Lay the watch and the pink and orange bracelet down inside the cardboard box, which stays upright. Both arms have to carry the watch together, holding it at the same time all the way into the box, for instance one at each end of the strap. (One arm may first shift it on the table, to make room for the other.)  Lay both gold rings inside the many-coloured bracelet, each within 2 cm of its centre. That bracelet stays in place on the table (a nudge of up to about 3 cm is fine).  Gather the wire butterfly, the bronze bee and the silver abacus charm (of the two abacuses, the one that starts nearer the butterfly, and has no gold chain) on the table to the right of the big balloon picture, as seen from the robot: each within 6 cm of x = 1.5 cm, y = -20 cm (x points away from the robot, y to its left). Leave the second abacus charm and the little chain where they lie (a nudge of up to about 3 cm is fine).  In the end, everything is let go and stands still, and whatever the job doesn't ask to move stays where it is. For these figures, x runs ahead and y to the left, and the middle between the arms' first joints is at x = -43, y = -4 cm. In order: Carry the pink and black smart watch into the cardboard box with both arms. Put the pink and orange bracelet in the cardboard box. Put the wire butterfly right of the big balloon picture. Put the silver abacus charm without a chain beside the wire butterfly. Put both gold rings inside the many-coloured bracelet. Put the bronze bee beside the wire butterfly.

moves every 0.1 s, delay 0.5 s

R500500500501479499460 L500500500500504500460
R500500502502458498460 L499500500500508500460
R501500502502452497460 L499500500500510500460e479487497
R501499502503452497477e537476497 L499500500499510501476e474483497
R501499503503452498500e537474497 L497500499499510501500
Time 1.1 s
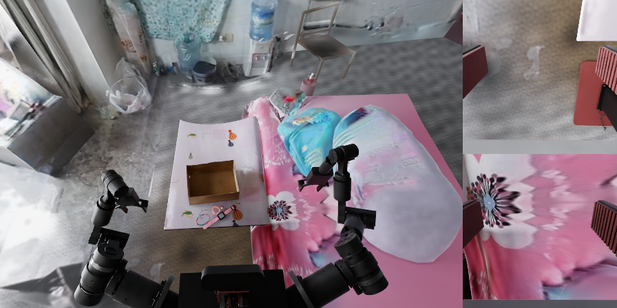C556 R603811395498600503600502501087e633779348 L380812368498600499600502504087e354783327

R503500502502452498500 L497500500500509501500
R502500502502453497500 L498500500500509501500
R501500502503453497500 L499500499499510500500e483486498
R501499503502473499500 L499501499499505500500e484487498
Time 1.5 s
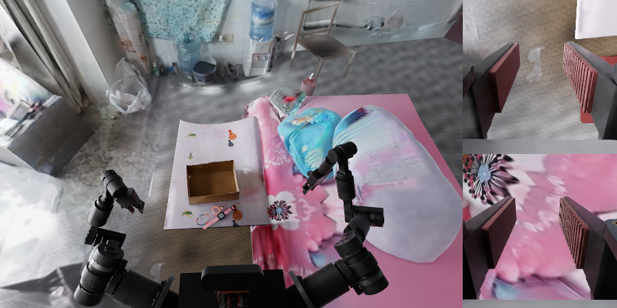C556 R602810395498600503582500557035e639774348 L380812369499600500600501493036e351781327

R501499503501495500500 L497500500
R500500503 L498500500
R499500503
R499500503
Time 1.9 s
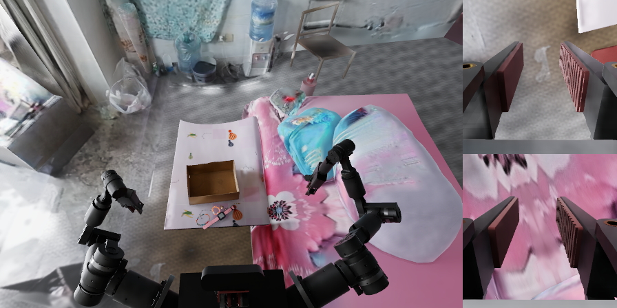C556 R602811395498600504513496599033e651765347 L381812369499600500597501477033e346778326

R499499503
hold
hold
hold
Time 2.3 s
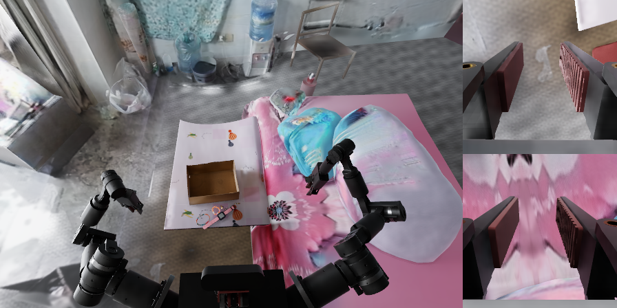C556 R603811395498600504508496600033e654763347 L380812369499600499597501476033e343775326

L508505502500501499500e503502501
L528518508499504498500e513508504
L554536513498509496500e528515508
L580550516498513494500e541521511
L599560514499516494500e552523512
L612565510501520495500e561522511
L619564503504523496500e566520508
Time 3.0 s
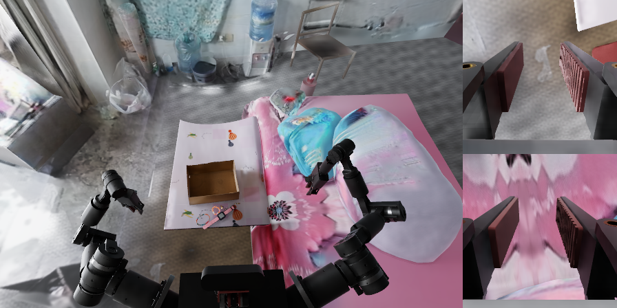C556 R603811395498600504508496600033e654763346 L384815370499600499596500474033e347777327

L619558496506524497500e567515505
L611549490508524498500e564511502
L596537487509522498500e555507498
L574525487508518498500e543504496
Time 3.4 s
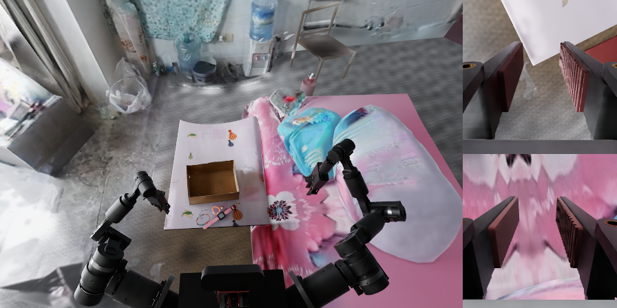C556 R603811395498600504508496600033e654763346 L421839378507600497588493452033e364784331

L545514491506512499500e526502497
L519505496502505500500e511500499
L504500499
hold
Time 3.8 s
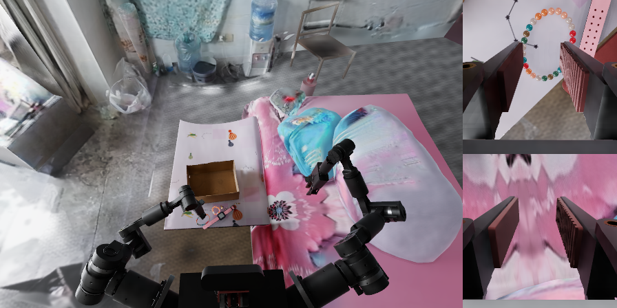C556 R603811395498600504508496600033e654763346 L466859376510599506566497425033e387789333

hold
hold
hold
R495503502500499501500e497502501
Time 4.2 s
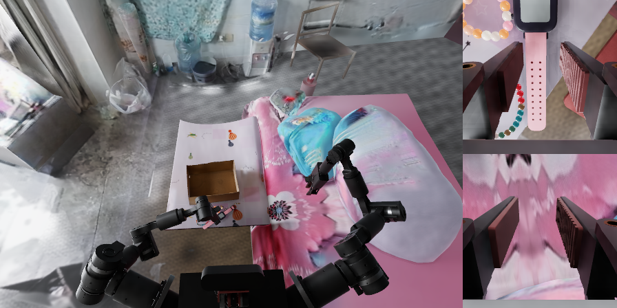C556 R603811395498600504508496600033e654763346 L478862375512599509558501419033e396790332

R480509507498498504500e489507504
R461517512497496509500e478513508
R440525517496494513500e467518511
R423532518494492514500e455519515
R409537516494489513500e445517518
R398541510495486512500e437514518
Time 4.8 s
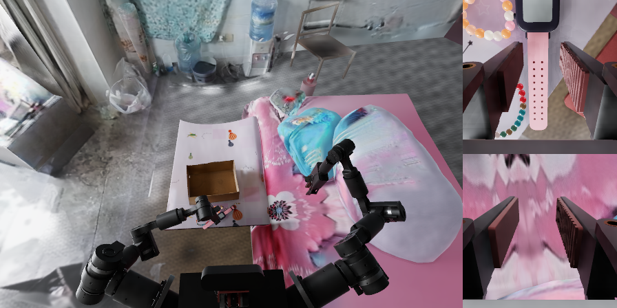C556 R601812396497600504507496600033e652764347 L478862375512599509558501419033e396790332

R392542501496483509500e431509517
R392541492498481505500e428502516
R398538485500479502500e429496512
R410535481503478500500e433491509
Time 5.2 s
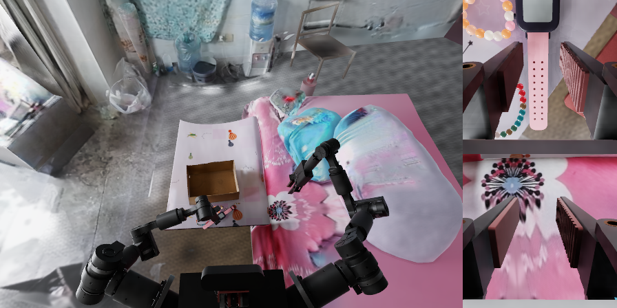C556 R576823403480598496497503600033e638770351 L478862375512599509558501419033e396790332

R425530480505480498500e440488505
R443524482505482496500e450487502
R459517487505486496500e461488500
R477509493503492498500e477493499
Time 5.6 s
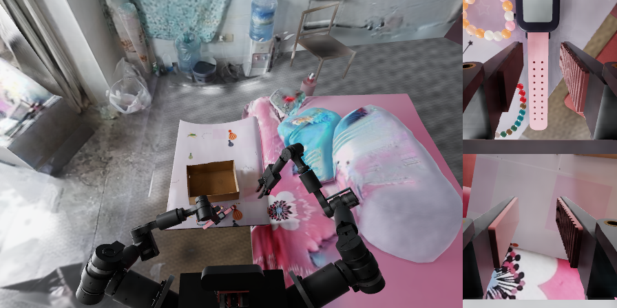C556 R529842401472595485468506594033e608772357 L478862375512599509558501419033e396790332

R491503496501497499500e491497499
R498500499
hold
hold
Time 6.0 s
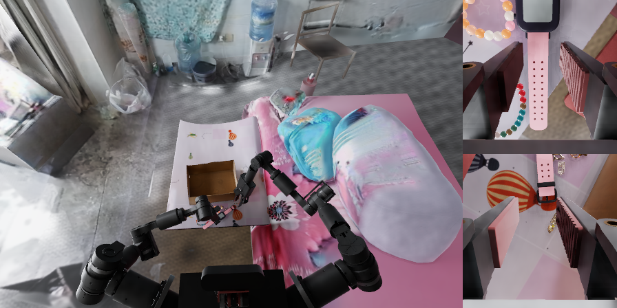C556 R505853394480597486445501584033e589769358 L478862375512599509558501419033e396790332

hold
hold
R498500500501499500500e501500500
R494500500502499500500e502496503
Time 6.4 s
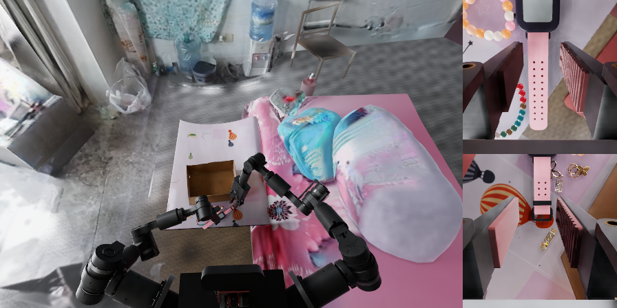C556 R503853393481597486443501582033e584767358 L478862375512599509558501419033e396790332

R489500500504499500500e503491506
R485499499506498500500e504486508
R486501499507497500500e505482510
R488503498507497500500e506479511
R493506497506499499500e506477512
R499508497505500499500e506475512
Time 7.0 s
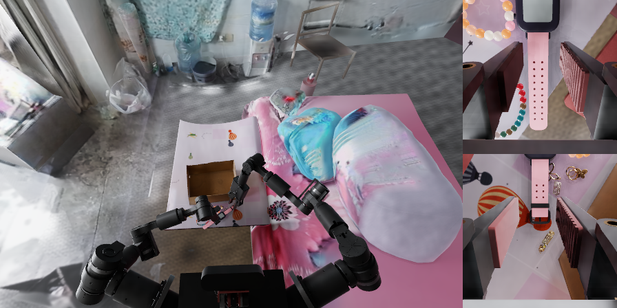C556 R501854392481597488442499582033e584766359 L478862375512599509558501419033e396790332

R505509498505500498500e507475511
R511510500504501498500e507476510
R512509501503501498500e506479508
R513508502502501498500e505483506
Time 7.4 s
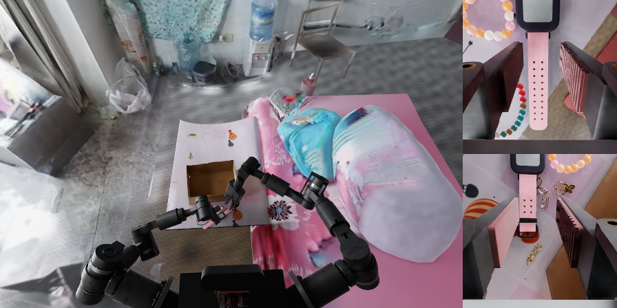C556 R495855391481598497441491580033e587758363 L478862375512599509558501419033e396790332

R508504502e503489504
R504501501e502495502
hold
hold
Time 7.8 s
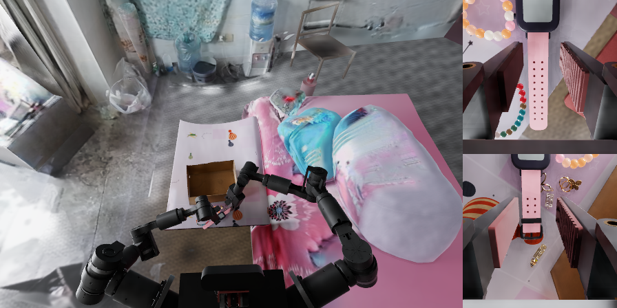C556 R498859391483599503442488581033e589749367 L478862375512599509558501419033e396790332

hold
hold
R498505498 L496498499504500501500
R496510496 L493496498507500502500
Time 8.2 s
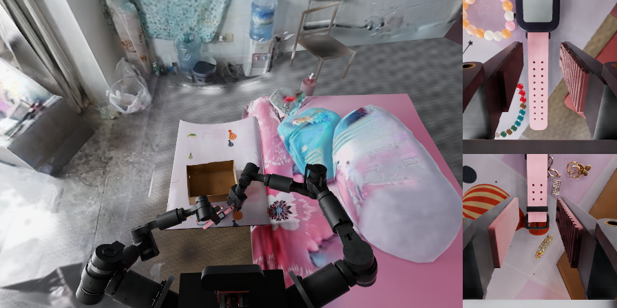C556 R500860392484599504442487581033e589746368 L478862375512599509558501419033e396790332

R497507497 L495497497505500501500
R498507499 L498504499
R498509500 L500509501
R499507499 L500507500
R499506500 L500506500
R499507501 L501507501e498497504
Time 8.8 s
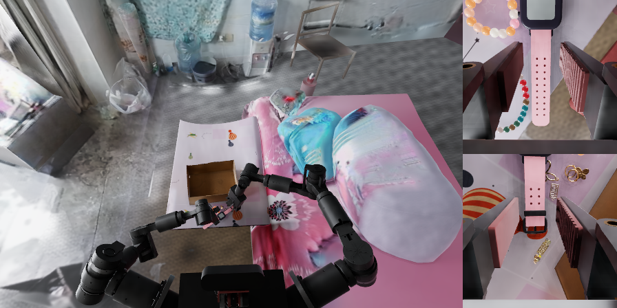C556 R499861391483599504443487581033e589746368 L477861374511598515559506419033e395791331

R499505500 L500505501e498496505
R499504499 L499503501
R499504499 L500503501
R500502499500499500476 L500502501500500500477
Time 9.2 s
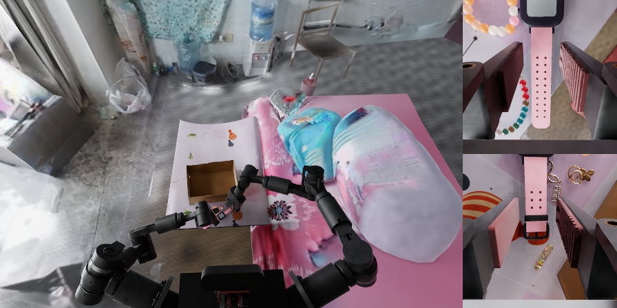C556 R499864391484599504443487581033e587748367 L476863375511598516559507419033e394791330

R499501500500499500476 L500501500500500500477
R499500500500500500484 L500500500500500500484
R500500500500500500491 L500500500500500500491
R500500500500500500491 L500500500500500500491
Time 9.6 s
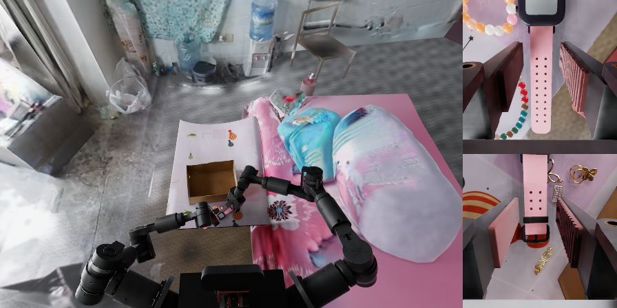C556 R498866391484599504443487581033e587749366 L476865375510598516559507419033e393791331

R500500500500500500491 L501500500500500500491
R500496500 L500496500
R500492500 L500492500
R500484500 L500484500
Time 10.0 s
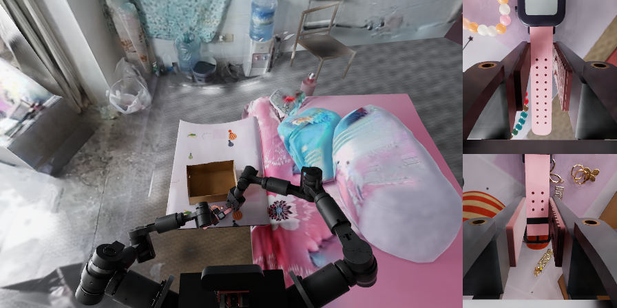C556 R498867391484599504442487580019e586749366 L476865375510598516559507419019e393791331

R501478500 L500478500
R501485501 L501486501
R500495501 L501495501
hold
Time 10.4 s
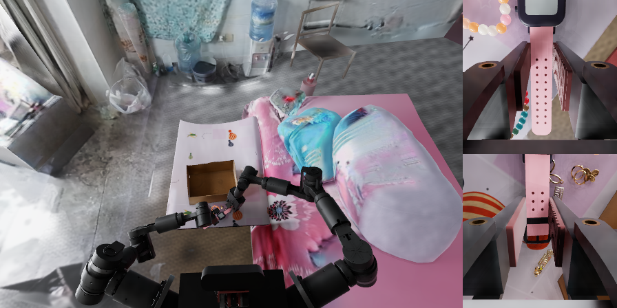C556 R498866391484599504442487581019e587748367 L476865374510598515558507419019e394791331

hold
R502486502502508501490 L497486509501509501490
R503472505503517501490 L494472518502517502490
R502469506503516501490 L493469523503517501490
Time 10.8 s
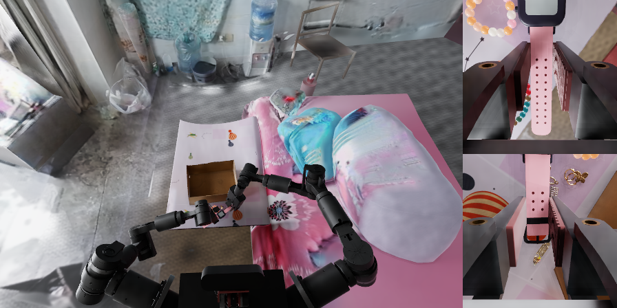C556 R499861391484599504442487581019e588746368 L477859375510598516559507419019e394789333

R501473506503515501490 L495473522503516501490
R501475505504515501490 L495476520503516501490
R501476505504515501490 L495475520503516500490
R498470515506515501490 L494469530506515501490
R495463525508515501490 L492463541508515501490
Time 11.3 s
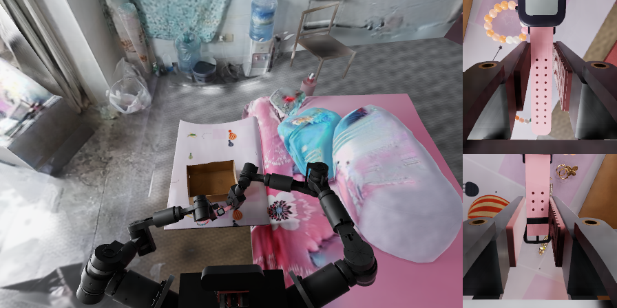C556 R499852392484598509459485590019e590741369 L474851380511598516542510410019e392785338

R493464534510508501490 L492465545510509501490
R492468540511501501490 L492470543510502501490
R494479530508500500490 L494480530508500501490
R496488518505500500490 L496488518505500500490
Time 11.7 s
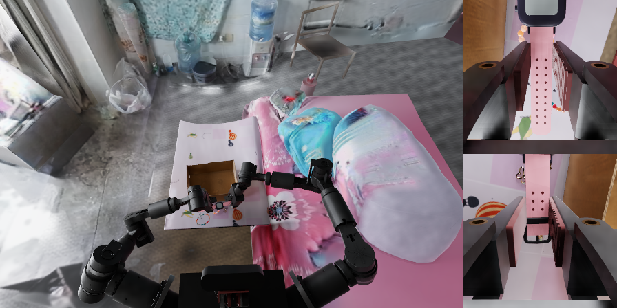C556 R499843394485597517479480596019e591736371 L472842387513598517522514403019e389779344

R498493513503500500490 L497492513503500500490
R498493513503500501490 L497493513503500500490
R498495509 L498495509
R498499509502500500490 L498499509502500501490
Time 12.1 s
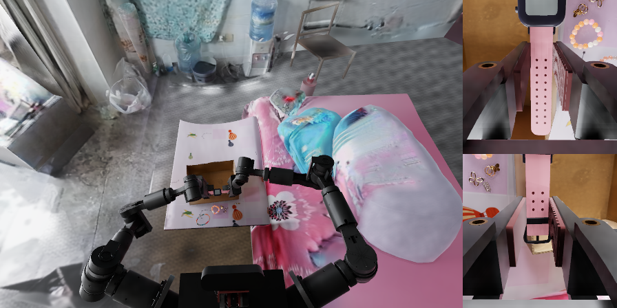C556 R496829409486594532490466593019e589729371 L469828405514594530511529405019e387771351

R498502512503500500490 L498502512503500501490
R498502515504500500490 L497503514504500500490
R498502511503500500490 L497503511503500500490
R498506509502500500490 L497507508502500501490
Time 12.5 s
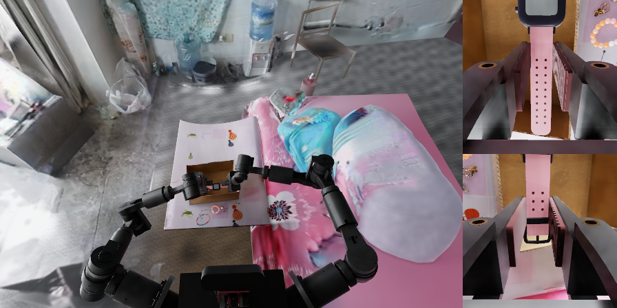C556 R495827413485592536490463592019e588728371 L468826409514593533511532406019e386770352

R498510508502500500490 L498510508502500501490
R498512508502500500490 L498512508
R499511507502500500490 L498511507502500500490
R498511506502500500490 L499511506
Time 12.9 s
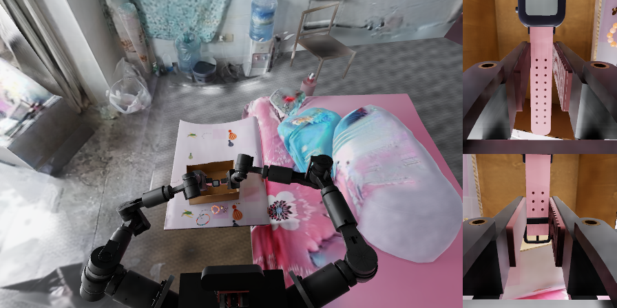C556 R494827419485590540490458590019e587728371 L467826415514592538511537408019e385770352

R498512506 L498513506502500500490
R498513507502500501490 L498513507
R499511506 L498512505501500501490
R499511506502500500490 L499511505502500501490
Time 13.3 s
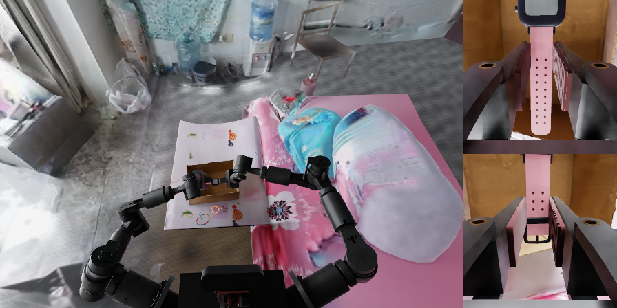C556 R493831422485589543490455589019e585730370 L466830418513591540511539409019e384771351

R499512507 L498512507
R499514507502500500490 L498513507502500500490
R499512506 L498512506
R499512505501500500490 L498512505
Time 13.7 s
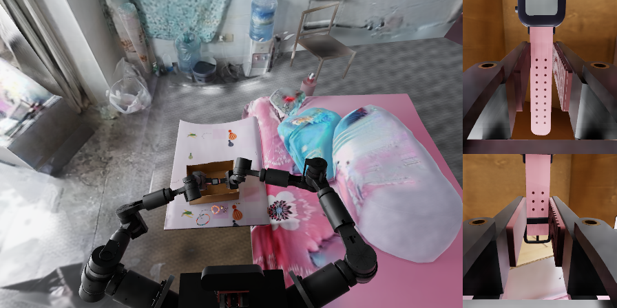C556 R493835425484588545490453588019e584733370 L465834420513590542511541410019e383772349

R499512507502500500490 L498512506502500500490
R499513507 L498513507
R498511505502500500490 L498513505
R499511506 L498512506501500501490
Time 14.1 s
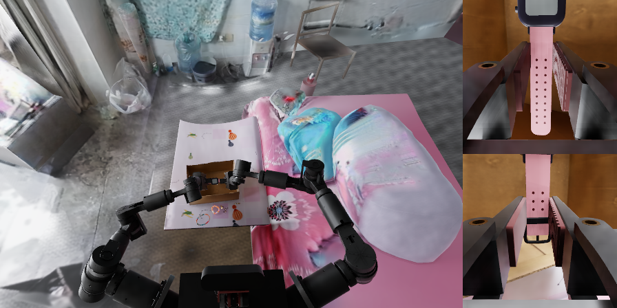C556 R492840428484587547490451586019e583736369 L465839424512588545511544411019e382774348

R498512506502500500490 L498512506502500501490
R499513507 L498513506502500500490
R499512506 L498512506
R499512506501500500490 L498512506501500500490
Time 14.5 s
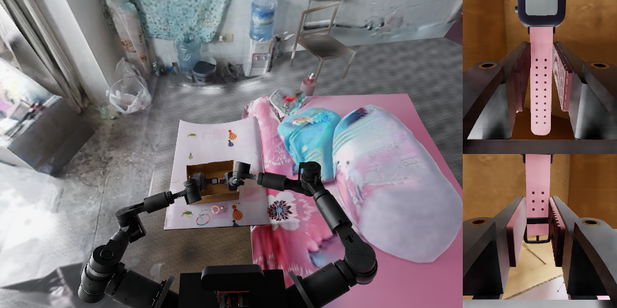C556 R491844430484585549490449585019e581739368 L464843426513588547511546412019e382775347

R499512506502500500490 L499512506502500501490
R499513506 L498514506
R499512506501500500490 L498512505
R499512506 L498511506
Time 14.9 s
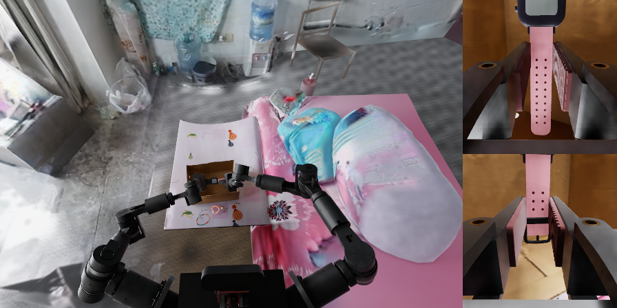C556 R491849433484584551490447584019e579742366 L464848429512586549511548413019e382776346

R499512506 L498512507
R499513507 L498513507
R499511506 L498511506
R499511505 L499510505
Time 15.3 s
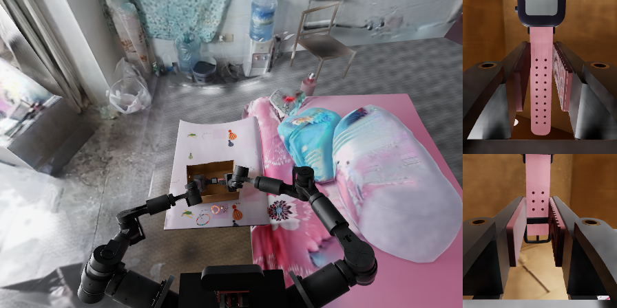C556 R490854436484583553490445583019e577745365 L463853432512586550511549414019e383777345

R500511505 L499511505
R501509503 L499509503
R500506502 L499506502
R500503501500500500514 L500503501501500500514
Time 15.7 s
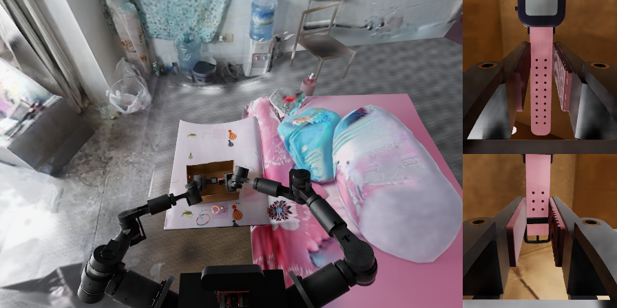C556 R489859439483583553490445583019e574748363 L462858435512585551511550414019e384778345

R501502500500501500512 L500501500501501500512
R500501500500500500510 L500501500500501500510
hold
hold
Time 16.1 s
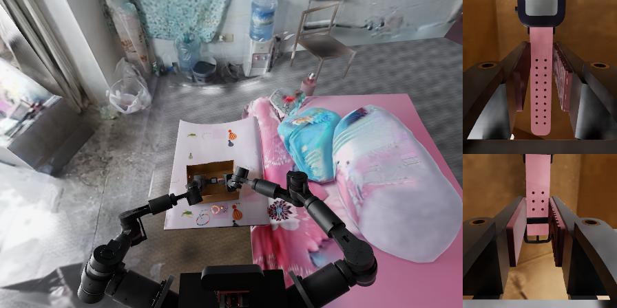C556 R489862440484583553490445583019e571750361 L462861436512585551511550414019e385778344

hold
hold
R501491495 L500491496
R501481491 L500483491
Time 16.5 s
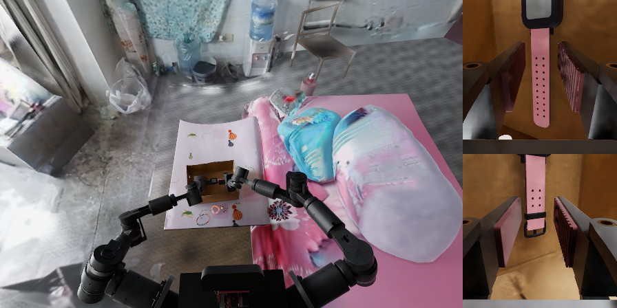C556 R489863441484583554490445583029e571750361 L462862436512585551510550414029e385779344

R502468486 L502471486
R502458482 L502462483
R503452478494495496492 L502456480500500500494
R503451476488492493492 L502453478500500500494
R508452473485493494494 L503455473498492498495
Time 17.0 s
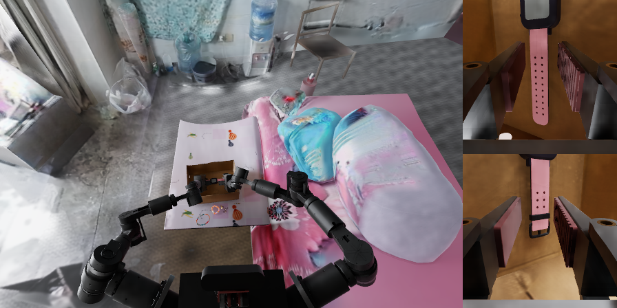C556 R489861438484583553491445583029e573749362 L462860435512585551509550414029e384778344

R512457468484492494500 L503459469496485497500
R519462465484492493500 L505464463495484496500
R521466463485492493500 L505468459494483496500
R523468461485492492500 L505470456494483496500
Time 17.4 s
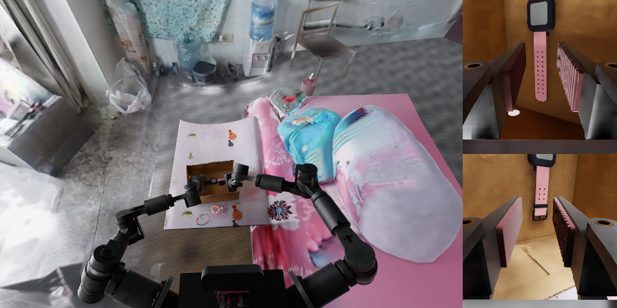C556 R491846430485587547483451586024e579739367 L463845427511586550510549414025e382776346

R523468461484492492500 L506470456494483496500
R522468461487493494500 L505471456494483497500
R522468461490495496500 L506470456494484497500
R513481477495497498500 L505482473497492498500
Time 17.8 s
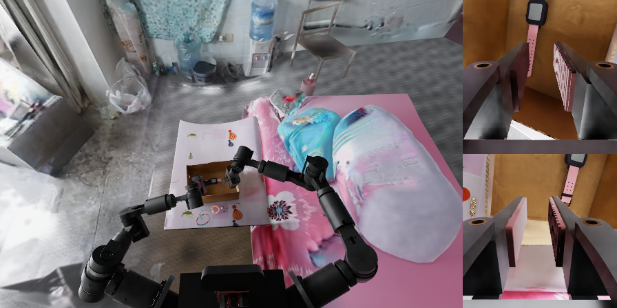C556 R499828413492597522466477591019e582728370 L462828411503589546535542416022e388775348

R504494495 L504494492
hold
hold
hold
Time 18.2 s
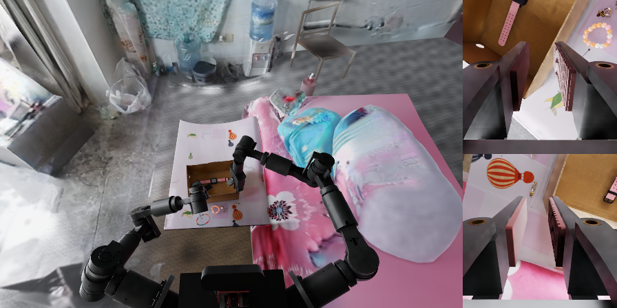C556 R509815397501600502455498589019e584722370 L464816393496593538559533426022e399775348

L501502500499498499500e501500500
L503508501497493497500e502501499
L506516503496487496500e503503497
L508525504494482494500e505504496
L510532504492478493500e505505495
L509537503491473493500e506505495
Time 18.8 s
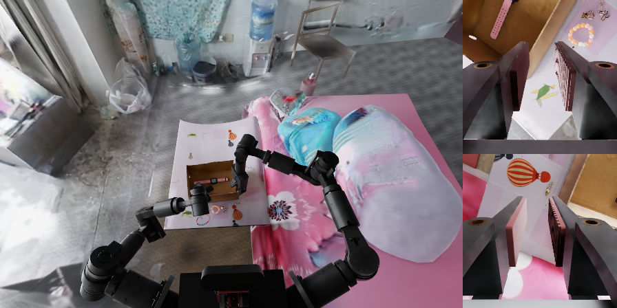C556 R510813395501600501454499589019e586720371 L465814391498593537560531426022e403776347

L509541502491470493500e507505494
L508544501490469493500e507506493
L506545499490469494500e507506493
L504545497490469495500e507505493
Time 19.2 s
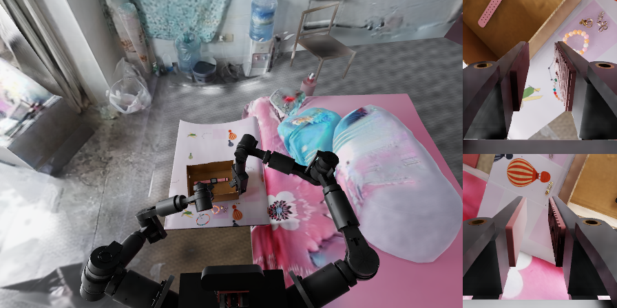C556 R510813395501600501454499589019e586720371 L468822393497595531577522440022e404776347

L503543496491471497500e507505494
L501539495492474498500e507504494
L501532494493478498500e505504495
L500524495495484499500e504503496
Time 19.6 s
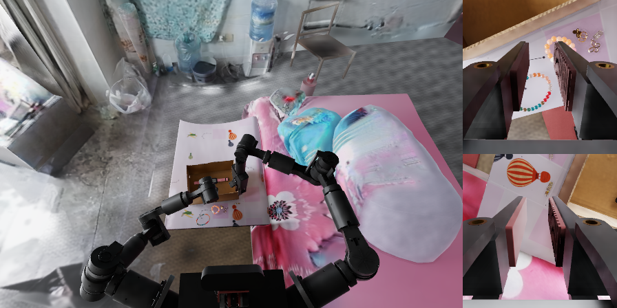C556 R510813395501600501454499589019e586720371 L471841394498599515599505484022e407779344

L499515497497491500500e503501498
L500506498499496500500e501500499
hold
hold
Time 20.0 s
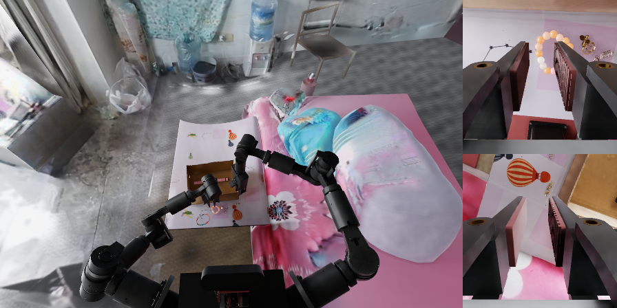C556 R510813395501600501454499589019e586720371 L472855393499600504598500519022e410780342

hold
hold
L500504499
L499508497
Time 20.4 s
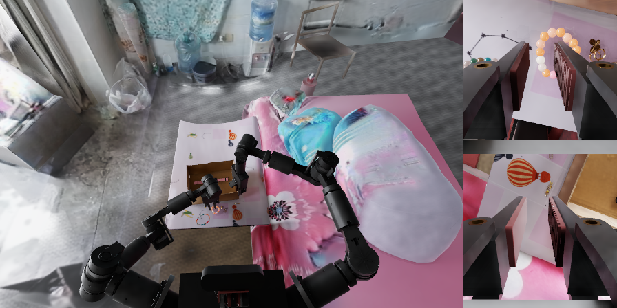C556 R510813395501600501454499589019e586720371 L472860392499600500595501531022e410781341

L499509497
L500510499
L500509500e495496505
L499508500e494495506
L498505501
L499504501
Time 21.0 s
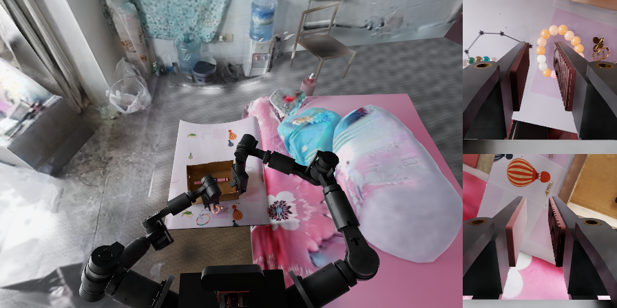C556 R510813395501600501454499589019e586720371 L472863391500600500595500531022e410782341

L500502500500500500495
L500501500500500500495
L500500500500500500490
L500500500500500500492
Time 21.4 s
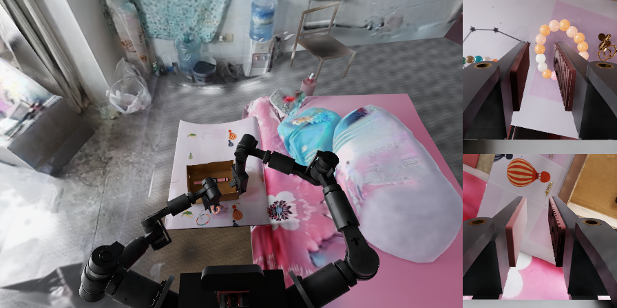C556 R510813395501600501454499589019e586720371 L472866390500600500595500531022e409781341

L500500500500500500493
L500500500500500500495
L500500500500500500495
L500500500500500500495
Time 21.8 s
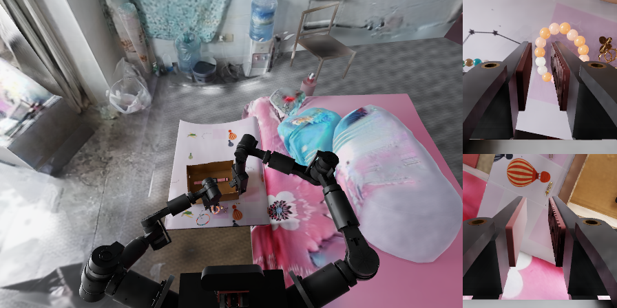C556 R510813395501600501454499589019e586720371 L472866391500600500595500531016e409781341

L500500500500500500495
L500500500500500500505
L500496500
L500492500
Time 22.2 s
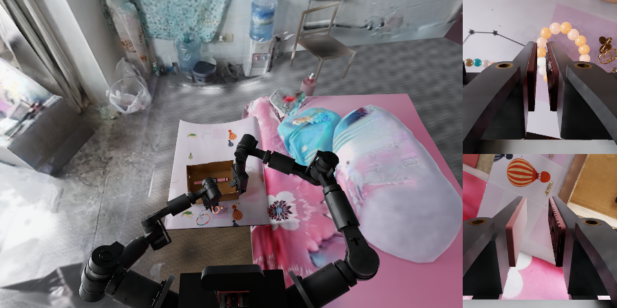C556 R510813395501600501454499589019e586720371 L472866391500600500595500531008e409781341

L500482500e495492509
L500474501e494489512
L499482503
L499494502
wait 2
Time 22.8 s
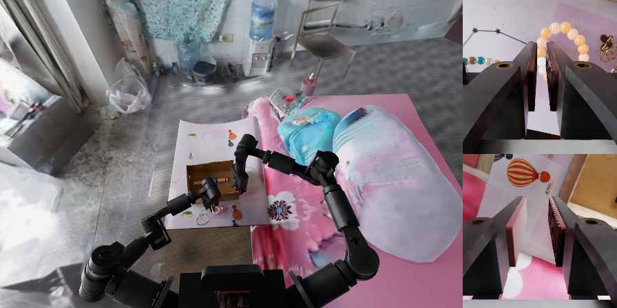C556 R510813395501600501454499589019e586720371 L472865390500600500595501531008e408781342

hold
hold
hold
L501484499
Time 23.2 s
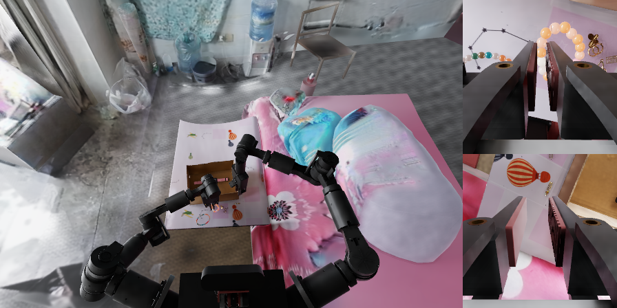C556 R510813395501600501454499589019e586720371 L472859391500600500595500531008e407778345

L502468498
L502455500
L501449501
L495451512
L489455522
L483462532
L479467538
L477470540
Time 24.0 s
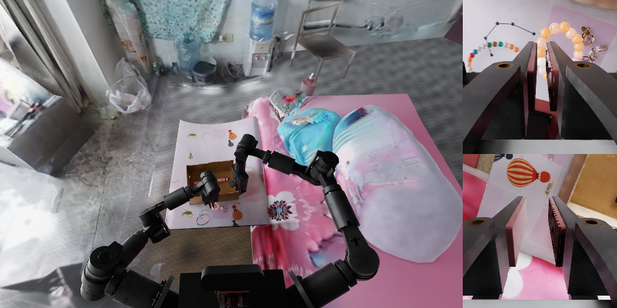C556 R510813395501600501454499589019e586720371 L472846390499600499595501531008e407774348

L477470540
L487482524
L497493508
hold
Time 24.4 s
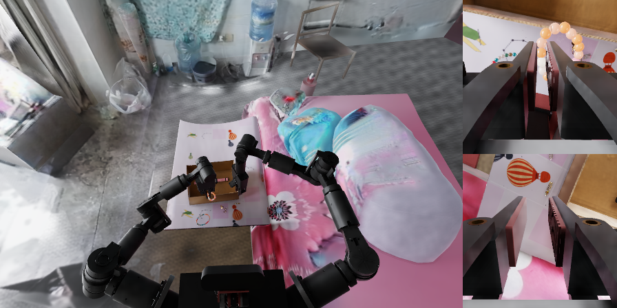C556 R510813395501600501454499589019e586720371 L465827401500600500595501530008e406764355

hold
hold
hold
L501512502e501503498
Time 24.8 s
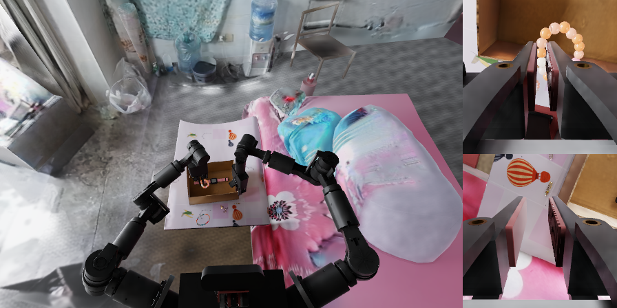C556 R510813395501600501454499589019e586720371 L459819411500600500595500531008e405757359

L502542508499500499500e502513493
L500576512e504523487
L493595511e504528484
L486591505500499501500e503526483
L486563501e502518488
L493527499e502507495
L498506500
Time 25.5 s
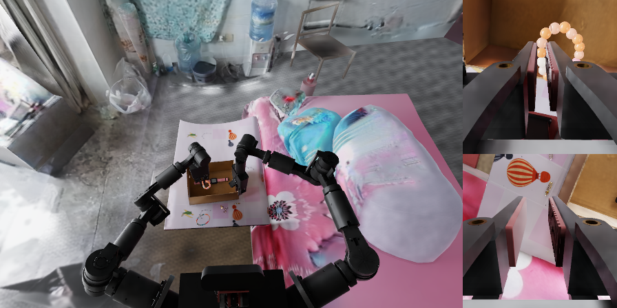C556 R510813395501600501454499589019e586720371 L460830414501600500595499531007e405760358

hold
hold
hold
L500505500
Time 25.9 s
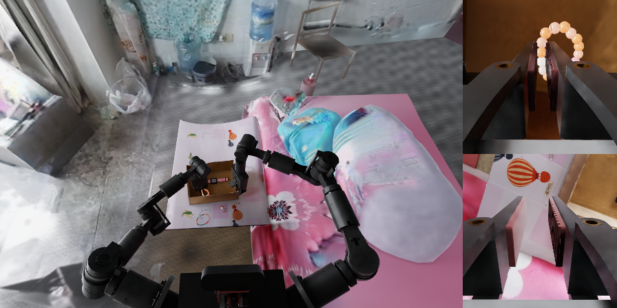C556 R510813395501600501454499589019e586720371 L456861416500600499595500532007e406769352

L500510500
L500510499
L500508499
L500505500500501501514
L500502500500501501513
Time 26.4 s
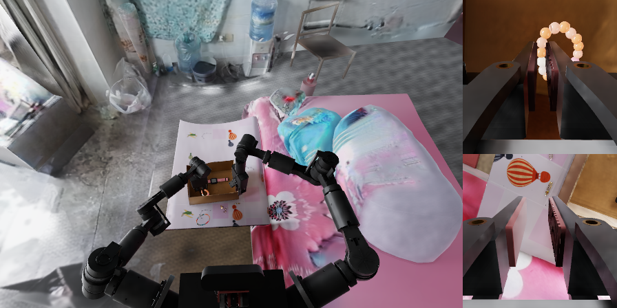C556 R510813395501600501454499589019e586720371 L456862416500600500595500532007e407769352

L500501499500500500511
hold
hold
hold
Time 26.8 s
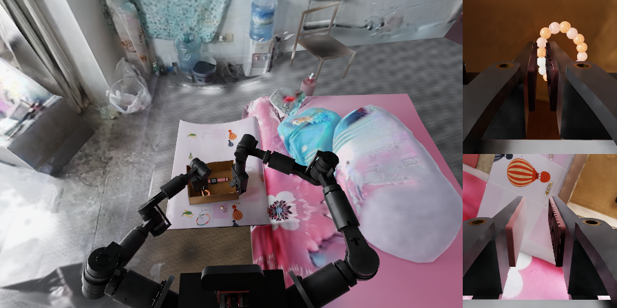C556 R510813395501600501454499589019e586720371 L456865416500600500595500531009e407770352

hold
L499489500
L500479500
L500464501
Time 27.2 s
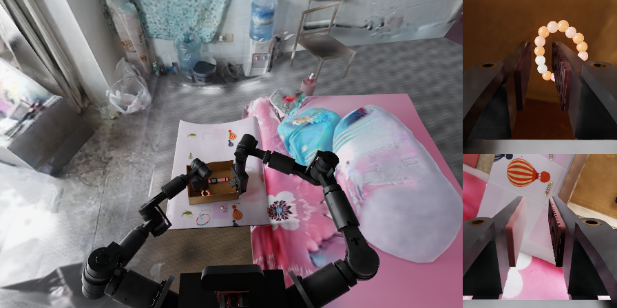C556 R510813395501600501454499589019e586720371 L456865416500600500595500531019e408770351

L500452501
L499445499500492500509
L498444497500484500509
L490450485501489500507
L483457474501497500500
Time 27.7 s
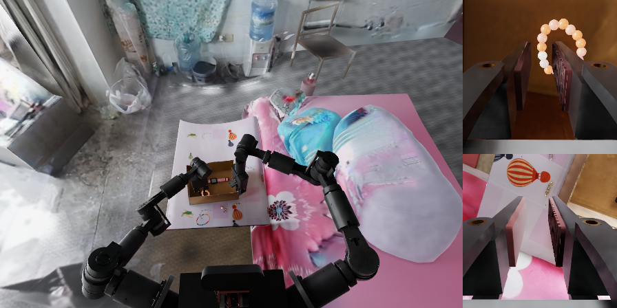C556 R510813395501600501454499589019e586720371 L456858415499600500595501531019e406768353

L476465465
L475468462
L474470461
L475470461
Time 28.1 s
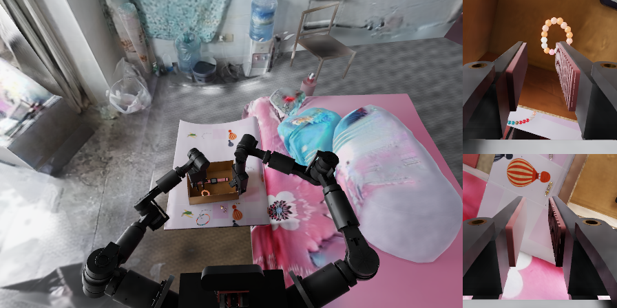C556 R510813395501600501454499589019e586720371 L455835413499600500589500545026e402765355

L485483477
L496495493
hold
hold
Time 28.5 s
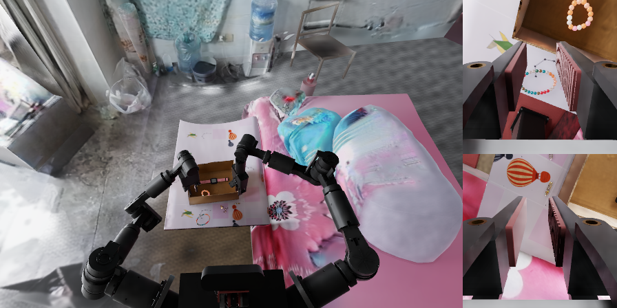C556 R510813395501600501454499589019e586720371 L445821397499600500589501546026e393769354

hold
R498500500500508500518
R496500499500515500518
R495499498500517500513
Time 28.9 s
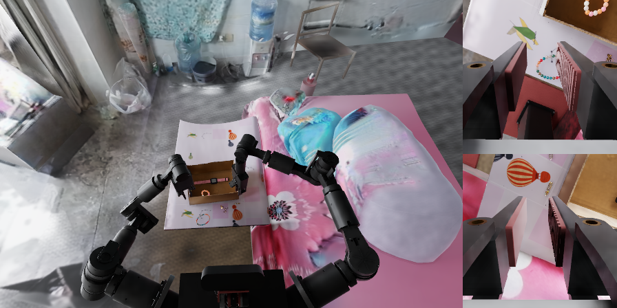C556 R510813395501600501454499589019e585720371 L442817391499600500589500545026e389771352

R495500498499517500500
R496500498499516500500
R496500498500517500500
R496500498500517500500
R495500499500517500500
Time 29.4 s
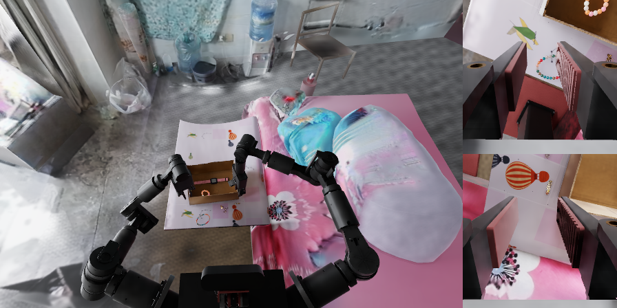C556 R509814395501600501472499596036e585720371 L442817391499600500589500545026e389771352

R495500499500517500500
R496500498500516500500
R498500499500509500500
R498499499500508500500
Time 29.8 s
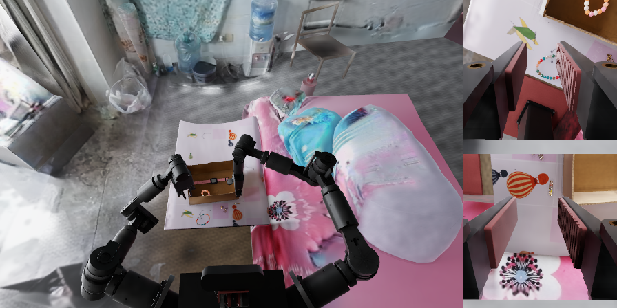C556 R507814394502600500497500600036e583721370 L442817391499600500589500545026e389771352

R497500499500512500500
R496500499500510500500
R497500499500509500500
R498500499500510500500
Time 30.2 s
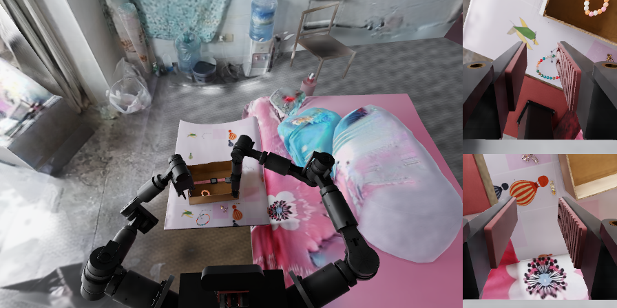C556 R506814394502600500519500598036e581721370 L442817391499600500589500545026e389771352

R498500499500510500500
R498500499500507500500
R498499499500507500500
R498499499500509500500
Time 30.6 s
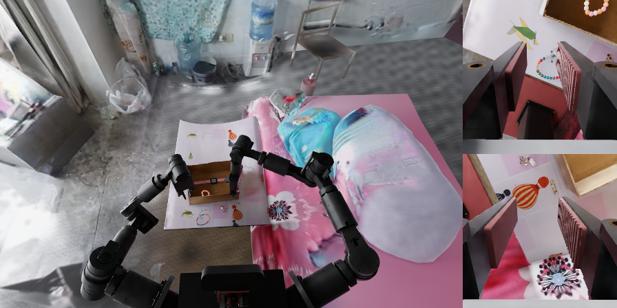C556 R505814394502600500534500594036e581721370 L442817391499600500589500545026e389771352

R497500499500509500500
R498500499500508500500
R498500499500508500500
R497500499500509500500
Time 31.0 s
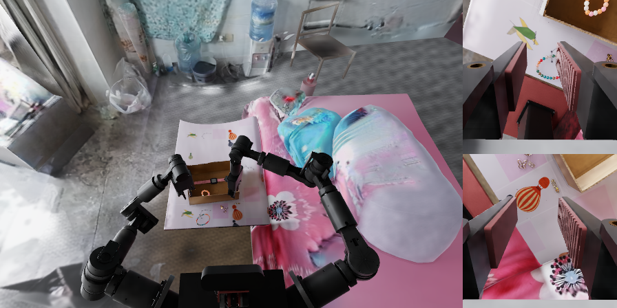C556 R504814393502600500545499589036e580721369 L442817391499600500589500545026e389771352

R497500499500509500500
R498500499500508500500
R499500499500504500500
hold
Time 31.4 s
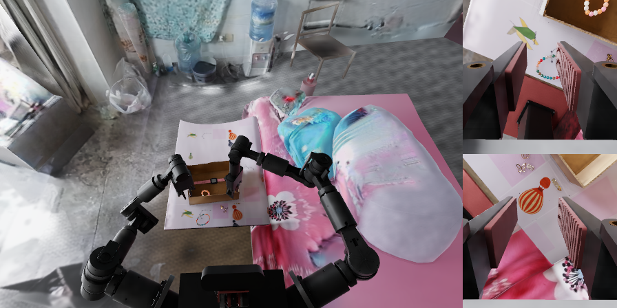C556 R503814393502600500556499583036e579721369 L442817391499600500589500545026e389771352

hold
hold
R498502501e499502500
R493508503501502501500e495509499
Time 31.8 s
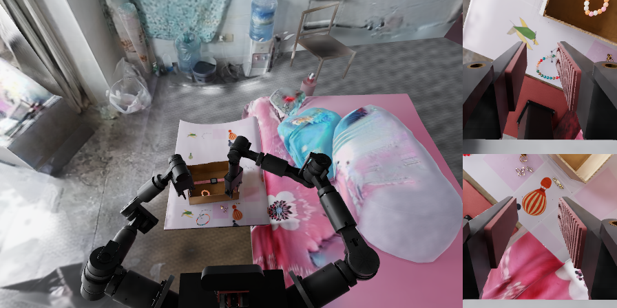C556 R503814393502600499566499575036e578721369 L442817391499600500589500545026e389771352

R486516505502505502500e492518497
R480525506502507503500e487527495
R477532506501510503500e483534492
R477538504501512503500e481539488
R480545501500513502500e481542485
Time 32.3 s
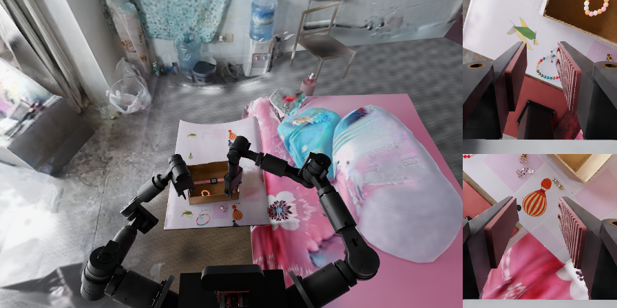C556 R502814393501600500567499575036e577722369 L442817391499600500589500545026e389771352

R484549498499514502500e481543482
R490552494498516501500e482542479
R496553489497515499500e483540477
R501552485497514498500e484536476
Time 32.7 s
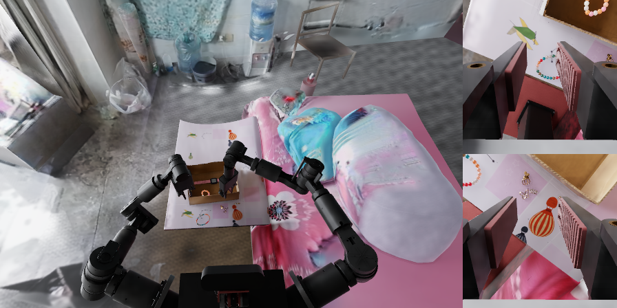C556 R494824396498600504575499566036e572733366 L442817391499600500589500545026e389771352

R504548482497513498500e488531478
R506542482497510498500e490524481
R506532484497508498500e492517485
R504520489498505498500e494510490
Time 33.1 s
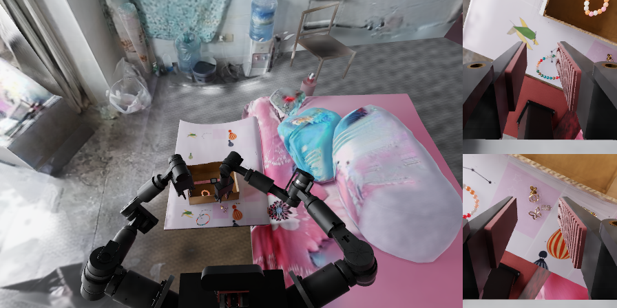C556 R489846396498600503589500546036e565751358 L442817391499600500589500545026e389771352

R501508495e496504495
R500502498
hold
hold
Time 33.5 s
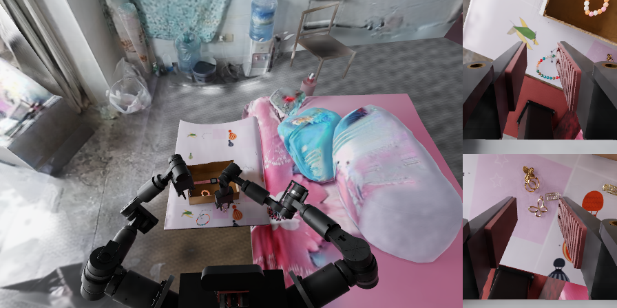C556 R491861390501600501595499533036e561761351 L442817391499600500589500545026e389771352

hold
hold
R500501500
R500502500500499500500
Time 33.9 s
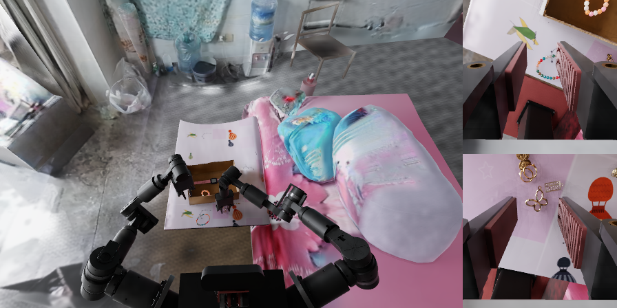C556 R492865388502600499595498530036e560763349 L442817391499600500589500545026e389771352

R500502499
R500502499500498500500
R499503499
R499503499
R500502498500499500500
R500502499
R500502499
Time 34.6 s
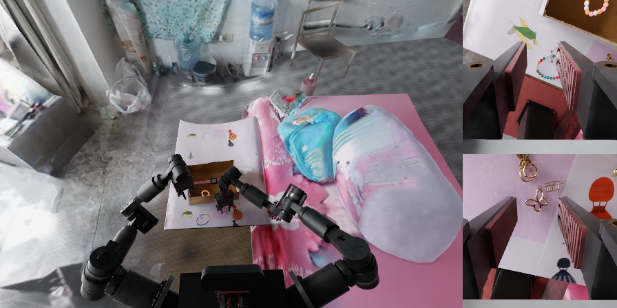C556 R492865388502600499595498531036e560763348 L442817391499600500589500545026e389771352

R500502500
R500502500e501496503
R500503500e501496503
R500502500
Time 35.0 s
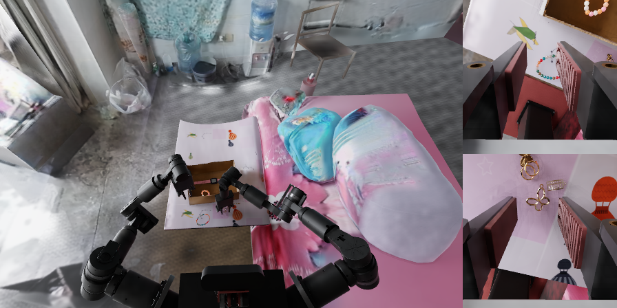C556 R491866388502600499595498532036e560763348 L442817391499600500589500545026e389771352

R500501500
R500502500
R500502501
R499502500
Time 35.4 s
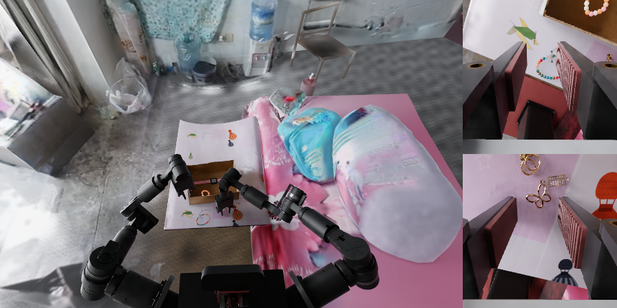C556 R492868387502600499594498533036e560763348 L442817391499600500589500545026e389771352

hold
R500500500
R500500500
hold
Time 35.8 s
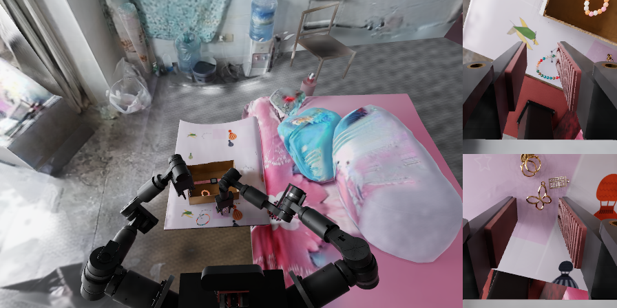C556 R492868387502600499595498533036e560763348 L442817391499600500589500545026e389771352

hold
hold
hold
R500501500500500500495
R500501500500500500495
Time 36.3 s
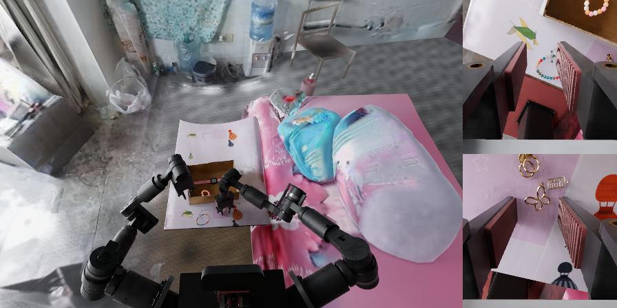C556 R492868387502600499595498533036e560763348 L442817391499600500589500545026e389771352

R500501500500500500495
R500501500500500500495
R500500500500500500495
R500500500500500500495
R500500500500500500495
R500500500500500500495
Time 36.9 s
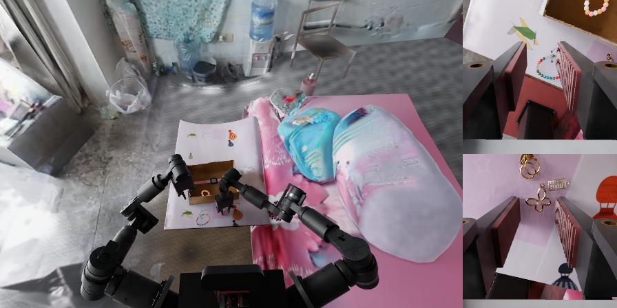C556 R491868388502600499595498533031e559763348 L442817391499600500589500545026e389771352

R501500500500500500495
R500500500500500500495
R500500500500500500495
R500500500500500500508
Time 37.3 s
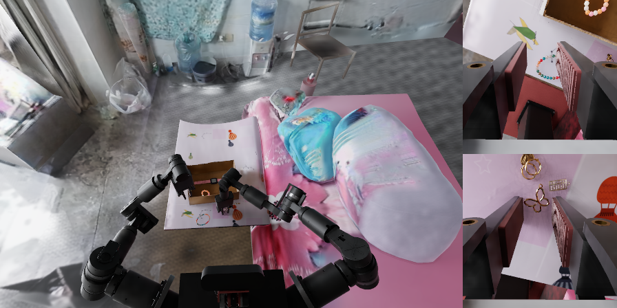C556 R491868388502600499595499532024e559763348 L442817391499600500589500545026e389771352

R500499500
R500495500
R500493500
R500489500
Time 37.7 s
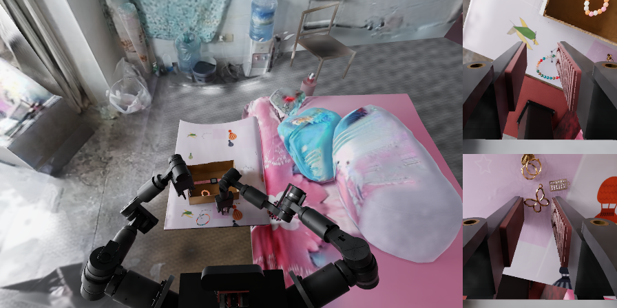C556 R491868388502600499595499533024e560763348 L442817391499600500589500545026e389771352

R500486500
R500490501
R500497501
hold
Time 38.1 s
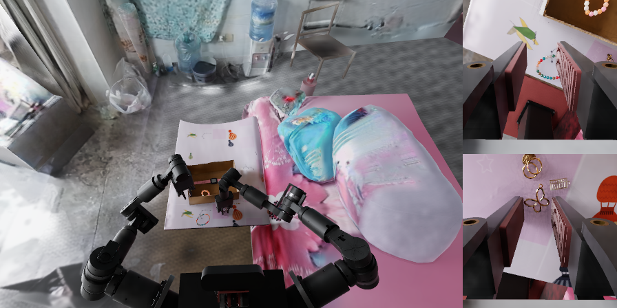C556 R491867387502600499595498533024e560763349 L442817391499600500589500545026e389771352

hold
R503500502e503501501
R512500507500501501500e514506505
R525501513500502502500e530512509
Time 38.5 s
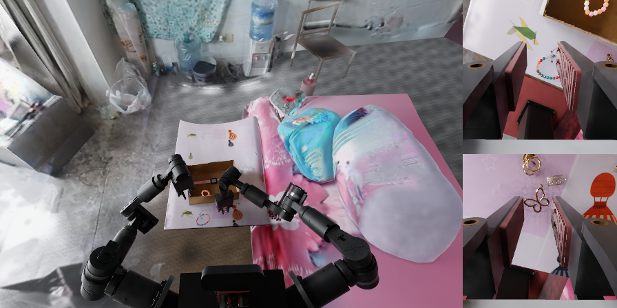C556 R492864387502600499595498533024e561763350 L442817391499600500589500545026e389771352

R540504517500502502500e544518511
R552505516500501502500e555520510
R561505511e563520508
R567505505500499500500e568518504
R569505496500498499500e568514500
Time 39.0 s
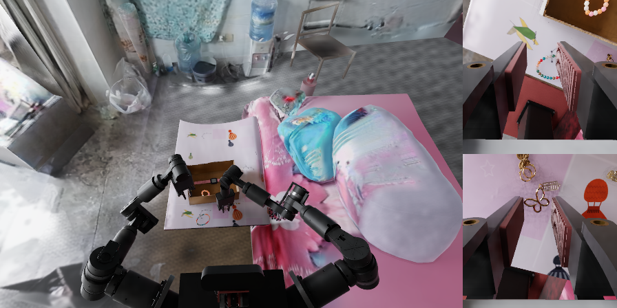C556 R495863390500600499595500532024e568765352 L442817391499600500589500545026e389771352

R567504489500497498500e564510496
R560503485500496497500e555505494
R547502485500496497500e542502494
R529501489500497498500e526500496
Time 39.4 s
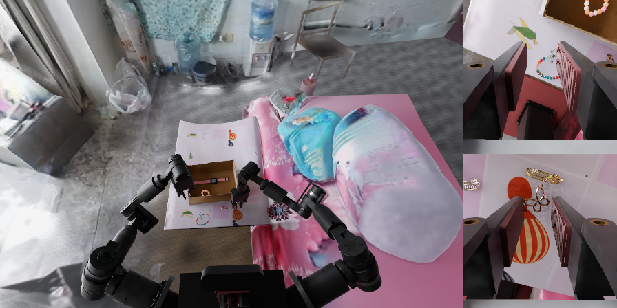C556 R514864395498600499595502531024e586771355 L442817391499600500589500545026e389771352

R512500495e511500498
R503500499
hold
hold
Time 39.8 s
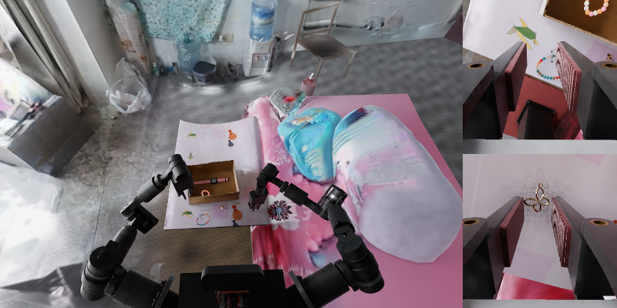C556 R540865390501600499593499536024e610775355 L442817391499600500589500545026e389771352

hold
R501503500
R500505500
R500506500
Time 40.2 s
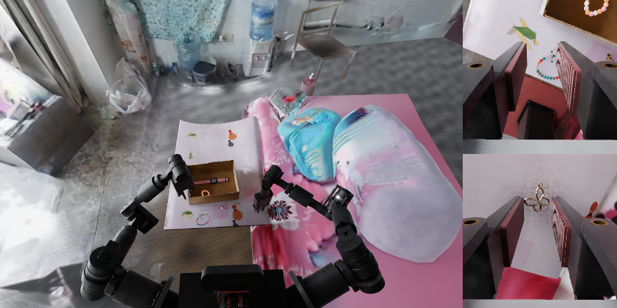C556 R544866389502600499593499537024e615775354 L442817391499600500589500545026e389771352

R500505500
R500503499500500500514
R500501500500500500510
R500501500500500500507
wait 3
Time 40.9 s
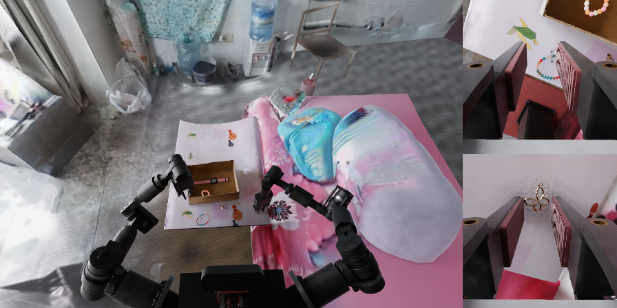C556 R544867389502600499593499537027e615775353 L442817391499600500589500545026e389771352

R499496500
R500493500
R500490500500499500495
R500488500500498500495
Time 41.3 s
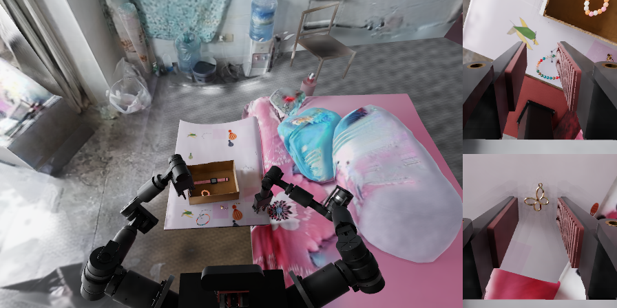C556 R544867389502600499593499537034e615775353 L442817391499600500589500545026e389771352

R500488500500497500495
R500488501500497500500
R500493501
R500498501
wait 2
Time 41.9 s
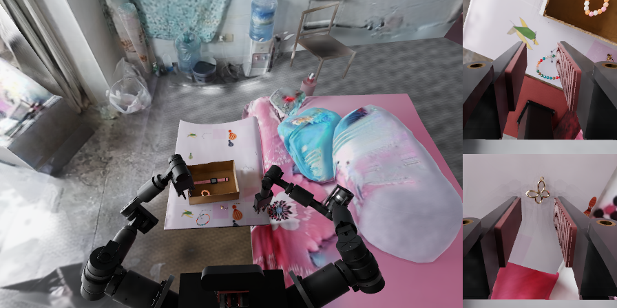C556 R544864388502600499592498540028e615774354 L442817391499600500589500545026e389771352

R496500501e497500501
R485502505499500501500e487499503
R470503510499501502500e474497506
R455504512499501503500e461495507
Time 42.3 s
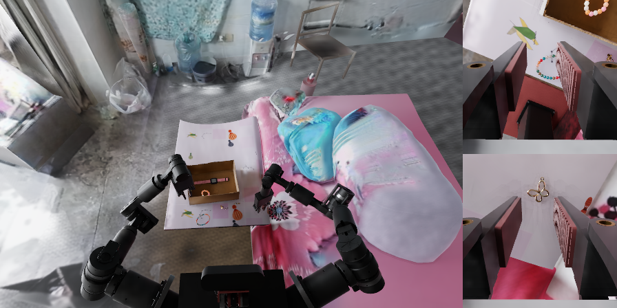C556 R544862388502600499591498541028e615773355 L442817391499600500589500545026e389771352

R445504512499500503500e451492507
R440504510e443488505
R439504506499499501500e439484503
R442503501500498500500e439480499
R449501498501497499500e443479496
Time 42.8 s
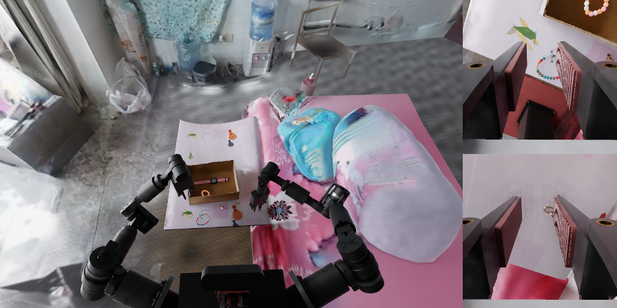C556 R536863391500600498592501540028e607772356 L442817391499600500589500545026e389771352

R457500496501496498500e448478493
R466500494501497498500e455480491
R475499494501498498500e466484492
R486500496e479489494
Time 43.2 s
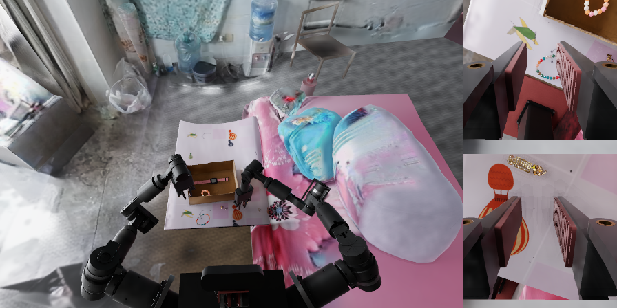C556 R510865395498600496591503541028e583766357 L442817391499600500589500545026e389771352

R494500498e491495497
hold
hold
hold
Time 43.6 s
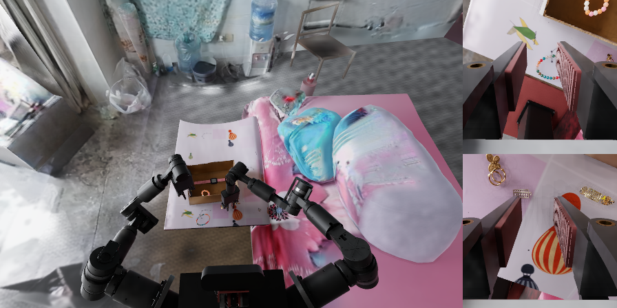C556 R496865393501600498589500545028e567760355 L442817391499600500589500545026e389771352

hold
R500501500501499500500
R500502500
R499502500500498500500
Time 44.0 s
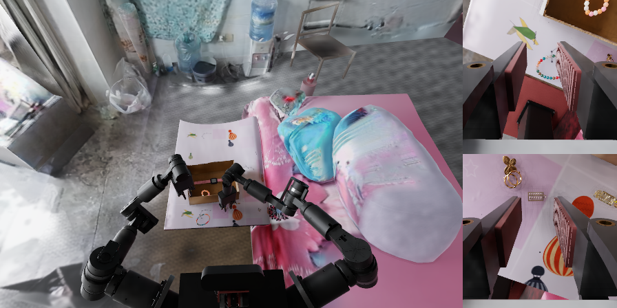C556 R495865392502600498589499545028e563758354 L442817391499600500589500545026e389771352

R499502500e495497498
R500502500500498499500
R499502500
R499502500
R499502500
R500502500
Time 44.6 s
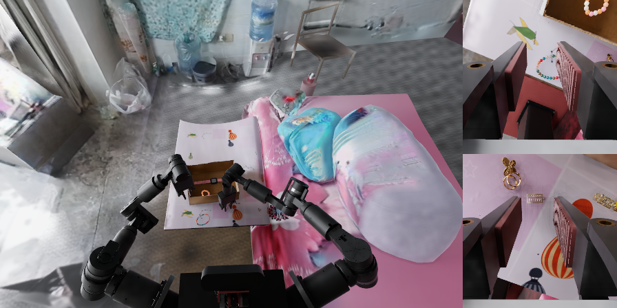C556 R495866392502600499588499547028e562757353 L442817391499600500589500545026e389771352

R500503500
R500503500
hold
hold
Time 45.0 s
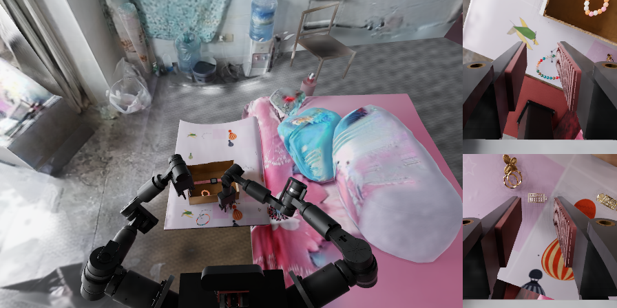C556 R495867392502600499587498548028e561757353 L442817391499600500589500545026e389771352

R499501500
R500502500
R500502499
R500502500
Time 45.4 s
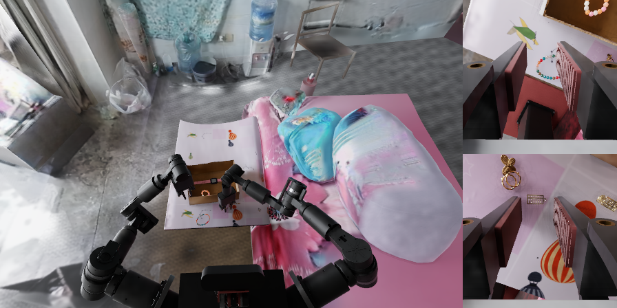C556 R495868392503600499587498549028e561757353 L442817391499600500589500545026e389771352

R500502500
R500502500
R500500500
R500500500
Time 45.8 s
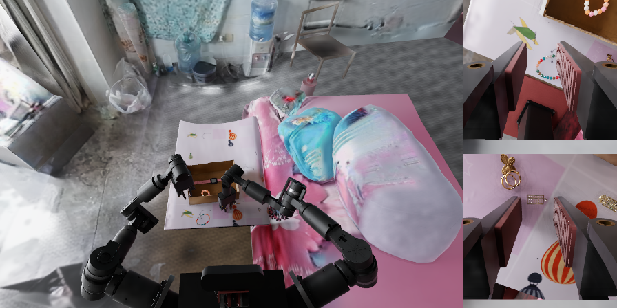C556 R495868392503600499587498549028e560757352 L442817391499600500589500545026e389771352

hold
hold
hold
R500501500500500500495
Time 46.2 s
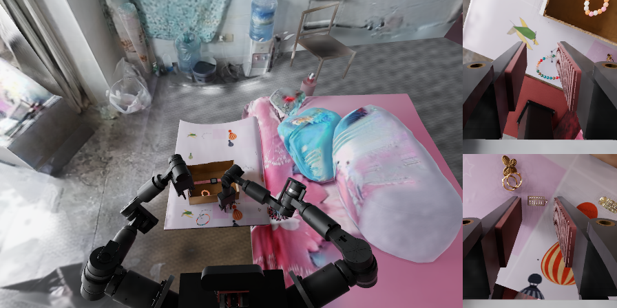C556 R495868392503600499587498549028e560757352 L442817391499600500589500545026e389771352

R500501500500500500495
R500501500500500500495
R500500500500500500495
R501500500500500500495
R501501500500500500495
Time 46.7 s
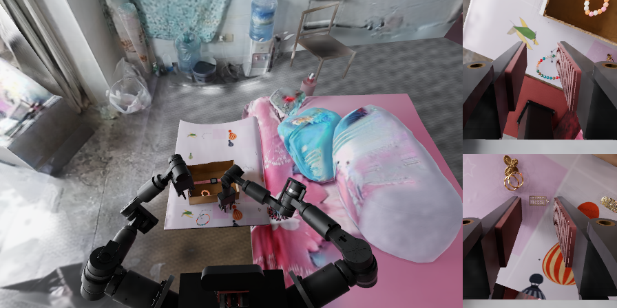C556 R494868392502600499587499549027e560757352 L442817391499600500589500545026e389771352

R500501500500500500495
R500500500500500500495
R501500500500500500495
R501500500500500500508
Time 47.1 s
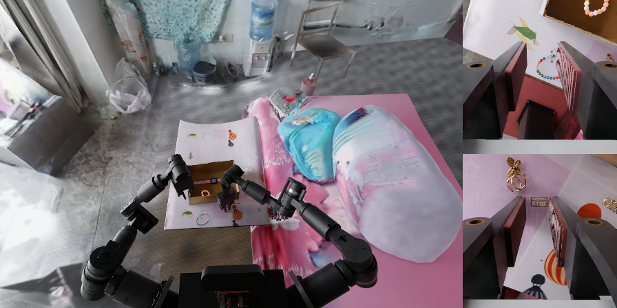C556 R494868392502600499587499549019e560757352 L442817391499600500589500545026e389771352

hold
hold
hold
R500499500
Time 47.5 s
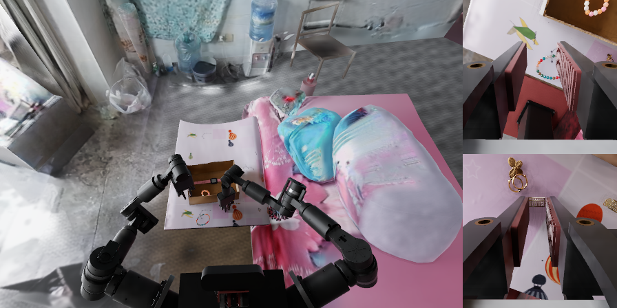C556 R494868392502600499587499549015e560757352 L442817391499600500589500545026e389771352

R500494500
R501490500
R500482500
R500477500
R500485501
R500495501
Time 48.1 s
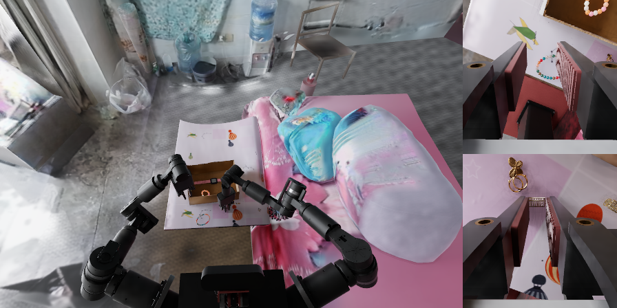C556 R494868392502600499587499549015e561757352 L442817391499600500589500545026e389771352

hold
hold
R503500502e502500501
R512501507e514505505
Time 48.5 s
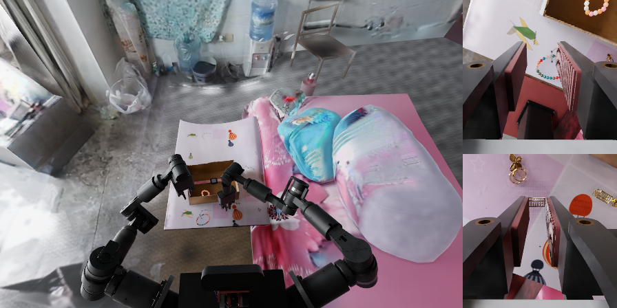C556 R495862392502600499587499549015e563757354 L442817391499600500589500545026e389771352

R526503512501502501500e531511510
R539505512501502502500e549516513
R552507509e560517512
R559509502e563515509
R561509495e563512505
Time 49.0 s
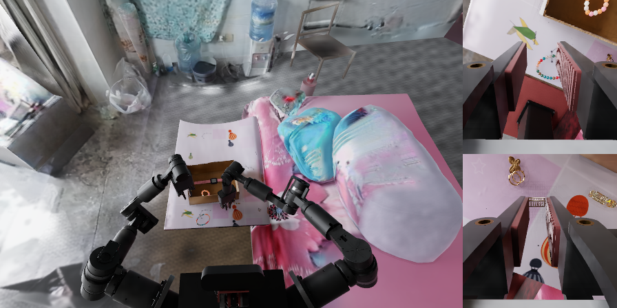C556 R496861393502600499587499549015e568758356 L442817391499600500589500545026e389771352

R557508488499499498500e557509501
R547507486e544505499
R529504489499499499500e528502498
R513502495e512501499
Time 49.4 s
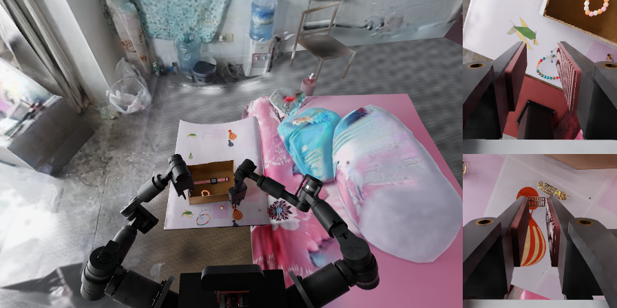C556 R514863397500600500588500548015e586762360 L442817391499600500589500545026e389771352

R503501499
hold
hold
hold
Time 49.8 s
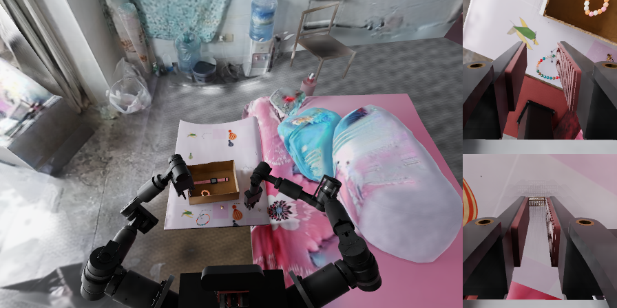C556 R533866393502600499587499549015e603765361 L442817391499600500589500545026e389771352

R500502500
R500505500
R500506500
R500505500
R500503500500500500514
R500501500501500500510
R499500500501500500507
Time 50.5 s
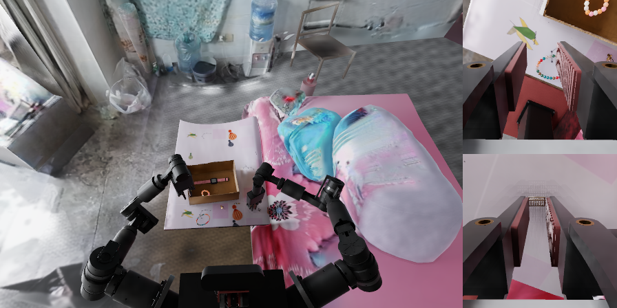C556 R533866392502600499587499549015e606766361 L442817391499600500589500545026e389771352

hold
hold
hold
R500496500
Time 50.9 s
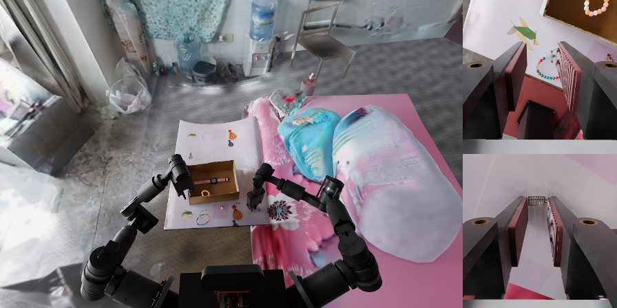C556 R534868393502600499587499549025e606766361 L442817391499600500589500545026e389771352

R500493500
R505483499
R510475498
R512480498
R513488498
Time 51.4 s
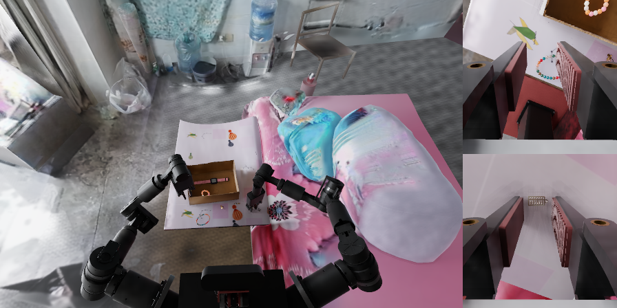C556 R533868392502600499587499549025e606766361 L442817391499600500589500545026e389771352

R513492497
R512494498
R512494498
R513493497
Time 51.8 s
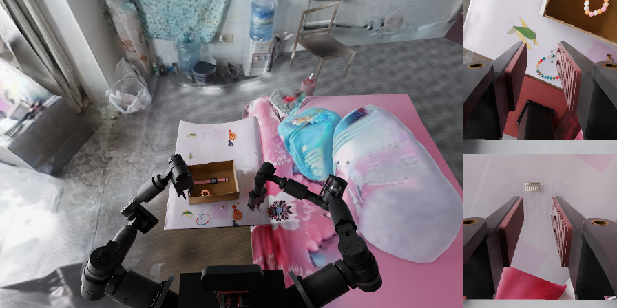C556 R536862391502600499587499549025e609764362 L442817391499600500589500545026e389771352

R513493497
R512494497
R512493498
R513493497
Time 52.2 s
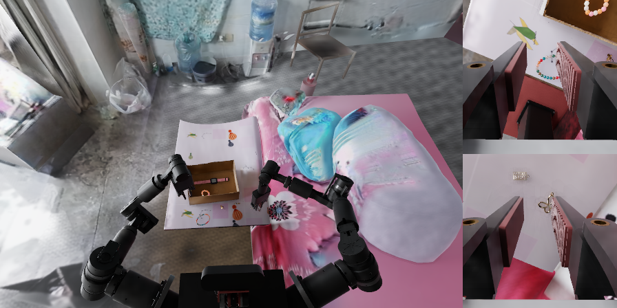C556 R540858391502600500587499549025e615762362 L442817391499600500589500545026e389771352

R513493497
R512494497
R512493498
R513493497
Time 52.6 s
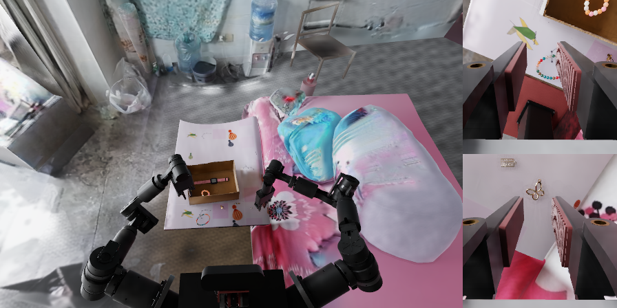C556 R546855389502600499587499549025e620760362 L442817391499600500589500545026e389771352

R513493497
R512494498
R512493498
R513493497
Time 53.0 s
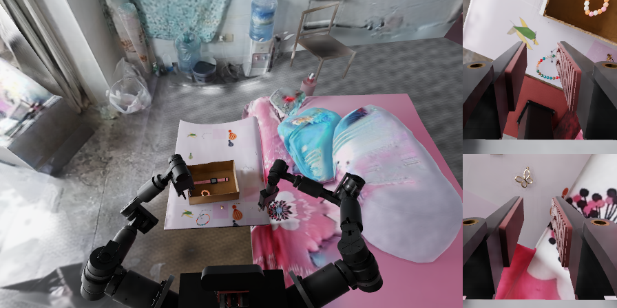C556 R550852388502600499587499549025e625758362 L442817391499600500589500545026e389771352

R513493497
R512493497
R511494498
R510495498
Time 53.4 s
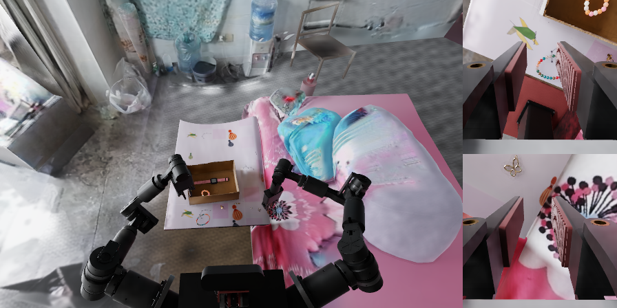C556 R555849387502600499587499549025e630756361 L442817391499600500589500545026e389771352

R509495498
R508496498
R507496499
R506496499
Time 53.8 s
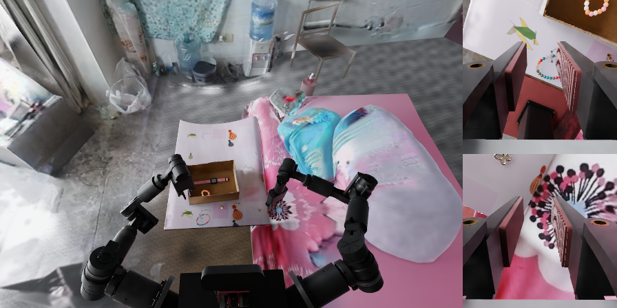C556 R559847386502600499587499549025e635754361 L442817391499600500589500545026e389771352

R505497499
R505498499
R505498499
R505498499
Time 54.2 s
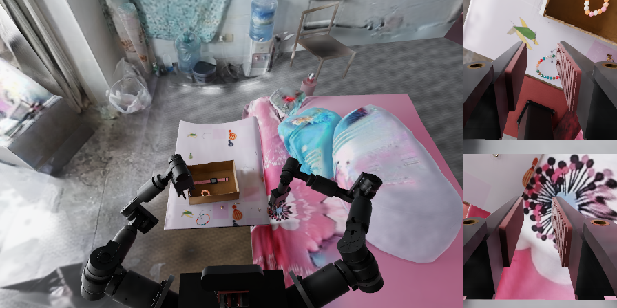C556 R563845385502600499587499549025e638751360 L442817391499600500589500545026e389771352

R504498499
R503498499
R503498500
R503498500
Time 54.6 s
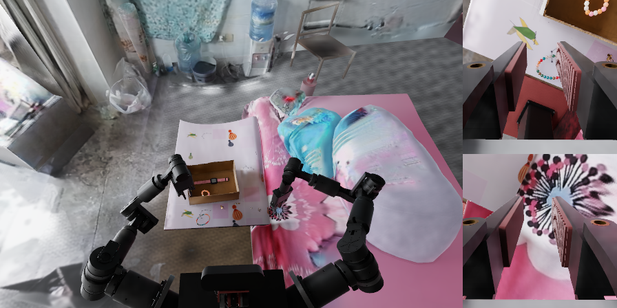C556 R565844385502600499587499549025e640750360 L442817391499600500589500545026e389771352

R503498499
R502499499
R502499500
R502499500
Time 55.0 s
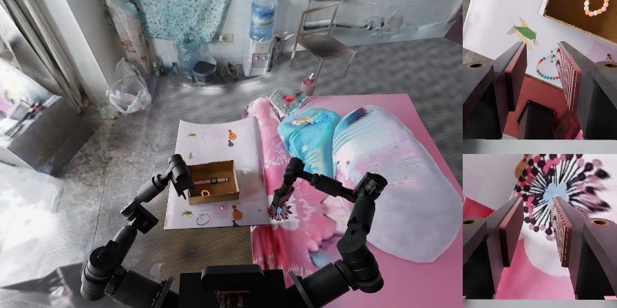C556 R567843385502600499587498549025e642749359 L442817391499600500589500545026e389771352

R502498500
R502498500
R502499499
R502499499
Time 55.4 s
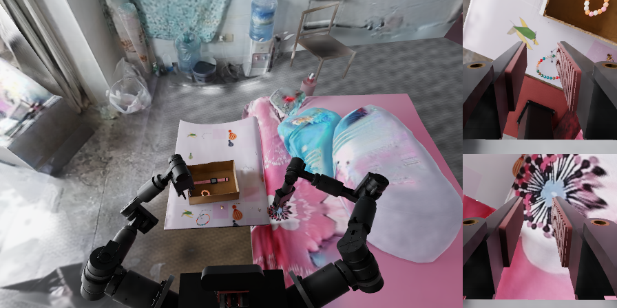C556 R568842384502600499587498549025e643749359 L442817391499600500589500545026e389771352

R502499499e502493501
R502499500e502492501
R503499500
hold
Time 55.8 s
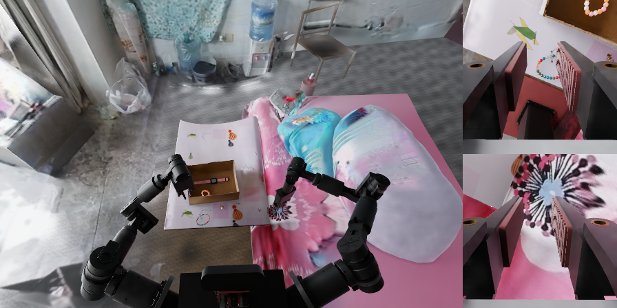C556 R568842384502600499587498549025e643748359 L442817391499600500589500545026e389771352

hold
hold
hold
L505504500e502500500
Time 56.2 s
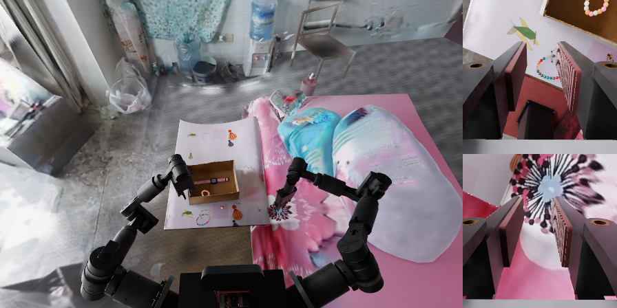C556 R569842384502600499587499549025e644746359 L442817391499600500589500545026e389771352

L520514499498501499500e509500500
L538528497496502499500e519499501
L553541494495502499500e528497500
L560550493496501500500e534496499
L561556493497501500500e539495498
L557558496499500501500e540495496
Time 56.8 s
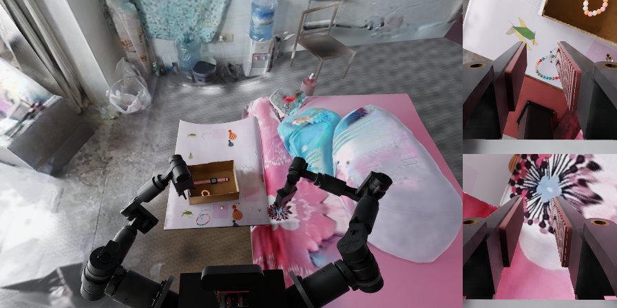C556 R570841384502600499587499549025e644746359 L443818391500600500589500545026e390770352

L548555500501499501500e540494494
L539549506503499501500e536494493
L529540509504498501500e531494493
L521528510505498501500e524495494
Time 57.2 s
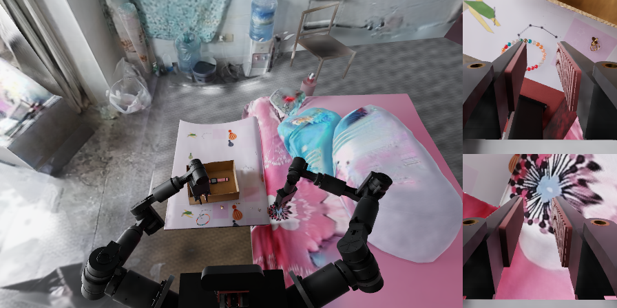C556 R570841384502600499587499549025e644746359 L468839390501600493590502544026e403769352

L511516507504499501500e514497496
L504506503e506499498
hold
hold
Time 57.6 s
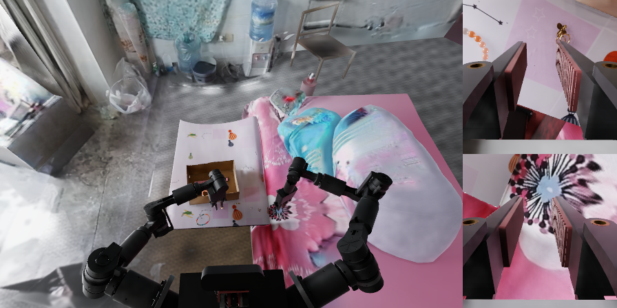C556 R570841384502600499587499549025e644746359 L483858392500600496589502545026e415767351

hold
hold
L500501501
L500502500500501500500
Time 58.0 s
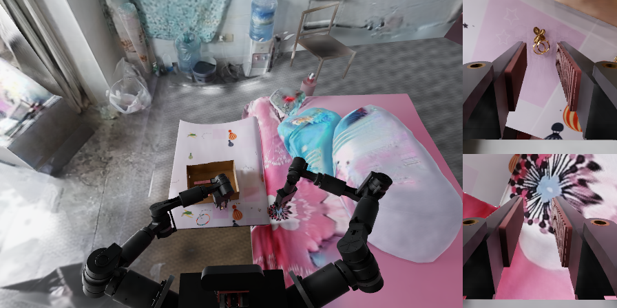C556 R570841384502600499587499549025e644746359 L488864394499600500589501546026e421766349

L500502500
L500503500500502500500
L499503500
L499503499e497496504
L500502499500501500500e497495504
L498502501
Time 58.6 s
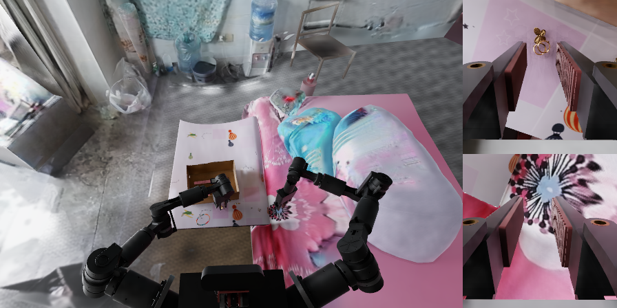C556 R570841384502600499587499549025e644746359 L487864394499600500589501546026e421766349

L499502501
L500503500
L500503500
L500503500
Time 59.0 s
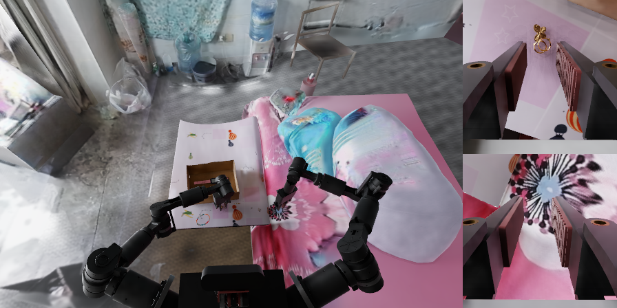C556 R570841384502600499587499549025e644746359 L487865393499600500590501544026e421766349

L500502500
L500502500
L500502500e498495504
L500502500e498494504
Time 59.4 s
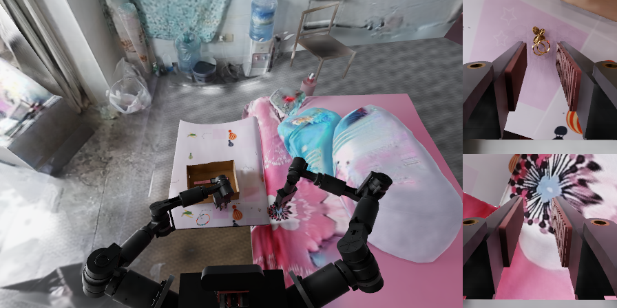C556 R570841384502600499587499549025e644746359 L488865394499600500590501543026e421765350

L499502502
L499502501
hold
L500502500
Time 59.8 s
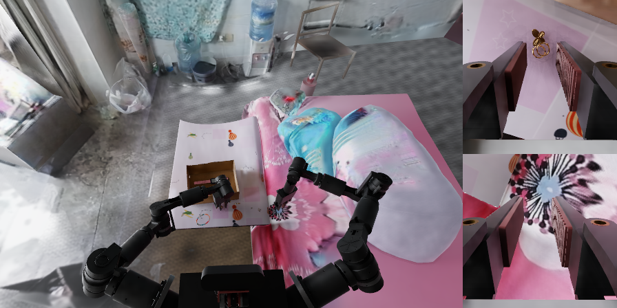C556 R570841384502600499587499549025e644746359 L488867393499600499590501543026e421765350

L500502500
L500502500
L500502500
L500502500
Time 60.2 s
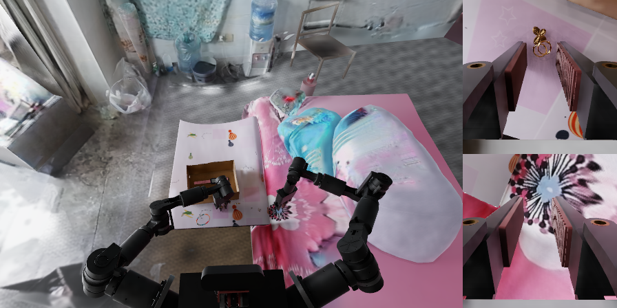C556 R570841384502600499587499549025e644746359 L488867394499600500590501543026e421764350

L500503500e499495503
L500500500
L500500500
L500500499
L500499499
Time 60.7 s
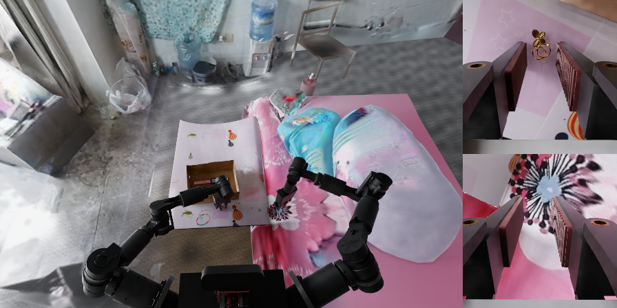C556 R570841384502600499587499549025e644746359 L487868394499600500590500544027e421764351

hold
hold
hold
L500501500500500500495
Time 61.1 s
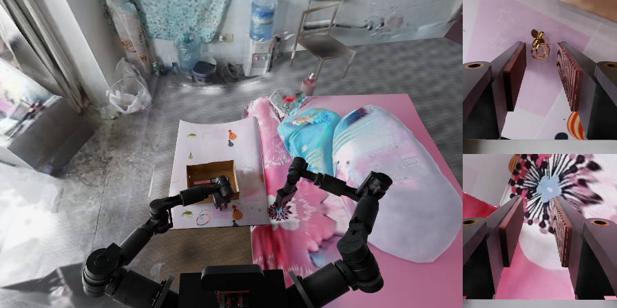C556 R570841384502600499587499549025e644746359 L488868394499600500590500543028e421763351

L500502500500500500495
L500502500500500500495
L500501500500500500495
L500501500500500500495
L501501500500500500495
L500500500500500500495
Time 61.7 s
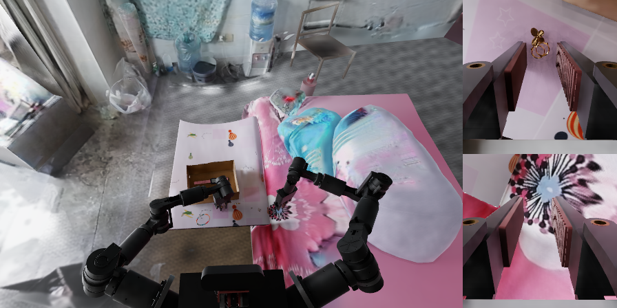C556 R570841384502600499587499549025e644746359 L487868394499600500590501543023e421763351

L499500499500500500495
L500500500500500500495
L500500500500500500495
L501500500500500499495
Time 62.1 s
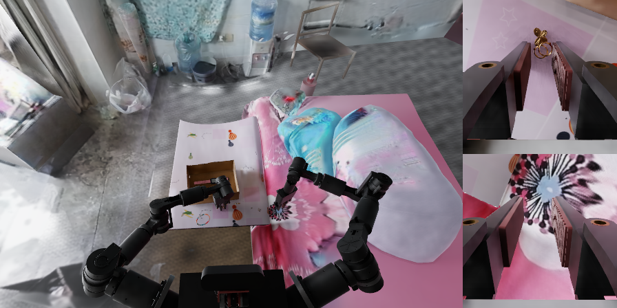C556 R570841384502600499587499549025e644746359 L487867394499600500590501543017e421763351

L500500501500500499495
L500500500500500500495
L500500500500500500495
L501499500500500500509
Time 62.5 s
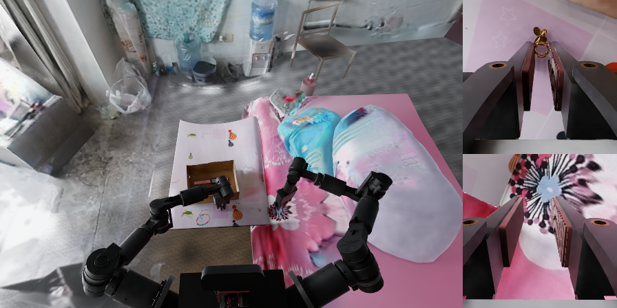C556 R570841384502600499587499549025e644746359 L487867394499600500590501543011e421763351

hold
L500496500
L499493501
L500488500
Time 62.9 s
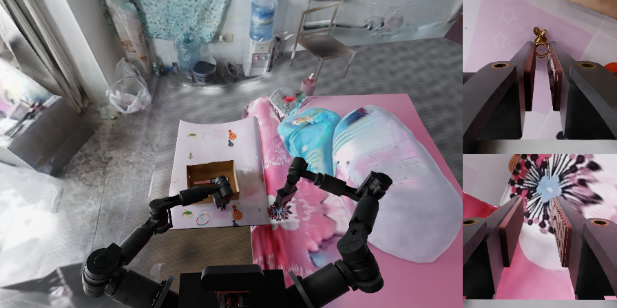C556 R570841384502600499587499549025e644746359 L487868394499600500590501543010e420763351

L500485500
L500490501
L500497501e499494504
Le500495503
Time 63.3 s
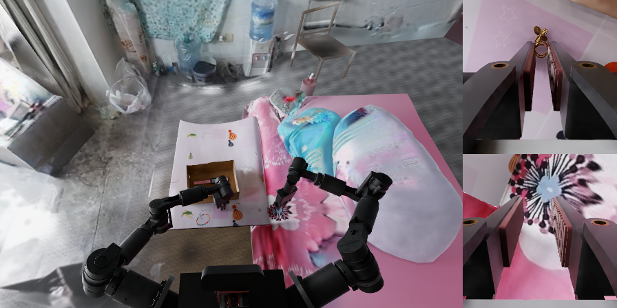C556 R570841384502600499587499549025e644746359 L487867393499600500590501543011e420763352

hold
hold
hold
L498500499e496500501
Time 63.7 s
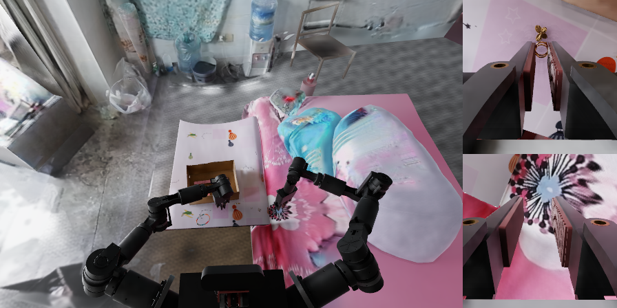C556 R570841384502600499587499549025e644746359 L487863393499600500590501543011e419761353

L490502495e486504503
L480504490499498500500e472508504
L469505484e461511504
L463504480500498500500e452511503
L458503477500497500500e448510501
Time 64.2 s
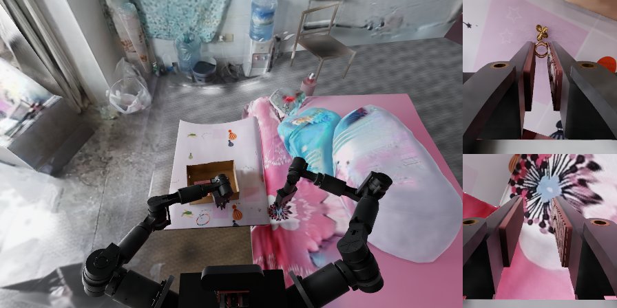C556 R570841384502600499587499549025e644746359 L487863393499600500590501543011e418761354

L458501476e449508499
L461500477500498500500e454506497
L469499480e463504496
L479499487e477502497
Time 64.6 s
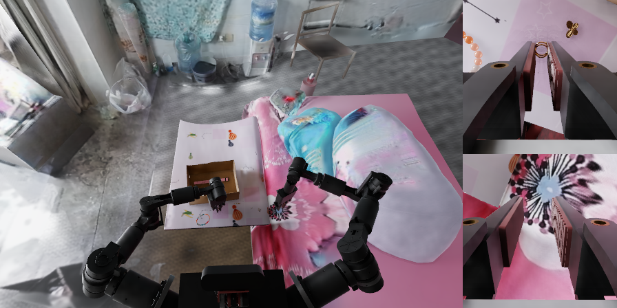C556 R570841384502600499587499549025e644746359 L477864387500600500589500546011e405764354

L491500495e490501498
L497500499
hold
hold
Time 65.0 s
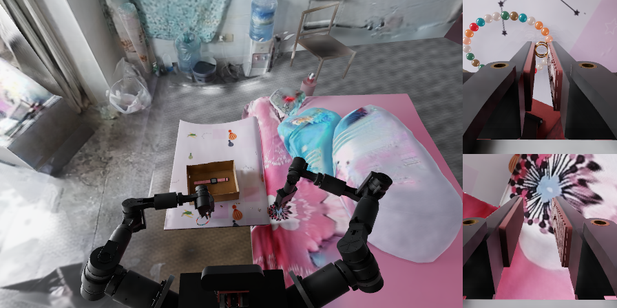C556 R570841384502600499587499549025e644746359 L463864378500600500587500549011e388766354

hold
L501503499
L502505499
L501507500
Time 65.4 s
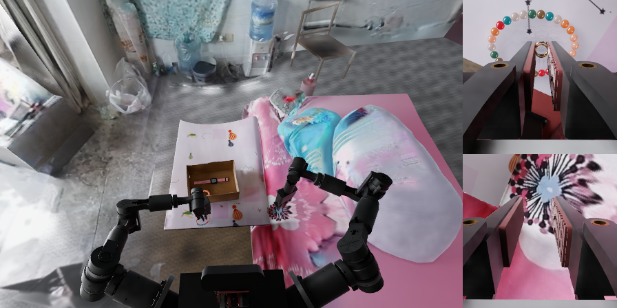C556 R570841384502600499587499549025e644746359 L461863376500600500587500549011e384767353

L501508500
L500506499
L500504499
L500503500500499500514
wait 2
L500500499500500500495
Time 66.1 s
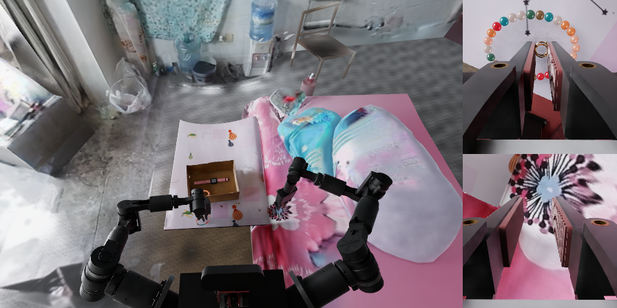C556 R570841384502600499587499549025e644746359 L461866376500600500587500549011e384768352

L500500500500500500495
L500500500500500500495
hold
hold
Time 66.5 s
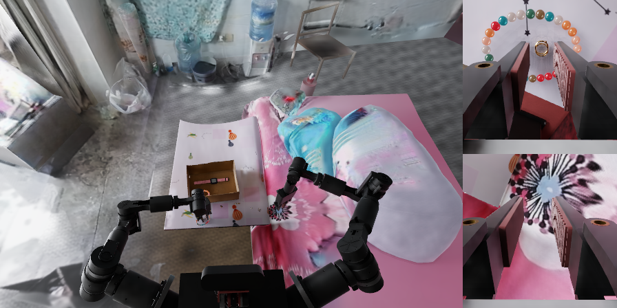C556 R570841384502600499587499549025e644746359 L461866376500600500587500550023e384768352

hold
L496500498
L493500497
L492499496
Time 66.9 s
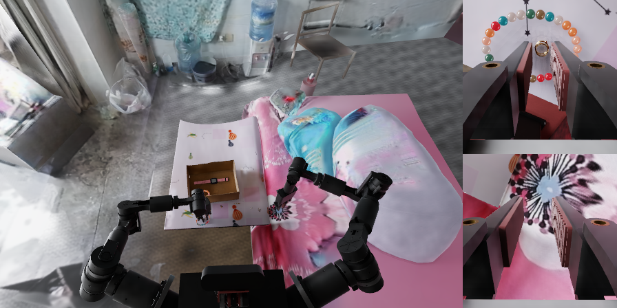C556 R570841384502600499587499549025e644746359 L461867376500600500587500550016e384768352

L491499495
L490500495
L489500495
L495490498500500500512
L500480500500500500512
L512477504500500500509
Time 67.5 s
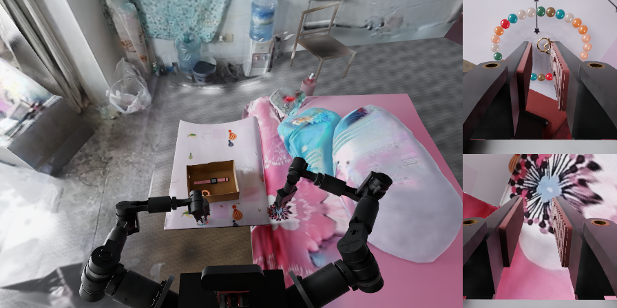C556 R570841384502600499587499549025e644746359 L458867374500600500587500550016e382768352

L520479507
L525482508
L524484508
L524484508
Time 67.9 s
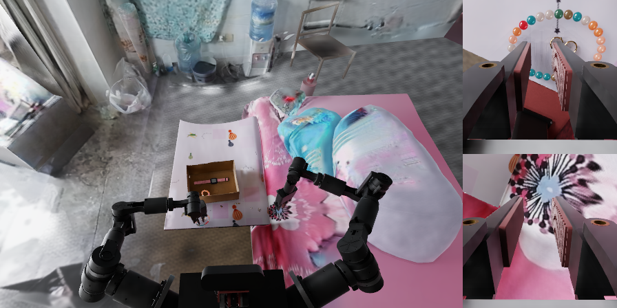C556 R570841384502600499587499549025e644746359 L456863373500600499587501550026e380767352

L524484508
L515491504
L506497501
hold
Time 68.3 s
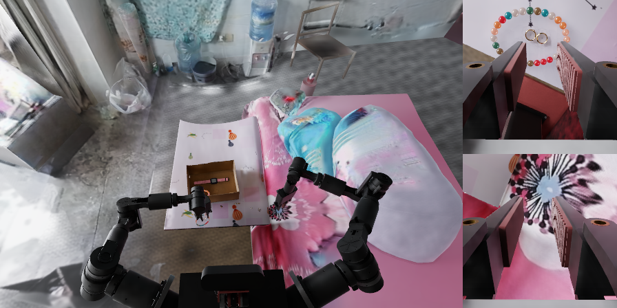C556 R570841384502600499587499549025e644746359 L463857376499600500587501550027e385764355

hold
hold
L501500502500501500500e502500500
L505502506500504500500e507499501
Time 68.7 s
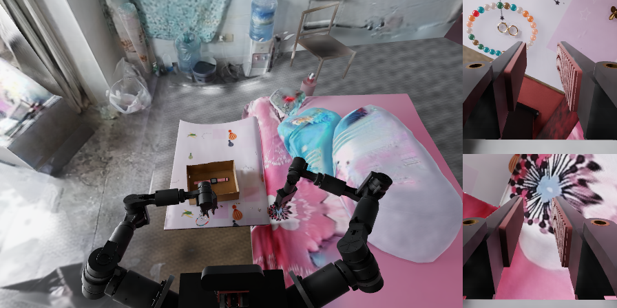C556 R570841384502600499587499549025e644746359 L470852378500600500587500550027e393762357

L511503511500507500500e514497501
L516504516500510500500e521496501
L519504520500512500500e526495500
L521504521500513500500e528494500
L521503521500513500500e529494499
L519502521500513500500e529493498
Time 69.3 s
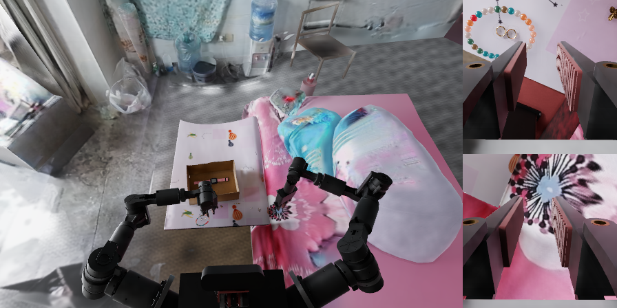C556 R570841384502600499587499549025e644746359 L471853380499600500589501546027e395762357

L517501519500512500500e526493497
L514500517500510500500e522494497
L511500512501507499500e516495497
L507500507501504499500e509497499
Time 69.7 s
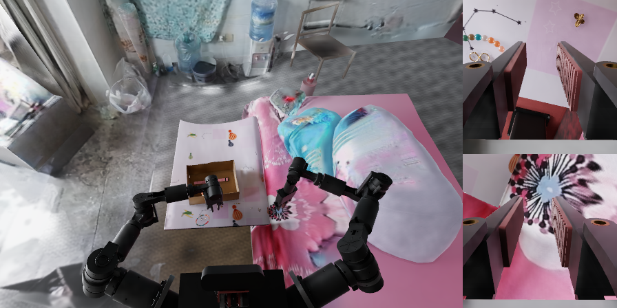C556 R570841384502600499587499549025e644746359 L479855389499600499597501525027e406759357

L503500503e505499499
hold
hold
hold
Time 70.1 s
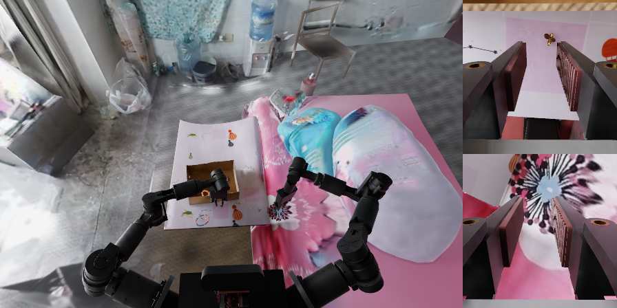C556 R570841384502600499587499549025e644746359 L484855396499600500599501511027e414757356

hold
L500510500e504503497
L500528500e509510492
L500532499e510512490
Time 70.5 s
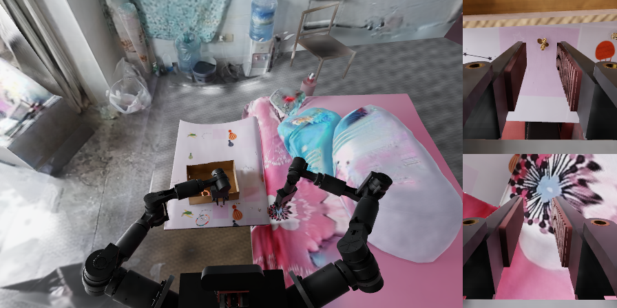C556 R570841384502600499587499549025e644746359 L485855397500600500600500508027e416758356

L499519498e507507494
L500505499
hold
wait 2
L500502499500501500500
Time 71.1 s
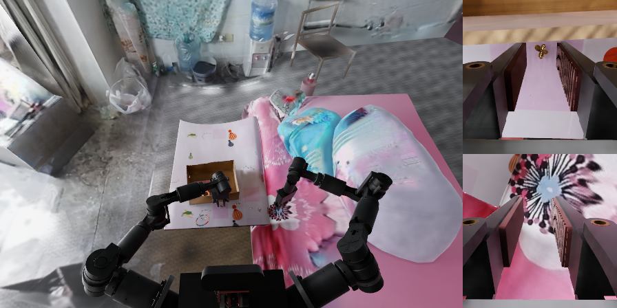C556 R570841384502600499587499549025e644746359 L485864397500600500600500508027e418760354

L500502499500503500500
L500502499500503500500
L500503499500503500500
L501503499500503500500
L501502499500503500500
L500502499
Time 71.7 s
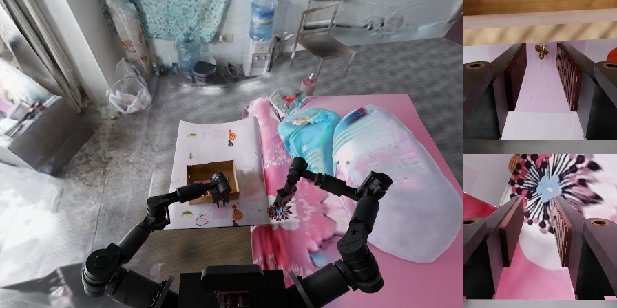C556 R570841384502600499587499549025e644746359 L485864397500600500600500506027e418760354

L500503500
L500503500
L500502500
L500502500
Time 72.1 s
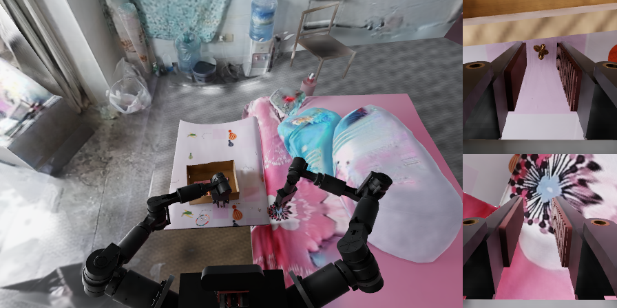C556 R570841384502600499587499549025e644746359 L486865397500600501600500501027e418761353

hold
L500502499
L500502499e503495501
L500502500e503495502
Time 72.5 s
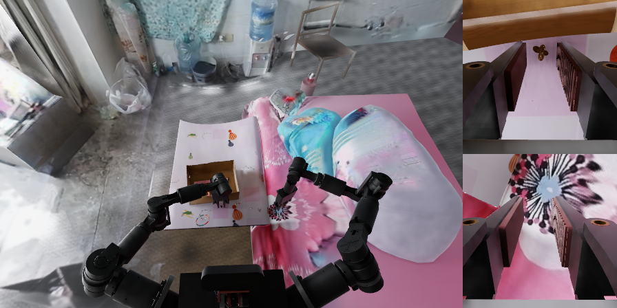C556 R570841384502600499587499549025e644746359 L486866397500600501600500501027e419761353

L499502501
L500500500
L500500500
hold
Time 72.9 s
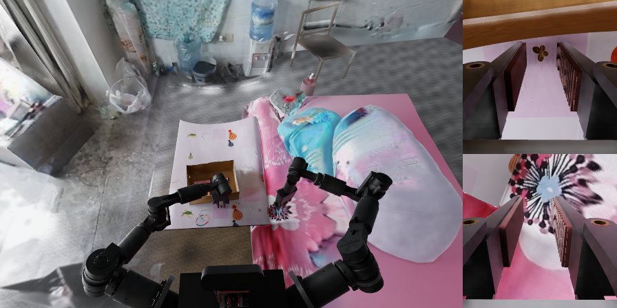C556 R570841384502600499587499549025e644746359 L486867397500600500600500501027e419761353

hold
hold
L500501500500500500495
L500501500500500500495
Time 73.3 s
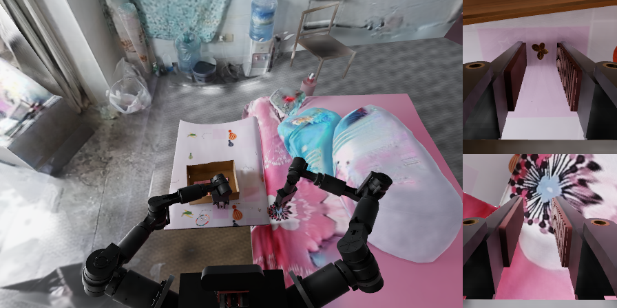C556 R570841384502600499587499549025e644746359 L486868396500600500600500501027e419760353

L500501500500500500495
L501501500500500500495
L501500500500500500495
L501500501500500500495
L499501499500500500495
L499500499500500500495
L499500500500500500495
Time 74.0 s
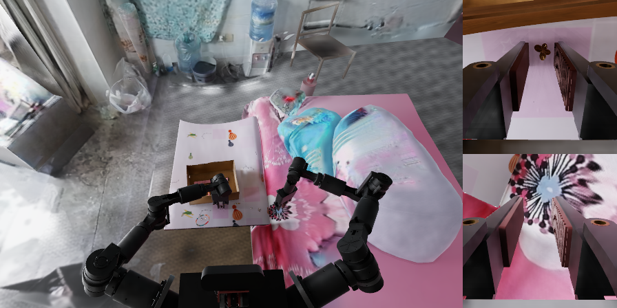C556 R570841384502600499587499549025e644746359 L485868396499600500600501501022e419760353

L500500500500500500495
L500500499500500500495
L500500500500500500495
L499499500500500500508
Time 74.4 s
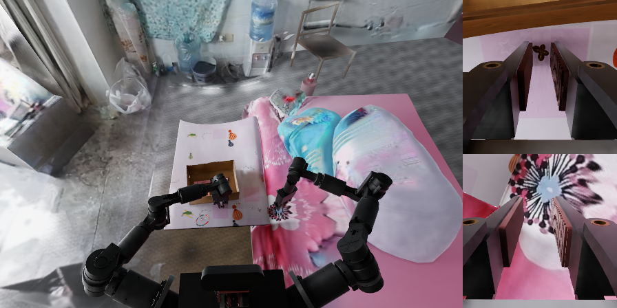C556 R570841384502600499587499549025e644746359 L486867396500600500600500501013e419760353

L500498500
L500494500
L500490500
L500482500
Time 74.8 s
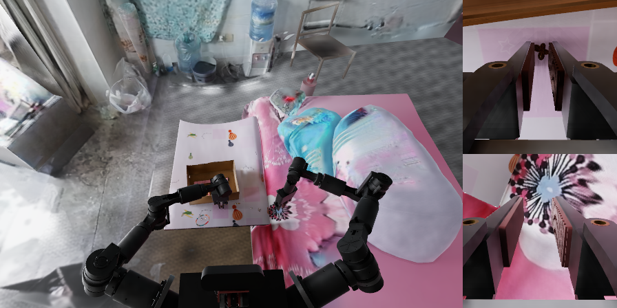C556 R570841384502600499587499549025e644746359 L486867396500600500600500501012e419760354

L500476501
L501484501
L500495501
hold
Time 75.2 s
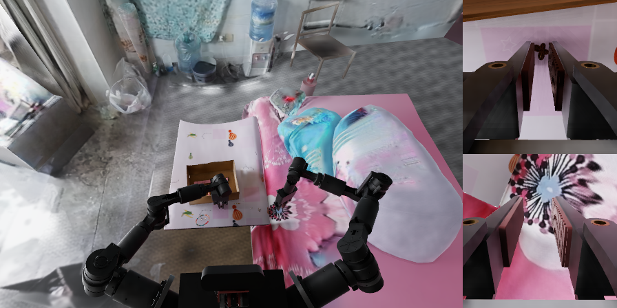C556 R570841384502600499587499549025e644746359 L485866396499600500600501501012e418759354

hold
hold
L515502496501500499500e508499498
L551508486503500495500e528495491
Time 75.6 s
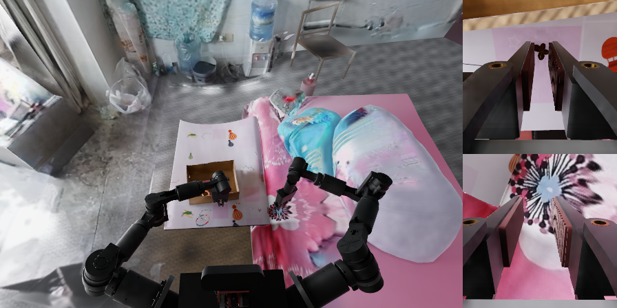C556 R570841384502600499587499549025e644746359 L485860397500600501600500501012e418757355

L588512475506501490500e549492482
L605510469509501488500e558489474
L598505470509501488500e554489471
L567500479507502492495e537492478
L528499490503502497495e516497489
L506499499501501499495
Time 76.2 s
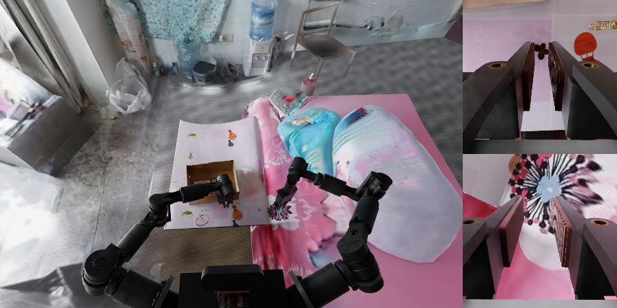C556 R570841384502600499587499549025e644746359 L504863392507600505600493502012e426755352

hold
hold
hold
L499500500500500500508
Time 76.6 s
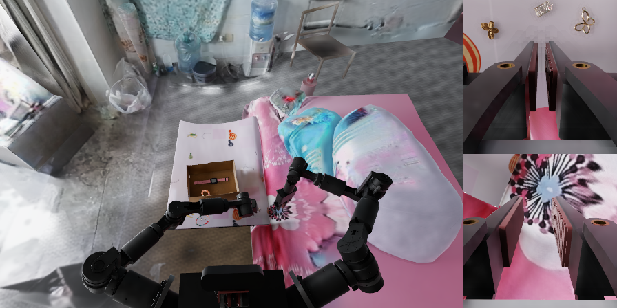C556 R570841384502600499587499549025e644746359 L532864384519597513598481500003e441753345

L496500501e499500501
L488501503499500501500e492499506
L475501507497499502500e483498513
L462500511496499503500e472497520
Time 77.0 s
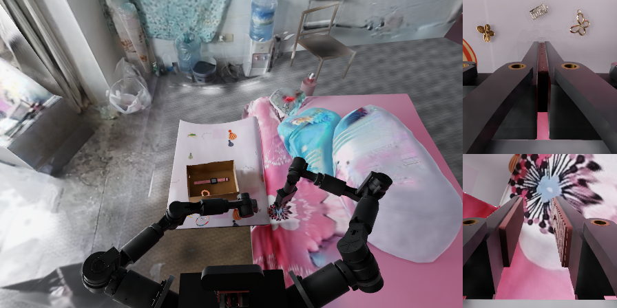C556 R570841384502600499587499549025e644746359 L532864384519597514598481500000e442752345

L450498513496499503500e460496526
L440496513496499504500e450494528
L430493512496499504500e442493527
L424490509496499504500e435491525
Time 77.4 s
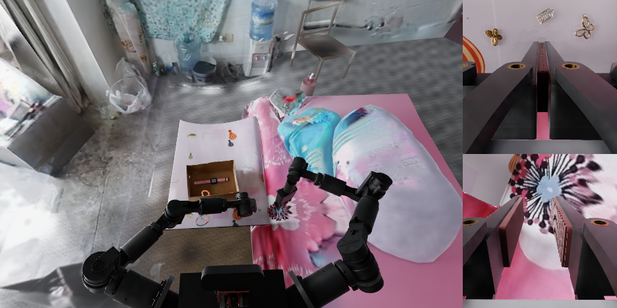C556 R570841384502600499587499549025e644746359 L529864386518597513598482500000e438752347

L419486506496499504500e430488520
L417483503497499504500e428486515
L417480499498499504500e427484508
L419479494498499504500e429483502
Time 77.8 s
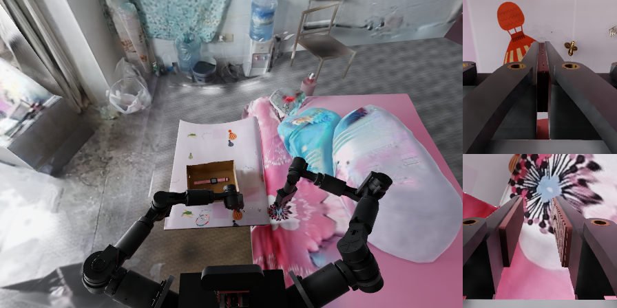C556 R570841384502600499587499549025e644746359 L508863389513599507599487501000e422750356

L423478491498500504500e434482496
L429479488499500504500e440482492
L439480487500500503500e448483490
L450483488500500503500e458486489
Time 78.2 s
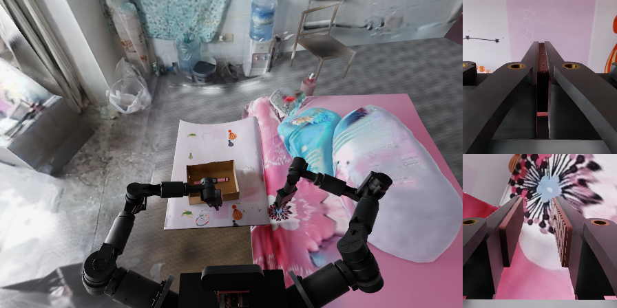C556 R570841384502600499587499549025e644746359 L472856389507600502600493503000e392744363

L463487490e470489491
L478493494e482493494
L490497498e493498497
L498499499
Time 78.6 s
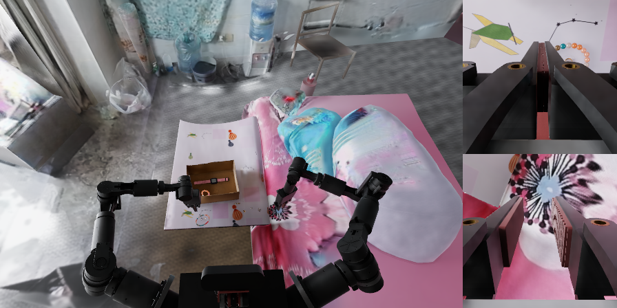C556 R570841384502600499587499549025e644746359 L444847383502600500600498502000e369738361

hold
hold
hold
R494503503e494504502
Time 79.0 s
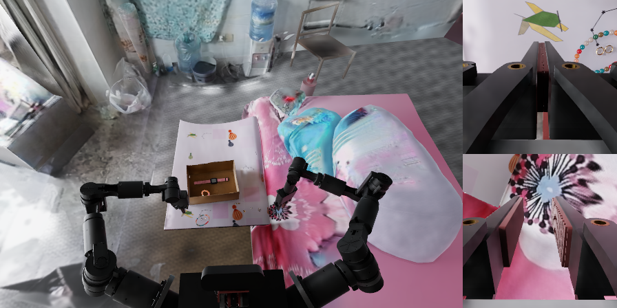C556 R570841384502600499587499549025e644746359 L434844380500600500600500503000e359735358

R478510511500500502500e481513506
R458519518500501503500e465523510
R442527520500501503500e448530512
R430532516e434532510
R426535508e426529506
R428534498499498499500e426524501
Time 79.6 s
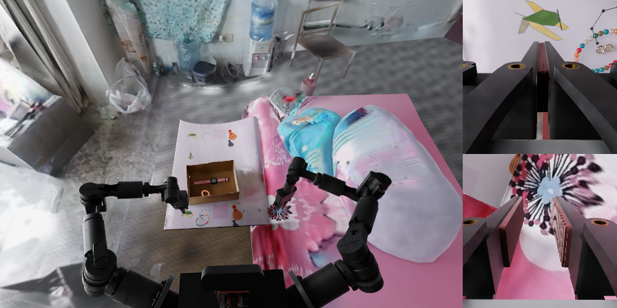C556 R566843386501600499587499549025e639749360 L434844380500600500600500502000e358735357

R438530491499496498500e431518497
R452522488499496498500e445512494
R470513491500497498500e465506495
R487505496e485502498
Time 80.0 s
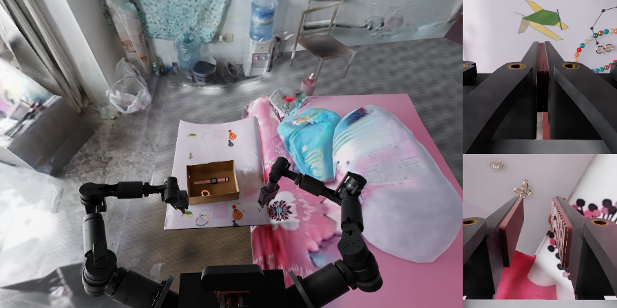C556 R545854392499600499588501547025e622758362 L434844380500600500600500503000e358735357

R497501499
hold
hold
hold
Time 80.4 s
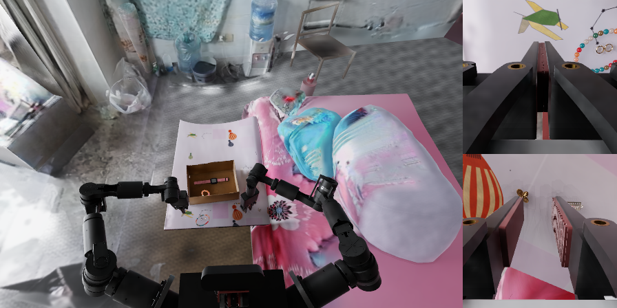C556 R522865389502600499586499551025e598765361 L434844380500600500600500503000e358735357

R500501501
R500502501
R500502501
R499502501
R499502502
R500502502
R500502501
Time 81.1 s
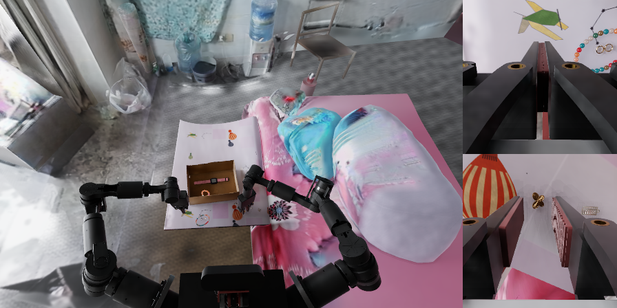C556 R521866388502600499585499552025e595765360 L434844380500600500600500503000e358735357

R499502500
R499502500
R500502500
R500503500
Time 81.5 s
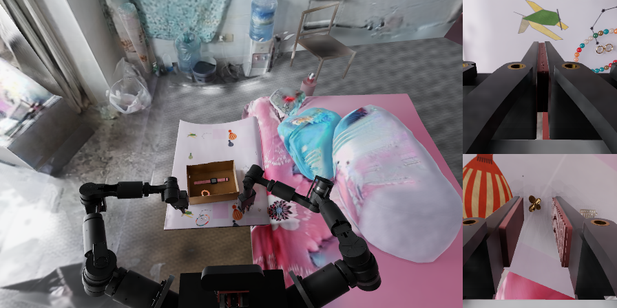C556 R521867389502600499585499552025e595766360 L434844380500600500600500503000e358735357

R500503500
hold
R499501500
R499502500
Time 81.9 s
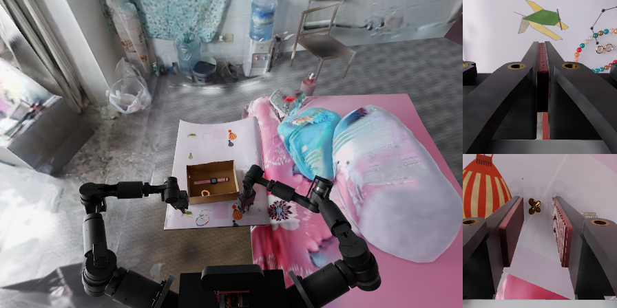C556 R521867390502600499585499552025e594766360 L434844380500600500600500503000e358735357

R500502500
R500502500
R500502500
R500502500
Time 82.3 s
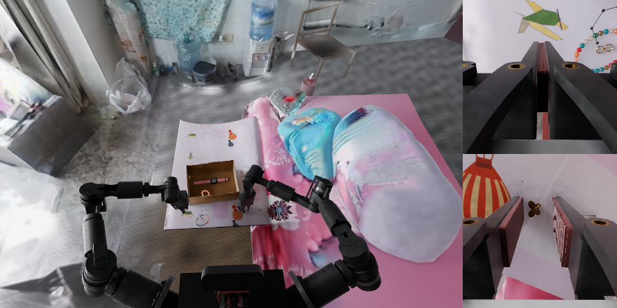C556 R521867390502600499585499552025e594766360 L434844380500600500600500503000e358735357

R500500500
hold
R501500500
R501499500
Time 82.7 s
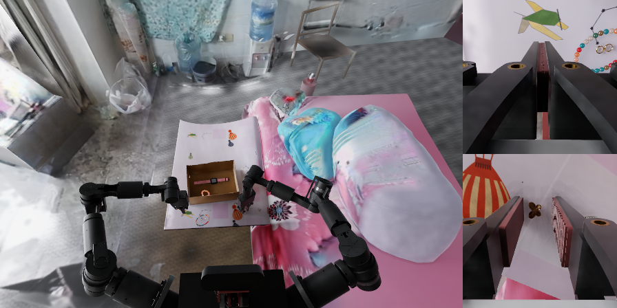C556 R521868390502600499585499552025e594766360 L434844380500600500600500503000e358735357

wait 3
R500501500500500500495
R500502500500500500495
R500501500500500500495
R500501500500500500495
R500501500500500500495
R501501500500500500495
R501501500500500500495
R500500500500500500495
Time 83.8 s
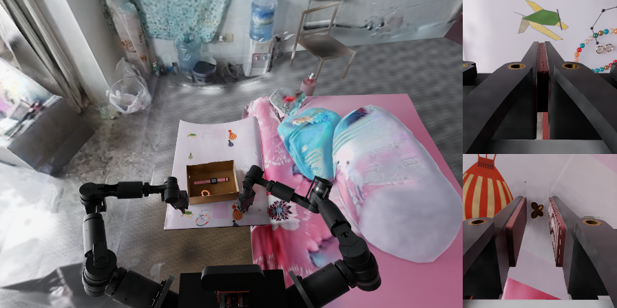C556 R520868390501600499585499552019e594766360 L434844380500600500600500503000e358735357

R500501499500500500495
R500499499500500500495
R500498500500500500495
R500499500500500500495
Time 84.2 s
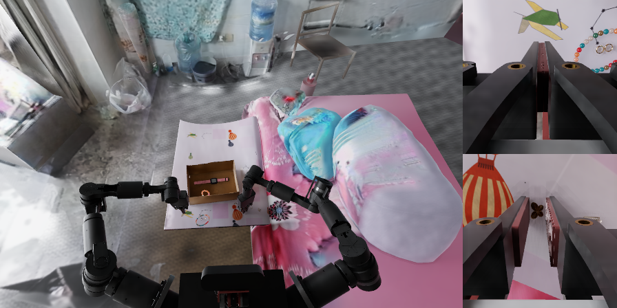C556 R520868390501600499585499552013e594766360 L434844380500600500600500503000e358735357

R500500500500500500495
R500499500500500500508
R500498500
R500495500
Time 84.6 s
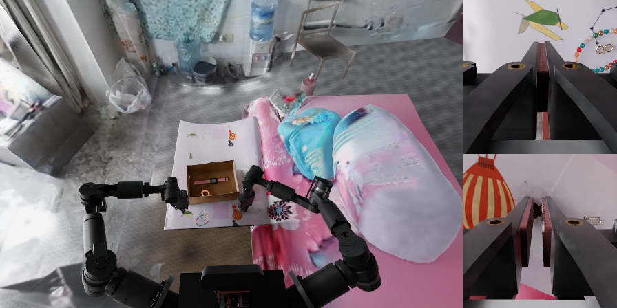C556 R520868390501600499585499552007e594766360 L434844380500600500600500503000e358735357

R499493501
R499488501
R499485500
R499490501
R499496501
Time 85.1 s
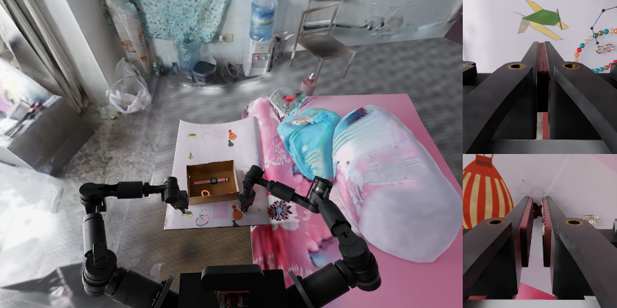C556 R521868390502600499585499552007e594766360 L434844380500600500600500503000e358735357

hold
hold
hold
R504500499
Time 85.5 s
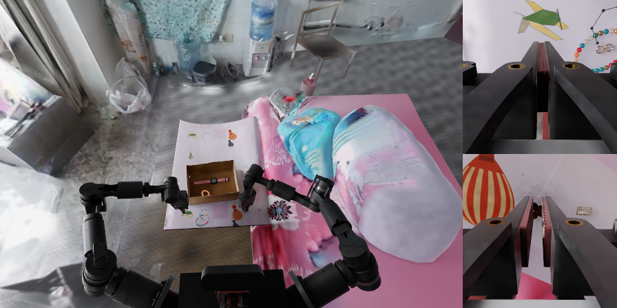C556 R522864389503600499585498552007e595765361 L434844380500600500600500503000e358735357

R508500498
R512501497
R514503496
R514503496
R514503496
R514504496
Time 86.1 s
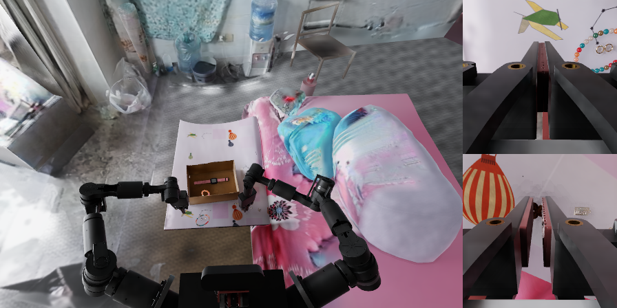C556 R522863390502600500585499552007e597764361 L434844380500600500600500503000e358735357

R514504496
R512505497
R511505497
R508505498
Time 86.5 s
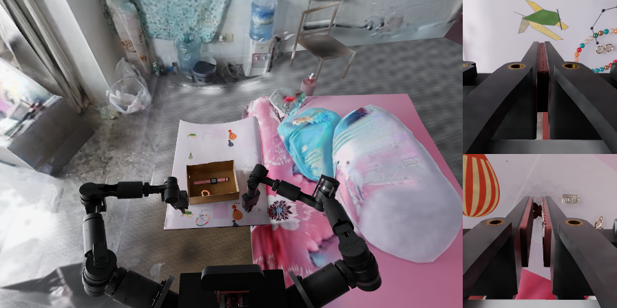C556 R527864388502600499585499552007e601765361 L434844380500600500600500503000e358735357

R506505498
R503505499
R501505500
R500503500500500500514
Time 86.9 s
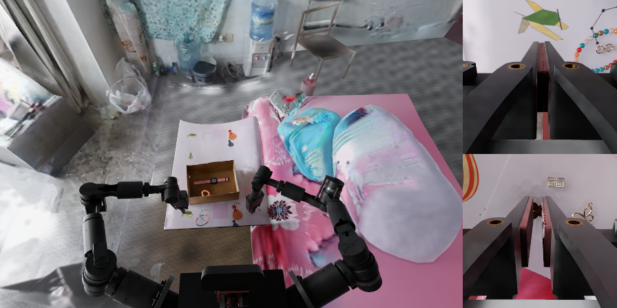C556 R532865387502600499585499552007e607766361 L434844380500600500600500503000e358735357

R500501500500500500513
R500500500500500500511
hold
hold
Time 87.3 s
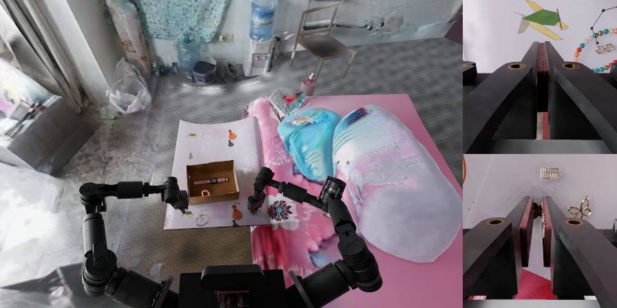C556 R534867386502600499585499552007e609766360 L434844380500600500600500503000e358735357

hold
hold
R499496500
R499493500
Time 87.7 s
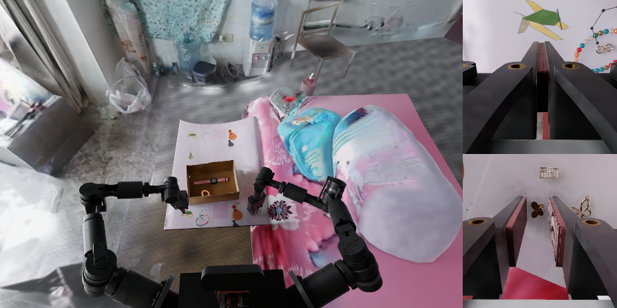C556 R534867386502600499585499552019e609766360 L434844380500600500600500503000e358735357

R503483500
R506475500
R513466500
R518460498
R519462499
R518466500
R511481500
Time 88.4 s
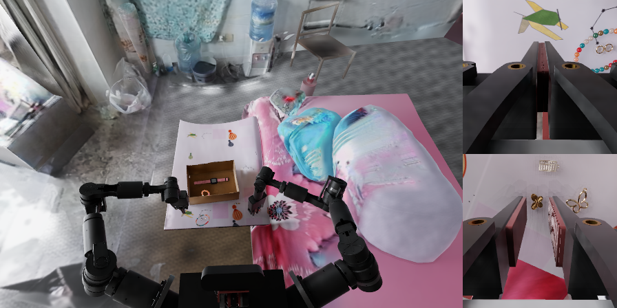C556 R536864385503600499585499552019e610765361 L434844380500600500600500503000e358735357

R504494501
hold
hold
hold
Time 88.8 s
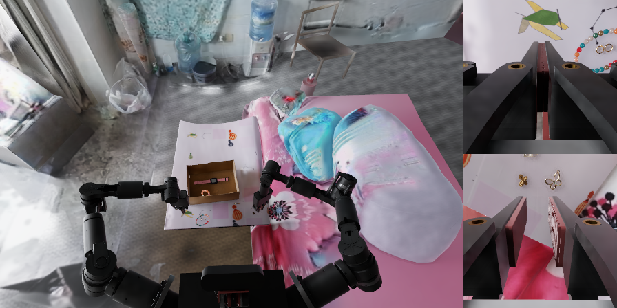C556 R542849385502600499585499552019e617759363 L434844380500600500600500503000e358735357

L500500500500501501530
L500500501500500501530
L500500500500500500523
L500500500500500500505
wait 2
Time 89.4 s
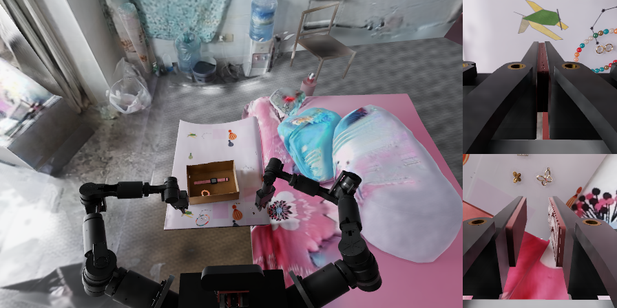C556 R544846385502600499585499552019e620757364 L434844380500600500600500502003e358735357

hold
hold
hold
hold
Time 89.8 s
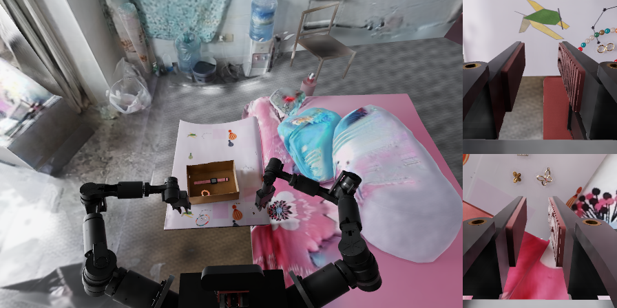C556 R544846385502600499585499552019e620757364 L434844380500600500600500502030e359735357

hold
hold
hold
hold
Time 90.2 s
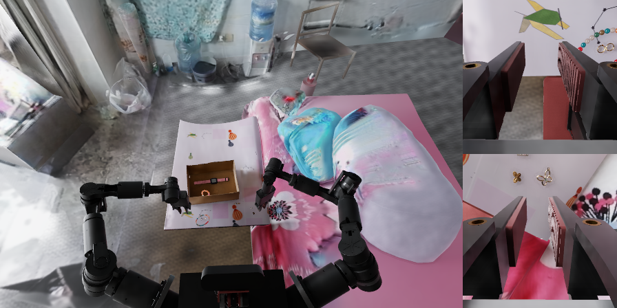C556 R544846385502600499585499552019e620757364 L434844380500600500600500502030e359735357

hold
hold
hold
hold
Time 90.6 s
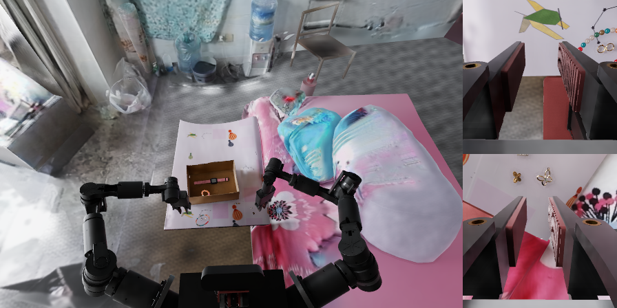C556 R544846385502600499585499552019e620757364 L434844380500600500600500502030e359735357

hold
hold
hold
hold
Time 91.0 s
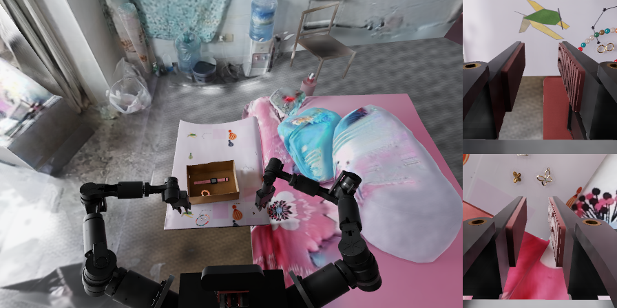C556 R544846385502600499585499552019e620757364 L434844380500600500600500502030e359735357

done
